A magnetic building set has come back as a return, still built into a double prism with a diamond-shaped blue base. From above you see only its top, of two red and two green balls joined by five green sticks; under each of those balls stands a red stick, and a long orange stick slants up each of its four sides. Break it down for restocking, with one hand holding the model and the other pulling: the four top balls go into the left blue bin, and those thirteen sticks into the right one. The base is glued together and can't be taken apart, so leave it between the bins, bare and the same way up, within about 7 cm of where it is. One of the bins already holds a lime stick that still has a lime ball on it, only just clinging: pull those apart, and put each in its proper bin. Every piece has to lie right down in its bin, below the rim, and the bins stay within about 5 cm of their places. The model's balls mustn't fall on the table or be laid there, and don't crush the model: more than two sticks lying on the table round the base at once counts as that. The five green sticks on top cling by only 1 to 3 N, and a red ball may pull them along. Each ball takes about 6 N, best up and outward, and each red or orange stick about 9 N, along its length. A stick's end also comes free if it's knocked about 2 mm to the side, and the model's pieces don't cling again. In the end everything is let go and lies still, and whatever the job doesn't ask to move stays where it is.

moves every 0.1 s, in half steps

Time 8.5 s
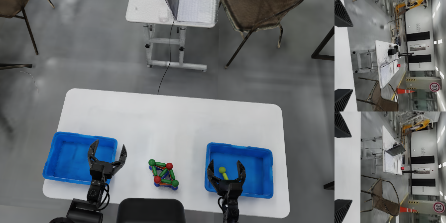C565 R559814346502521598600504497103e542770204 L440804361516518597598508483104e418771216

R502508498494498499495
R506514495488496497495
R511524489477492494489e569486487
R518534484469490493491e593482488
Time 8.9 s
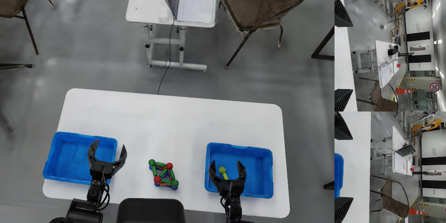C565 R562819344499534594600502500096e548769203 L440804361516518597598508483104e418771216

R514538482465486492487
R510538485465486492491
R517536486465486492488e577488522
R521532490465488492491e578490532
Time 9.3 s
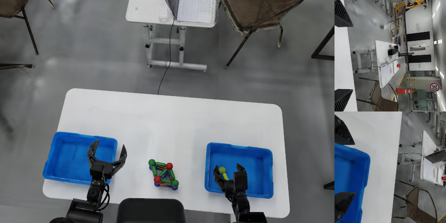C565 R564829339493558581600499509082e563767205 L440804361516518597598508483104e418771216

R521534490465486490487
R517532490467486491491
R517534490467486491487
R515534492465488492491
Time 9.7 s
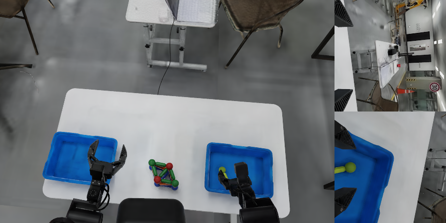C565 R568838335491578562598496519069e575766215 L440804361516518597598508483104e418771216

R515536492465488492487
R515536494465486494491
R515534492467488493487
R516526496473490493491
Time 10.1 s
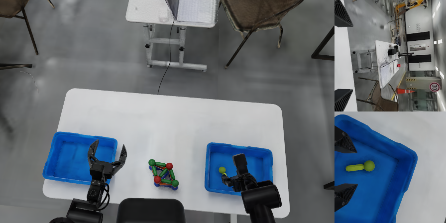C565 R571846332491591540596498528055e583766230 L440804361516518597598508483104e418771216

R510522497479492494494
R508512499488496497500
R504510500490496499492
R506514495488496497493
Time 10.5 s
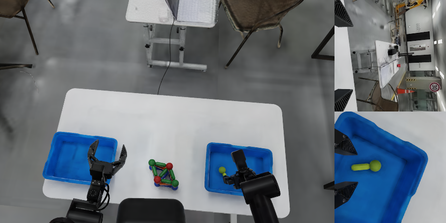C565 R572849331491595530595499531048e585765238 L440804361516518597598508483104e418771216

R508514495488496497494
R506512497490496497500
R508512497490496497500
R506512497488496497500
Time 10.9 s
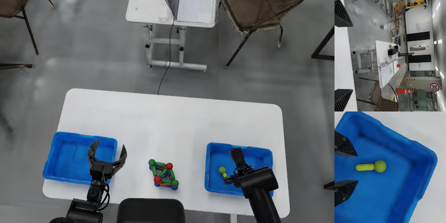C565 R573852330492597521594500534044e587764244 L440804361516518597598508483104e418771216

R508508499492496497500
R504502502e511490513
hold
R504500502
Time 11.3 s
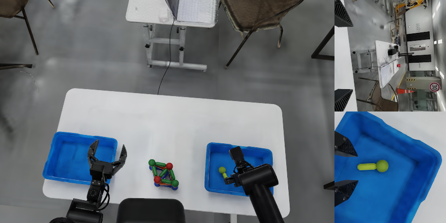C565 R574852330493598519594500535044e588762246 L440804361516518597598508483104e418771216

hold
hold
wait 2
R498514500
R496528502500498500500
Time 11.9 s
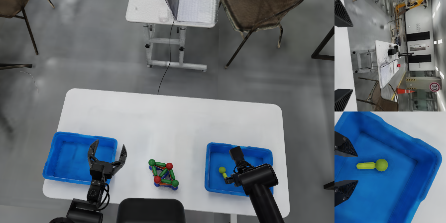C565 R574854330493598519594500535044e588763247 L440804361516518597598508483104e418771216

R492550503500496500493
R488562503500494500493
R488568501498496500494
R488564505
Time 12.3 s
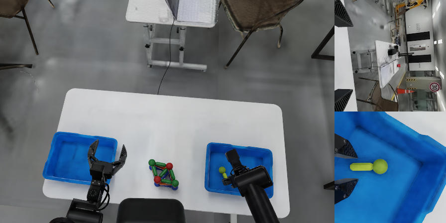C565 R573864331493598519593500538038e585764249 L440804361516518597598508483104e418771216

R491552509
R491542507
R494526505500500502471
R496512502500498502471
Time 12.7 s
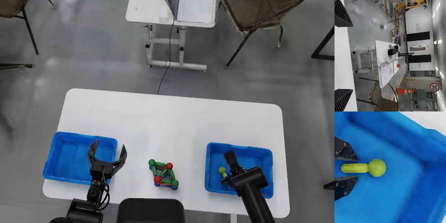C565 R572873333492598519592500538023e582766252 L440804361516518597598508483104e418771216

R498504502500500500478
R498500502500500500491
R500500500500500500491
R500500500500500500491
R498492500
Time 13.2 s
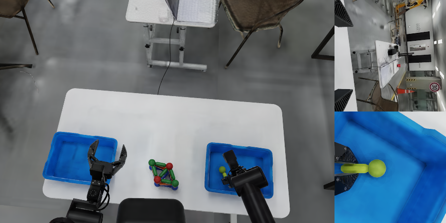C565 R571873333492598519592500538017e582766252 L440804361516518597598508483104e418771216

R500482498
R500460500
R504446502
R503450506
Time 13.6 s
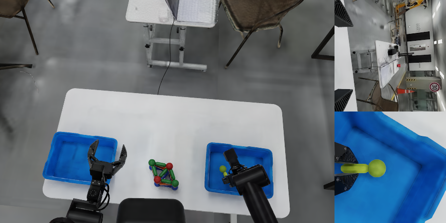C565 R571866333492598519592501539017e584765251 L440804361516518597598508483104e418771216

R502462504
R502480502
R502492502
hold
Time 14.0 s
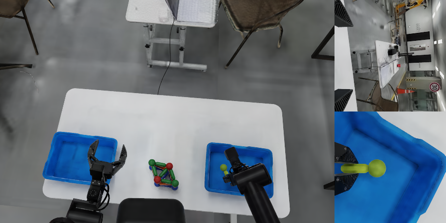C565 R571862333492598519592500539017e585764250 L440804361516518597598508483104e418771216

hold
R492484503498504504490 L504502502496502498500
R485470506499506510490 L510506501492504497500
R465456516500510516490 L519506504485506496493e457500515
R452450519498512520490 L527510507481508494493e442500526
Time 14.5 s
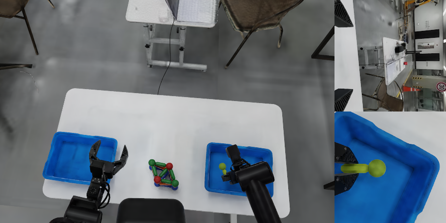C565 R567857333485597517594509533017e585764251 L442807361519526595598503480101e414771218

R463466516499508514490 L523500508490508497494
R462474520501508512490 L525504507485508496493
R446474518500510516490 L533516507475510493500e464506538
R430474526500510518490 L537506512475512491493e457508553
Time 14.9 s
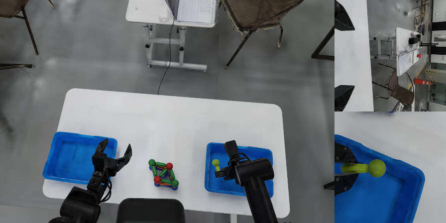C565 R557851336476595518594519527017e581767253 L448811362526540588596494474094e408773224

R433478527500510516490 L538506514477514492495
R428482526500510518490e470512521 L538506516477514490493
R430486526500510518490e472510521 L536506516475512491495
R438488527500510516490 L532504519475512491492
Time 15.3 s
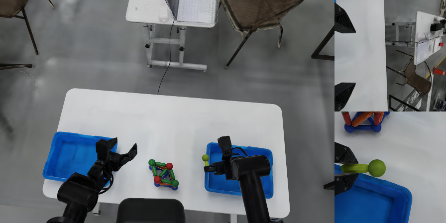C565 R543848341466592519593530521017e574770257 L456815362537555575593482467087e406775235

R430486524498510518490 L536502520477512490494e494512579
R428486524498512518490 L534506520475510491492e495508583
R430486526498512518490 L530512519475510493495
R428486524498510518490e467508516 L530508521475510491493
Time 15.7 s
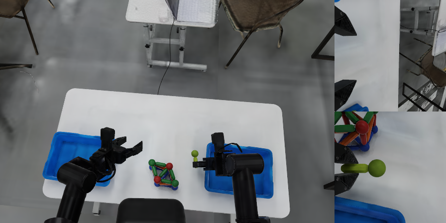C565 R529846345456588520590542513017e565773260 L464819364547566559588469465079e407777251

R430486524498510518490e473506515 L534510518475510489495
R436488523500512516490 L536506520475512489492
R432488523500512518490 L538510518473512491494e504486592
R426488522498510520490 L538506520475510491492e500478593
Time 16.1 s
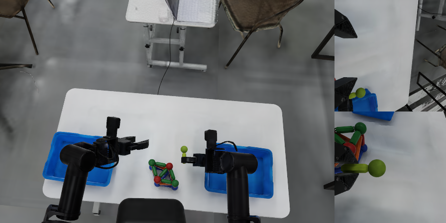C565 R516844349448582523585552507017e558774262 L472822365557572541582455465071e410776267

R430490522498510518490e475502513 L530512519473512493495
R428486526498512518490e481500512 L532514517473512491493
R440492518498510514490 L536508518475510491495
R457494511499504510490 L526502513485506494500e492472557
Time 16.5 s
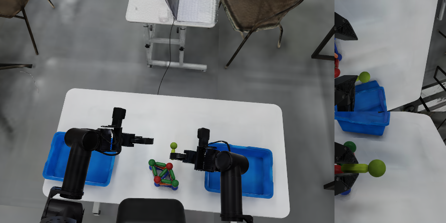C565 R503842353441576526579561500017e553775264 L478825367564574523576444469064e412771283

R465492512499504510490 L523500512487506493494e483470550
R467494514499506508490 L507514507486506498495
R463492512499506510490e504498504 L513508509488506497500
R469492509499504508490e516496502 L513502507490504497500
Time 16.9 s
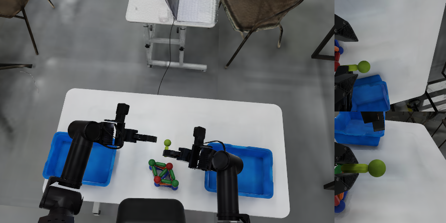C565 R496840355436572528574567497017e551775265 L481827368567573513573438472060e411765292

R490506501 L511502505494504499500e489476529
R486500503500502502490 L511502505492504499495e487472534
R485496506500502504490 L503510506490504501495
R480496502499502506490e518496502 L509504507490504497500
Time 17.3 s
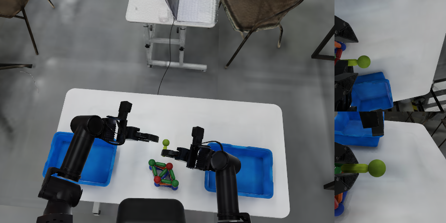C565 R494840356436572528574567496017e551774266 L483828368568573507572435474057e411761297

R482498504e526494503 L513504507492504497500
R492506501500500500490 L513504507492504497500
R490500501 L511502507494504497500e506468534
R494498501 L505500508e498478520
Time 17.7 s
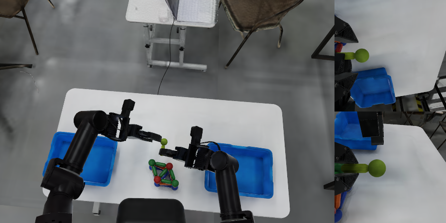C565 R491840357435570529572569495017e554774266 L487829368571570500568431476055e413756304

R496500500e508498501 L494502505
R496500500e508498501 L496500502
hold
hold
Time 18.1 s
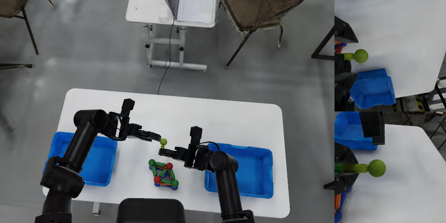C565 R491840357434570529572569495017e555773266 L486829369570571500569432475055e413755304

hold
hold
L508510501500496500500
L516522502
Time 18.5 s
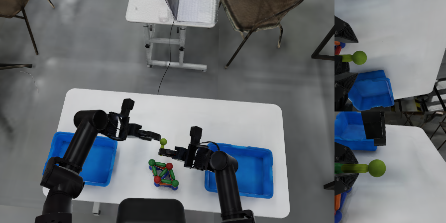C565 R491840357434570529572570495017e555773266 L487830370570571502570432476055e413756304

L534534496498494498492
L542544496498494500492
Re522494502 L542540494500496500494
Re526492501 L534532494
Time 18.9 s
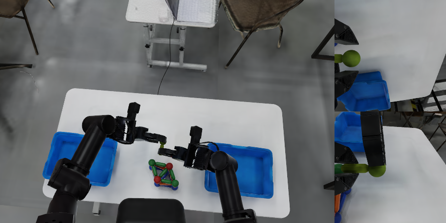C565 R491839357434569529571570495017e557773267 L493837370570571505570432479048e418757304

R504506496 L520518496498502498472e513492511
L512508497498502500472e505490512
R496496500 L502500504500500502478
L498500502500500500487
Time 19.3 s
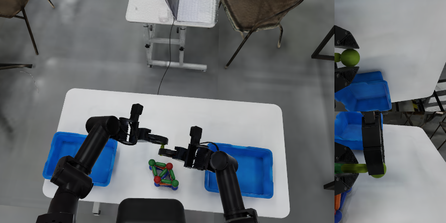C565 R491840357434570529572570495017e558773267 L496839369570571503570432479033e420756305

R499500492 L501500508500500500487
R499502486 L502498516500500500487
R504494477e526500481 L498486518
R512486477e534498476 L492476517
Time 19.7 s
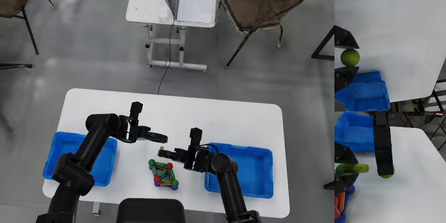C565 R490838355434569529571570495017e560773265 L495839371570571503570432479033e422754307

R520484478 L485472514
R518478480 L481470512
R513484491 L489480507
R508496499 L496492502
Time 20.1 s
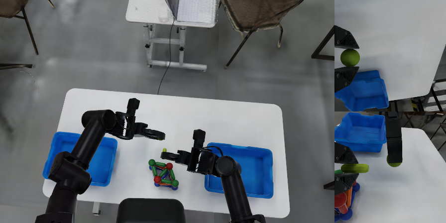C565 R493835351434570529572569495017e564773261 L492834373570571503570432479033e419753308

hold
hold
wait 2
R516504498500500498490 L483502496504504502490
R530508497501498494490 L467506493508508503490
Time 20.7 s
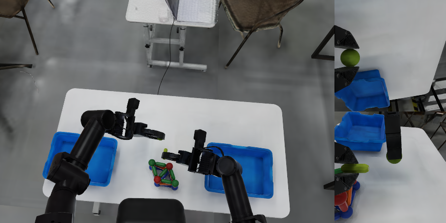C565 R495836351435570529572569495017e565772261 L491833373570571503570432476033e417753307

R550512495503494488490 L443514490511512507490
R560514496504490485490 L432518487513516509490
R566514497506490483490 L426518488515516508490
R566514497506490483490 L426518486517516508490
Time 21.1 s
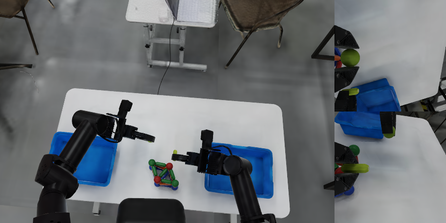C565 R508839350441576527579561502017e571769262 L478836371567574503569439462033e407753304

R566516495506490485490 L424520486515518508490
R566516495504490483490 L426520484515518508490
R566516495504490483490 L426518486515516508490
R564512495506490485490 L426518484515516508490
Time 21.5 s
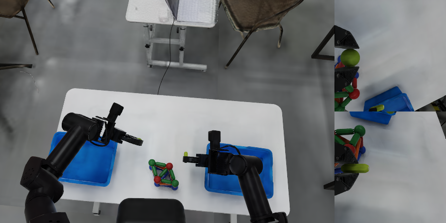C565 R519842349446580526584553509017e578766262 L466838368565576504567446449033e398753300

R568514495506490483490 L424520484515516508490
R566516495504490483490 L426518484515518508490
R564516495504490483490 L426518482513516509490
R566514497504490483490 L428518484513516509490
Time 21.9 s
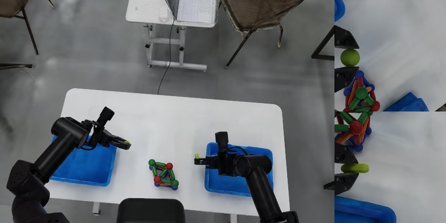C565 R533845348454585526589543516017e584762261 L452841366561579505563456436033e388750295

R564516495504490485490 L428520484513516509490
R564516497506492485490 L428522484513516507490
R564520495504492485490 L430526483513516507490
R564522493504490485490 L430530481513516509490
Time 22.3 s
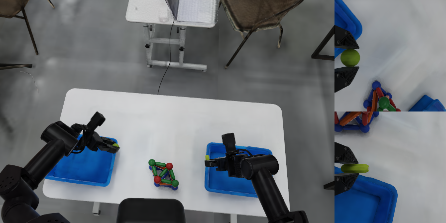C565 R546848347461588526591533523017e589758260 L438845364558581506556466425033e381748291

R564528493504490483490 L432536481513516511490
R562532493504490483490 L434540483515518510490
R555540492504490483490 L440548482517520508490
R554544494506488481490 L442554482517522510490
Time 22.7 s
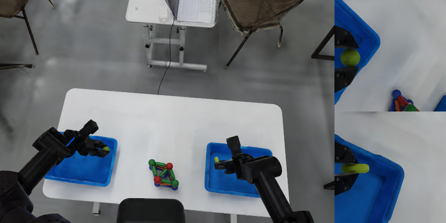C565 R560855347471592528593519532017e592755260 L425853362553584510545482413033e378748287

R542548494504488481490 L452558483515520510490
R529544493504490483490 L468550487513516509490
R518536496503492488490 L483544490511514505490
R506522495501496494490 L491526493504508504490e516518496
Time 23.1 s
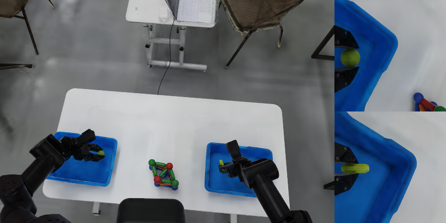C565 R566863346479593529592509538017e592756260 L418862360550586512536492407033e380751286

R500520498502496496490 L495524494504506504490
R502520502503496494490 L502522498506508501490
R500524496501496494490 L499526494504508504490
R500518498501496494490 L500522496504506504490
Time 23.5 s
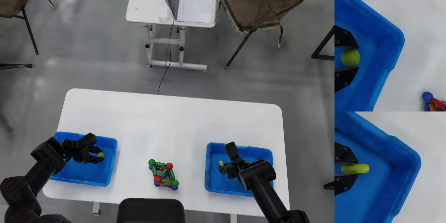C565 R566866346482594530591505541017e591757260 L417866359549586513532496405033e383754286

R500518498 L502516500504506502490
R500516500502498496490 L500516500504506502490
R500514502502496496490 L500516500504504502490
R498514500 L500514500504504502490
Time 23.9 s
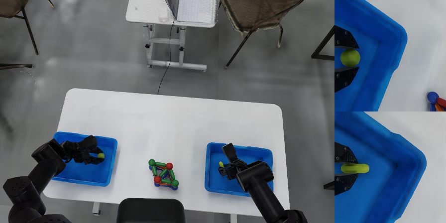C565 R567870346485594530590501543017e589758260 L417869359548587514529500404033e386756287

R498508500500498498517e492508499 L500508498502504502518
R498500500500500498517 L502502500500502500518
R496498500500500500514 L502498502500500500515
R496498502500500502506 L502500500500500500506
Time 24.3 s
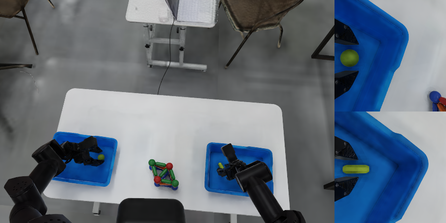C565 R567870346485594530590500543031e588759260 L417869359548587514528500404049e386756287

hold
hold
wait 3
R498482500502498502500 L502486500500502498500
R496464498504494504500 L502472500500504498500
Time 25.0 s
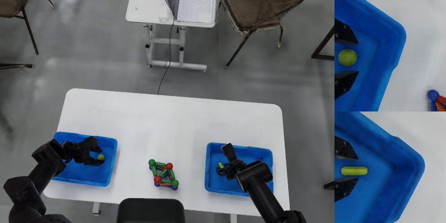C565 R566868346483594531590501544033e590758259 L418868359549586514527500404050e385755286

R486434485511488505505 L510440495502508496500
R471414473513482509505 L521416488501514492500
R458428464513482509506 L534422480501516492500
R456452460511486507500 L542442477501514492500
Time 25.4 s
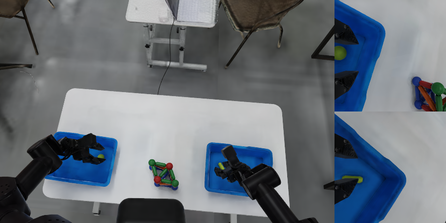C565 R559853342475589538584501553038e599751251 L423854357554584510518500402050e376749283

R447474451507488507505 L551460470499512492500
R445480452507488505500 L549474471499510494500
R443488452507490505500 L555482470502510496500
R441492452505490506500 L557490468500508496500
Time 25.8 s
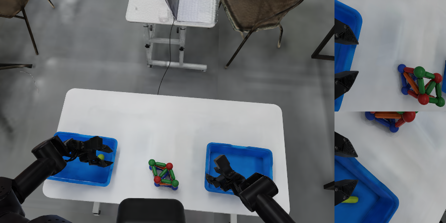C565 R548849334468586540580502560042e601748244 L434848352558581506511500401050e373747281

R440500450505490506500 L559496466499508494500
R438502450507490505500 L559500468499508494500
R440506444505490506505 L561502467500508496500
R440506444505490506505 L563502467500508496500
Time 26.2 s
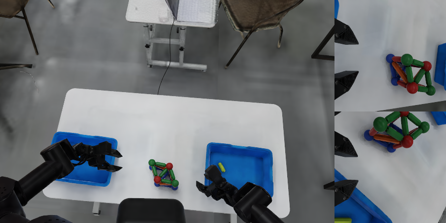C565 R536848326462582543576501565044e601749240 L446848346561579503506499400050e374748280

R440508448504490504505e489514471 L561508467499508494500e515524492
R438512446502490504500e485518471 L559514468501510494500e519528492
R458508466500494504500 L538510478500506496500
R469514473503494506500 L530516483500506496500
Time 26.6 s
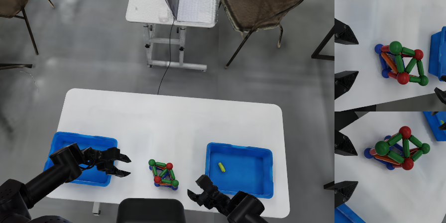C565 R527849319458580543573501569048e599751236 L455850341564577500501500400050e377752280

R467520475507492505500 L529522487500506496500
R466528463502492504500 L532524482500506496500
R479520474 L519514490
R488520485500496502500 L509516493500504498500
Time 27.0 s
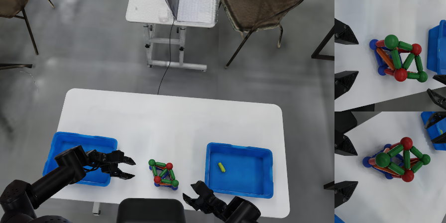C565 R522853316454577544570501572048e597753234 L460854339565576498497500400050e380755280

R491522491502496502500 L506520497
R493524489502496502500 L506522495500504498500
R493520491502496502500 L506514497
R495520490500496502500 L504514498
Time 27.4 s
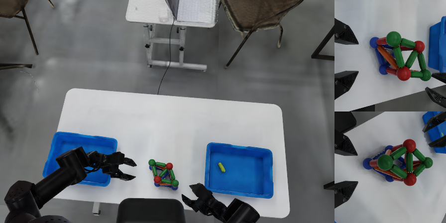C565 R521857315452576544568500574048e596755234 L460857338566575497495500400050e383757281

R493518491500496502500 L506512499500504500500
R495516492 L506514497
R495516492502496502500 L504512500500502498500
R495510492 L502508500
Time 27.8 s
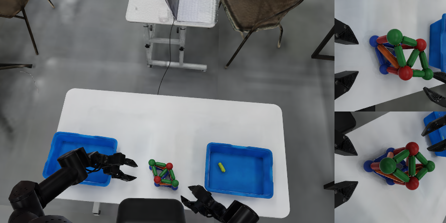C565 R520859314450574544566500575048e594756234 L461860338567574496494500400050e385759282

R499508494
R498502496
R498502496
R498502496
R498502496
hold
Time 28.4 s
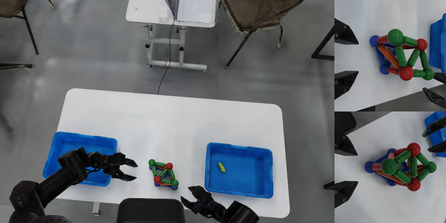C565 R520860314449574544566500575048e594757234 L461860338567574496493500400050e386759282

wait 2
R483514512
R468528523
R459534531500502500500
R465532530
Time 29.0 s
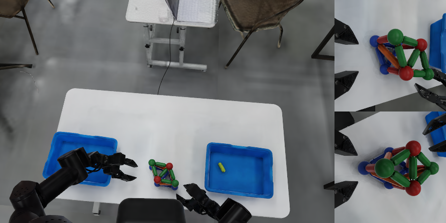C565 R514865318450574544566500575048e588762237 L461860338567574496493500400050e386759282

R472524523
R480520518
R485518514
R487516511
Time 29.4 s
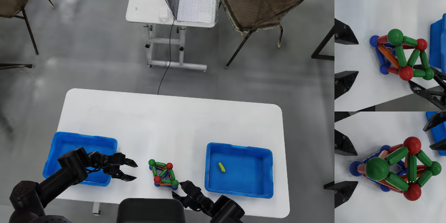C565 R510869321450575544566500575048e583766239 L461860338567574496493500400050e386759282

R489512511
R491510509
R491510509
R493510509
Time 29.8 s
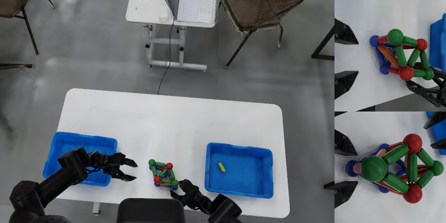C565 R508872323450575544566500575048e580768241 L461860338567574496493500400050e386759282

R491510509
R495506507
R496502502500502500472
R500502500500502500472
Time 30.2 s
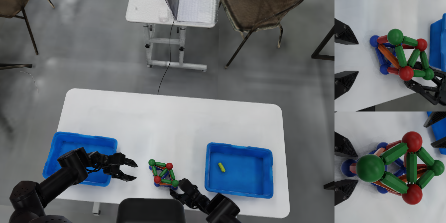C565 R507873324450574544567500575038e579769242 L461860338567574496493500400050e386759282

R500500500500500500478
R500500500500500500487
R500500500500500500487
R500500498500500500487
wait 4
R502500502500496500490
R505500506500490500490
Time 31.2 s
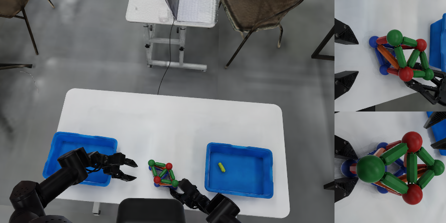C565 R507873324449574543565500576034e579769243 L461860338567574496493500400050e386759282

R509500511500482500490
R512500515500478500490
R514500519500474498490
R514500523502472498490
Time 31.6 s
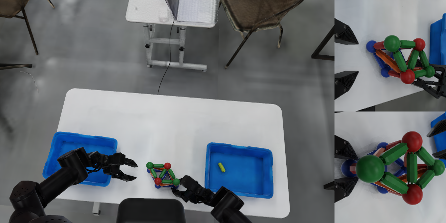C565 R508873325442574533551501586034e580768249 L461860338567574496493500400050e386759282

R515500525502470500490
R515500527502470500490
R513500531502472498490
R511500529502474498490
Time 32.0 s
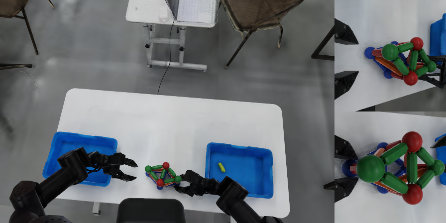C565 R510873328436574521533501594034e578767257 L461860338567574496493500400050e386759282

R509500523502484498490
R506500519502486498490
R504500518500482500490
R504500518500482500490
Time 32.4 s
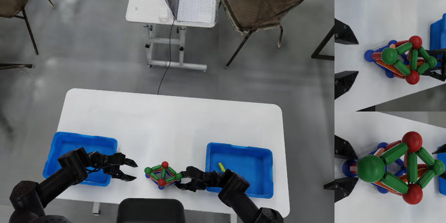C565 R511873331434574512519501598034e574767265 L461860338567574496493500400050e386759282

R504500520502482498490
R504500520502480498490
R504500516500488498490
R503500512
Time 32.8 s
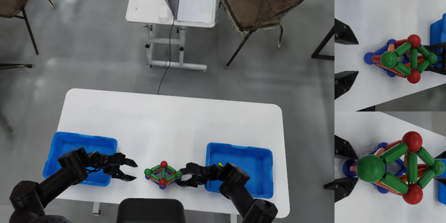C565 R511873333434575505508501600034e569766272 L461860338567574496493500400050e386759282

R501500506
R500500504
hold
hold
hold
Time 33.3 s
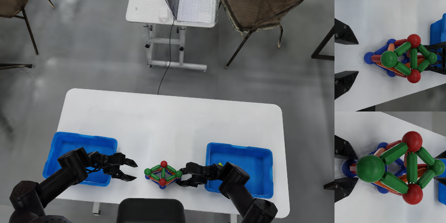C565 R511873334434575505508501600034e569766272 L461860338567574496493500400050e386759282

R502500502500500500516 L504502500
R502500502500500500516 L508506499
R500500500500500500513 L516514498
R498500500500500502505 L522518498
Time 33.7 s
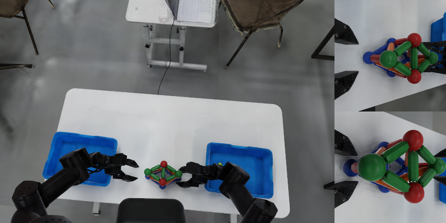C565 R511873334434575505508501600047e570766272 L463862337567574495493500400050e388760282

R512488497504496498500 L528520495
R528476497505494493500 L530522497
R544460493509488489500 L528522497
R549452487508484485500 L526518497
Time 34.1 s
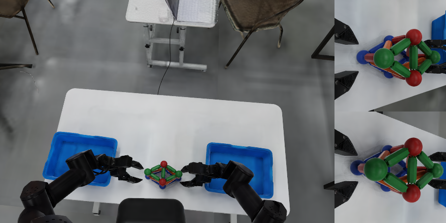C565 R516868334437577505504497600048e577764269 L468866336567574495493500400050e392763283

R547446487510484485500 L522516498
R537440488512480483492 L532528499
R531436485514478478492 L546542497
R515450490510484485494 L542532496
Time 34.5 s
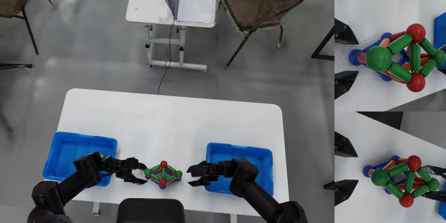C565 R524856331448586504489488599042e591754265 L475872336567574495493500400050e400766285

R497450490512482485494 L522512500500500500470
R485444488516476478500 L502502504500498500470
R459438488516474478494 L498500502500498500477
R451450491514478480500 L498502500500500500487
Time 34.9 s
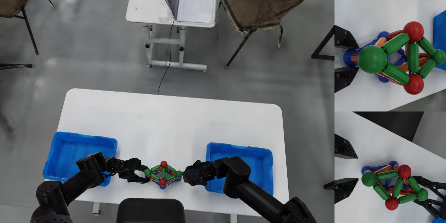C565 R521846330462592506472482594036e595750264 L477873336567574495493500400034e403767285

R459468492509486489500 L498502502500500500487
R461478494505490493500e488512503 L498502502500498500487
R467486495505492491500e485516506
R459484494506492495500
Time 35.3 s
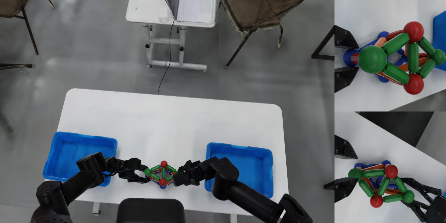C565 R514841329468594508464479591034e593752266 L477873336567574496493500400034e403767285

R469488495504492496500
R482492498502494498500
R484494500502496498500
R486496498502496496500
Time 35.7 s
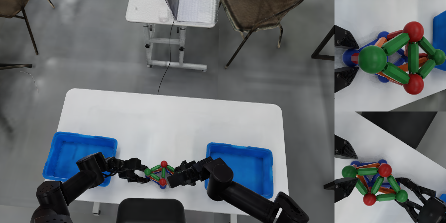C565 R510840328470595509461479590034e591753267 L477873336567574496493500400034e403767285

R481494496
R484496498502496498500
R486496499504496498500
R486496498
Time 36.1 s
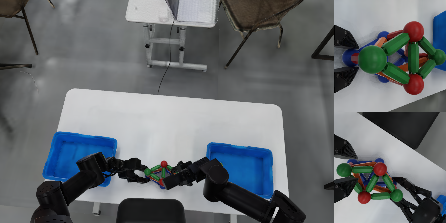C565 R507839328471595510459478588034e590754269 L477873336567574496493500400034e403767285

R492498499
hold
hold
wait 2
R496516502500498498500
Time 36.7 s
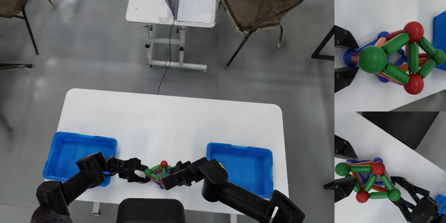C565 R506839328471595510458478588034e589754269 L477873336567574496493500400034e403767285

R493530507
R485546508
R483556510
R485554506
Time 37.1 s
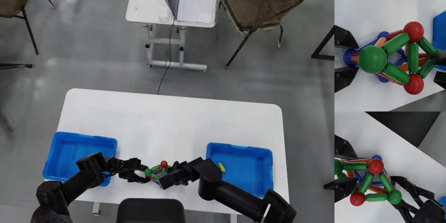C565 R503848330471595510457478588034e584757271 L477873336567574496493500400034e403767285

R488546501
R494528499500500498473
R498514498500498498473
R500506498500500500480
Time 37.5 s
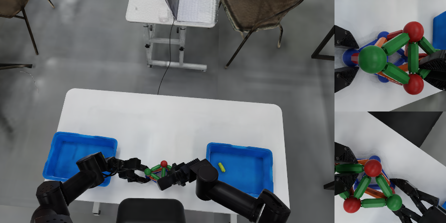C565 R502852330472596510457479588017e581759272 L477873336567574496494500400034e403767285

R500502500500500500491
R500496500500500500491
R500492500500500500491
R500486500
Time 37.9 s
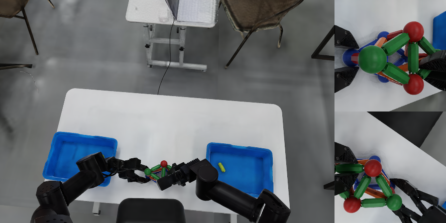C565 R502852330472596509457479588017e581759272 L477873336567574496494500400034e403767285

R498480500
R498466502
R498454502
R498454504
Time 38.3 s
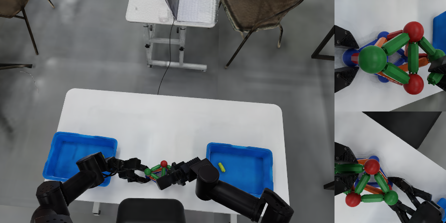C565 R502845329472596509456479587017e583758272 L477873336567574496494500400034e403767285

R503462506
R503480506
R503492506
R502498502
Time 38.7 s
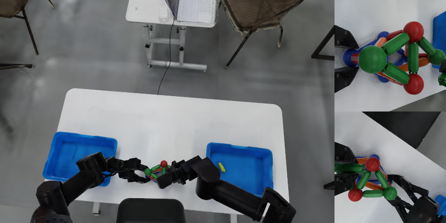C565 R502842330472596510456479587017e585756272 L477873336567574496494500400034e403767285

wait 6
R516502502498502500490
R532502503496506500490
R555504506496510500490
R567506505496510502490
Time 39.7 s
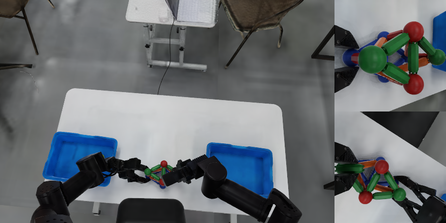C565 R509842330471595508461480590017e588754270 L477873336567574496494500400034e403767285

R575508506496510500490
R575508508496512500490
R571508507496512500490
R575508506494512501490
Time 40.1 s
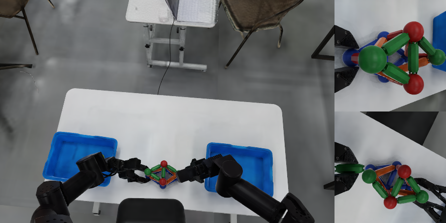C565 R523843331471595507468483593017e594750266 L477873336567574496494500400034e403767285

R573508506494512501490
R575508508496512500490
R573510504496510502490
R575512506496510500490
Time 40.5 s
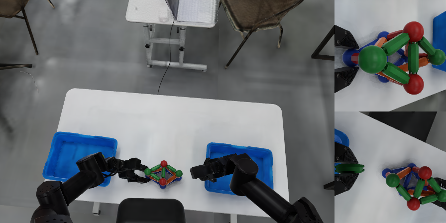C565 R537844332470595506475486596017e599746263 L477873336567574496494500400034e403767285

R575516506496512500490
R571516507496512500490
R573522504494512501490
R569524507494512501490e499506490
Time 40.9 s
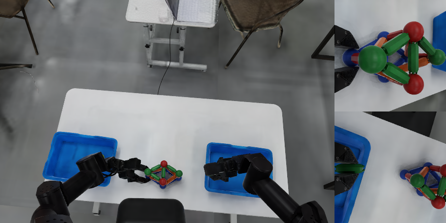C565 R551848334469595505483489598017e601744261 L477873336567574496494500400034e403767285

R569532505494514501490e493512495
R561538504494514503490
R555546502492516503490
R551550505492516503490
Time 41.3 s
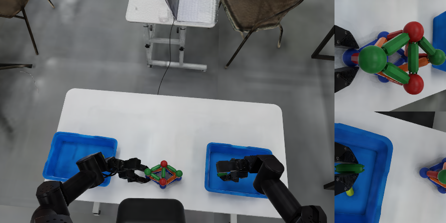C565 R564856334468595503493494600017e599747262 L477873336567574496494500400034e403767285

R537550504494514503490
R527546505496514502490
R514540502496510502490
R508524501496506500490
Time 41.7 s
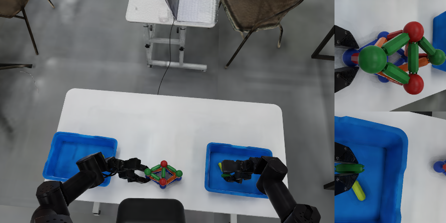C565 R569864335467594503502497600017e594751265 L477873336567574496494500400034e403767285

R502520502498504500490
R500522500498504500490
R500526498498504500490
R498520500498504502490
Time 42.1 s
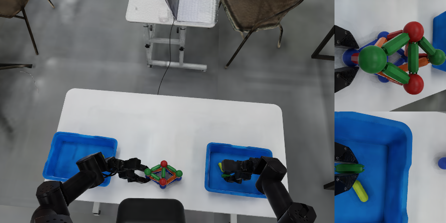C565 R570868335467594503505499600017e591753267 L477873336567574496494500400034e403767285

R498518498
R500518498498502500490
R500518498498502500490
R498514500
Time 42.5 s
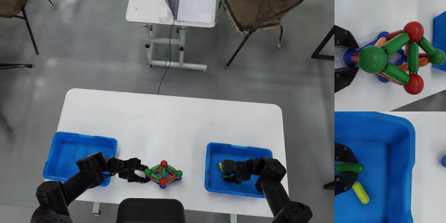C565 R570870335466594503507500600017e589755268 L477873336567574496494500400034e403767285

R498508500498502500517
R498502500500500500517
R498502498500500500514
R498502498500500500506
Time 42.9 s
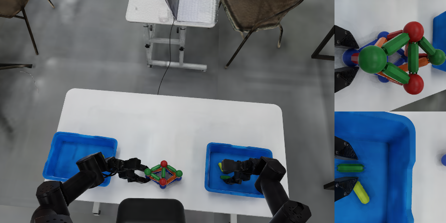C565 R570871335466594503508500600032e588755269 L477873336567574496494500400034e403767285

hold
hold
hold
R498484498500504500500
R498466500500508500500
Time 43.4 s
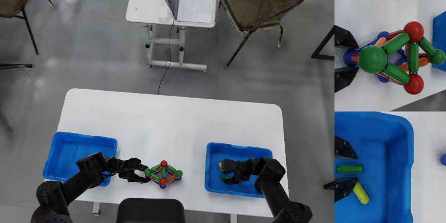C565 R569869335467594503510500600033e590754267 L477873336567574496494500400034e403767285

R480434502500514500500
R462412502500522498500
R440418502502520500500
R436438503502516500500
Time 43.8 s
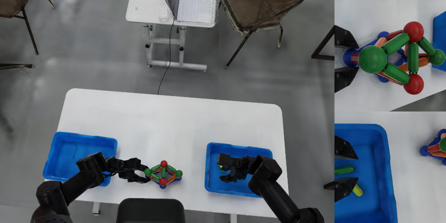C565 R562855335469595507525501597033e598748259 L477873336567574496494500400034e403767285

R432456503500512500500
R432462505500512502500
R430470507502512502500
R428476506502510502500
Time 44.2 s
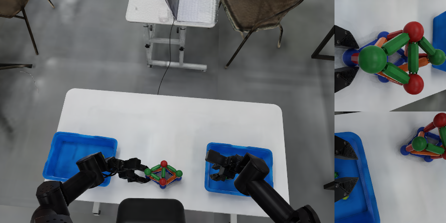C565 R551849336470595510533500594033e598749259 L477873336567574496494500400034e403767285

R424480506500508502500
R424482506500510500500
R422482508502510500500e463536510
R420484508502508502500e459538510
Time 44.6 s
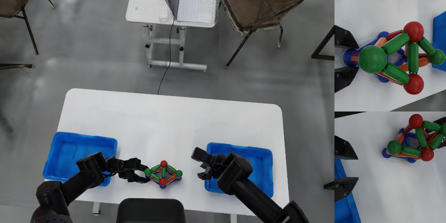C565 R537846336472595512540500592033e592754261 L477873336567574496494500400034e403767285

R422486506500510502500
R426488508500512502500
R424486508502510502500
R430486507502510502500
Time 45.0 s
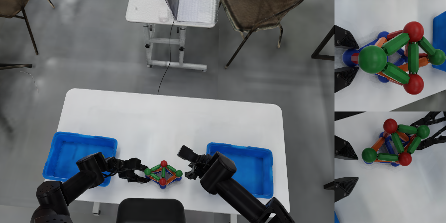C565 R523845337473595514547500588033e583761264 L477873336567574496494500400034e403767285

R452490507502506502500
R460492506500506500500
R466492506500506498500
R460490506502504502500
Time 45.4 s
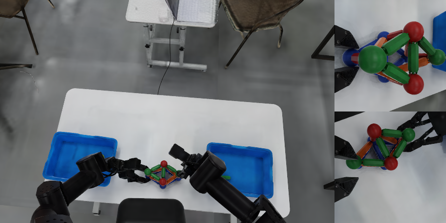C565 R513843338473595516552500586033e576765267 L477873336567574496494500400034e403767285

R470494505502504502500
R478496502
R484496504500504500500
R487496505
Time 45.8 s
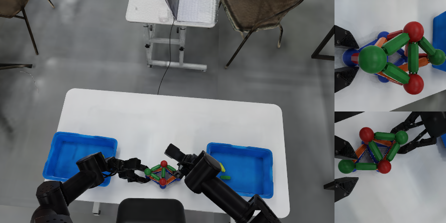C565 R509842337474595516553500584033e573767267 L477873336567574496494500400034e403767285

R485496506
R487496507502502500500
R487496505500504500500
R488498503
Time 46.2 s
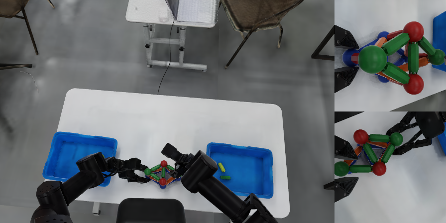C565 R506842338474595517555501584033e570768268 L477873336567574496494500400034e403767285

R494498503
R500498504
R500498504
R501498506
R501498506
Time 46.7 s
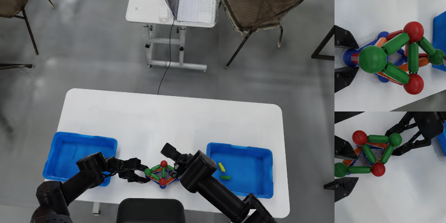C565 R506842338474595517555501584033e569768268 L477873336567574496494500400034e403767285

R502498504
hold
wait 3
R494520505
R489540509
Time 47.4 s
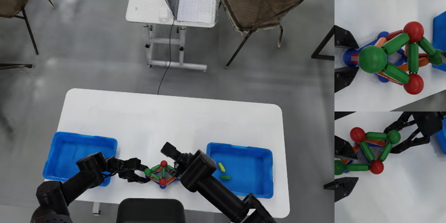C565 R505844340474595518555500583033e568768268 L477873336567574496494500400034e403767285

R487554505
R484556502
R490538499496500498474
R494518497498500498474
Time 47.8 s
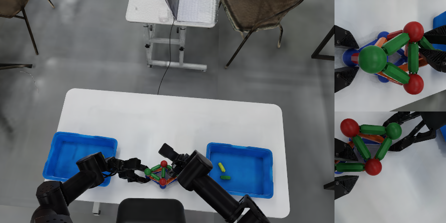C565 R503852341474595517556501583021e564770269 L477873336567574496494500400034e403767285

R496504498500500500481
R498502498500500500492
R498498498500500500492
R500494498500500500492
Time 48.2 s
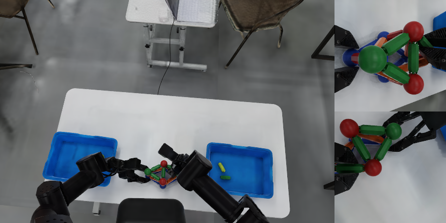C565 R503852340474595517556501583016e564770269 L477873336567574496494500400034e403767285

R498486500
R498480500
R500466500
R500454500
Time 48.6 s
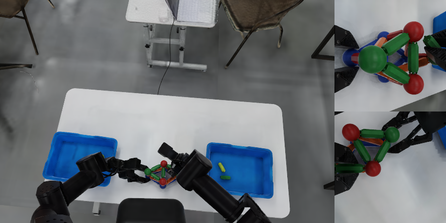C565 R503847340474595517556501583016e565769269 L477873336567574496494500400034e403767285

R500456502
R498464502
R500482500
R500494500
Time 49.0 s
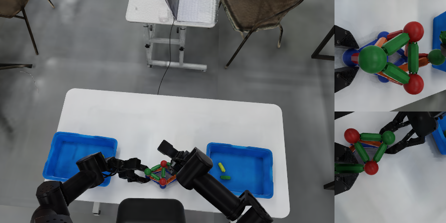C565 R503842341474595517556500583016e566768271 L477873336567574496494500400034e403767285

hold
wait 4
R516500502500504500490
R530502503498508500490
R553508504498514498490
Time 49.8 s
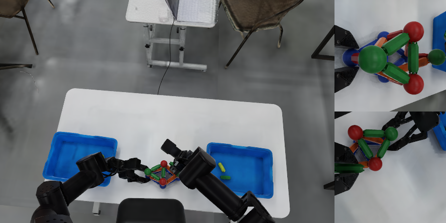C565 R507842341475595517559501581016e568768270 L477873336567574496494500400034e403767285

R563510503498516498490
R571512503498518498490
R571512503496518498490
R571510503496518498490
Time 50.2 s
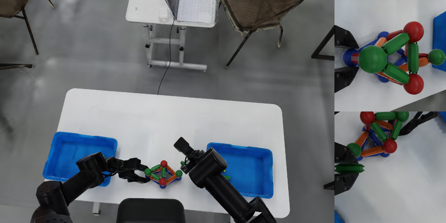C565 R520843342478596519568502573016e572768266 L477873336567574496494500400034e403767285

R571510505498520498490
R571512503498520498490
R570514501496518498490
R573514502496518496490
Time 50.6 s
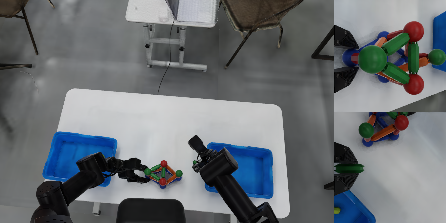C565 R532845343481596519576502565016e574768262 L477873336567574496494500400034e403767285

R573512504498520496490
R571512503498518498490
R570512501496518498490
R571514503496518498490
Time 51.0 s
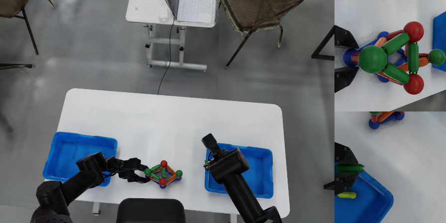C565 R546847344485597520583502555016e577767260 L477873336567574496494500400034e403767285

R569516505498518498490
R571522503498518498490
R569524503498518498490
R566530501496520498490
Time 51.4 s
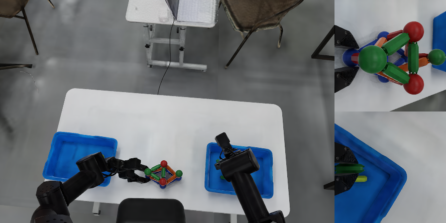C565 R560850345488597520590502544016e578767259 L477873336567574496494500400034e403767285

R564532501496522498490
R555540502496524498490
R551544505498524498490
R539548504498522498490
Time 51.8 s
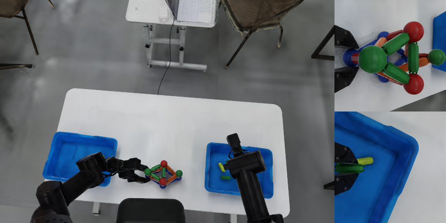C565 R573859346494598519596501528016e575768261 L477873336567574496494500400034e403767285

R528546501496520498490
R516540502496516500490
R508520503500510500490
R504518502500508498490
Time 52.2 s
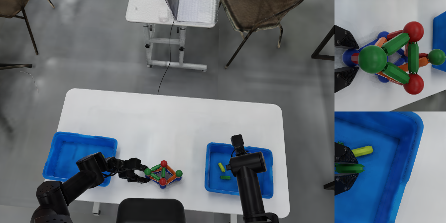C565 R577865346496598518598501518016e571769264 L477873336567574496494500400034e403767285

R502522500500508498490
R500526498498508500490
R502518500498506500490
R502516502500506500490
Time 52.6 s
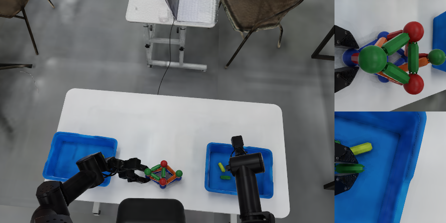C565 R577869346497598517599500513016e568770265 L477873336567574496494500400034e403767285

R502516502500506498490
R500516500
R498514500500504500490
R500506500500504500517
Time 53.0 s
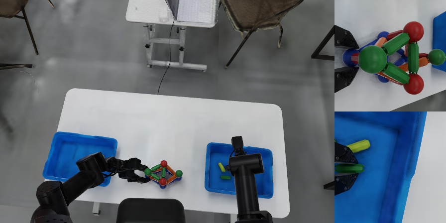C565 R578871346498598517599500510016e566770267 L477873336567574496494500400034e403767285

R500502498500502500517
R498500498500500500515
R498500500500500500506
hold
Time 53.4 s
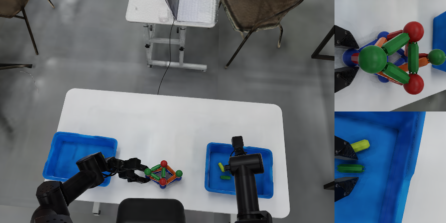C565 R578871346498598518600500510032e566770266 L477873336567574496494500400034e403767285

hold
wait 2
R492488497
R483474496500502502500
R460448498501504506500
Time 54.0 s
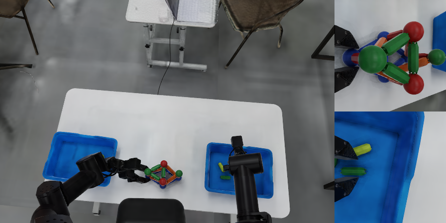C565 R575867345498599517600501508032e566771265 L477873336567574496494500400034e403767285

R441428494501504508500
R431430497503504508500
R435442495503504508500
R435456493503504508500
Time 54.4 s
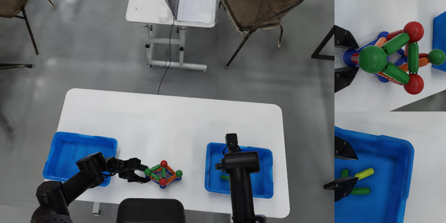C565 R562855344492598518600507506032e563773262 L477873336567574496494500400034e403767285

R441460492503504506500
R448456487500506502500e550482495
R438450488500506504500e530490495
R428454488500506504500e505500493
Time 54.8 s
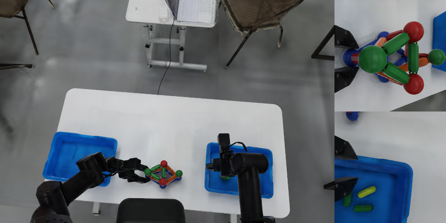C565 R551849342490598518600509503032e568771261 L477873336567574496494500400034e403767285

R430462487500506504500
R432478487501504506500
R430484489501502508500
R430486489501502506500
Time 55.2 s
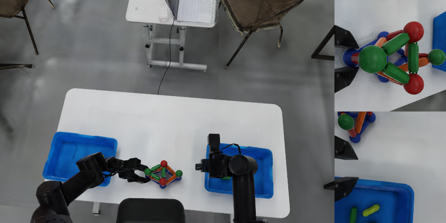C565 R538844340488597519599512500032e562774259 L477873336567574496494500400034e403767285

R430488489500504504500
R426490488501504506500e476510486
R426492488501502506500e491506487
R436500485500500502500
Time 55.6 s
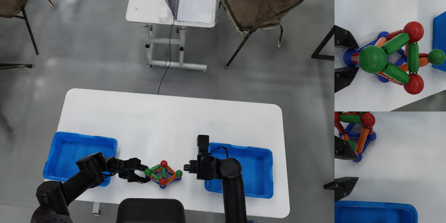C565 R526842338486597520599515497032e557776257 L477873336567574496494500400034e403767285

R430498485500502504500
R424498486501502506500
R424498486501502506500e495502490
R432498487500502504500e510500495
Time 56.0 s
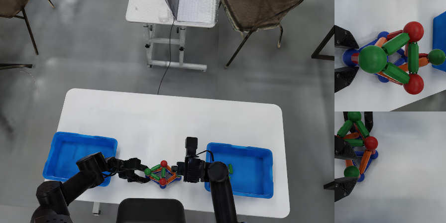C565 R510841336483596521598519494032e552777254 L477873336567574496494500400034e403767285

R448500485
R455498489500500502500
R471498495
R477500494e527494505
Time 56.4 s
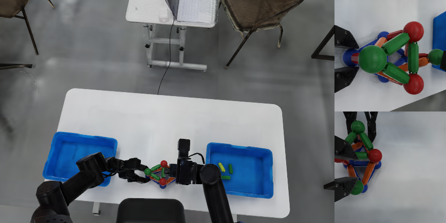C565 R503841335482596521598520494032e551778254 L477873336567574496494500400034e403767285

R477500496500500502500e533492511
R481502494
R481500496
R482498498
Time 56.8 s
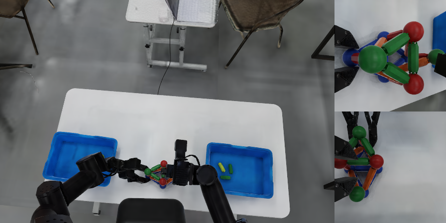C565 R500842334481596521598521494032e554777255 L477873336567574496494500400034e403767285

R482498498500500502500e521494508
R481498496e527492511
R492500497
R492500497
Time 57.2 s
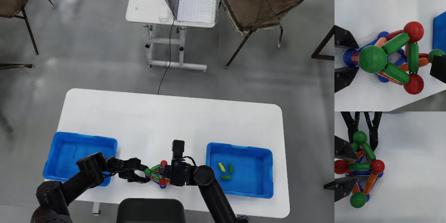C565 R497841333480596521597521494032e557776256 L477873336567574496494500400034e403767285

R496500500
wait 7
R496510500
R492520503
R488536505
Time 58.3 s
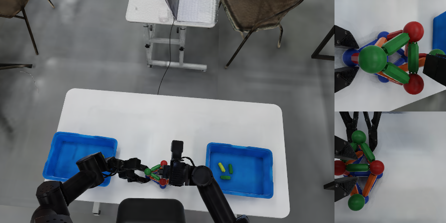C565 R495844334480596521598521494032e556776257 L477873336567574496494500400034e403767285

R487546507e504494518
R488542505e508492519
R497534506
R498520504500500498475
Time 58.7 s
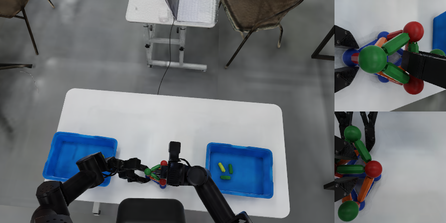C565 R493851335480596521597522494032e557775260 L477873336567574496494500400034e403767285

R500510502500502498475
R496502500500500500481e509496507
R498500500500500500491e511496507
R502496500500500500491
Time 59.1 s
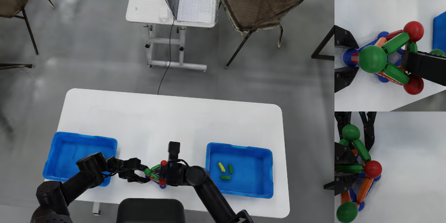C565 R493853336481596521598521494017e557775261 L477873336567574496494500400034e403767285

R502492500500500500491
R500484500
R500480500
R500466500e517494506
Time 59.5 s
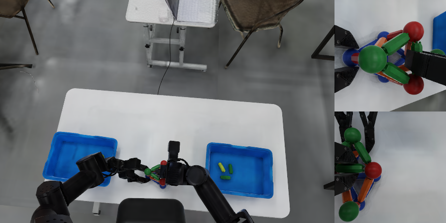C565 R493849335481596521598521493017e558775261 L477873336567574496494500400034e403767285

R502456500e521492508
R502458504
R498464504
R500480502
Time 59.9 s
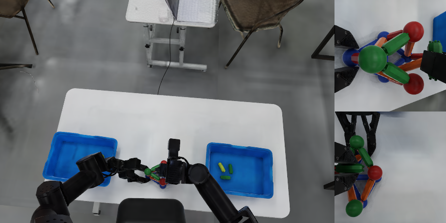C565 R493843335481596521598521494017e560774262 L477873336567574496494500400034e403767285

R502490504
R502498502
R502498500
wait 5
R518500500500496500490
R536500500500492498490
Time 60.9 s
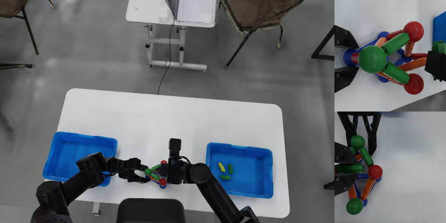C565 R495842335480596520598521496017e562773262 L477873336567574496494500400034e403767285

R561500504502488496490
R569496505504484496490
R579498506503482494490
R577496506502482496490
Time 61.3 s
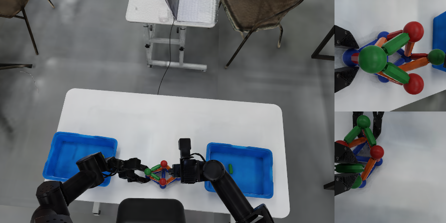C565 R507842335481596519598518506017e571769263 L477873336567574496494500400034e403767285

R577496506502484496490
R577498506501484494490
R577500504501484494490
R577500506501486494490
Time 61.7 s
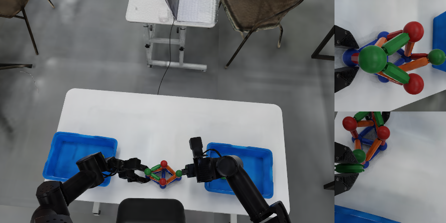C565 R523842335481597517597516520017e581762265 L477873336567574496494500400034e403767285

R581504503501486494490
R577506504503484494490
R577510502501482494490
R572512498501482494490
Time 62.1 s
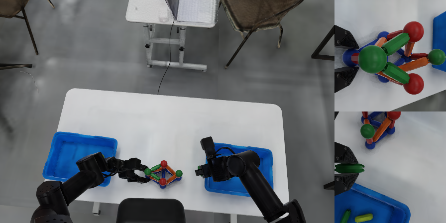C565 R538843335482597516594512531017e589756265 L477873336567574496494500400034e403767285

R574516500501482494490
R570520499501480494490
R568528499501478492490
R566534499501476492490
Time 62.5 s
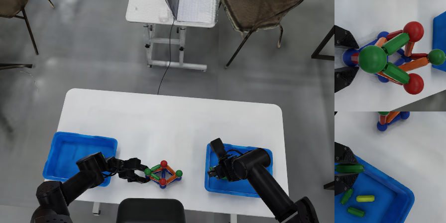C565 R552848335483597515589508545017e595749265 L477873336567574496494500400034e403767285

R560544496501474492490
R556550496501474492490
R540556494499476492490
R530552495499480494490
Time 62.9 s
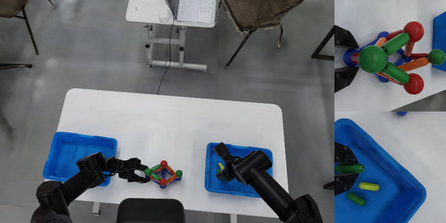C565 R562858335486598513580503560017e597746266 L477873336567574496494500400034e403767285

R518544496500482496490
R510526497500490498490
R502522498500494498490
R500524502500492498490
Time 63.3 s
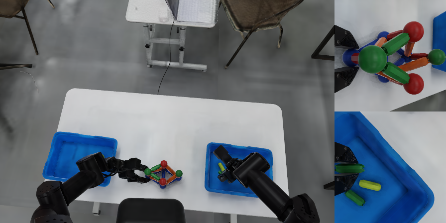C565 R564863335487598512575502566017e596747268 L477873336567574496494500400034e403767285

R498526498500492498490
R500520500500494498490
R500518498500494498490
R500516500500494498490
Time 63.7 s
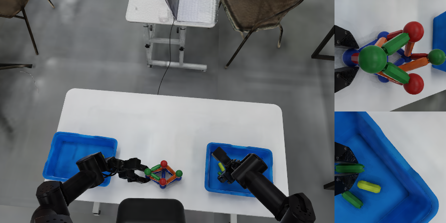C565 R565867335488599512573501569017e594749269 L477873336567574496494500400034e403767285

R498516498500494500490
R498516500500494500490
R500510500500496498517
R498502500500498500517
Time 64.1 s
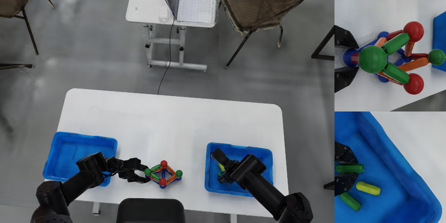C565 R565869335488599511570500571023e593749269 L477873336567574496494500400034e403767285

R498498500500500500514
R498500500500500500505
hold
hold
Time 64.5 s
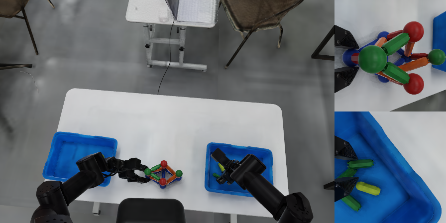C565 R564869335488599511570500571032e593749269 L477873336567574496494500400034e403767285

hold
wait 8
R500484500500498500500
R498466498502496502500
R480434498502494504500
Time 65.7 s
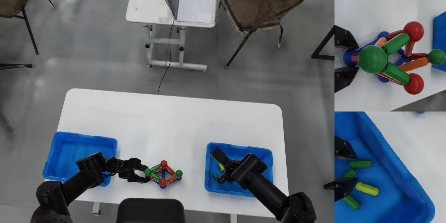C565 R563865334487598511569501573032e595747269 L477873336567574496494500400034e403767285

R464412498504494504500
R444418506507494505500
R442438502504494504500
R437458497502494504500
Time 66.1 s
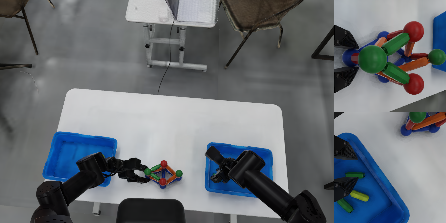C565 R553851333484598513566501575032e599743268 L477873336567574496494500400034e403767285

R434464499502494504500
R429474497502496504500
R428476500502496504500e478528504
R427482496502496504500e474532505
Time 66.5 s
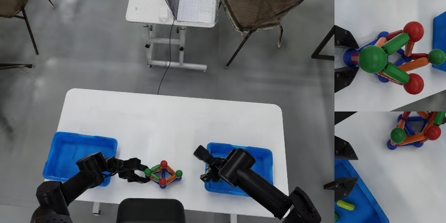C565 R540846333482597514564500577032e595746270 L477873336567574496494500400034e403767285

R423486492
R425490492500496504500
R423490496502494504500
R427490494
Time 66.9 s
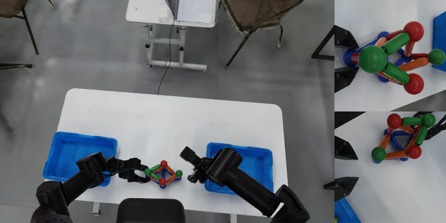C565 R526844332480597515562500579032e589752272 L477873336567574496494500400034e403767285

R425490492500496504500
R425490494501496506500
R427492494502496504500
R427492492
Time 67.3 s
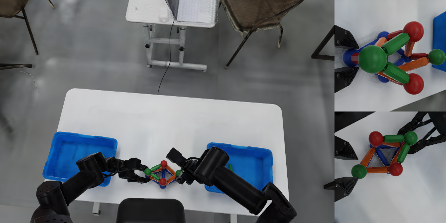C565 R511843331478596516559500580032e581757275 L477873336567574496494500400034e403767285

R425492490500496504500e460514522
R425492494e462510524
R434496499502496502500
R427500496
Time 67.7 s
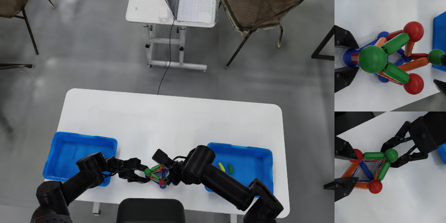C565 R496842330476596516558501582032e573760279 L477873336567574496494500400034e403767285

R429506493500496502500
R441526498500496504500
R460546502502496502500e480496518
R482552502e486494518
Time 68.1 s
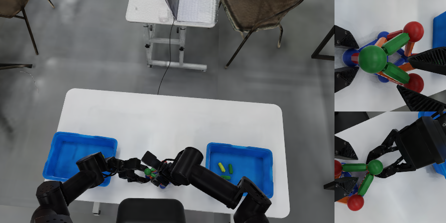C565 R486846330473595517556501583032e566762281 L477873336567574496494500400034e403767285

R490546505
R494526505500500500475
R498512500498500500475
R500504500500500500482
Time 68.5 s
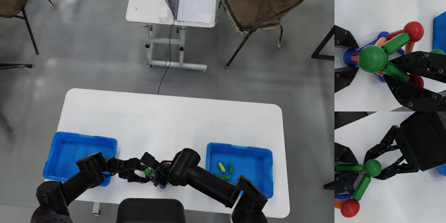C565 R484852331473595516556501583016e564762283 L477873336567574496494500400034e403767285

R502502502500500500492
R500496500500500500492
R500492500500500500492
R502486500
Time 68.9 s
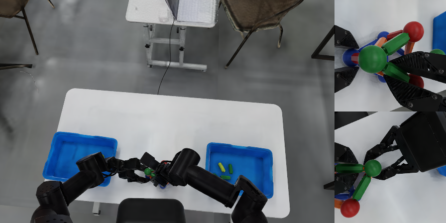C565 R484852331473595516555501583016e564762283 L477873336567574496494500400034e403767285

R502480502
R502466502
R502454502
R500456504e510484515
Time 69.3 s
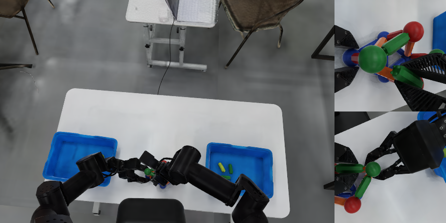C565 R484845330473595516555502583016e565761283 L477873336567574496494500400034e403767285

R501462506e510482517
R507480507
R504492504
R504498502
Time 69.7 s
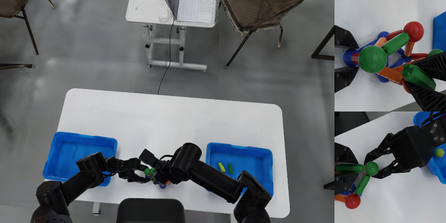C565 R484842331473595516555501583016e566759285 L477873336567574496494500400034e403767285

hold
hold
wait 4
R516500502
R535502506500498498490
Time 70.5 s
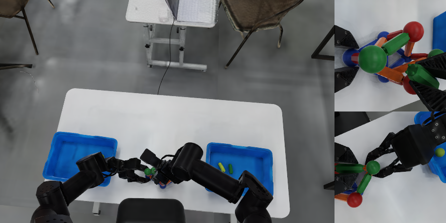C565 R486841331473595516555502583016e568758285 L477873336567574496494500400034e403767285

R556502512
R566502513500496496490
R576504514e553460504
R574502516
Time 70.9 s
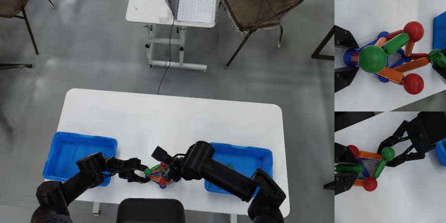C565 R499842334474595515554502584016e577752285 L477873336567574496494500400034e403767285

R578504514500496496490
R574504512500496496490
R574502512
R574502512500498496490
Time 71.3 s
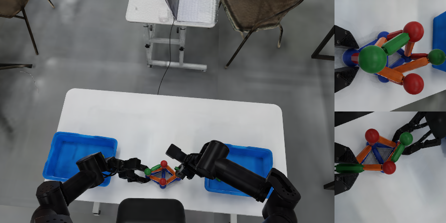C565 R514842336475596514552501585016e586746283 L477873336567574496494500400034e403767285

R576504512500496496490
R572502514
R576504512500498496490
R576506512
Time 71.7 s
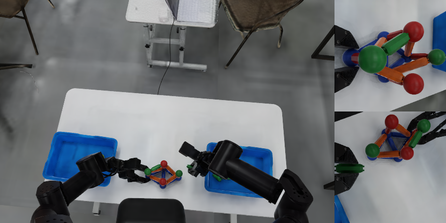C565 R526842338476596513551501586016e592740281 L477873336567574496494500400034e403767285

R576508512500498496490
R578508512498498496490
R576510512498498496490
R578512514500498496490
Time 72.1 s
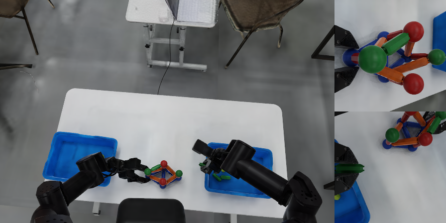C565 R540843341478597512549501587016e597736279 L477873336567574496494500400034e403767285

R576518512500498496490
R575520510500498496490e510500483
R573522508498498496490e506504485
R571526507498498496490
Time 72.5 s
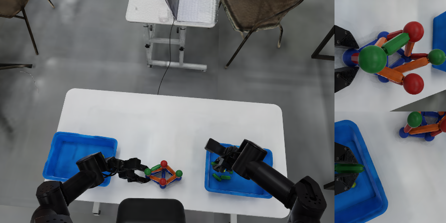C565 R556847344479597511547500588016e599735276 L477873336567574496494500400034e403767285

R572530510
R571534507498498496490
R571538505498498496490
R565542507498496496490
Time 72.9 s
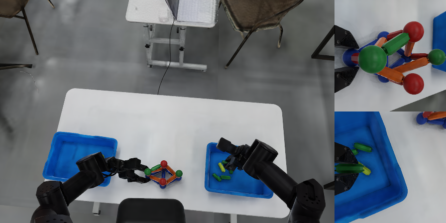C565 R570853347481598510545499589016e599736276 L477873336567574496494500400034e403767285

R559548504496496496490
R557550504498496496490
R551550503
R542546500498498496490
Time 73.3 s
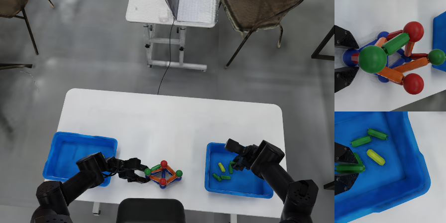C565 R581862349482598509543499590016e594740278 L477873336567574496494500400034e403767285

R530540497
R514524497
R514522497498498498490
R512522499
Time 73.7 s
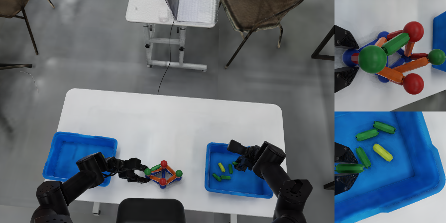C565 R584866349483598509543499590016e591744280 L477873336567574496494500400034e403767285

R512524497
R510520495498498498490
R510518495
R508516497
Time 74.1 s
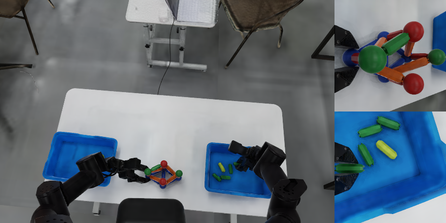C565 R587869349484598508542499591016e586747282 L477873336567574496494500400034e403767285

R508516497
R506516497
R504510498498498498517
R502502496498498498517
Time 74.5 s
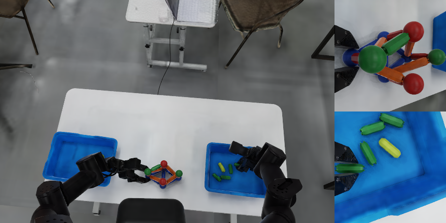C565 R588872349484598507542500591018e583749283 L477873336567574496494500400034e403767285

R498500498500498498515
R500500498500498500506
hold
R504502498
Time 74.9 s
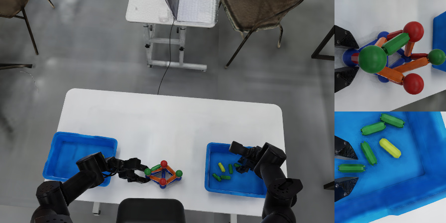C565 R588871349484598507541500591032e584748283 L477873336567574496494500400034e403767285

hold
hold
hold
hold
R498482498500496500500
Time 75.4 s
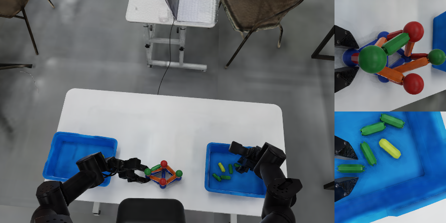C565 R587871349484598507540500591032e585747283 L477873336567574496494500400034e403767285

R496466498500492500500
R480432502500480504500
R460410500501472506500
R446418504502474504500
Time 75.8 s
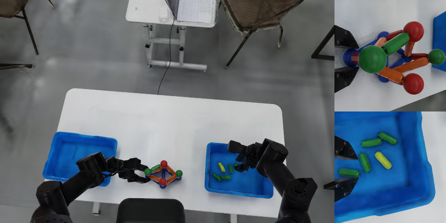C565 R583860348481598504529502596032e593740280 L477873336567574496494500400034e403767285

R442440502502478504500
R433460497500480504500
R437468497500482502500
R431474497500484504500
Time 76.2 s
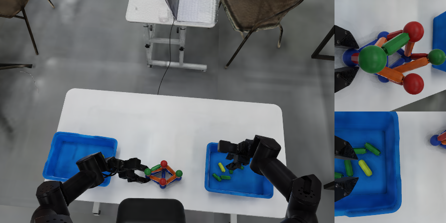C565 R569851347479598501513501599032e597735279 L477873336567574496494500400034e403767285

R432478499500486504500
R431484497500486502500
R425486498500486502500e490512505
R423488496500486504500e487516505
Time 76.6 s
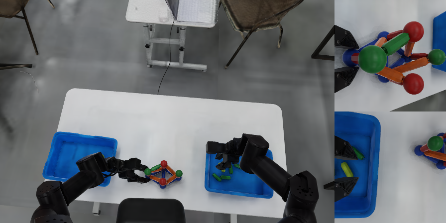C565 R557848347478598499504502600032e596735281 L477873336567574496494500400034e403767285

R419490497501488506500
R423492496500486504500
R423492498500486502500
R425492498500486502500
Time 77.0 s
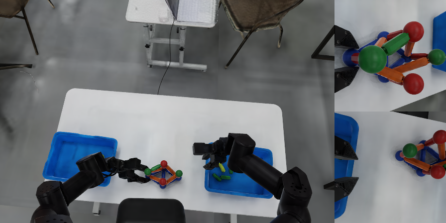C565 R540846346476597497494502600032e592737284 L477873336567574496494500400034e403767285

R423490496500484504500
R425490496500484504500
R427492496500486502500
R427492496500486502500
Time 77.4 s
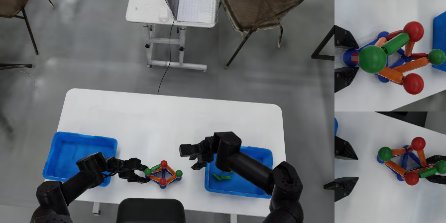C565 R526845345474596494484501599032e587739288 L477873336567574496494500400034e403767285

R425492496500484502500
R425492496500484502500e465518516
R425490496500486504500e465520516
R425492496500488504500
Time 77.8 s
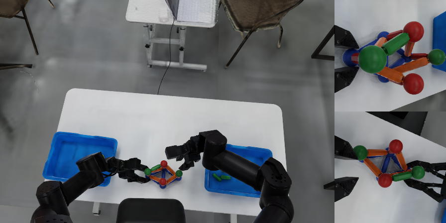C565 R511843343474596492473501596032e580742292 L477873336567574496494500400034e403767285

R427492498500488502500
R425492498500488502500
R427494498500488502500
R429502497500486502500
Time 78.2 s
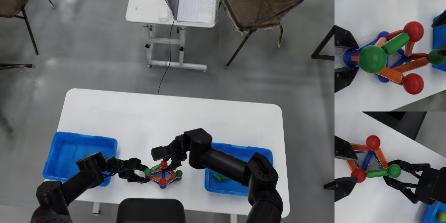C565 R498842343473596490466501594032e572743296 L477873336567574496494500400034e403767285

R429506495500484504500
R447526494500486504500
R463544494500488502500
R481552490
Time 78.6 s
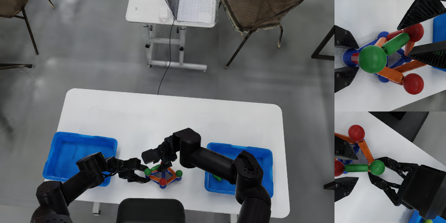C565 R487846342472595487456499590032e563746299 L477873336567574496494500400034e403767285

R485546490
R493528495500500500475
R498514496500500500475
R498504500500500500481
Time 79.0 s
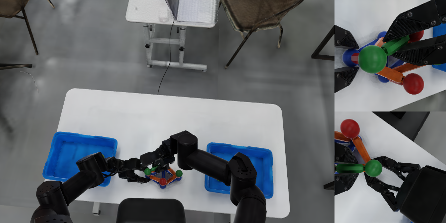C565 R485852341472595487455499589016e559749298 L477873336567574496494500400034e403767285

R500502500498500500492
R500498498500500500492
R500494498500502500492e505506493
R500486498
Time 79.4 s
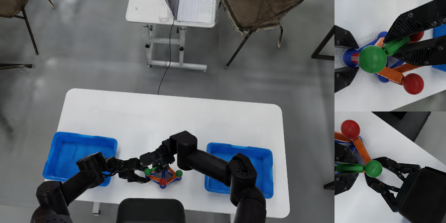C565 R485852341473595487455499589016e559749298 L477873336567574496494500400034e403767285

R498480500
R498464500
R496450502
R497454506
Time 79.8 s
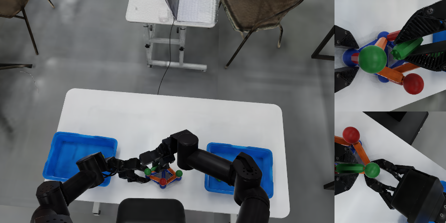C565 R485847340473595486455500589016e562748298 L477873336567574496494500400034e403767285

R499462506
R500478504
R500488504
R500496502
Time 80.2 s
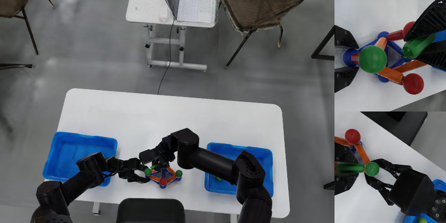C565 R485842340473595487455500589016e564746299 L477873336567574496494500400034e403767285

R500496502
R500496502
R500498502
R500498502
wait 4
R516500502
R535502504500502498490
R559502506
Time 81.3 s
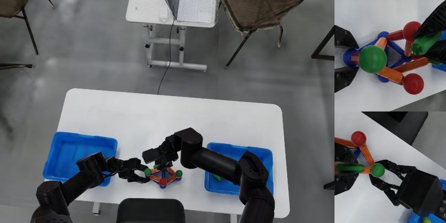C565 R490842341473595487456500590016e567745298 L477873336567574496494500400034e403767285

R569502505502502498490
R577504506502504496490
R575504506
R573504506502504498490
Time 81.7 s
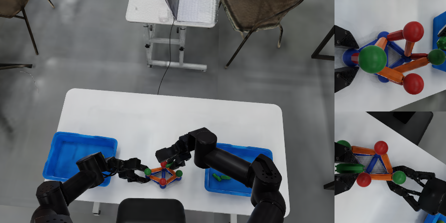C565 R504842342474596488459500591016e575743295 L477873336567574496494500400034e403767285

R577504506502504496490
R575504504502504496490
R575504504
R575506504500504496490
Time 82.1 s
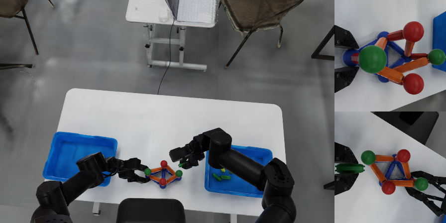C565 R519843343475596490461500592016e583740291 L477873336567574496494500400034e403767285

R577506508502504496490e529498475
R577506506502504496490e527500473
R577508504
R577512502500504498490
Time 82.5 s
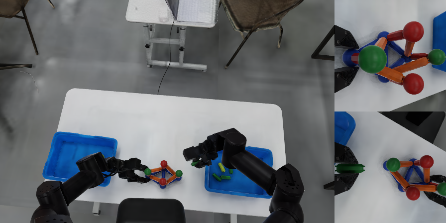C565 R533844345477597491463500593016e588739286 L477873336567574496494500400034e403767285

R579514506
R577518504502504496490
R575522506501506494490
R571528503500506496490
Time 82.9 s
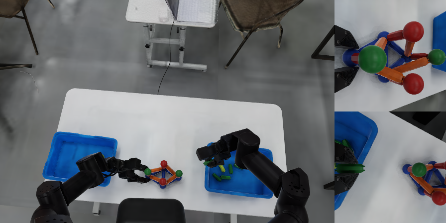C565 R548847346479597493466500594016e591739284 L477873336567574496494500400034e403767285

R570534501500504496490
R568544499499504494490
R562552499499506494490
R544558497500506496490
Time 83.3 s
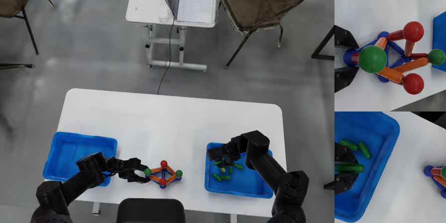C565 R559853348481598494469500595016e590740284 L477873336567574496494500400034e403767285

R532554495
R521548492500502496490
R512528495
R503524494
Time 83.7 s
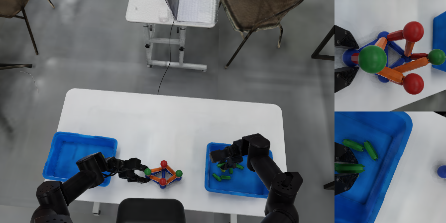C565 R564862348482598495472500596016e585745286 L477873336567574496494500400034e403767285

R502526496
R503530494500500498490
R503526494
R501520494
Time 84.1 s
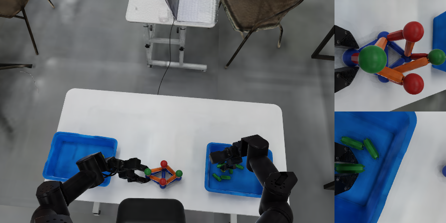C565 R565865348483598496472499596016e581747287 L477873336567574496494500400034e403767285

R501518494498500498490
R502520496
R499520494500500498490
R501512494500500498517e493510495
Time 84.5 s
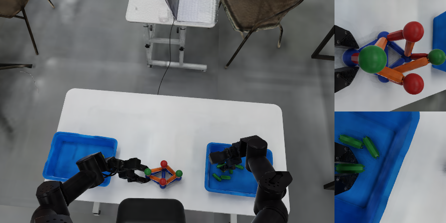C565 R566869348484599495473500596017e578749288 L477873336567574496494500400034e403767285

R501504494500500498517
R496500498500502502515
R498502496500500500506
R500504496
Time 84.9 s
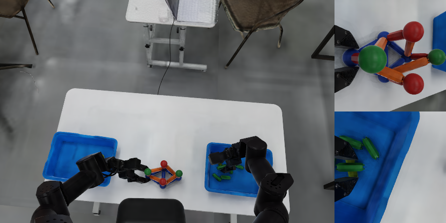C565 R565869347484599496474500596032e578749287 L477873336567574496494500400034e403767285

R500502496
R502502496
hold
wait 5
R500488500498502504500 L500500500500500500516
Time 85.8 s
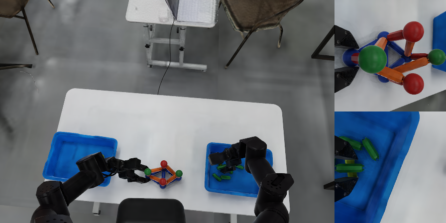C565 R565869347484599495473500596032e579749287 L476873336567574496494500400034e403767285

R498476500499504508500 L500500500500500500516
R490452499499508514505 L500498500500500500514
R480434498498512520505 L502496502500500500506
R484450500500508516500 L504496502
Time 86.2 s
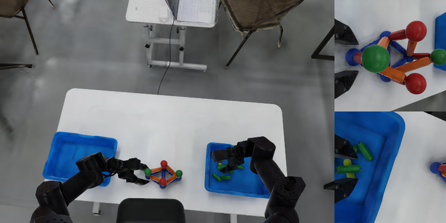C565 R563861346475597495479500598036e586746283 L476873336566575496494500400048e403767285

R475462495500508516505 L494488503500498504500
R456460485498512520500 L482478502499494508500
R452466481498512518505 L466460504498486516500
R448476481498510516500 L456446503496480523500
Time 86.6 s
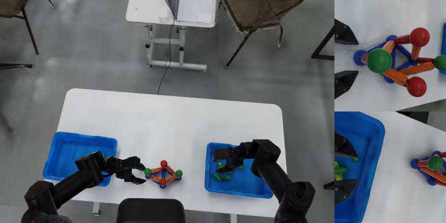C565 R555853343462592497487498599041e592743278 L470869336558581499502498400049e394764283

R463488488499504512500 L474454501499488514500
R464494486499504510500 L482452500498486516500
R454494483498508514500 L478446500495478525500
R439496478498508514500 L496426504497478526500
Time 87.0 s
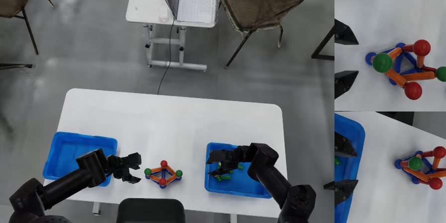C565 R546852340454589498492498600042e594744275 L463861336543590503517496402049e386759282

R441500478499508512500 L504424504497478526500
R439502476499506514506 L526422503497478524500
R443506476498508516506 L541424504497478524500
R466506485497506510500e495520487 L541448504499490512500
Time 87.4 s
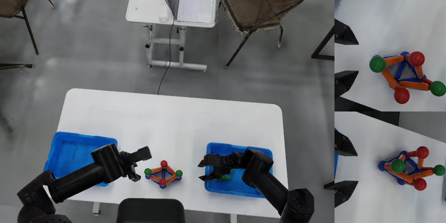C565 R536852336446584500497498600047e594746272 L465848336523597506533497406049e393761287

R471510489499504508500e489522489 L545456505501492508500
R467510493499506510500 L528464501498488514500
R468514487497506510500 L550456499499490510500
R477512492499504508500 L538464502499492508500
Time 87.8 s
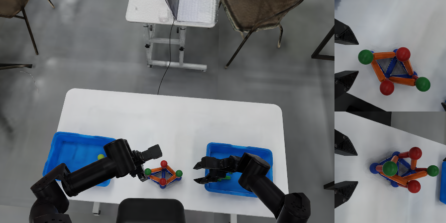C565 R531854334441581501500499600048e592750270 L471843334517598505539498408049e402762292

R483514496499504508500 L515468512501490510500e518446573
R488516499499504510500 L514466517503492508500e518456558
R492516499499504508500 L512472517503496506500e518470538
R494516501499506506500 L510482515502498504500
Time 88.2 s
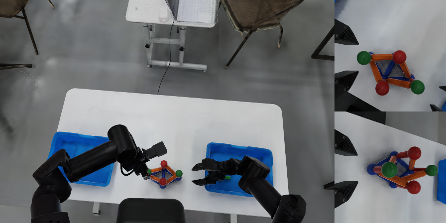C565 R529857333437578502503500600048e590753270 L473839335511599506543501410049e405755302

R490512501501504506500 L511488505500498502500
R490512499499504506500 L512490499498498502500
R492512499499504506500 L508490501
R494508501 L506492503
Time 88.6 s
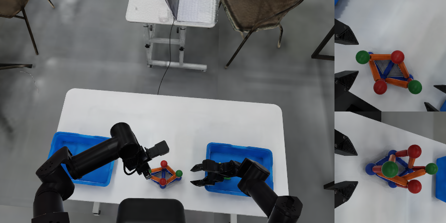C565 R528860333434575503506501600048e587755271 L474838335509599506545501410049e407754304

R496504502 L504496502
R496498504 L504498500e499488510
R496498502 L504498500e499488510
R496496502 L496496504
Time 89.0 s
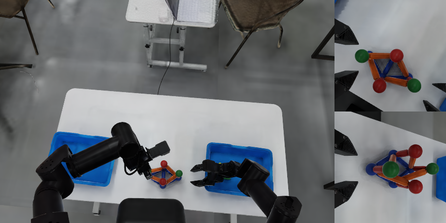C565 R527861333434575503506501600048e586756271 L475838335509599505544501410049e407752305

R498498502 L498496504
hold
hold
hold
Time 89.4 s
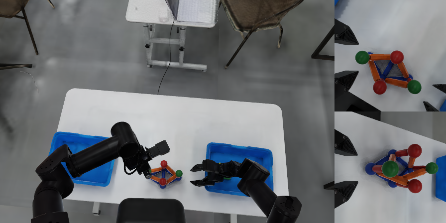C565 R527861333434575504506501600048e586756271 L474838336509599505544501410049e407752305

hold
hold
hold
R480512502
R460526504
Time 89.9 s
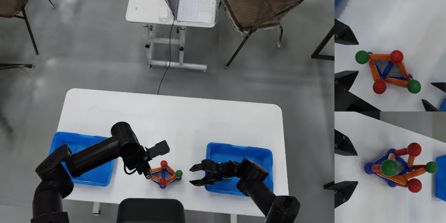C565 R525862334434575504506500600048e584757271 L475837336509599505544501410049e407752305

R448534504
R456534499
R468528497
R476524497
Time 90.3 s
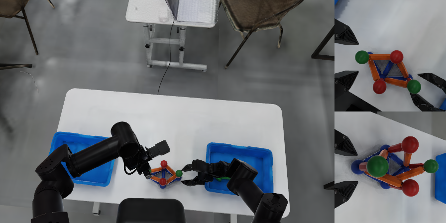C565 R517867335433574504506500600048e577761274 L475837336509599505544501410049e407752305

R481522496
R483520496
R488518497
R490516497
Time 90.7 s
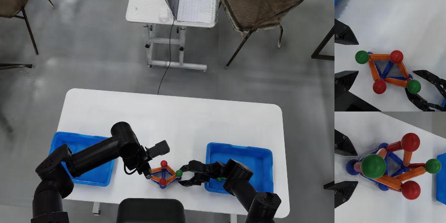C565 R513870335433574504506501600048e572763276 L475837336509599505544501410049e407752305

R490514497
R490512497
R490512497
R494510497
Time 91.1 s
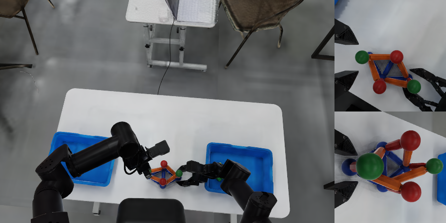C565 R511872335433574504506501600048e569764276 L475837336509599505544501410049e407752305

R498508496500498500472
R502504496500498500472
R502504498500500500478
R502502498500500500487
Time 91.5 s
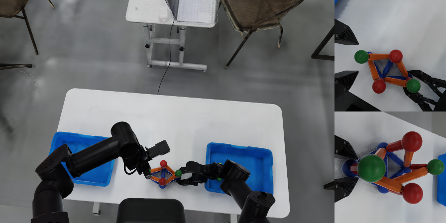C565 R511873335433574504506501600033e568764277 L475837336509599505544501410049e407752305

R502502498500500498487
R502502500500500498487
hold
hold
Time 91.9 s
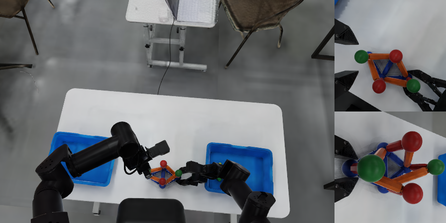C565 R511873335433574504506500600034e568764277 L475837336509599505544501410049e407752305

hold
hold
L500516500
L500532500500498500500
L496552500
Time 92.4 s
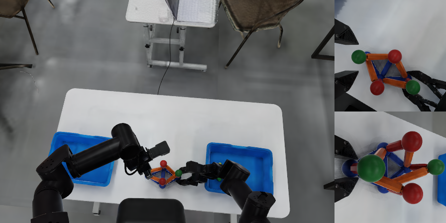C565 R511873335433574504506500600034e568764277 L475841336510599506545501411049e407752305

L496564500498498502500e507490511
L496558498e509488513
L496544504
L501526506500500500471
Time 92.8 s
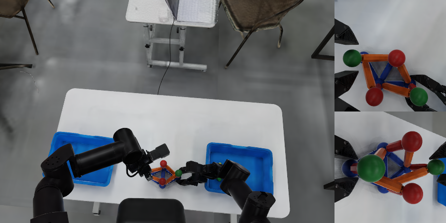C565 R511873335433574504506501600034e568764277 L475851336509599505546501411049e408751306

L502512498498500500471
L500504500500500502478
L500502500500500500488
L500500502508500485488e455492489
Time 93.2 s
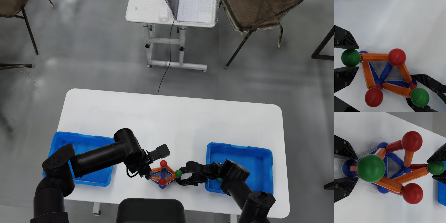C565 R511873335433574504506501600034e568764277 L475852336508600505545500411033e409751306

L500500502515500470488e412492469
L494500499518500466490
L491500495518500466490
L491498491515500468490
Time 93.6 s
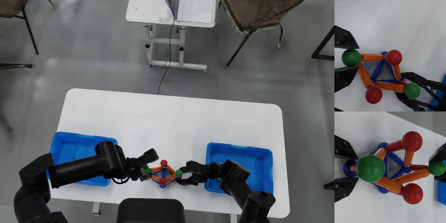C565 R511873335434575504506500600034e568764277 L476852337532593517545501411033e391750298

L487494489513500472490
L489478491506500485490
L491464491
L498458500
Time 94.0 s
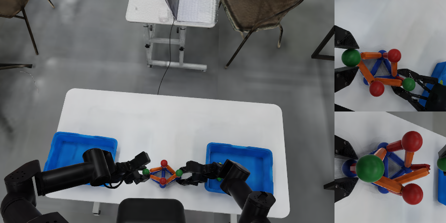C565 R511873335434575504506500600034e568764277 L474847335543588522545500411033e382747292

L499462506
L496480504
L498492504
hold
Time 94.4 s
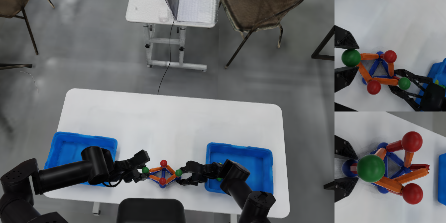C565 R511873335434575504506500600034e568764277 L474843336543588522546500411033e380745292

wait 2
L484502504
L467506508500502502490
L443508514
L433510517498502504490
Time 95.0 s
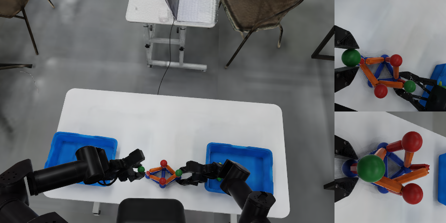C565 R511873335434575504506500600034e568764277 L467844337543588521544500410033e377743291

L422512520499504506490
L426510524500504504490
L424512522500502504490
L422512520498502504490
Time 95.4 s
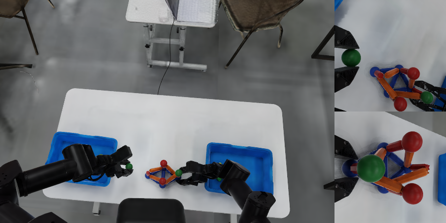C565 R511873335434575504506500600034e568764277 L453846341541589519541500409033e372738289

L423512518498504504490
L424512522501504506490
L424512520499502506490
L424510520498502504490e486494481
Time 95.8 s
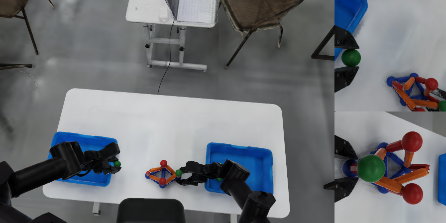C565 R511873335434575504506500600034e568764277 L439848344539590517538501407033e369735286

L424510520500504504490e486496481
L425514514
L425518512498502504490
L423518514496504504490
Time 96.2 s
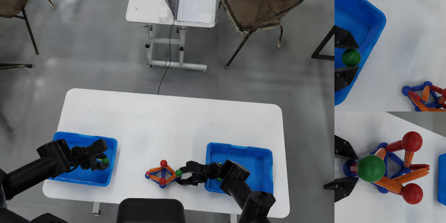C565 R511873335434575504506500600034e568764277 L427849348538591516536501407033e367734284

L425522516496504504490
L426524520499502506490
L433532517499504506490
L441538514498506504490
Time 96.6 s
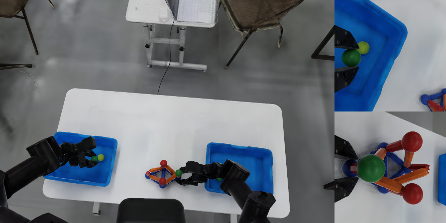C565 R511873335434575504506500600034e568764277 L411855352536592513532501405033e368735285

L451546509498504504490
L462548504498504504490
L476544501
L488526499
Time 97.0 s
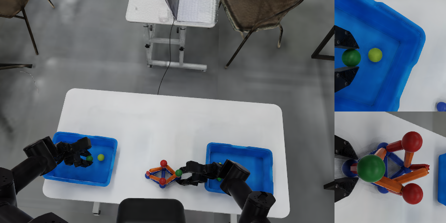C565 R511873335434575504506500600034e568764277 L404862354534593512530501405033e372740287

L494524497498502502490
L498524496
L498526496498504502490
L498522496
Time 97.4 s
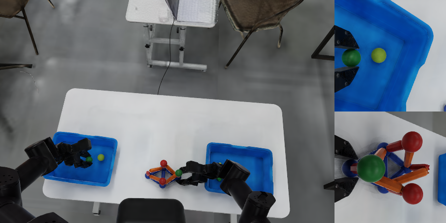C565 R511873335434575504506500600034e568764277 L403866354533594511529501404033e375743288

L500520498
L498518496
L497518494498502502490
L498518496
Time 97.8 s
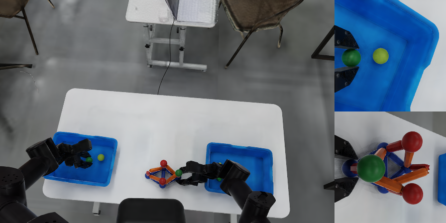C565 R511873335434575504506500600034e568764277 L402869354533594511528501404033e377745289

L502510496498502500518
L500504496498502500518
L500502496500502500515
L500502498500500500506
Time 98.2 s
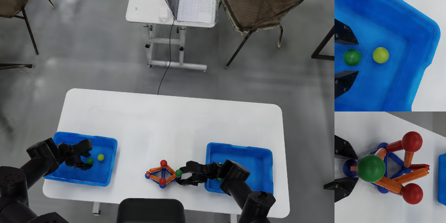C565 R511873335434575504506500600034e568764277 L402870354533594510528500404049e378746289

hold
hold
hold
L508486497500506500500
L516470496500510502500
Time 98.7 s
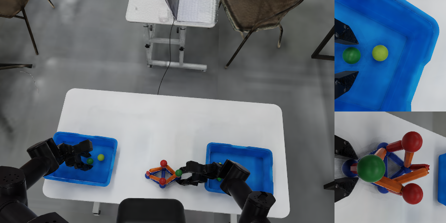C565 R511873335434575504506500600034e568764277 L403870353533594509526500403050e377745289

L536448500500518502500
L555434502500526502500
L565440505502524500500
L565452505502520500500
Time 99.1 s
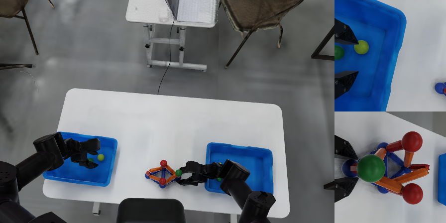C565 R511873335434575504506500600034e568764277 L414858352532595503510500401050e373738290

L564466499500518500500
L568470501500518500500
L572476498500518500500
L576478498502518500500
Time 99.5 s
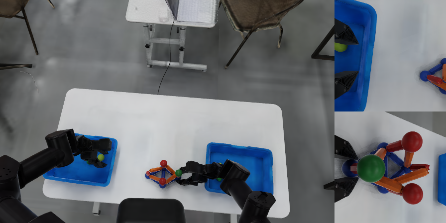C565 R511873335434575504506500600034e568764277 L425854351532595499500500400050e374737293

L576482498502518500500
L576484498500518500500e524516516
L576486498500518500500e528518517
L580486496500516498500
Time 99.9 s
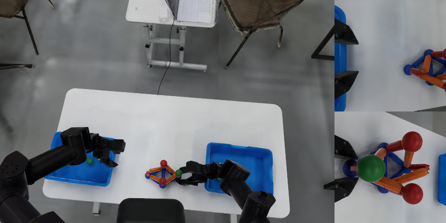C565 R511873335434575504506500600034e568764277 L441851351531595496486500401050e380739297

L578488494500518500500
L576484498500518500500
L576484498500518500500
L574484498500518500500
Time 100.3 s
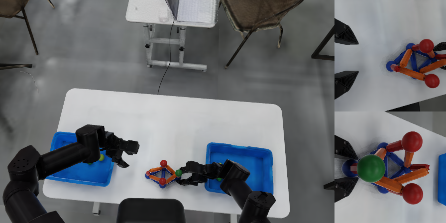C565 R511873335434575504506500600034e568764277 L453849350530595492476499403050e385741301

L576486498500518500500
L574486498502518502500
L574486498502518502500
L576484498500518500500
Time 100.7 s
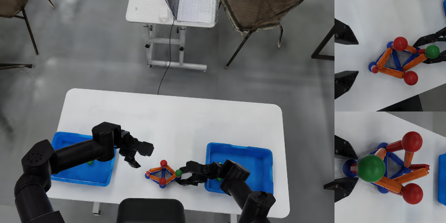C565 R511873335434575504506500600034e568764277 L469846348527595488462499407050e395742307

L574486500500518500500
L568486501500516500500e550512517
L546490499500510500500e533512507
L540492498500508500500
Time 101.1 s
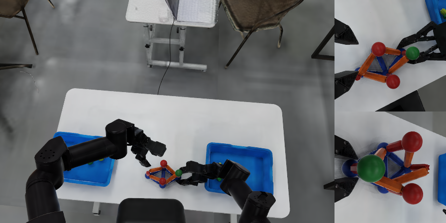C565 R511873335434575504506500600034e568764277 L481844348526595485454499411050e404744310

L536496496500510500500
L538494498502510500500
L528494501500506500500
L520494500500504500500
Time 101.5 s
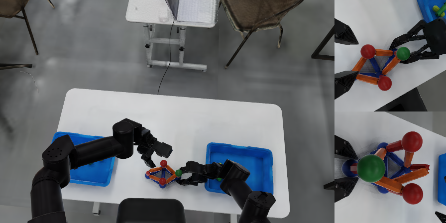C565 R511873335434575504506500600034e568764277 L487843347525595484449499414050e408744312

L516496502500504500500
L516496500
L516496500500504500500
L516496500500504500500
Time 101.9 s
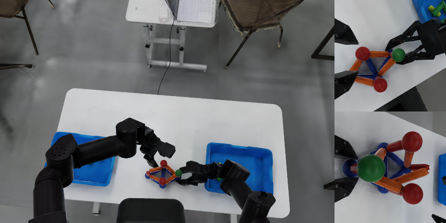C565 R511873335434575504506500600034e568764277 L490842347525595483447498415050e411744312

L514496502502504502500
L512496501
L506498501
hold
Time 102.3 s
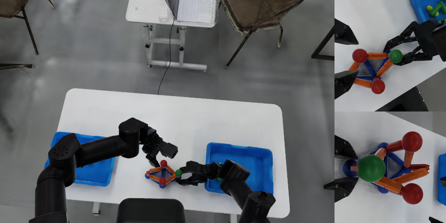C565 R511873335434575504506500600034e568764277 L492842347524596483446499416050e413744313

hold
hold
L504506500502502504500
L506516499505502506500
L512532497507502509500
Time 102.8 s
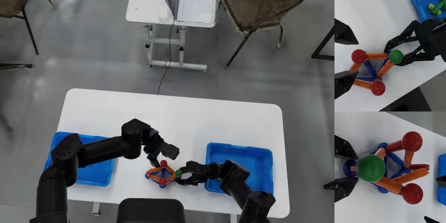C565 R511873335434575504506500600034e568764277 L492844348520597486445499416050e415745313

L512544497507500511500
L515544488505502506500
L511540489
L503526494500500500470
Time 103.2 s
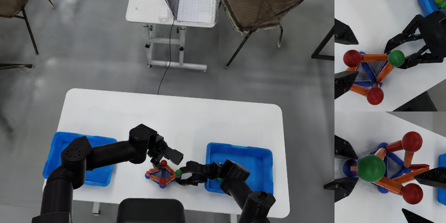C565 R511873335434575504506500600034e568764277 L494852347517598488445500417046e420747312

L502514496498498500470
L502504500500500500477
L502502500500500500488
L500502498491500487488
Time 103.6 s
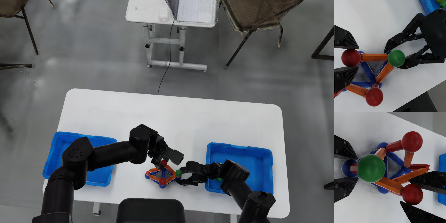C565 R511873335434575504506500600034e568764277 L494852347518597487445499417033e421748312

L500502498481500472488
L496502498476498466490
L496500500477496468490
L494496503479496472490
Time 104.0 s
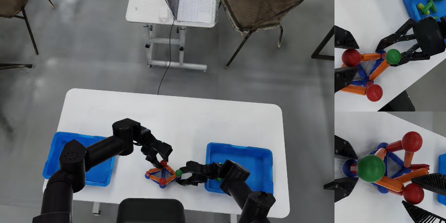C565 R511873335434575504506500600034e568764277 L494852346537589474444499417033e420750310

L495494507481496474490
L493478507490496485490
L495464507
L500456502
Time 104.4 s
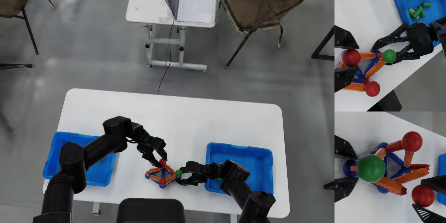C565 R511873335433575504506500600034e568764277 L494848346547582467445498416033e420751309

L499462506
L498478504
L500490502
hold
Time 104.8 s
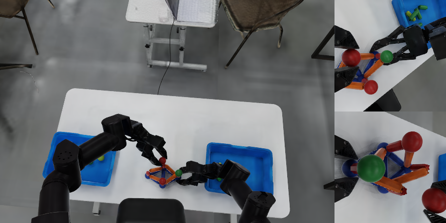C565 R511873335433575504506500600034e568764277 L493844347547582468445499417033e416749310

hold
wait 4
L482502502500500502490
L464504502503500506490
L440506502505498508490
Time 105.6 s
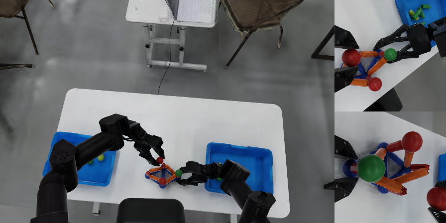C565 R511873335433575504506500600034e568764277 L490844347546583468445498416033e413749310

L430508501505498510490
L420510502505498510490
L424508502505498510490
L422508502505498510490
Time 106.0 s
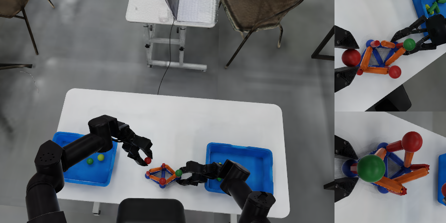C565 R511873335433575504506500600034e568764277 L476845347542586472447498415033e403746308

L422508502507498509490
L422510502507496511490
L422510500505496512490
L424508500505498510490
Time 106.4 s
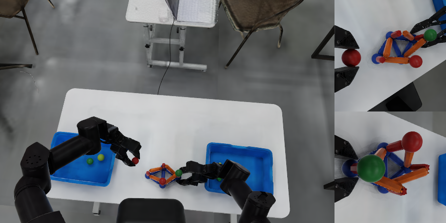C565 R511873335433575504506500600034e568764277 L460847347535591477449498414033e392743305

L422508502505498510490e459496476
L422508500505498510490e461496474
L425510496505496508490
L425510496505498510490
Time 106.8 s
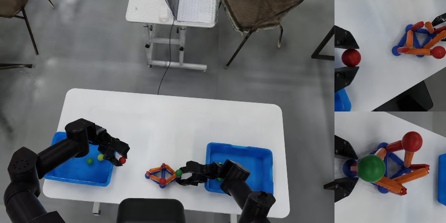C565 R511873335433575504506500600034e568764277 L444848348530594481451498413033e385742300

L423508498505498510490
L425508498505498510490
L421510498505498510490
L423510498505498510490
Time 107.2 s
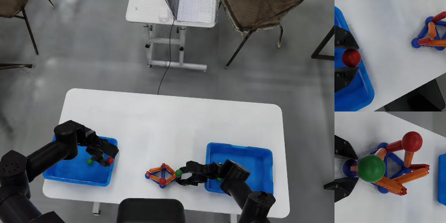C565 R511873335433575504506500600034e568764277 L430849348524596485452498412033e379739297

L423510498505498510490
L423510498505498510490
L423512496505498510490
L421516498505498510490
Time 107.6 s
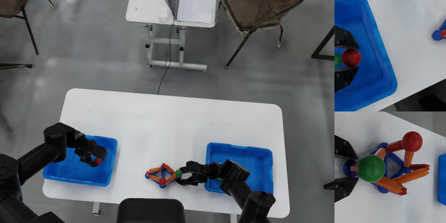C565 R511873335433575504506500600034e568764277 L417851349519598489454499411033e375737294

L421518498503496510490
L423524498503496510490
L427528498505498510490e492510483
L429534495505498512490e496514484
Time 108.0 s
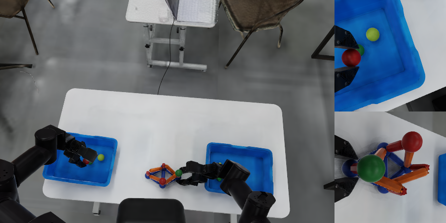C565 R511873335433575504506500600034e568764277 L402855349513599493455499411033e373737292

L433540493505496512490
L441542492505496510490
L455540493503498508490
L467536493501500508490
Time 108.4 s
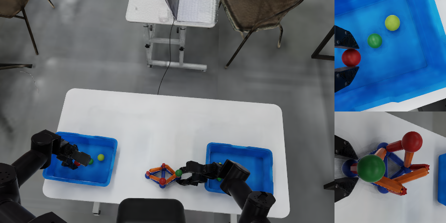C565 R511873335433575504506500600034e568764277 L390862349506600497458500409033e374739290

L483520496
L490518497502500504490
L488522497
L485524494500500504490
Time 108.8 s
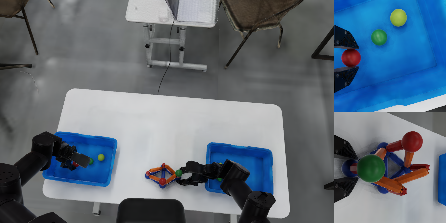C565 R511873335433575504506500600034e568764277 L386866349503600499458501409033e375741291

L489520495
L494516497500500504490
L492516497
L492516497502500502490
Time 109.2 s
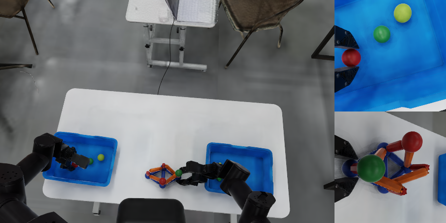C565 R511873335433575504506500600034e568764277 L385869349501600500459500409033e377743291

L492516497
L495510494500500502518
L500504496498500502518
L502500498498502500515
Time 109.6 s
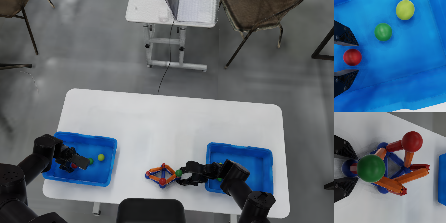C565 R511873335433575504506500600034e568764277 L384870349500600500459501409044e377744291

L500500498500502500506
hold
hold
hold
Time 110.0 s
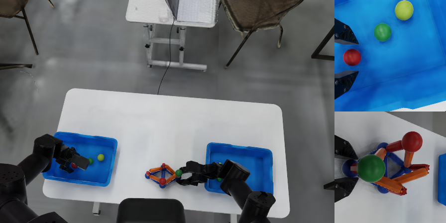C565 R511873335433575504506500600034e568764277 L384870349501600500459501409049e377743291

hold
L506486499
L514470497498502496500
L534454494495502492500
L550446495495502492500
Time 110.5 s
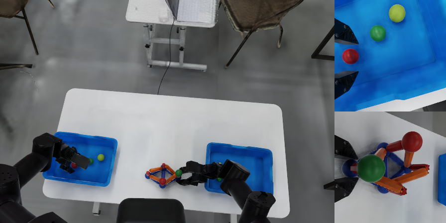C565 R511873335433575504506500600034e568764277 L387866347502600498458499409049e374741290

L564454493497504492500
L565464491497504492500
L567474489497502492500
L569478491497502492500
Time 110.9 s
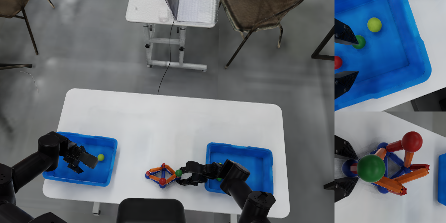C565 R511873335433575504506500600034e568764277 L401858345507600495456499410049e371737288

L571482488497502492500
L571484488497502494500
L575486486497504492500
L577486486497504492500
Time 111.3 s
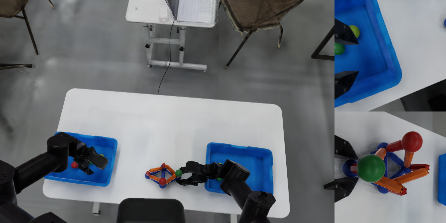C565 R511873335433575504506500600034e568764277 L413855343511599493455499411049e372738289

L573486486495502492500
L577486486495504492500e512518501
L575486488497504492500e514520501
L577488484497502492500
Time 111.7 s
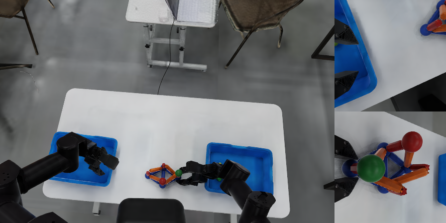C565 R511873335433575504506500600034e568764277 L428852340516598491453499412049e375741290

L575488482495502492500
L577486484495504492500
L575486484495504492500
L577486484497504492500
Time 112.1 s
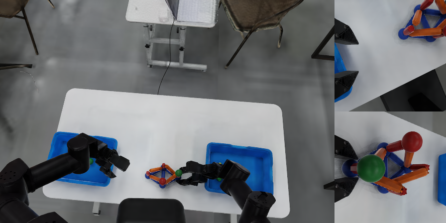C565 R511873335433575504506500600034e568764277 L442850337520597487451498413049e378743292

L575484488497504492500
L577484486495504492500
L575484488497502492500
L577484486497502492500
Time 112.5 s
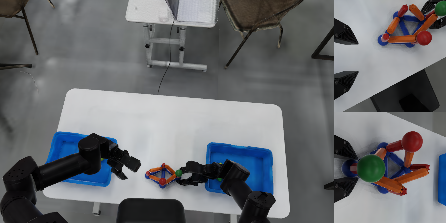C565 R511873335433575504506500600034e568764277 L456848335524596485450499413049e383746294

L575484484495504492500
L577484484495504492500
L575484488497502494500e535526506
L575484486497502494500e537526504
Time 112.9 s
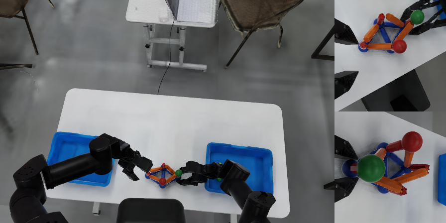C565 R511873335433575504506500600034e568764277 L470845332527595483448499414049e389750297

L578488480495504492500
L576490480495504492500
L575494484497502492500
L573498484495502492500
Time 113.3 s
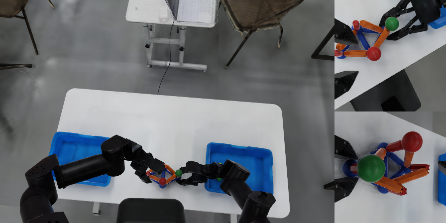C565 R511873335433575504506500600034e568764277 L484843329531593480447499415049e397754298

L558520482495502494500
L546540481495504494500
L530546479
L520542484
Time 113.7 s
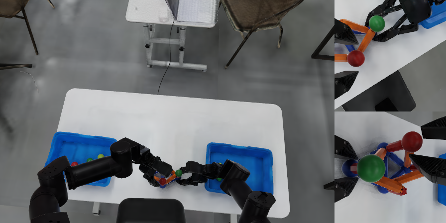C565 R511873335433575504506500600034e568764277 L492849327533591477445499416049e404757299

L511526489500500500470
L505512493500500500470
L502504498500500500477
L502502500500500500488
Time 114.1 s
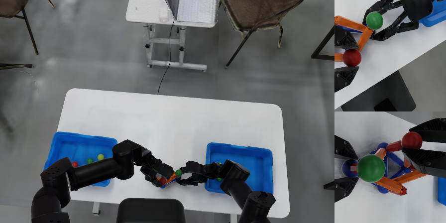C565 R511873335433575504506500600034e568764277 L493852325533591477445499416033e406758298

L502502498509500513488
L502502498517500528488
L504502496522502534490
L503502494522502534490
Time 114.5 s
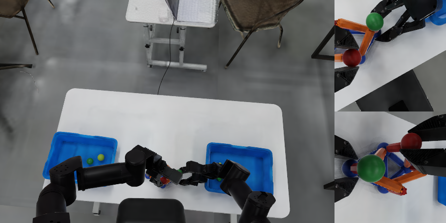C565 R511873335433575504506500600034e568764277 L494852326519597487446499416033e411759300

L503498490517502530490
L505496489515502527490
L507478493510502515490
L508458497
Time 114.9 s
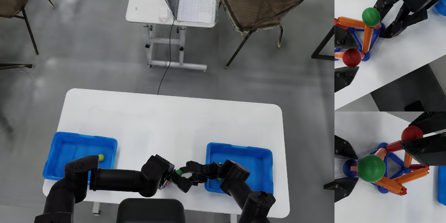C565 R511873335434575504506500600034e568764277 L494850324500600497446498416033e420758303

L506456503
L502464504e492494505
L500480502e494500499
L500494500
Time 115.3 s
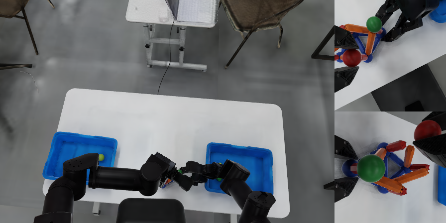C565 R511873335434575504506500600034e568764277 L495844325500600498445499416033e420756305

hold
hold
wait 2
L484500502498498498490
L466500506
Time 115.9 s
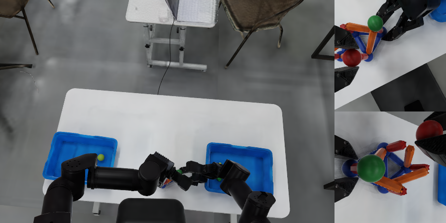C565 R511873335434575504506500600034e568764277 L493844325501600498446499416033e417756304

L443502512498498496490
L433504513497498494490
L423504518497494494490
L425504516495494494490
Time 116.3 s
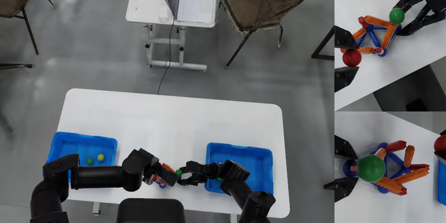C565 R511873335434575504506500600034e568764277 L480844328505600496447499415033e404754302

L425504516496496496490
L425504516498496496490
L425502516497496494490
L423502516497496494490
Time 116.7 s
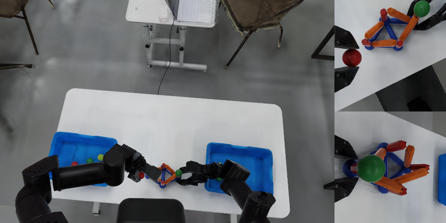C565 R511873335434575504506500600034e568764277 L466845331509599494448500414033e391751298

L423504518498496496490
L425504516498496496490
L423504516498494496490
L422504518498494496490
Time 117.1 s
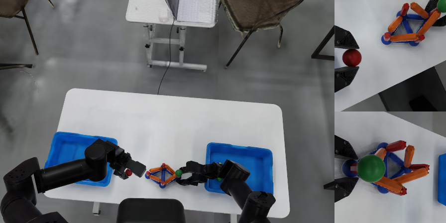C565 R511873335434575504506500600034e568764277 L452845334513599492450500413033e381746293

L422504518498496496490
L422506518498496496490
L422510518498494496490
L423512518498494496490
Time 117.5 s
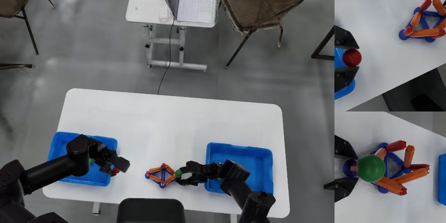C565 R511873335434575504506500600034e568764277 L438846337517598491452500412033e375741289

L425516516498496496490e482494480
L425520516498496496490e486498481
L427530514495494494490
L431534513495492494490
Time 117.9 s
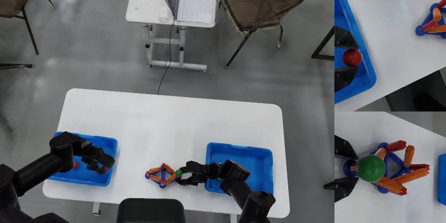C565 R511873335434575504506500600034e568764277 L426850340521597489453500412033e372741287

L435540515495492494490
L445546512495494492490
L459552510497496492490
L473550507497496494490
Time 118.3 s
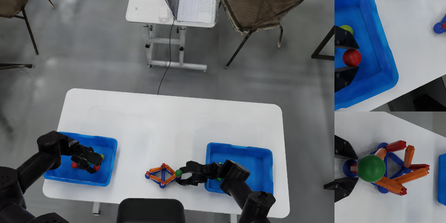C565 R511873335434575504506500600034e568764277 L414859343527596488456501410033e376744289

L484542504495496494490
L494524503
L498520502
L502522504500498498490
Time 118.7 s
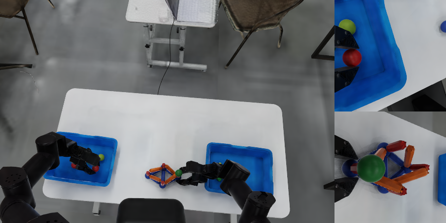C565 R511873335434575504506500600034e568764277 L412864343529595486457500409033e381748291

L500524502
L500520502500498498490
L500516502
L500516502500498498490
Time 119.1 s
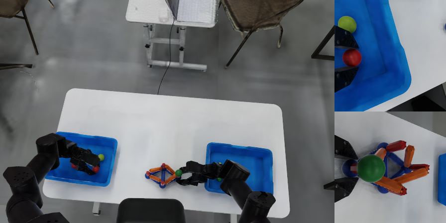C565 R511873335434575504506500600034e568764277 L411869343530594486459500409033e386751293

L502514502
L500514502500500498490
L500506502500500498518e523510510
L502502504500498500518
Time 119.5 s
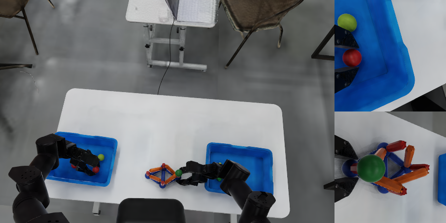C565 R511873335434575504506500600034e568764277 L411871343531594486459500409039e390753294

L504498504500500500515
L502500500500500500506
hold
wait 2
L502482500500494498500
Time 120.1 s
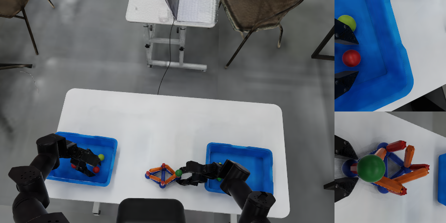C565 R511873335434575504506500600034e568764277 L412870343531594487460500408049e388752293

L504464500500490496500
L521436494499480492500
L543420491501472488500
L559432484501478488500
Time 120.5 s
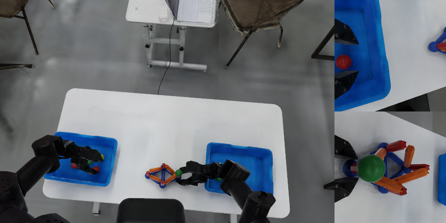C565 R511873335434575504506500600034e568764277 L417859344538592492473502404049e376746286

L558456482499482492500
L567470483499484492500
L571474484501486492500
L573482484499486494500
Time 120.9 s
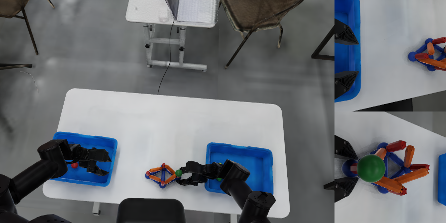C565 R511873335434575504506500600034e568764277 L431852341543590498488504401049e370743281

L575486484499488494500
L577488486499488492500
L581490485499486492500
L581492485499486492500e515528488
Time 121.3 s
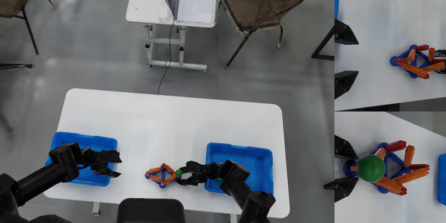C565 R511873335434575504506500600034e568764277 L445850340547588503499504400049e371745280

L583490485499486492500e519532488
L581494483499486492500
L582492481499486492500
L581492485499486492500
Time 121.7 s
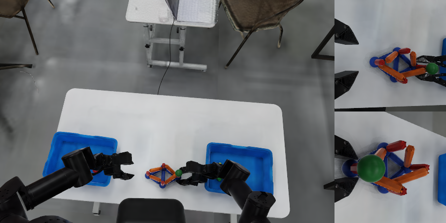C565 R511873335434575504506500600034e568764277 L460848338550586509510504401049e375751279

L583490485499486492500
L583490485501486492500
L585490483501486492500
L583490483499486492500
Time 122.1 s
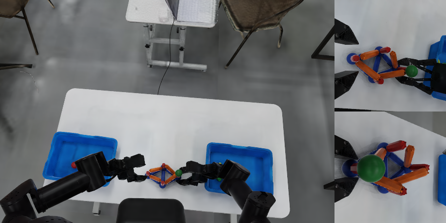C565 R511873335434575504506500600034e568764277 L473847336552584515520505402049e380757278

L583490483499486490500
L583490485499488490500
L581492483497488492500
L583490485499488494500
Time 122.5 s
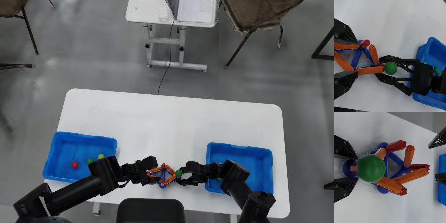C565 R511873335434575504506500600034e568764277 L489846334554582521531504405049e390765277

L583490485499488492500e561542484
L585496485499488490500e564542477
L581502489499484492500
L568520497497484494500
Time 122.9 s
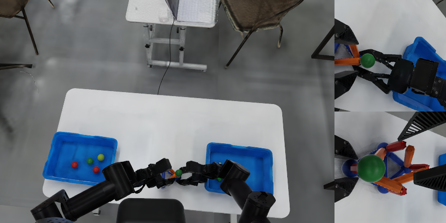C565 R511873335434575504506500600034e568764277 L504846333555579527541502409049e402772273

L557532504497486492500
L539540510500492496500
L531538509
L521522506500500500470
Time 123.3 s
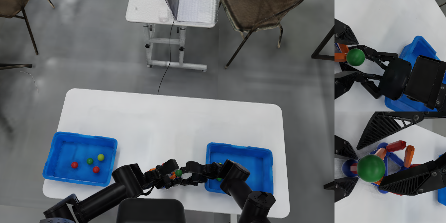C565 R511873335434575504506500600034e568764277 L511852334555578529546501411049e410775272

L511508505500502500470
L506500501500502500477
L504500500500500500488
L504500500495500511488
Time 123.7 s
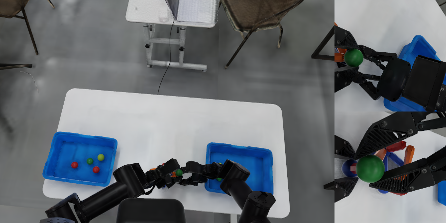C565 R511873335434575504506500600034e568764277 L512853335554579528545501411033e412775274

L504500500490500519488
L504498502488500523490
L506498501489500525490
L508494503488502523490
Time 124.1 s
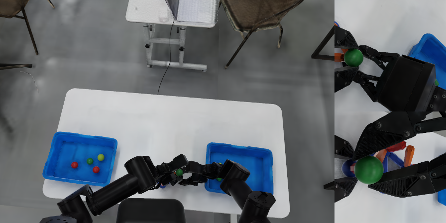C565 R511873335434575504506500600034e568764277 L512853335540589522545501411033e422774280

L510490503490502519490
L508472503495500511490
L510454503
L511454507e497488524
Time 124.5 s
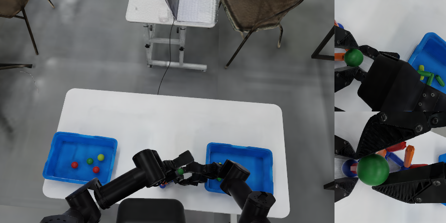C565 R511873335434575504506500600034e568764277 L512849335533593518545501411033e428772284

L509462505e495486525
L497478510
L501490506
hold
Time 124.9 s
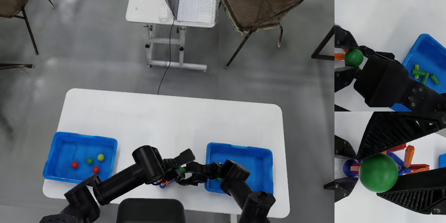C565 R511873335434575504506500600034e568764277 L514844335534592518545501411033e427770287

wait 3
L484500500498498500490
L466502502498498502490
L444506504496494504490
L432508501494492505490
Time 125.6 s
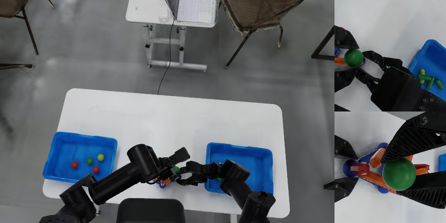C565 R511873335434575504506500600034e568764277 L508844336532593518547501412033e424770287

L426508502496492504490e446494500
L426508502496492504490e444490502
L421506510497492506490
L425504510496492504490
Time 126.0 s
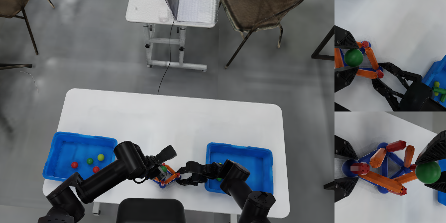C565 R511873335434575504506500600034e568764277 L491846337528595517552499415033e413769286

L426506504496492504490
L424508502496492504490
L426508502496492504490
L426508502494492505490e448480502
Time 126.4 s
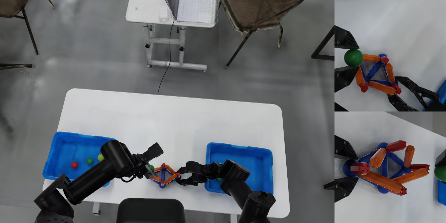C565 R511873335434575504506500600034e568764277 L478847338525596516556499417033e405768284

L426506502494494505490e448476504
L419506513499492506490
L423506510499492506490
L428506502496492504490
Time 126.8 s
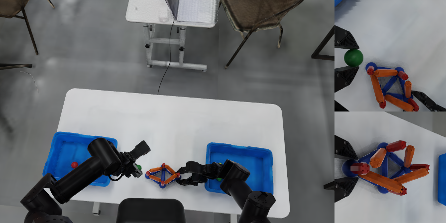C565 R511873335434575504506500600034e568764277 L464848338520597514561499420033e396764284

L426506502494492505490e454472501
L426506504494492505490e452466503
L419506511499492506490
L421506510499492506490
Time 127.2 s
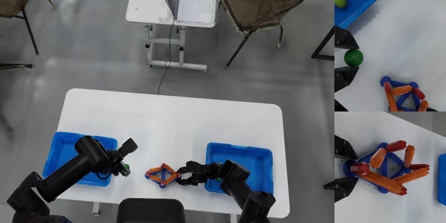C565 R511873335434575504506500600034e568764277 L448849339517598512565498424033e386758284

L424508502494492505490
L426506504494492505490
L422506504497492506490
L424506506496492504490e464466500
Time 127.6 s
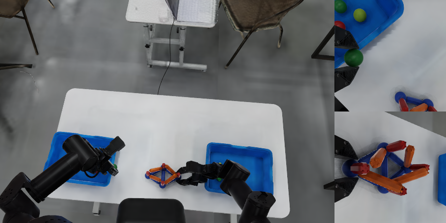C565 R511873335434575504506500600034e568764277 L434850339513599509569497428033e380754282

L424506506496492504490e466464502
L418504507497492506490
L422506506497492506490
L424510504497492506490
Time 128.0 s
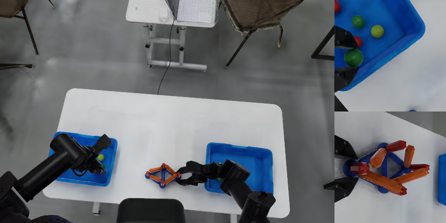C565 R511873335434575504506500600034e568764277 L419852340510599507573498432033e375748282

L426516506496492504490
L426520506496492504490
L426526504497492506490
L432532503497492506490
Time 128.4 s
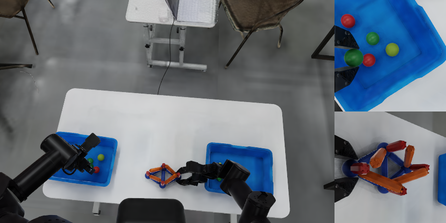C565 R511873335434575504506500600034e568764277 L405856341506600505577498436033e373746282

L446540502495490507490
L460542502495490507490
L478536502496494504490
L490520501
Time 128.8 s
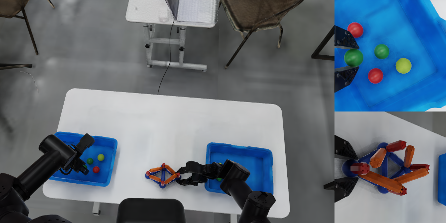C565 R511873335434575504506500600034e568764277 L397863341502600502580500440033e375748283

L496518500498498500490
L498522502498496500490
L498524500
L500520502500498502490
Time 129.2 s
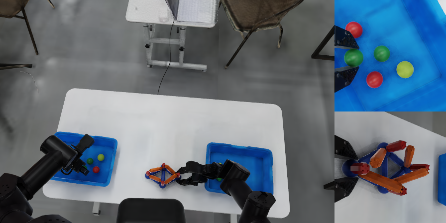C565 R511873335434575504506500600034e568764277 L396867341501600501582500442033e377750284

L498516500
L500516500498498502490
L498516500
L502514500
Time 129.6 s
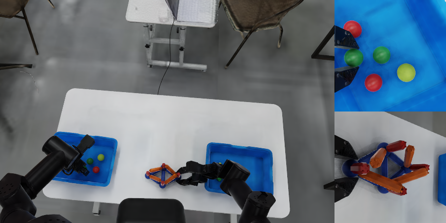C565 R511873335434575504506500600034e568764277 L395870341500600500582500443033e379751285

L500508502500498500518
L502502500500500500518
L502500502500500500515
L502500500500500500506
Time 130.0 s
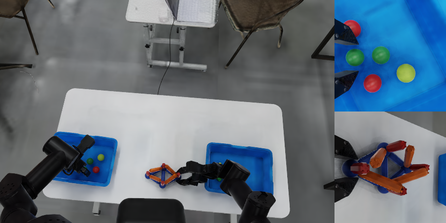C565 R511873335434575504506500600034e568764277 L395871341500600500583500444049e380752285

hold
hold
hold
hold
R500500500500500500516 L506486499502504496500
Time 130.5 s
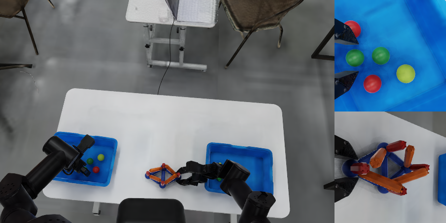C565 R511873335434575504506500600034e568764277 L396870341500600500582500443049e379751285

R500500500500500500516 L514472499503510494500
R498498500500500502513 L520452500505516489500
R498496504502500502505 L532442499506522485500
R497496506 L524452497507518487500
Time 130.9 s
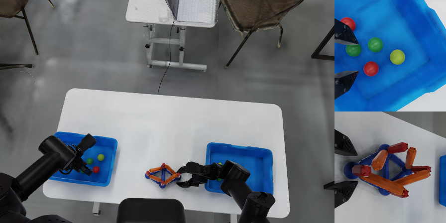C565 R511873334434575503506501600048e568764277 L402861342509600504575496434049e373746282

R503490506502498500500 L528456495507520487500
R508486503502496498500 L539452492508524485500
R510488503 L530462495507520489500
R520478502503492492500 L531468493507520487500
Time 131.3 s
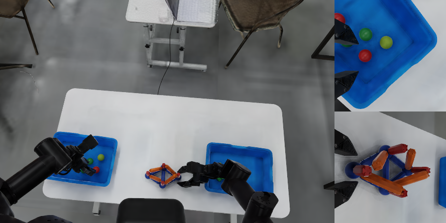C565 R513872334435576502503500600048e572762276 L409853341520598507564493424049e367740279

R532466501504486485500 L548466495508524483500
R535452504506482483495 L558468494508526483500
R530450503506480483495 L559476492508526483500
R516450502506478483494 L565484491508526483500
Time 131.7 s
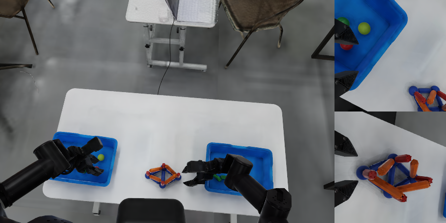C565 R520864333446584496491498600044e583755276 L422847341533594509548491413049e365738277

R510452503506478481500 L563490491508526483500
R498452502506478483495 L567498489506524483500
R490454503506478483500 L569504489506522485500
R480458502506480481494 L569512491506522485500
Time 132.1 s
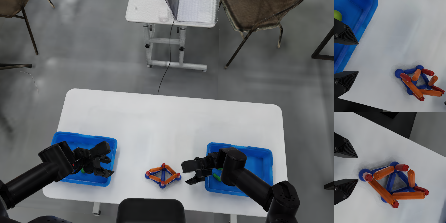C565 R520856332459591492476498597039e587750278 L436846340545589507531492405049e367740277

R470458501506480481500 L569516491506522485500e522536500
R460460500504478483495 L567524491506524483500e528542501
R452464503504478485500 L569528489506524481500
R450470503505482487500 L555536490506522485500
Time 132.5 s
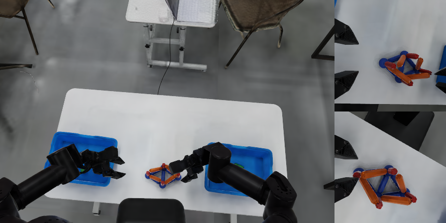C565 R514850332473596490462499593034e584748283 L449850339557582503514495401049e372747278

R458478502505488491500e476506519 L545534491507520487500
R466484502503490494500e479508512 L533530492505516489500
R478490500502494498500 L517520494501508494500
R484492504 L512518497502506496500
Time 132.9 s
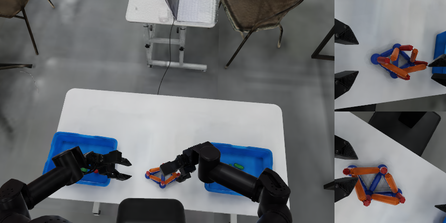C565 R508848331478597490457500590033e581749286 L455854338562578501504498400049e377752280

R492494505500498498500 L512518497501508494500
R490494505 L513520495501510494500
R490494505 L510518497502508496500
R496496502 L510514499502506498500
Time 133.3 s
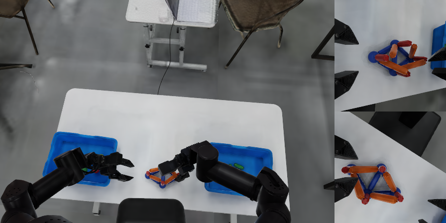C565 R507847332479597489457500590033e580749287 L458858337565576498499499400049e381755281

R496496502502498500500 L508514501502506498500
R492496503 L510512499502506496500
R492496501502498500500 L508512499502506496500
R494496503 L504508498
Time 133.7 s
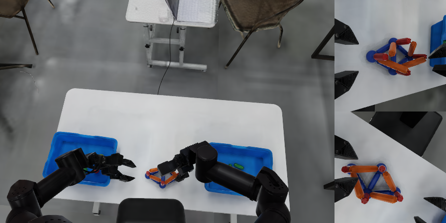C565 R507847332480597490456500590033e580749287 L459860337567574497495500400049e384757282

R496498502 L502504500
R496498502
R496498502
hold
hold
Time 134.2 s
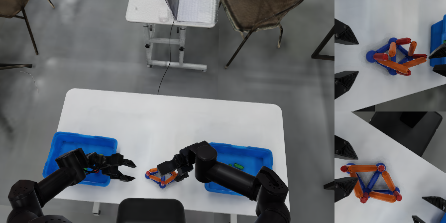C565 R506846332479597490456499590033e580749287 L459860337567574496495500400049e385758282

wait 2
L520514500
L540530500
L556534498
L550530499
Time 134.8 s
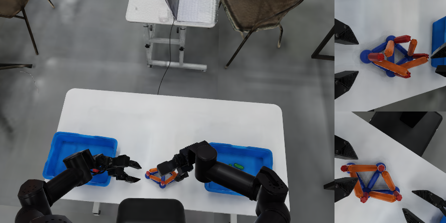C565 R506846332479597490456499590033e579749287 L467866337567574496494500400049e391762284

L538522500
L528520501
L524518501
L520516500
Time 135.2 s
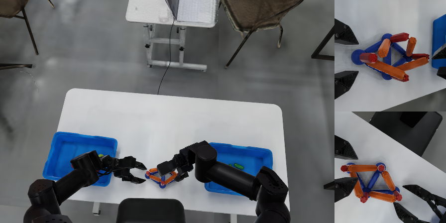C565 R506846332479597490456499590033e579749287 L472870337567574496494500400049e397764285

L516512500
L512512501
L512510501
L512510501
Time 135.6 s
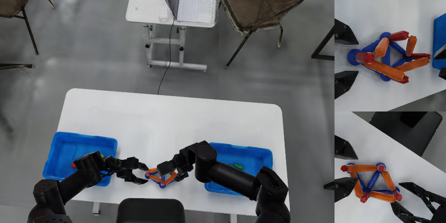C565 R506846332479597490456499590033e579749287 L474872336567574496494500400049e401766286

L512510501
L510508501
L506502501500500500470
L502500502500500500470
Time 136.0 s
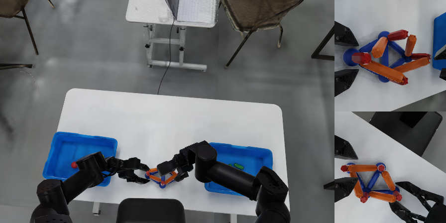C565 R506846332479597490456499590033e579749287 L476873336567574496494500400043e403766286

L500500502500500500477
L498502500500500500487
L498502500500498502487
L500500500500498502487
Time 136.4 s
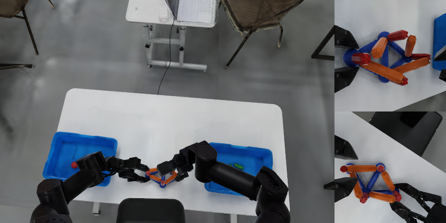C565 R506846332479597490456499590033e579749287 L476873337567574496494500400034e403766286

hold
hold
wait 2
R498514498500500498500
R498528498502498498500
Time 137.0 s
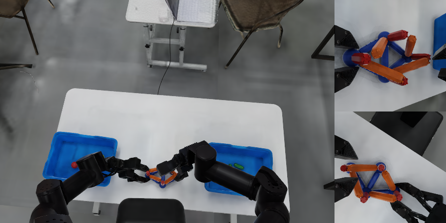C565 R506848332480598491455499589033e578749287 L476873337567574496495500400034e402766286

R493548495502498498500
R495560492502500496500
R493556491
R493546489
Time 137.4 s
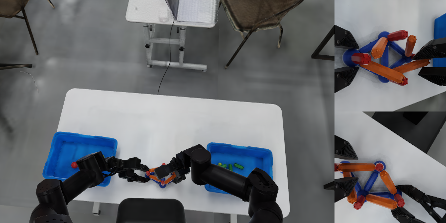C565 R504858332482598492455498589033e574753287 L476873337567574496495500400034e402766286

R497526492500500500474
R499514494500500500474
R500506498500500500481
R500504500500500500492
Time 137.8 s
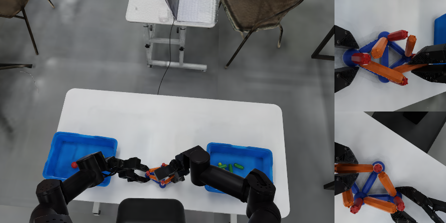C565 R504860331481598492455499589016e573754287 L476873337567575496495500400034e402766286

R506502497500500500492
R513500495500500500492
R523498493
R533498492
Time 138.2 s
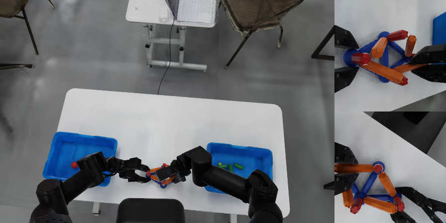C565 R506859331480598493454497589016e575753286 L477873336567574496494500400034e403766286

R531480493 L494502503
R532466495 L490504503
R526464497 L482508504
R520468500 L483508506
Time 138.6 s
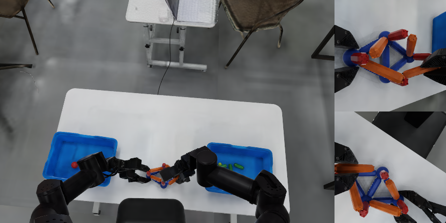C565 R509855329481598492454499589016e579751285 L477873336567574496494500400034e403766286

R512480503 L490504503
R504492504
hold
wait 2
R510486501
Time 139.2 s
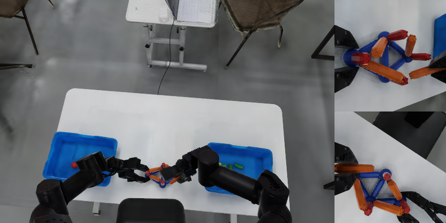C565 R511852329482598492454499589016e582749284 L476873337567574496495500400034e402766286

R522472502498504502490
R541462504498506502490
R555458504500506502490
R563464503500504504490
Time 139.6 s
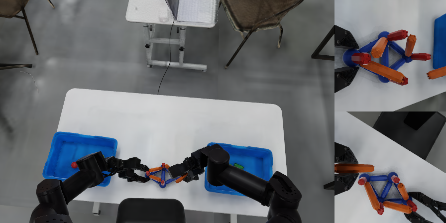C565 R519845329479597491457499590016e589745281 L476873337567574497495500400034e403766286

R567470503498504504490
R571480503498506502490
R571486503
R571492503500504502490
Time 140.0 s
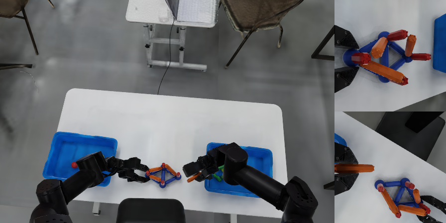C565 R532842329477597491459499591016e596740276 L476873337567574497495500400034e403766286

R573496504498506502490
R577500504498506502490
R575502502498506502490
R575504502500506502490e517494472
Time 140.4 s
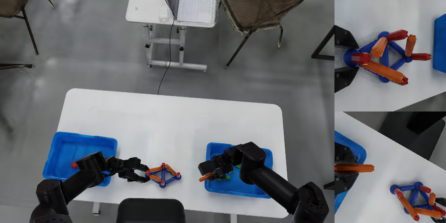C565 R546841330474596491462499593016e601736272 L476873337567574497495500400034e403766286

R574508500500506502490e513498474
R574516496498506502490
R572518498496506502490
R570524501498506502490
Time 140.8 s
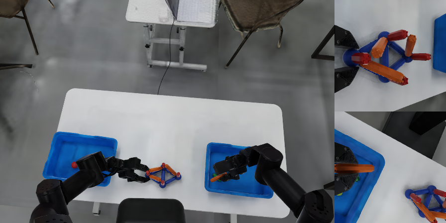C565 R560844330472596491465499594016e602736269 L476873337567574497495500400034e403766286

R570528501498508502490
R564536497496508502490
R558542500498506502490
R548546499498504502490
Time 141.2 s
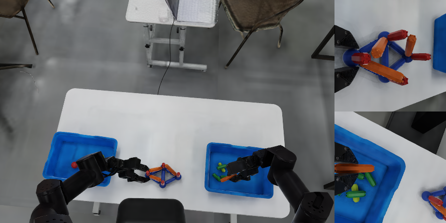C565 R571849330470595491469499595016e601738270 L476873337567574497495500400034e403766286

R540544496496504500490
R530538495498504500490
R516520496
R513518495
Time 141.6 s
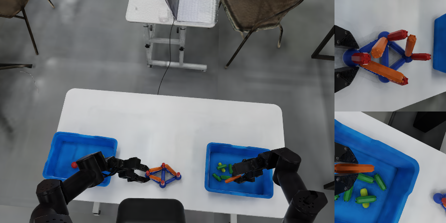C565 R578856330469595491472500596016e596742273 L476873337567574497495500400034e403766286

R512522497498500500490
R514524497
R510518497498502500490
R510516497
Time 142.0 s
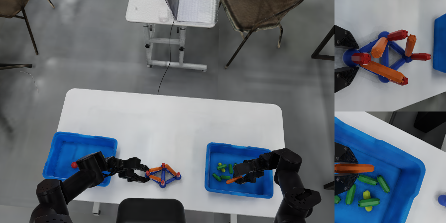C565 R580859330468594490472500596017e592745276 L476873337567574497495500400034e403766286

R508516497
R508516497
R508512499500500500490
R506506499500502500517
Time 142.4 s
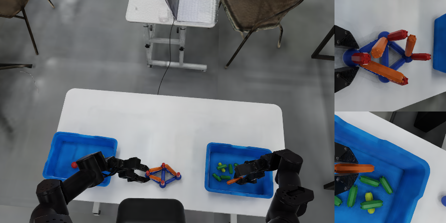C565 R581862330468594491473500596017e587748280 L476873337567574497495500400034e403766286

R502502500500500500517
R500500498500500500515e494504503
R500500498498500500506
Re494504503
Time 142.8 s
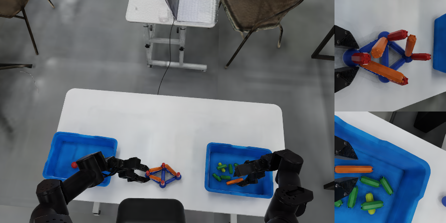C565 R582862330467594490473501596032e586749280 L476873337567574497495500400034e403766286

hold
hold
hold
hold
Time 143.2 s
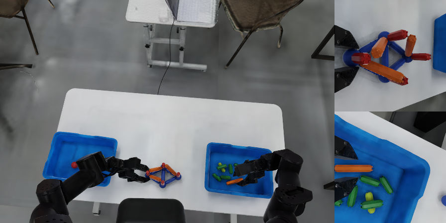C565 R581862330467594490473500596032e586749280 L476873337567574497495500400034e403766286

hold
hold
hold
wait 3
R492484501
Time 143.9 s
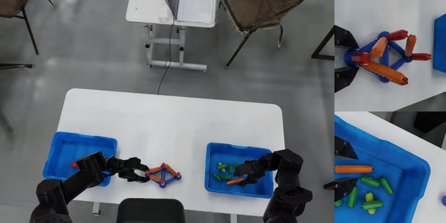C565 R581862330468594490473501596032e587748279 L476873337567574497495500400034e403766286

R486470501502500500500
R464454504506498501500
R446452504
R430460505504498504500
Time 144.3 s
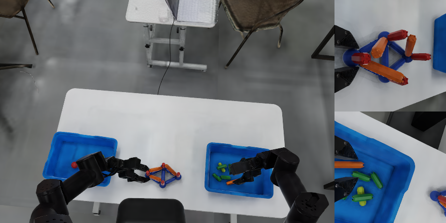C565 R576855331468594492473499596032e597742272 L476873337567574497495500400034e403766286

R428472506
R428484506502498502500
R424490506
R426494506504498502500
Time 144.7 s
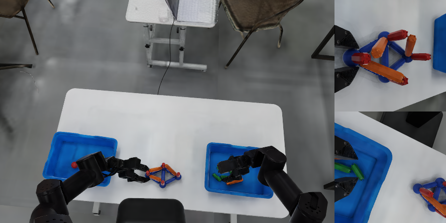C565 R562851332467594493472497596032e599741270 L476873337567574497495500400034e403766286

R422496506
R424496506
R422496506504498502500
R424496506e484524502
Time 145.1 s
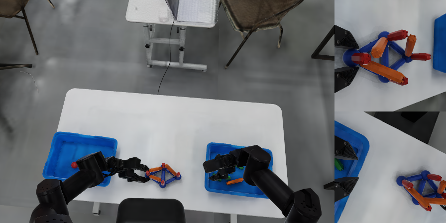C565 R546850334467594496471494596032e597743271 L476873337567574497495500400034e403766286

R424498504e480526502
R420496504502500502500
R422496504504498502500
R422496506
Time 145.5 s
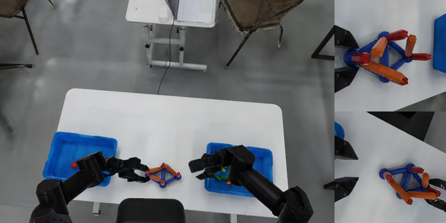C565 R531850336467594498471492595032e592748273 L476873337567574497495500400034e403766286

R424498506502498502500
R424498504
R424496504504498502500
R422496504
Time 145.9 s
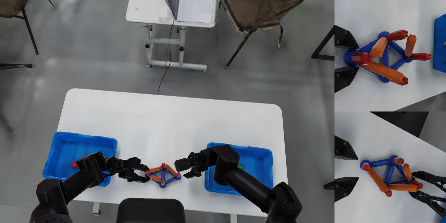C565 R516849337466594500471490595032e586752276 L476873337567574497495500400034e403766286

R424496504
R424496504502498500500
R424496506504498500500
R422498504e453526513
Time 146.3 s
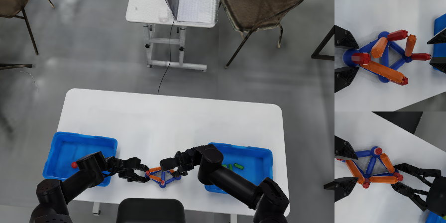C565 R501849339467594501470488595032e578756280 L476873337567574497495500400034e403766286

R424500506502498502500e449524513
R426506506
R430510507504498500500
R442528504
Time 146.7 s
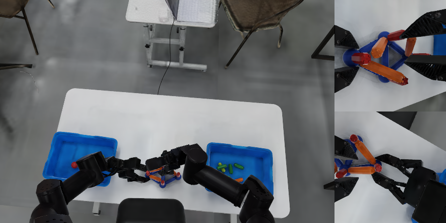C565 R489849340466594502469487594032e569759283 L476873337567574497495500400034e403766286

R454544501
R474550501
R479548496
R492530497500500500475
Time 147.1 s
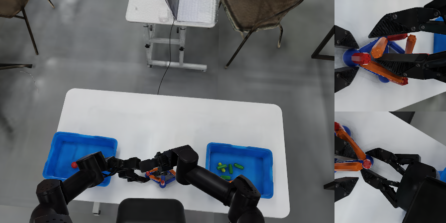C565 R481858341466594503469486594030e560762285 L476873337567574497495500400034e403766286

R498516496500500500475
R500506498500500500481
R500504500502500500491
R494502503502500500491
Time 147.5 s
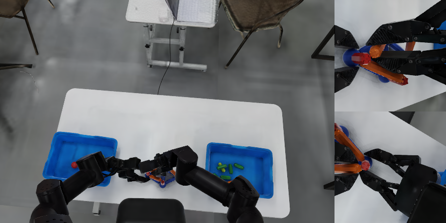C565 R481859341466594503469486594017e559762285 L476873337567574497495500400034e403766286

R488500505500500500491
R479498508
R473496509
R474480505
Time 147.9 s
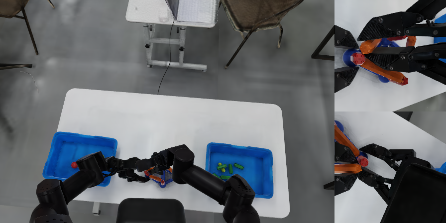C565 R477859342466594503469486594017e556762286 L476873337567574497495500400034e403766286

R482464504
R484460504
R490466505
R496482504
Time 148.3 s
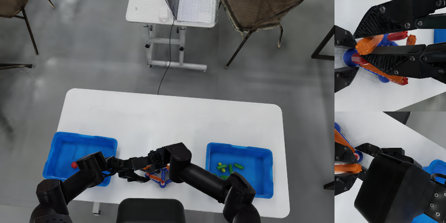C565 R474853342465594502469486594017e556761287 L476873337567574497495500400034e403766286

R500494504
R504498502
R504498502
R502500502
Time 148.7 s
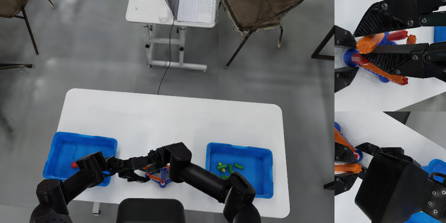C565 R474852342465594503469486594017e557761287 L476873337567574497495500400034e403766286

hold
hold
R504482502502502498490
R504466502499504494490
R520440500499506492490
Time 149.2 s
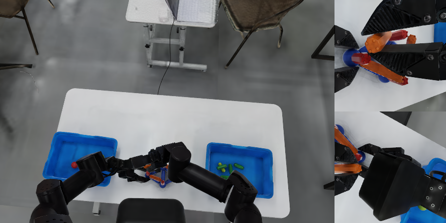C565 R476848342469595503471488595017e558760287 L476873337567574497495500400034e403766286

R540424500499510488490
R556436500499510488490
R557454502501508492490
R566474501501506492490
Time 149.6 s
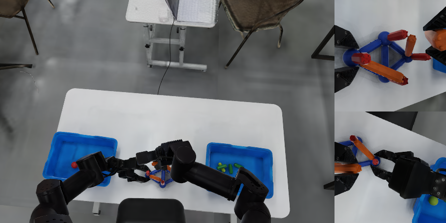C565 R487837342477597504476490597017e566757288 L476873337567574497495500400034e403766286

R568480499499506492490
R570486499499506492490
R570490499499506494490
R572496498499506494490
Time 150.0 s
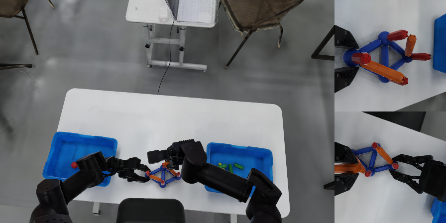C565 R502834342482598504480492598017e575753286 L476873337567574497495500400034e403766286

R574500498499506494490
R572500494497506494490
R572500492497506494490
R570500495499504492490
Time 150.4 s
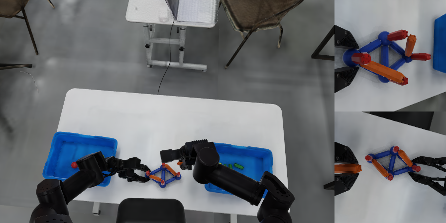C565 R516834342487599504484494598017e583750282 L476873337567574497495500400034e403766286

R572502494499504492490
R572502494499504494490
R572502494497506494490
R572504496497506494490
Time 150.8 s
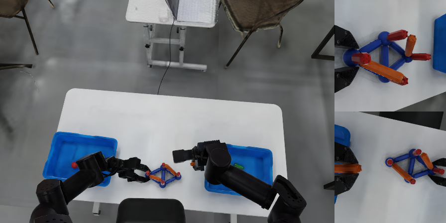C565 R529834341491600504486495599017e589747278 L476873337567574497495500400034e403766286

R570506497497506494490
R574510494499506492490e523494473
R572512494499506492490e521496474
R570520493497508494490
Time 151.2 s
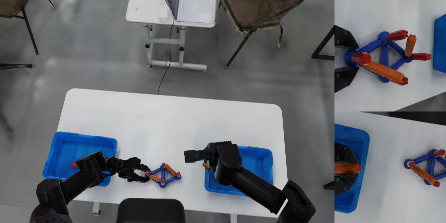C565 R545836341497600504490496599017e594745274 L476873337567574497495500400034e403766286

R572522494497508492490
R572526494497508490490
R568530495497508490490
R564540493497508490490
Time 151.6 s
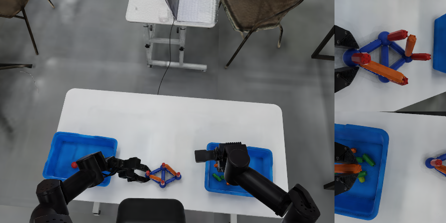C565 R559841341503600503496498600017e596744272 L476873337567574497495500400034e403766286

R561546491497508490490
R553554490497508490490
R543558491497508490490
R527562491497506490490
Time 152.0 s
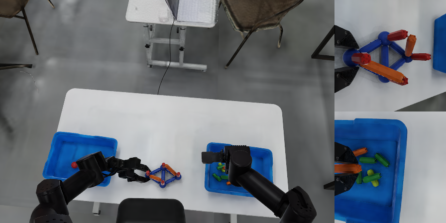C565 R570851340510599501502499600017e594746272 L476873337567574497495500400034e403766286

R519556492497506490490
R511548493497504494490
R505528493
R501524494498502498490
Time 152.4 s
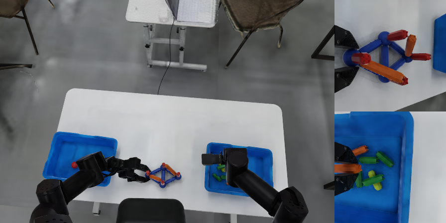C565 R572858340514599500505499600017e591750273 L476873337567574497495500400034e403766286

R498526496498502496490
R497526494
R499522494500502498490
R502520496
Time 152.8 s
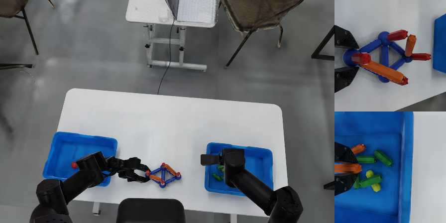C565 R573862340516599500507499600017e588752274 L476873337567574497495500400034e403766286

R499520494498502498490
R498518496
R498518496498500498490
R498510496500500498517
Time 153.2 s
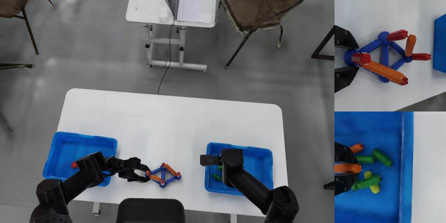C565 R573865340518598499508500600018e586753275 L476873337567574497495500400034e403766286

R496504496500500500517
R496502496500500500514
R498502496500500500505
R498502496
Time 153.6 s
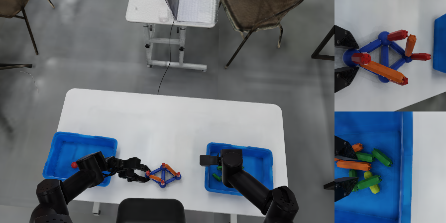C565 R573865339518598499508500600032e586753275 L476873337567574497495500400034e403766286

R498502498
hold
hold
R498484498500502504500
R496466498501506506500
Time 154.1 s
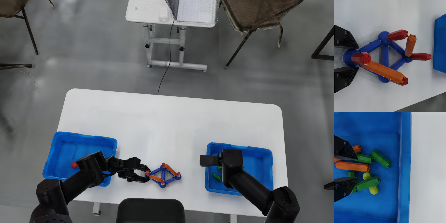C565 R572865339517599499508500600032e586753274 L476873337567574497495500400034e403766286

R478434498503514512500
R456414499506518517500
R441426498508516517500
R439450496505512513500
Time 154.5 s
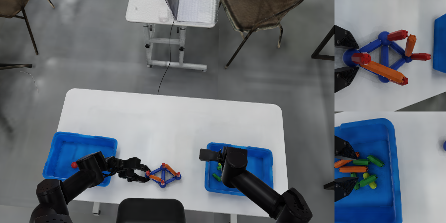C565 R566851338508600501519498598032e592749271 L476873337567574497495500400034e403766286

R430470489503510512500
R429474491503510510500
R421482490503510512500
R421486492503508512500
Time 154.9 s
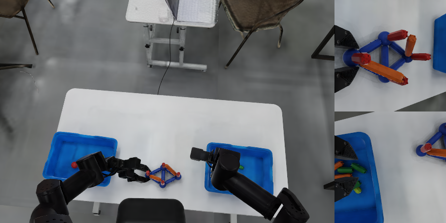C565 R550845336500600503528497596032e590752270 L476873337567574497495500400034e403766286

R423492490501508510500
R421496490501508508500
R419498493503508510500
R421498492503508510500
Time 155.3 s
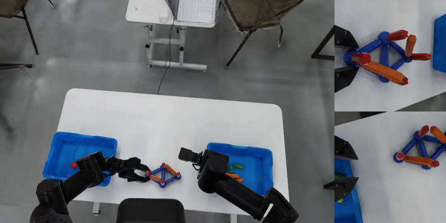C565 R535845334495600504533498594032e583758271 L476873337567574497495500400034e403766286

R423498490503508510500
R423498490503508510500e455536491
R423498490503508510500e453538489
R420500486501510510500
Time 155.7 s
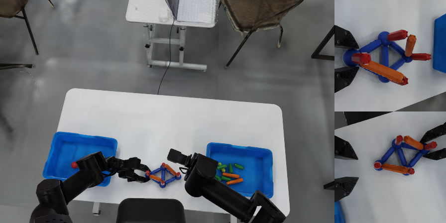C565 R521845332489599507539498592032e575764270 L476873337567574497495500400034e403766286

R420500488503510510500
R423498490503508510500
R422500488501508510500
R423500492501508510500
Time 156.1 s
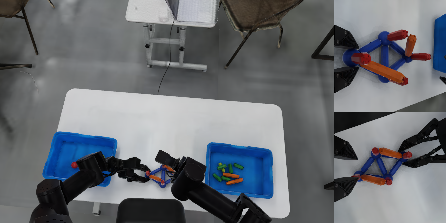C565 R505845330483598510545498589032e565770268 L476873337567574497495500400034e403766286

R425506492501510510500
R427512492503510510500
R433528493503512510500
R437540495501512512500
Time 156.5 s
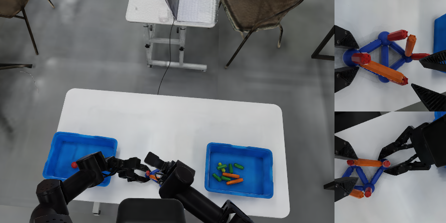C565 R491848330478596515551499586032e554774264 L476873337567574497495500400034e403766286

R456554499499510510500
R470562503499508508500e452516465
R482558504498506504500e464510480
R486550499
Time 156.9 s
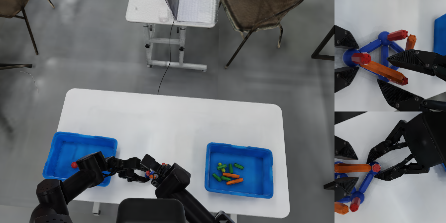C565 R485859331474595516554501584032e545777259 L476873337567574497495500400034e403766286

R494528503498502500475
R498512500500502500475
R498502502500500500481
R498500500500500500491e505498508
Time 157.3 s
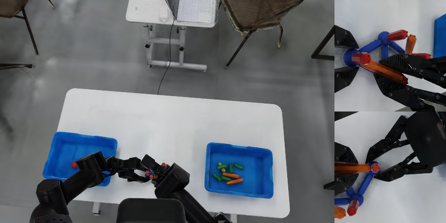C565 R485862331475595516555501583017e544777259 L476873337567574497495500400034e403766286

R498498496500500500491
R497496490500498500491
R498492484
R496490478
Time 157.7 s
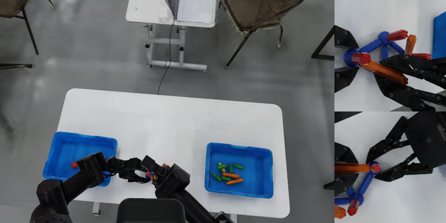C565 R486861330475596516555500583017e545777259 L477873336567574496494500400034e403766286

R492474481 L495500507
R490460485 L494500505
R489458493 L497500506
R500466500 L496500504
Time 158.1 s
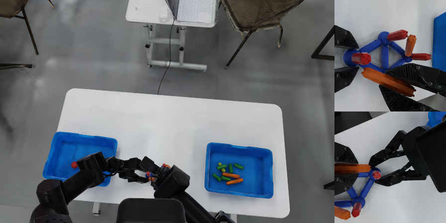C565 R484855327474596515555502584017e547777258 L477873336567574496494500400034e403766286

R502482500 L496500504
R500492502e511498507 L496500502
Re509498507
R502498504
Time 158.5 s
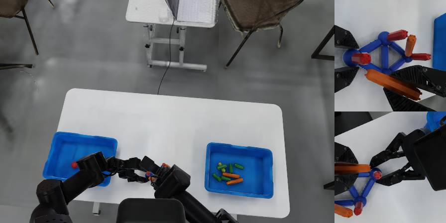C565 R485853327474595515555501584017e548777259 L476873337567574496495500400034e403766286

hold
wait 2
R510486503502504502490
R523472508504506504490
R544460513509510507490
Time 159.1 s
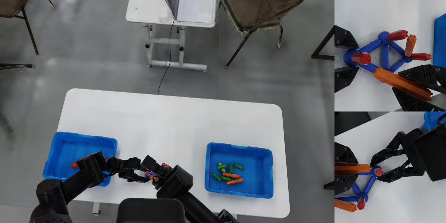C565 R486850327473595517556501583017e550777258 L476873337567574496495500400034e402766286

R558452516511512509490
R566460517509512507490
R566468517509512507490
R570476519509512507490
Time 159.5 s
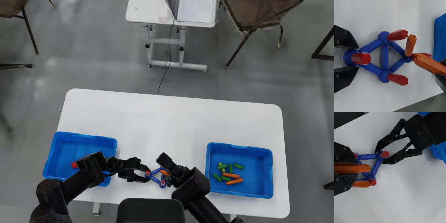C565 R499841332470591527563498578017e560776250 L476873337567574496495500400034e402766286

R572484514507512507490
R576490516507510507490
R576494516507510507490
R580500518507512505490
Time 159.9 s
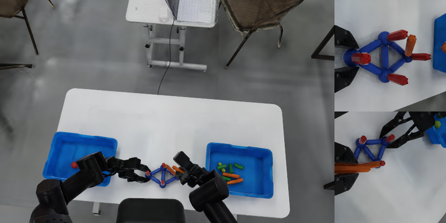C565 R514839335467588534568497573017e567775242 L476873337567574496495500400034e402766286

R576502516507512505490
R578502516507510505490
R580504516505510506490
R582506517505512506490
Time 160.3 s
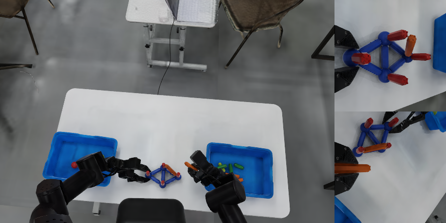C565 R528838339465585540572497569017e571773235 L476873337567574496495500400034e402766286

R580508518507512505490
R580512516507512505490
R580516516507512505490
R580520516507512505490
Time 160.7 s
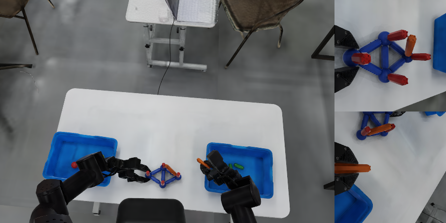C565 R542840343464580547577497564017e573771231 L476873337567574496495500400034e402766286

R578524516507514507490
R576528514507514507490
R574532514509514507490
R570538513509512507490
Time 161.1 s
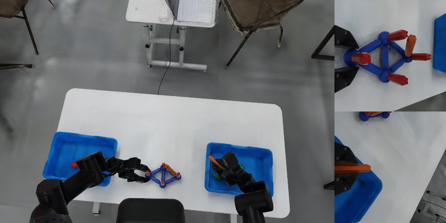C565 R554844346464576554581497558017e574771229 L476873337567574496495500400034e402766286

R568544511507512507490
R564548513507514507490
R560548518507514507490
R552548513507512507490
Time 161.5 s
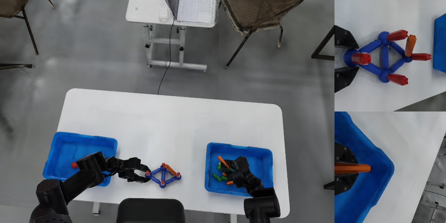C565 R567855349464570562586499551017e573772233 L476873337567574496495500400034e402766286

R543540511507510505490
R535536508505510506490
R519518508502506504490
R515516506502506502490
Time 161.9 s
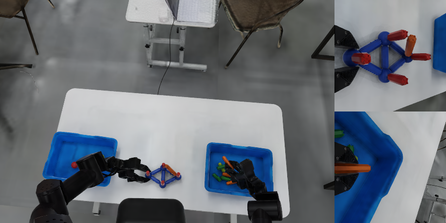C565 R572861350466568565588499547017e572773238 L476873337567574496495500400034e402766286

R515514508504504502490
R515520504502504504490
R511516505
R509514505502504504490
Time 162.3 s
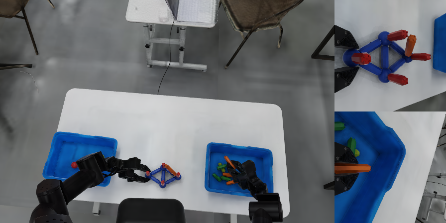C565 R575864351466566567589500546017e571773241 L476873337567574496495500400034e402766286

R506512503
R506512503
R507510505502504502490
R502506504502502502517
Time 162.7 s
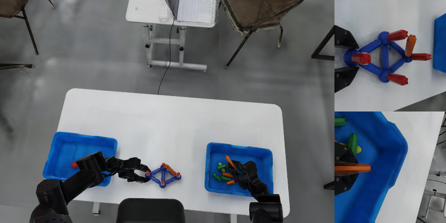C565 R577866351466565568590500544017e571773244 L476873337567574496495500400034e402766286

R498502500500502502517
R498498502500502500514
R500498502500500500506
hold
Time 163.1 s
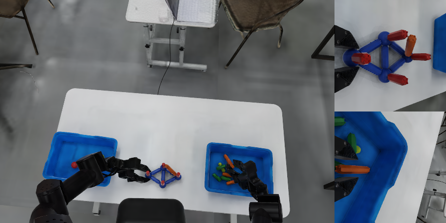C565 R577866351466565568590500544032e571773244 L476873337567574496495500400034e402766286

hold
hold
hold
hold
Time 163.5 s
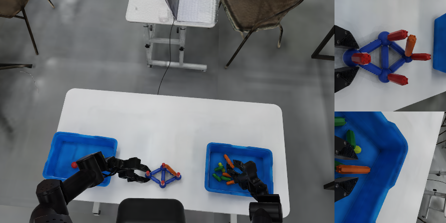C565 R577866351466565568590500544033e571773244 L476873337567574496495500400034e402766286

hold
R492484499498498498500
R482470498496494496500
R459444494491486491500
R442430486484480486500
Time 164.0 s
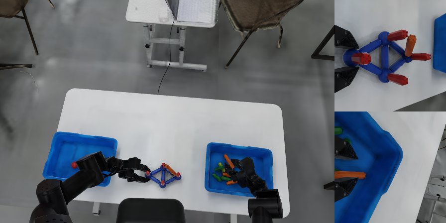C565 R572859351466571562587500549033e573772238 L476873337567574496495500400034e402766286

R430432489489480487500
R432450489491482489500
R432468485489484489500
R432468489491484491500
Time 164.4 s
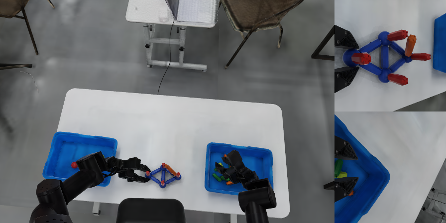C565 R559850348465578552581497559033e575771234 L476873337567574496495500400034e402766286

R428476488491486491500
R428480490491486491500
R423484492491486493500
R427488492491488493500
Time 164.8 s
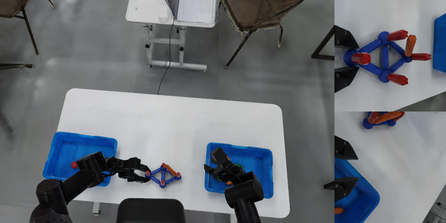C565 R545847346466584543575497566033e574772237 L476873337567574496495500400034e402766286

R425492490491488493500
R421494490493486493500
R423496492493486493500
R423496490491486493500
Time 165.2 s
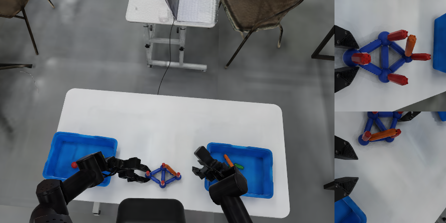C565 R531847343468588534569497572033e571773243 L476873337567574496495500400034e402766286

R423498492491488493500
R421498494493488493500
R423504494493488493500
R425510492491488493500
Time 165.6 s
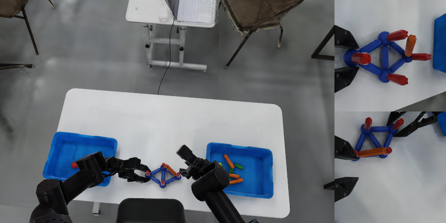C565 R516847341471592526563498577033e566774252 L476873337567574496495500400034e402766286

R429520493489486491500
R432526499489484491500
R448540505491488493500
R463552510495490492500
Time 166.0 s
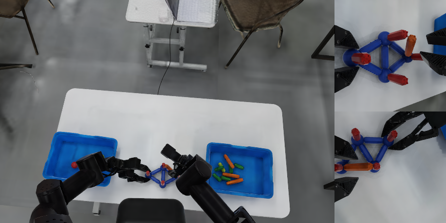C565 R504854341473595517556500583033e558774261 L476873337567574496495500400034e402766286

R479552508497496494500
R485544508
R492526503498500500475
R498512500498500500475
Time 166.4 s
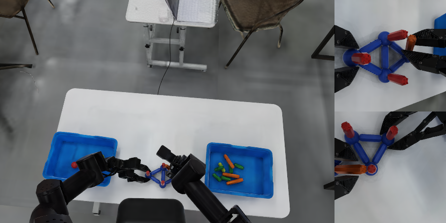C565 R502861341475596516555500584027e554775264 L476873337567574496495500400034e402766286

R500502504500500500481
R498502502500500502491e507496505
R490500501500500502491e505496508
R486498498500500500491
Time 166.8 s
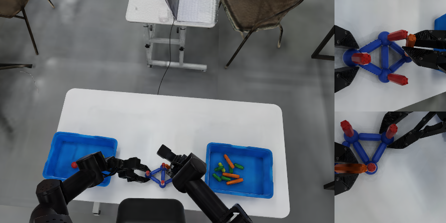C565 R502862342475595516556501583017e554774265 L476873337567574497495500400034e402766286

R475498495
R463496494
R461478492
R459460492500496504490
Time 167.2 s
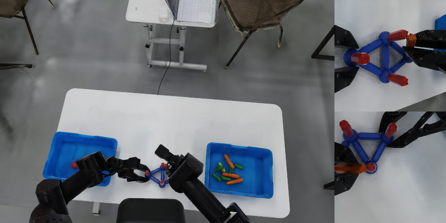C565 R500860342477596516557499582017e553774266 L475873337567575497495500400034e402766286

R457456493501494506490e507494513 L504500500
R476464499e510492515 L504500500
R500482504 L504500498
R500492502
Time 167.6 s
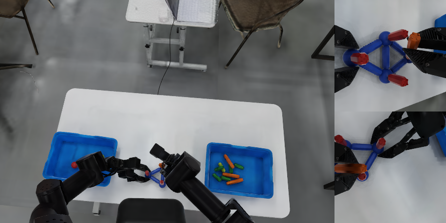C565 R495854341475595516555500584017e553773268 L476873337567575497495500400034e402766286

R500500500
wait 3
R502484500498500498490
R504468500498500496490
R523444506497496492490
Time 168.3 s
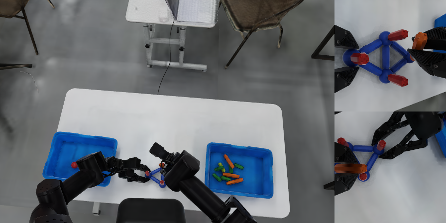C565 R496850340476596514555502584017e555772270 L476873337567574497495500400034e402766286

R543432507497496490490
R560442516499496490490
R562460514499496490490
R569476509497498490490
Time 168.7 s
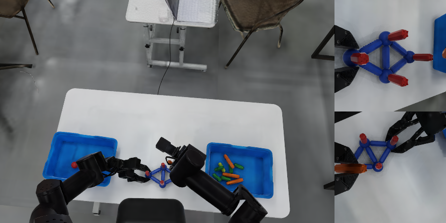C565 R505841341482598511553500585017e562767276 L476873337567574497495500400034e402766286

R569482509497498494490
R573490506497498494490
R573494506499498494490
R571496507499498494490
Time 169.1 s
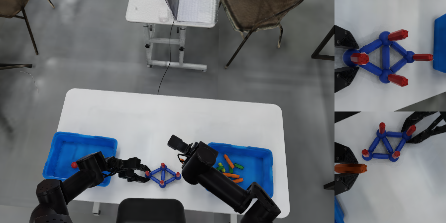C565 R521839342486599509551500586017e573762276 L476873337567574497495500400034e402766286

R571498505497498494490
R571500507497498492490
R573500506497498492490
R573500504497498494490
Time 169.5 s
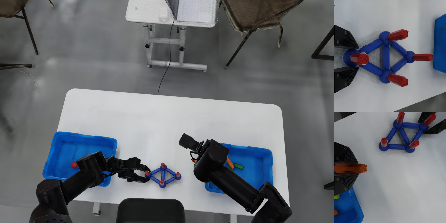C565 R535839343490599506549499587017e580757276 L476873337567574497495500400034e402766286

R575500504497498494490
R575500504495498492490
R575498506497498492490
R575500506497498494490e523488486
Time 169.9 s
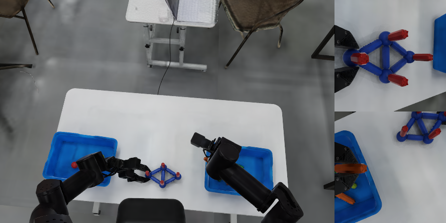C565 R547839344494600504548499588017e586753275 L476873337567574497495500400034e402766286

R575504504497500494490e520490484
R575508504497502494490
R573508504497500494490
R573510506497498494490
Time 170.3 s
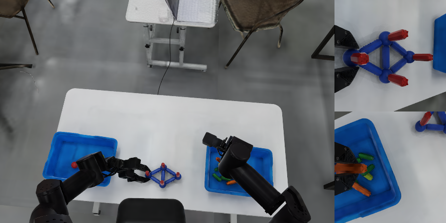C565 R563840345498600502546499589017e590751272 L476873337567574497495500400034e402766286

R573512506497498492490
R573518504495500492490
R571522503495498492490
R569528503495498490490
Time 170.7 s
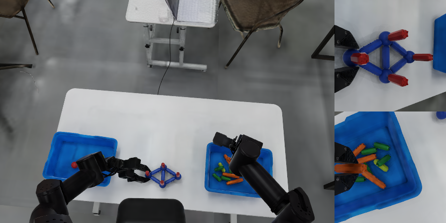C565 R577844346503600499545500589017e592749272 L476873337567574497495500400034e402766286

R564534501495498490490
R555544502495498490490
R549550503495498490490
R534552502495498492490
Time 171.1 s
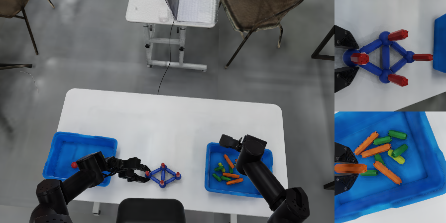C565 R588853346509599495544500590017e589750275 L476873337567574497495500400034e402766286

R524548501497498492490
R516540500497498494490
R508522499
R504518502498498496490
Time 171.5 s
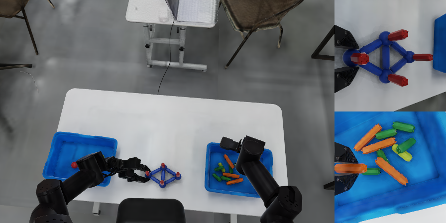C565 R591860346513599494543500590017e585752278 L476873337567574497495500400034e402766286

R502522504
R498524502
R502518500500500498490
R500514500
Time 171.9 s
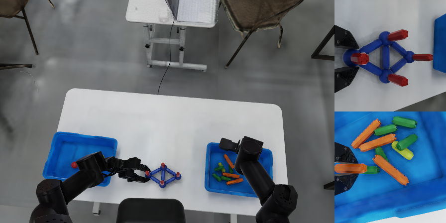C565 R592864346514599493542500591017e582753280 L476873337567574497495500400034e402766286

R500516500498498498490
R500516500
R500512502
R500506502500500498517
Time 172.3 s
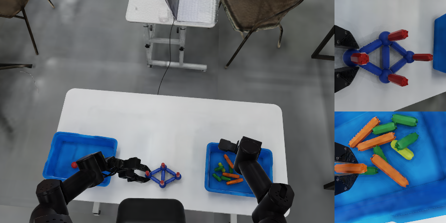C565 R592866346515599492542501591017e579754281 L476873337567574497495500400034e402766286

R500500502500500498517
R498500502500500500515
R498500500500500500506
R498500500
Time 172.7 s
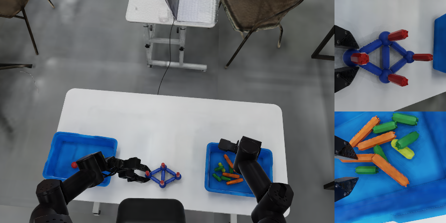C565 R592866346516598492542501591032e579754281 L476873337567574497495500400034e402766286

hold
hold
hold
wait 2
R492484499502496502500
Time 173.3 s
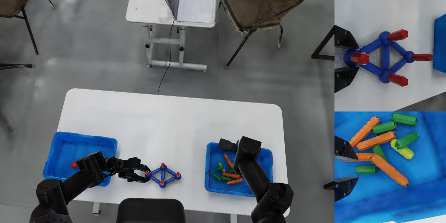C565 R591866346516599493541500591032e580754281 L476873337567574497495500400034e402766286

R486470499503494506500
R471458495503492510500
R457452491503492512500
R441460490503490514500
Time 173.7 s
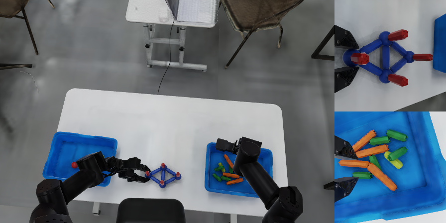C565 R584858345509599495535501594032e587752276 L476873337567574497495500400034e402766286

R438472488503492512500
R436482489503492510500
R432486487501492510500
R434490487501494510500
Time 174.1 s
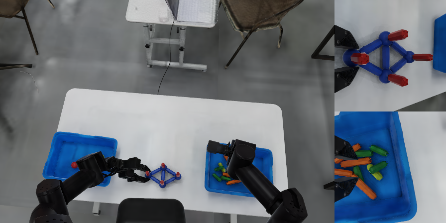C565 R570854343502600497530502595033e589752273 L476873337567574497495500400034e402766286

R434492489503494510500
R432494489503492510500
R430494487503492510500
R430492487503492510500
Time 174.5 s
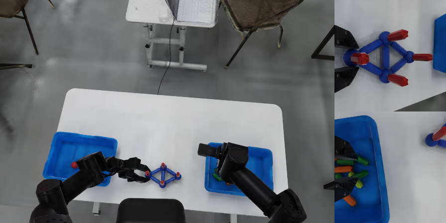C565 R557853341496600499524501597033e588753271 L476873337567574497495500400034e402766286

R428492488501492510500
R430494489501494510500
R428494488501492512500
R430494487503492512500
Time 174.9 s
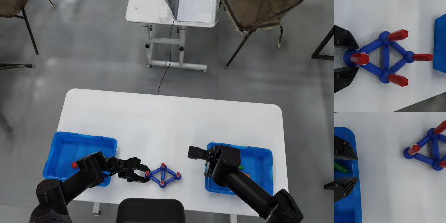C565 R543851339489599500519502598033e586755271 L476873337567574497495500400034e402766286

R430492489503492510500
R428492488501494510500
R428494488501494510500e477522494
R430498485503492508500e475522495
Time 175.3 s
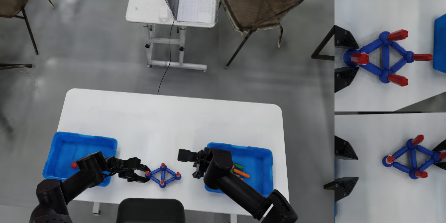C565 R529850337483598501514501599033e583758271 L476873337567574497495500400034e402766286

R428498486501494508500
R430502489501492510500
R428508490503490512500
R449530489503492510500
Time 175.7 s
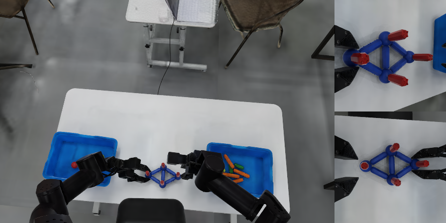C565 R517849336477597503509499600033e579761271 L476873337567574497495500400034e402766286

R465548492501494508500
R483552492
R487546495
R493530495498500500475
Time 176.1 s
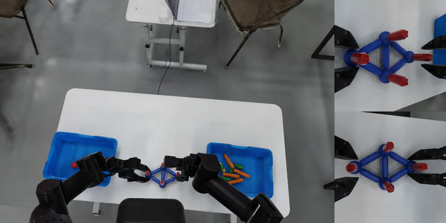C565 R511859335473596503506499600030e575764270 L476873337567574497495500400034e402766286

R497514494498500500475
R500506498500500500481
R498504498500500500492
R506502497500500500492
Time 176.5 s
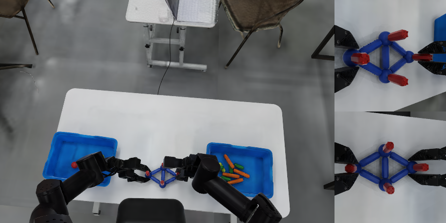C565 R511860335473596502506499600016e574764270 L476873337567574497495500400034e402766286

R514500497500500500492
R528500497
R540500498
R536500502 L497500506
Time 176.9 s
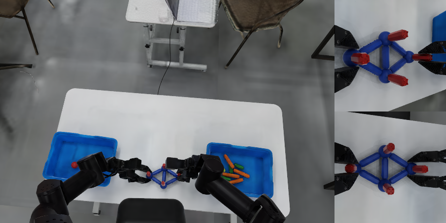C565 R513859334471596502505499600016e577764269 L478873336567574496494500400034e403766286

R534486502 L493502507
R537468504 L489504507
R535466506 L485506508
R531472507 L483506508
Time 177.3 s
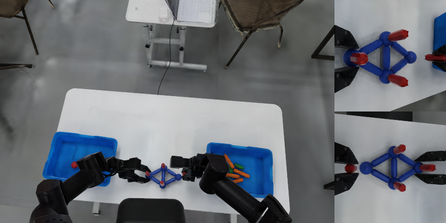C565 R518855334473596502506500600016e580762268 L476873336567574496494500400034e402766286

R506482503 L497500506
R506492503 L500500504
R504498502
R504498502
R504498502
R504500502
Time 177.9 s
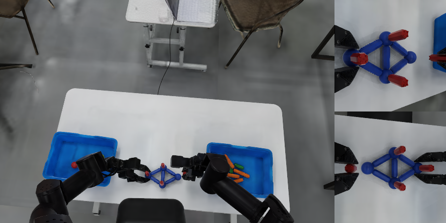C565 R518852334473596502506499600016e582761268 L476873336567574496495500400034e402766286

hold
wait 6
R508490503502496496490
R517478508505494491490
R534468517510490485490
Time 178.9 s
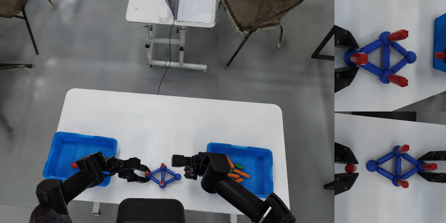C565 R522850336477597504504497600016e583759269 L476873336567574496495500400034e402766286

R546466519514488480490
R559472526514488480490
R561480526512488483490
R565488527510490483490
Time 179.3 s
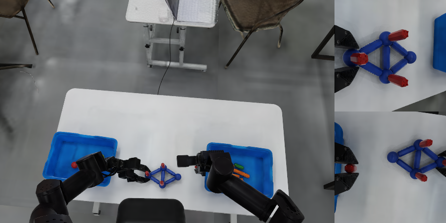C565 R534845341490599512495487599016e588754269 L476873336567574496495500400034e402766286

R563494525508490483490
R565502527510490481490
R569508527512488479490
R565520523514488478490
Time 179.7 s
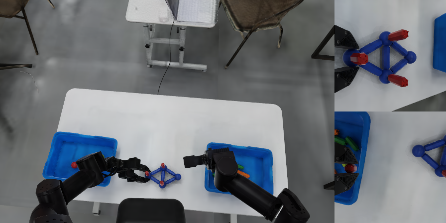C565 R545844346500598519487481597016e591751270 L476873336567574496495500400034e402766286

R563528523514488478490
R556540518512488479490
R554546518512488479490
R542550514510488483490
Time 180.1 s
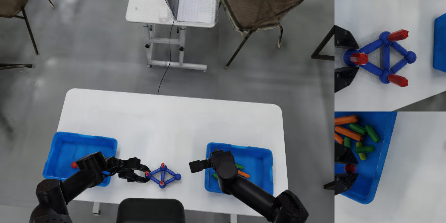C565 R558851352513595530476474593016e591751270 L476873336567574496495500400034e402766286

R529548507506490485490
R523542504505494487490
R512536503503494492490
R508528501503494494490
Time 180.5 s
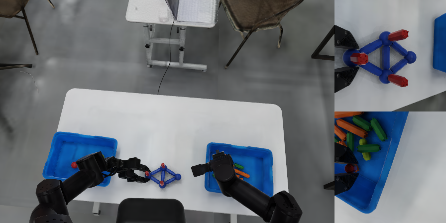C565 R564859355520591536468472591016e588754270 L476873336567574496495500400034e402766286

R506524499503496494490
R504522498
R502518498502498496490
R502516500
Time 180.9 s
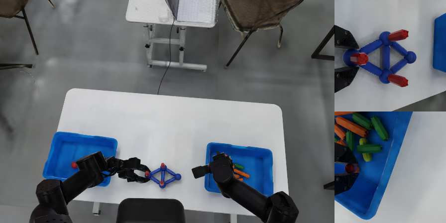C565 R566862355522590538466471590016e587755271 L476873336567574496495500400034e402766286

R500518498502496498490
R502516500502496496490
R500510496500498498518
R494504497500498500518
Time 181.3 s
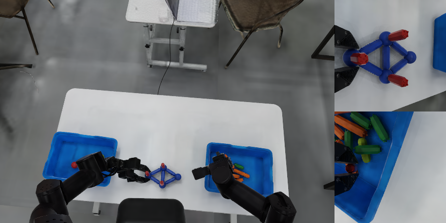C565 R567864355523589539465471589022e586756271 L476873336567574496495500400034e402766286

R496500498500498500515
R496500498500498500506
hold
R496502498
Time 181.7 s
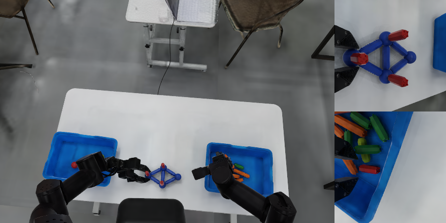C565 R567864355523589539465470589033e586756271 L476873336567574496495500400034e402766286

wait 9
R498484498496504504500
R494468499493506509500
R480444504492510515500
R464432504488514519500
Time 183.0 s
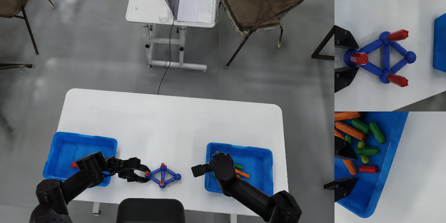C565 R564860353519592533469474591033e588754271 L476873336567574496495500400034e402766286

R446442504490512521500
R440456504492510517500
R437474497492510515500
R428480500494508515500
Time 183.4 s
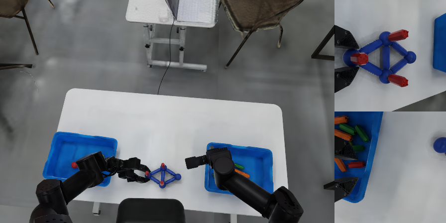C565 R551851352509597524480478596033e588753273 L476873336567574496495500400034e402766286

R427488498493508513500
R427492496493508513500
R425492496492508515500
R427492496492508515500
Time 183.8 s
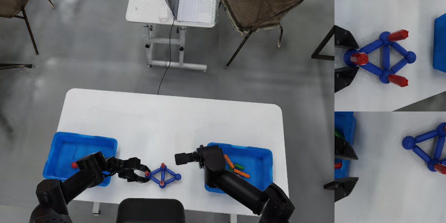C565 R536850351501598518487482598033e582756276 L476873337567574496495500400034e402766286

R429494495491510513500
R431496493491510513500
R429496493491508513500e460524506
R431496493491508513500e460522504
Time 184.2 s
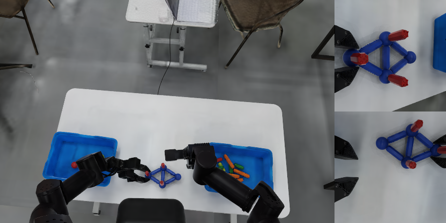C565 R521849349493599512494488599033e575760278 L476873337567574496495500400034e402766286

R429498491492510515500
R429498491491508513500
R429498493491508511500
R429500493493508511500
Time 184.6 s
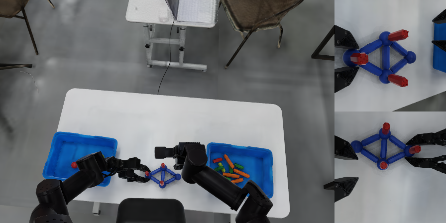C565 R507849347485599507500493600033e566763280 L476873337567574496495500400034e402766286

R431506493491510513500
R433512491488510515500
R451528497489510513500
R470542501493508511500
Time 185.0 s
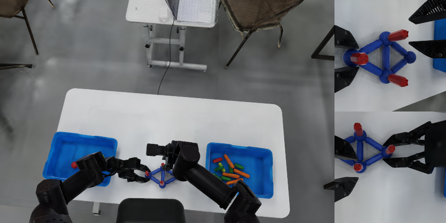C565 R495853347476597502505499600033e558765281 L476873337567574496495500400034e402766286

R486548498495504507500
R490544499
R494526501500502500474
R498512498500502500474
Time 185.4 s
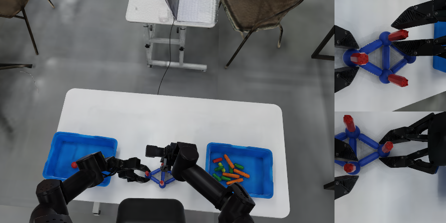C565 R493860346474597501506500600021e554766281 L476873337567574496495500400034e402766286

R500504500500502500481
R502502500498502500492
R508500503498502500492
R515498508500500500492
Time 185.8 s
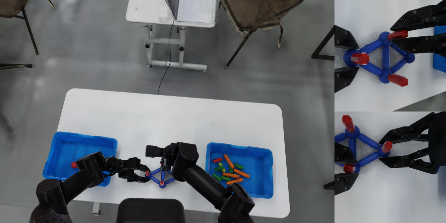C565 R493860346474597501506501600016e554766281 L476873337567574496495500400034e402766286

R528498513
R538496518e524484514
R540480520e530482515
R541464522
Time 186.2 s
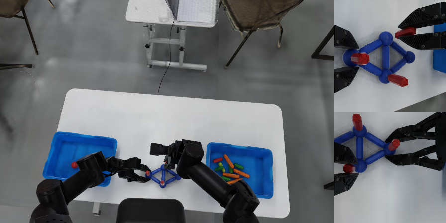C565 R498858348474597501507501600016e558764282 L476873337567574497495500400034e403766286

R520460514
R507464509
R509480507
R507492505
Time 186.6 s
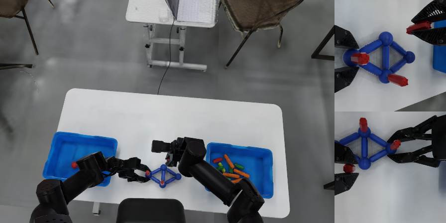C565 R499853349474597501506501600016e561763283 L476873337567574497495500400034e403766286

R504498504
R504498504
R504498504
R504498504
R504498502
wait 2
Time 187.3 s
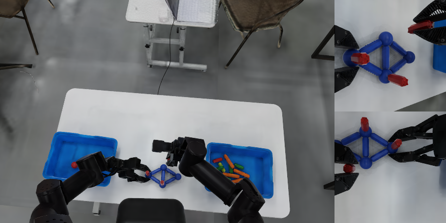C565 R500853350474597501507501600016e561763283 L476873337567574497495500400034e403766286

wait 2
R512488497500500496490
R524478495499500490490
R542472494499500486490
R553472486500500484490
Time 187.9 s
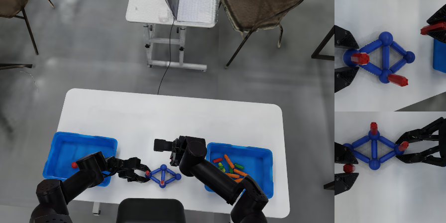C565 R506848349481598500508501600016e565761283 L476873337567574497495500400034e403766286

R567480485501500486490
R565486483499498488490
R571494484499498486490
R569498485501498488490
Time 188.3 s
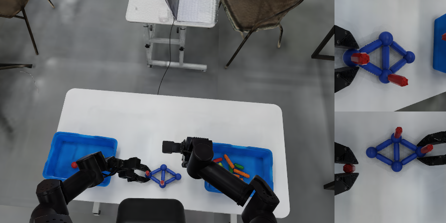C565 R518845346489599500508501600016e572758282 L476873337567574497495500400034e403766286

R570502480499500486490
R572502480499500486490
R568502481499498486490
R571502482499500486490
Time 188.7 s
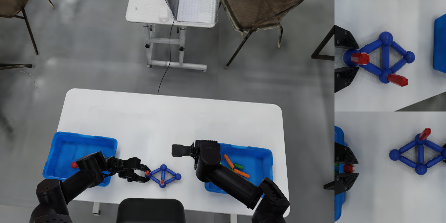C565 R533845343499600500508501600016e579756279 L476873337567574497495500400034e403766286

R568504481499500486490
R570504480499500486490
R570508480499500486490
R569512483499500486490
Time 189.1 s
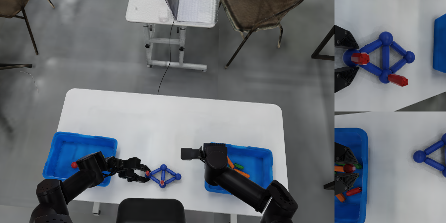C565 R548846340509600499508500600016e585753277 L476873337567574497495500400034e403766286

R568518481499498486490
R568522481499498486490
R568530481498500484490
R564534479498500482490
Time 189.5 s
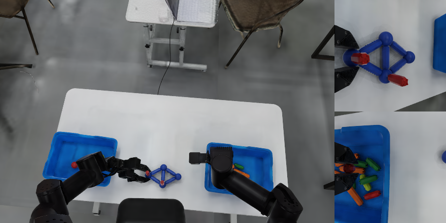C565 R562850337520598499508499600016e588752274 L476873337567574497495500400034e403766286

R554540480496500484490
R544540483497500486490
R533534488499498488490
R521530488499498492490
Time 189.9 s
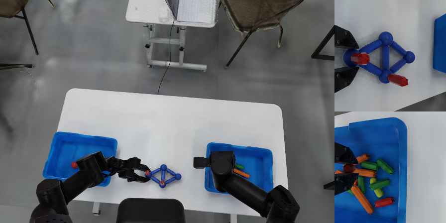C565 R570856335529596498508499600016e587753274 L476873337567574497495500400034e403766286

R515526490497500494490
R511524493497500494490
R508520495
R505516493500498496490
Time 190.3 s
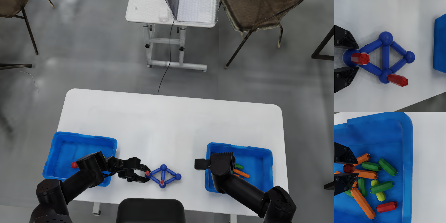C565 R573860334532595498508500600016e585755274 L476873337567574497495500400034e403766286

R505516493
R505518493500498496490
R505516493
R501510494498500498518
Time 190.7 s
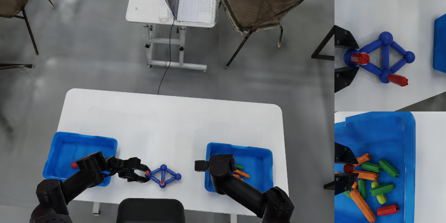C565 R575862334534594498508499600016e584756274 L476873337567574497495500400034e403766286

R500504496498500498518
R498502496500500498515
R498500498500498500506
R496502498
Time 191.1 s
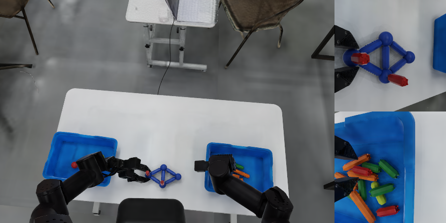C565 R574862334534594498508500600033e584756274 L476873337567574497495500400034e403766286

hold
hold
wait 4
R494486499500500504500
R486470499501500508500
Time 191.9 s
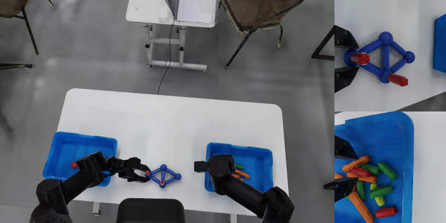C565 R573861333533594497507501600033e585755274 L476873337567574497495500400034e403766286

R466456500501502514500
R450450501502502520500
R438460501502500520500
R435472497502500516500
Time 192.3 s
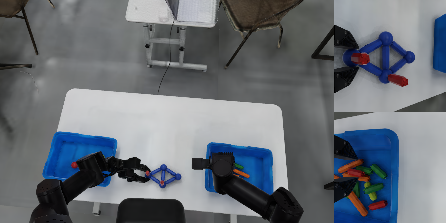C565 R564853332521598498508500600033e588753272 L476873337567574497495500400034e403766286

R429484491501500514500
R425490494501498514500
R425494494501498514500
R425494496502500516500
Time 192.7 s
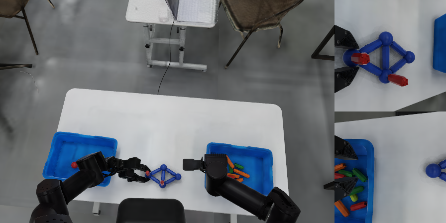C565 R550852331512599499507501600033e586755272 L476873337567574497495500400034e403766286

R425494494502500516500
R425494494502500516500
R425496494500500516500
R425496496499500514500
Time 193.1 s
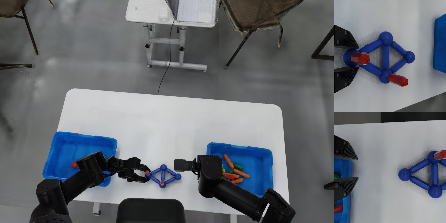C565 R536851329502600499508501600033e583758272 L476873337567574497495500400034e403766286

R425494496501500514500
R423494494502500516500
R427494494502500516500
R427494494502500516500
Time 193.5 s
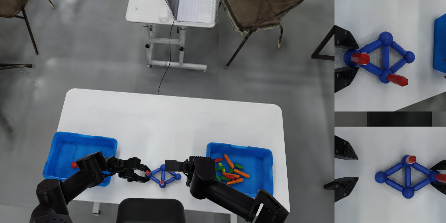C565 R521850328492600500507501600033e578761272 L476873337567574497495500400034e403766286

R425494494501500514500
R425494494501500512500
R425496494501500512500
R427498494499500512500
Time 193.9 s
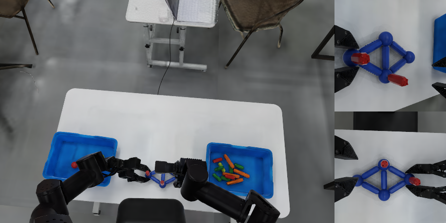C565 R507850327484599500507501600033e573765271 L476873337567574497495500400034e403766286

R429504493500500516500
R429510495502500518500e468526479
R449530495499502514500e471526475
R463544496499502512500
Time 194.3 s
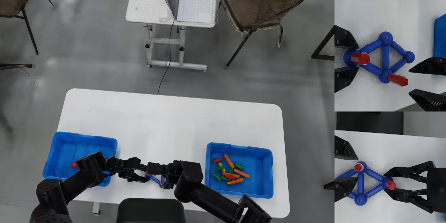C565 R494854326473596501507501600033e567769269 L476873337567574497495500400034e403766286

R482546498499502506500
R486542498
R490524501500500502474
R496510500500500500474
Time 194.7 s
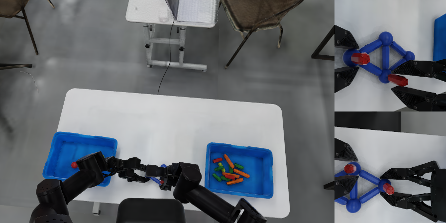C565 R492861325472596501507501600021e563771267 L476873337567574497495500400034e403766286

R498502502500500500481
R498500502500500500492
R506498497500500500492
R511498493500500500492
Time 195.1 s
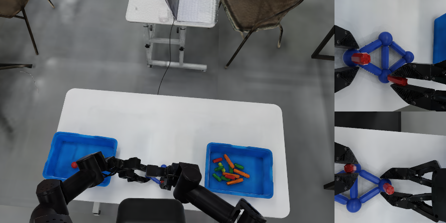C565 R493861325472596501507501600016e564771267 L476873336567574496494500400034e403766286

R523496486
R532496482 L498500504
R527500487 L493502507
R519486492 L489502507
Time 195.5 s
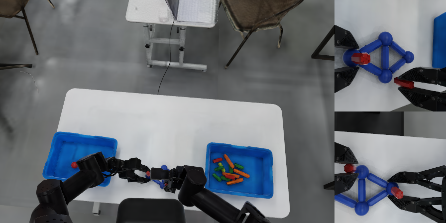C565 R497861322472596501507501600016e568770264 L477873336567574496494500400034e403766286

R508462495 L496500504
R510460499
R510466501
R506480501
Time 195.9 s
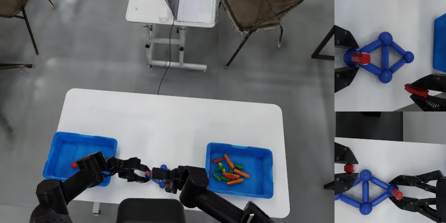C565 R498855320472596500507502600016e571769264 L476873337567574496495500400034e402766286

R503490506
R503496506
R503496506
R502498504
R502498504
R500498504
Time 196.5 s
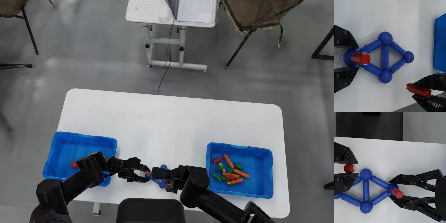C565 R499854321472596501507502600016e572769264 L476873337567574496495500400034e402766286

hold
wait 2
R511486505502500498490
R523472508503500494490
R542466516507500489490
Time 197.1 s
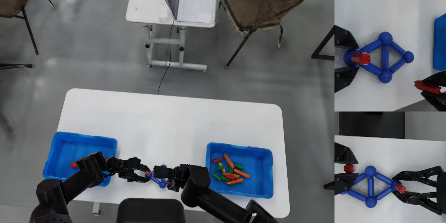C565 R502850323475597503508499600016e574767264 L476873337567574496495500400034e402766286

R552466517507498487490
R564472519504498485490
R567480523505500487490
R569488525505500487490
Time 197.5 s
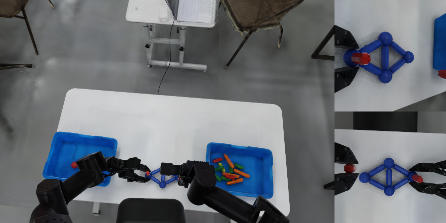C565 R515845327484598506507495600016e580763266 L476873337567574496495500400034e402766286

R571494523505500489490
R571498523505498489490
R571500523505500487490
R571500525505500487490
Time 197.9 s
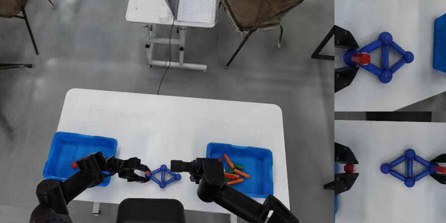C565 R529844332491599510506491599016e586759266 L476873337567574496495500400034e402766286

R573502524505500487490
R575504522505500487490
R573502524505500487490
R573502524505500487490
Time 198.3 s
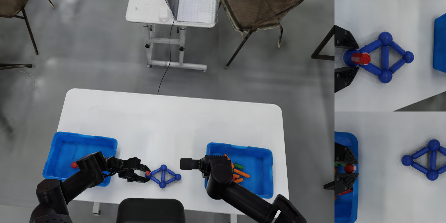C565 R543844337500599513505487599016e590755266 L476873337567574496495500400034e402766286

R575500526507500487490
R575502524505500487490
R575504522505500487490
R573506524505500489490
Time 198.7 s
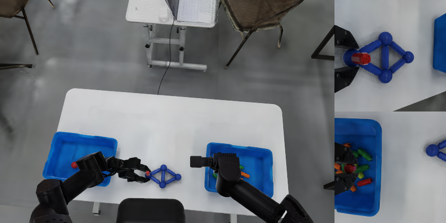C565 R557845341508598517503483599016e593752265 L476873337567574496495500400034e402766286

R573508524505500489490
R575512524505502487490
R573516522505502487490
R571522521505500487490
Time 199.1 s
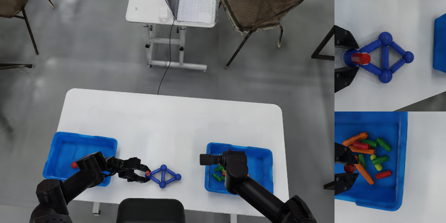C565 R571847347516597521502479598016e595750265 L476873337567574496495500400034e402766286

R569528521504500485490
R566536517504500485490e488514501
R558540516504500485490
R549546511503502488490
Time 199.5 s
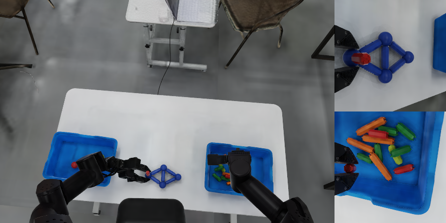C565 R584853351526593525500475597016e593752266 L476873337567574496495500400034e402766286

R539542510503500490490
R529536507503498492490
R516520502
R510520499500500496490
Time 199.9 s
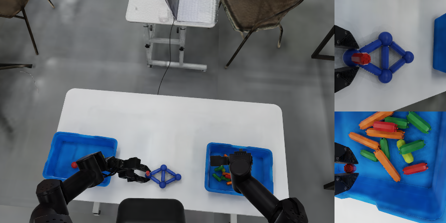C565 R590858353530591527499473596016e590754267 L476873337567574496495500400034e402766286

R508522501501500494490
R508524501
R506520499
R508518499500500496490
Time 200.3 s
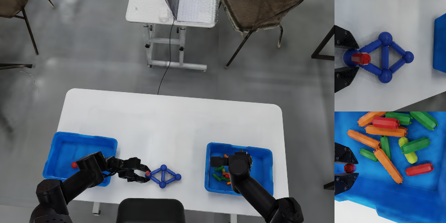C565 R592862354533590527498472596016e588756268 L476873337567574496495500400034e402766286

R506516501
R504516500502498498490
R508514501502500498490
R504510496500500498518
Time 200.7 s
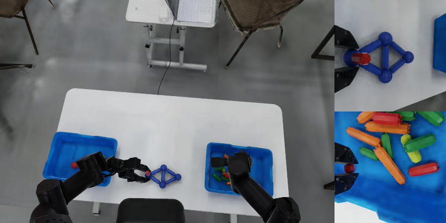C565 R594864354535589528498471596017e586757269 L476873337567574496495500400034e402766286

R498506496498498500518
R496502498498498500515
R498502496500500500506
hold
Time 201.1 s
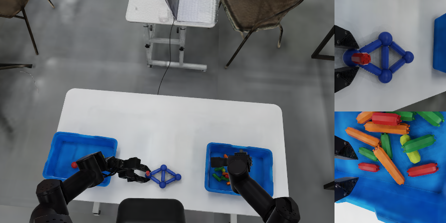C565 R593864354535589528497471596033e586757269 L476873337567574496495500400034e402766286

R500504496
hold
hold
R492486497498500504500
R483470496497500506500
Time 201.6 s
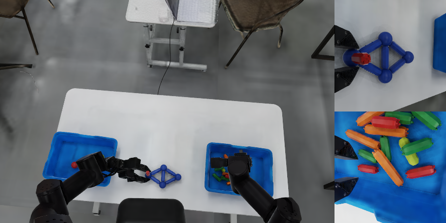C565 R592863353533590527497472596033e587756268 L476873337567574496495500400034e402766286

R462452498495500513500
R443440498496500519500
R436446501498498518500
R436460499498500516500
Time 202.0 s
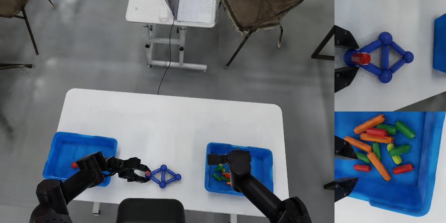C565 R583854352524594524500475597033e592752266 L476873337567574496495500400034e402766286

R429474495496500515500
R427480496497500512500
R423488494497500512500
R419492495498500514500
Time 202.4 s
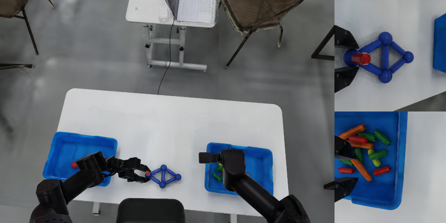C565 R568851350515597521502479598033e591753267 L476873337567574496495500400034e402766286

R421496492498500514500
R423496492498498514500
R423496490496498515500
R423496490496500515500
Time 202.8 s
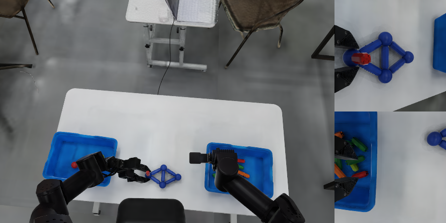C565 R553850347505598518503482598033e588756268 L476873337567574496495500400034e402766286

R421496492498500514500e472524501
R421496492498500514500
R421498490496500515500
R423496490495500513500
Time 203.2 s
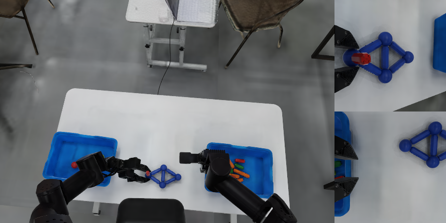C565 R538850345496599515505485599033e583760268 L476873337567574496495500400034e402766286

R423496492495500513500
R421496490496500515500
R423496490496500515500
R425496490498500514500
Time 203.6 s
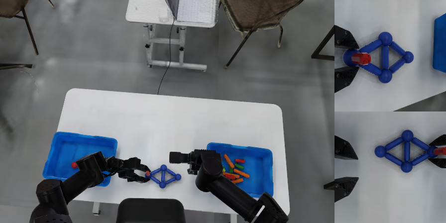C565 R523850343487598512506489599033e577763270 L476873337567574496495500400034e402766286

R423496492498500514500
R423496490496500515500
R423496492495500513500
R427498492495502513500
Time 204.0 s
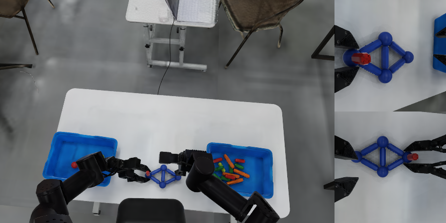C565 R508849341478597509506492600033e571766271 L476873337567574496495500400034e402766286

R425498490495500513500
R427498490497500512500
R425498492497500512500
R425500490495502511500
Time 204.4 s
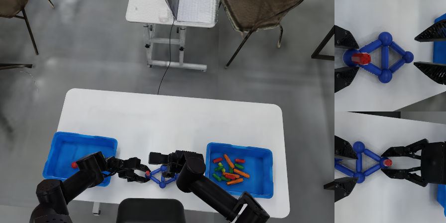C565 R495849339471595506506495600033e565768272 L476873337567574496495500400034e402766286

R425504492495502513500
R423508492496500515500
R441526494495500513500
R454540499495500513500
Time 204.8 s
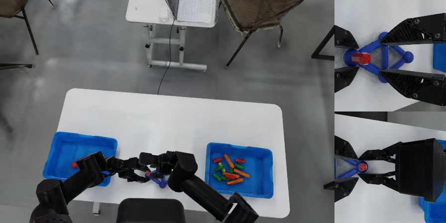C565 R480853337462592503506499600033e556771272 L476873337567574496495500400034e402766286

R472546499497502506500
R480542502
R484524502500500502474
R492510501500500500474
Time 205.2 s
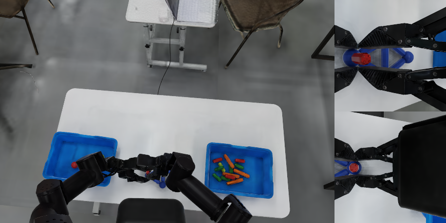C565 R476860337460592503507500600022e551771273 L476873337567574496495500400034e402766286

R498502500500500500481
R496500500500500500491e505496510
R502496500500500500491e511494509
R508492501500500500492
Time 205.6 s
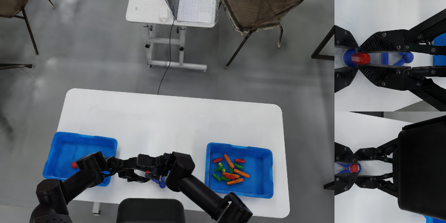C565 R476860337460592502507500600016e552771274 L476873337567574496495500400034e402766286

R512486501
R514482501
R512468503 L494502501
R507456505
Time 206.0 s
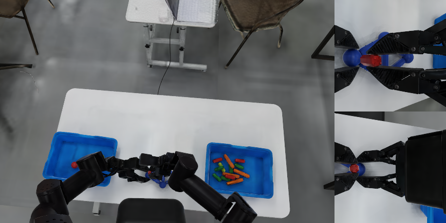C565 R479856336460592502507501600016e556770273 L476873337567574496495500400034e403766286

R501456506
R503462508e519490512
R503478506e515490510
R503490506
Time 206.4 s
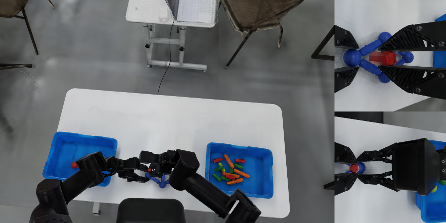C565 R479850337460591502507501600016e559769274 L476873337567575496495500400034e402766286

hold
hold
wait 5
R512490501502500496490
R526480499501500492490
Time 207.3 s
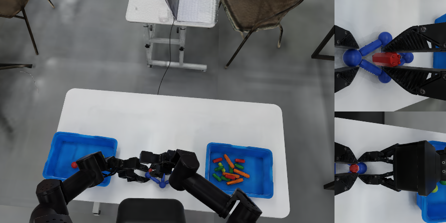C565 R480849337461592502507501600016e559769275 L476873337567575496495500400034e402766286

R546476501501500490490
R561480504499500490490
R571486505499500490490 L502500500500500500518
R571490505501500492490 L502500500500500500518
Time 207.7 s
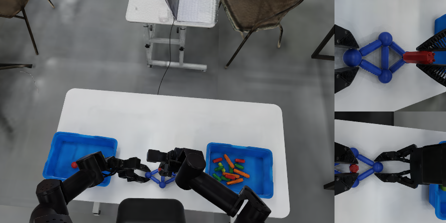C565 R493845337468595502507501600016e567766275 L476873337566575497495500400040e402766286

R573496502501500492490 L502500498500502500515
R573498502501500492490 L502500498500502498506
R573498504501500490490 L490490501
R573498504499500490490 L478480502
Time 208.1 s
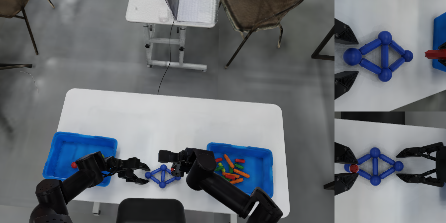C565 R507845337474596501507501600016e575763273 L475872337567574496494500400050e401765286

R563498505499500492490 L462460504
R557498504501500492490 L450450503
R547498503501500494490 L450450503
R547498503499500494490 L454446503
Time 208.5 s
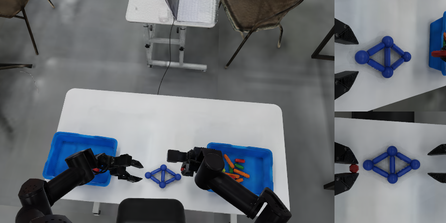C565 R518845337479598501507500600016e580760272 L467863337567574496494500400050e389760284

R550498501499500494490 L460440502
R549498503501500494490 L462442504
R557498502499500492490 L470454503
R565498503499500492490 L478462502
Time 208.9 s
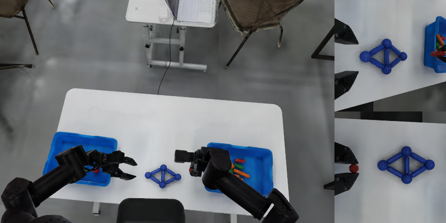C565 R529845336483599500507501600016e585757271 L461852338567574496494500400050e380754282

R573498506501500490490 L488478501
R575500504501500490490 L496492500
R575500504501500490490
R577500502499502490490
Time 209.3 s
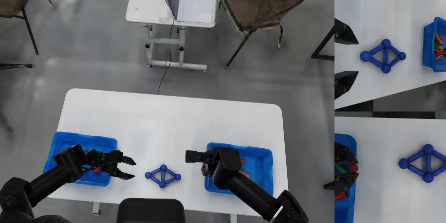C565 R543845337490599500507501600016e590753269 L460851338567574496494500400050e379753281

R575498504499502490490
R575498504501500490490
R575500504501500490490
R577502504499502490490
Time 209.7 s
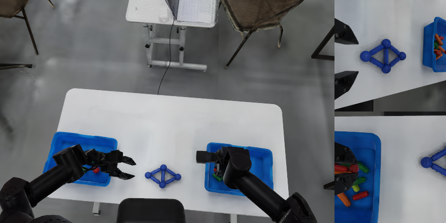C565 R557845336497600500507501600016e595749267 L460851338567574496494500400050e379753281

R575504504499502490490
R575506504501500490490
R575512504501500490490
R575518502499502490490
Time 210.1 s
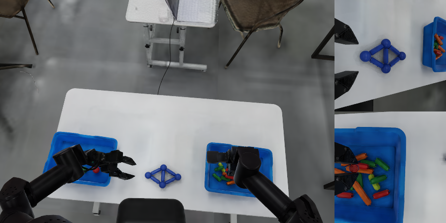C565 R570846337502600500507500600016e597747265 L460850337567574496494500400050e379753281

R570526501499502488490e497506494
R568532501499500488490e494510497
R552538496499500490490
R544534499499500490490
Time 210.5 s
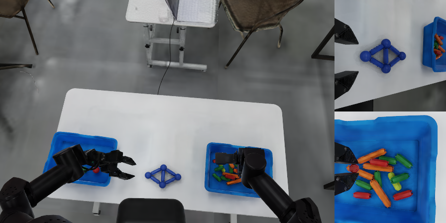C565 R585853337511599499508500600016e597748265 L460851337567574496494500400050e379753281

R530532497499500492490
R516518498
R510516499
R512520501500500496490
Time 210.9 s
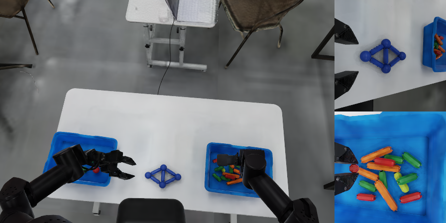C565 R589857337514599499508500600016e595749266 L460851338567574496494500400050e379753281

R512522499
R506518499
R508514501500500498490
R508512501
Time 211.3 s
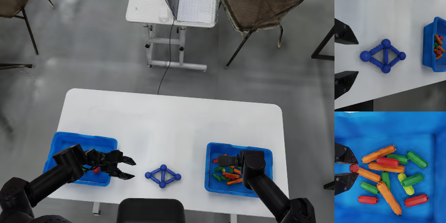C565 R591860337516599499508500600016e594750267 L460851338567574496494500400050e379753281

R506514501500498496490
R506512501
R500506500498500498517
R500500500500500500517
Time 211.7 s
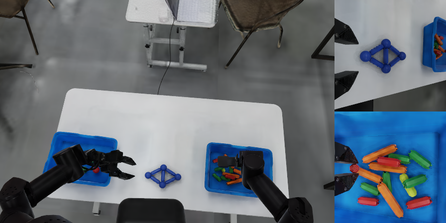C565 R592862337518598498508500600022e593751268 L460851338567574496494500400050e379753281

R500500502500500500515
R500500500500500500506
hold
hold
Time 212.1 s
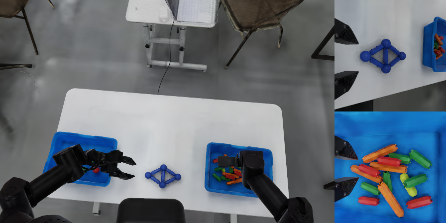C565 R592862337518598498508500600032e593751267 L460851338567574496494500400050e379753281

hold
R498488500
R498474500
R500446502
R500424504
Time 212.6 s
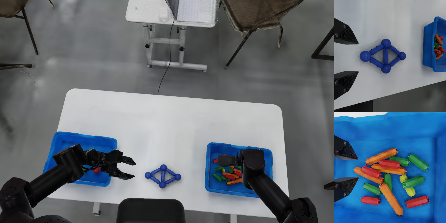C565 R591857336518598497508501600032e595749266 L460851338567574496494500400050e379753281

R499434508
R499454508
R500478502
R502490504
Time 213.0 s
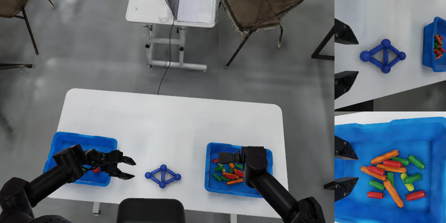C565 R590847337518598498508501600032e599745265 L460851338567574496494500400050e379753281

R504496502
R502498502
R502498502
R502498502
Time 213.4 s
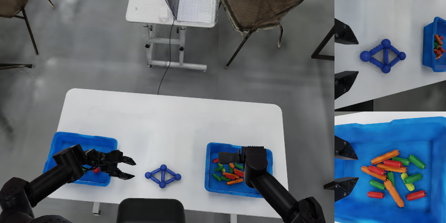C565 R590847337518598498508501600032e599745265 L460851338567574496494500400050e379753281

hold
hold
hold
hold
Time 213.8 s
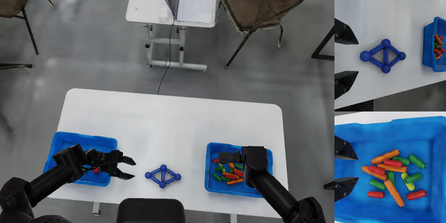C565 R590847337518598498508500600032e599745265 L460851338567574496494500400050e379753281

hold
hold
hold
hold
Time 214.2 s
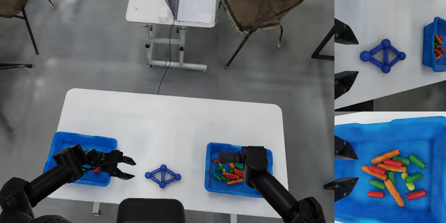C565 R590847337518598498508500600032e599745265 L460851338567574496494500400050e379753281

done
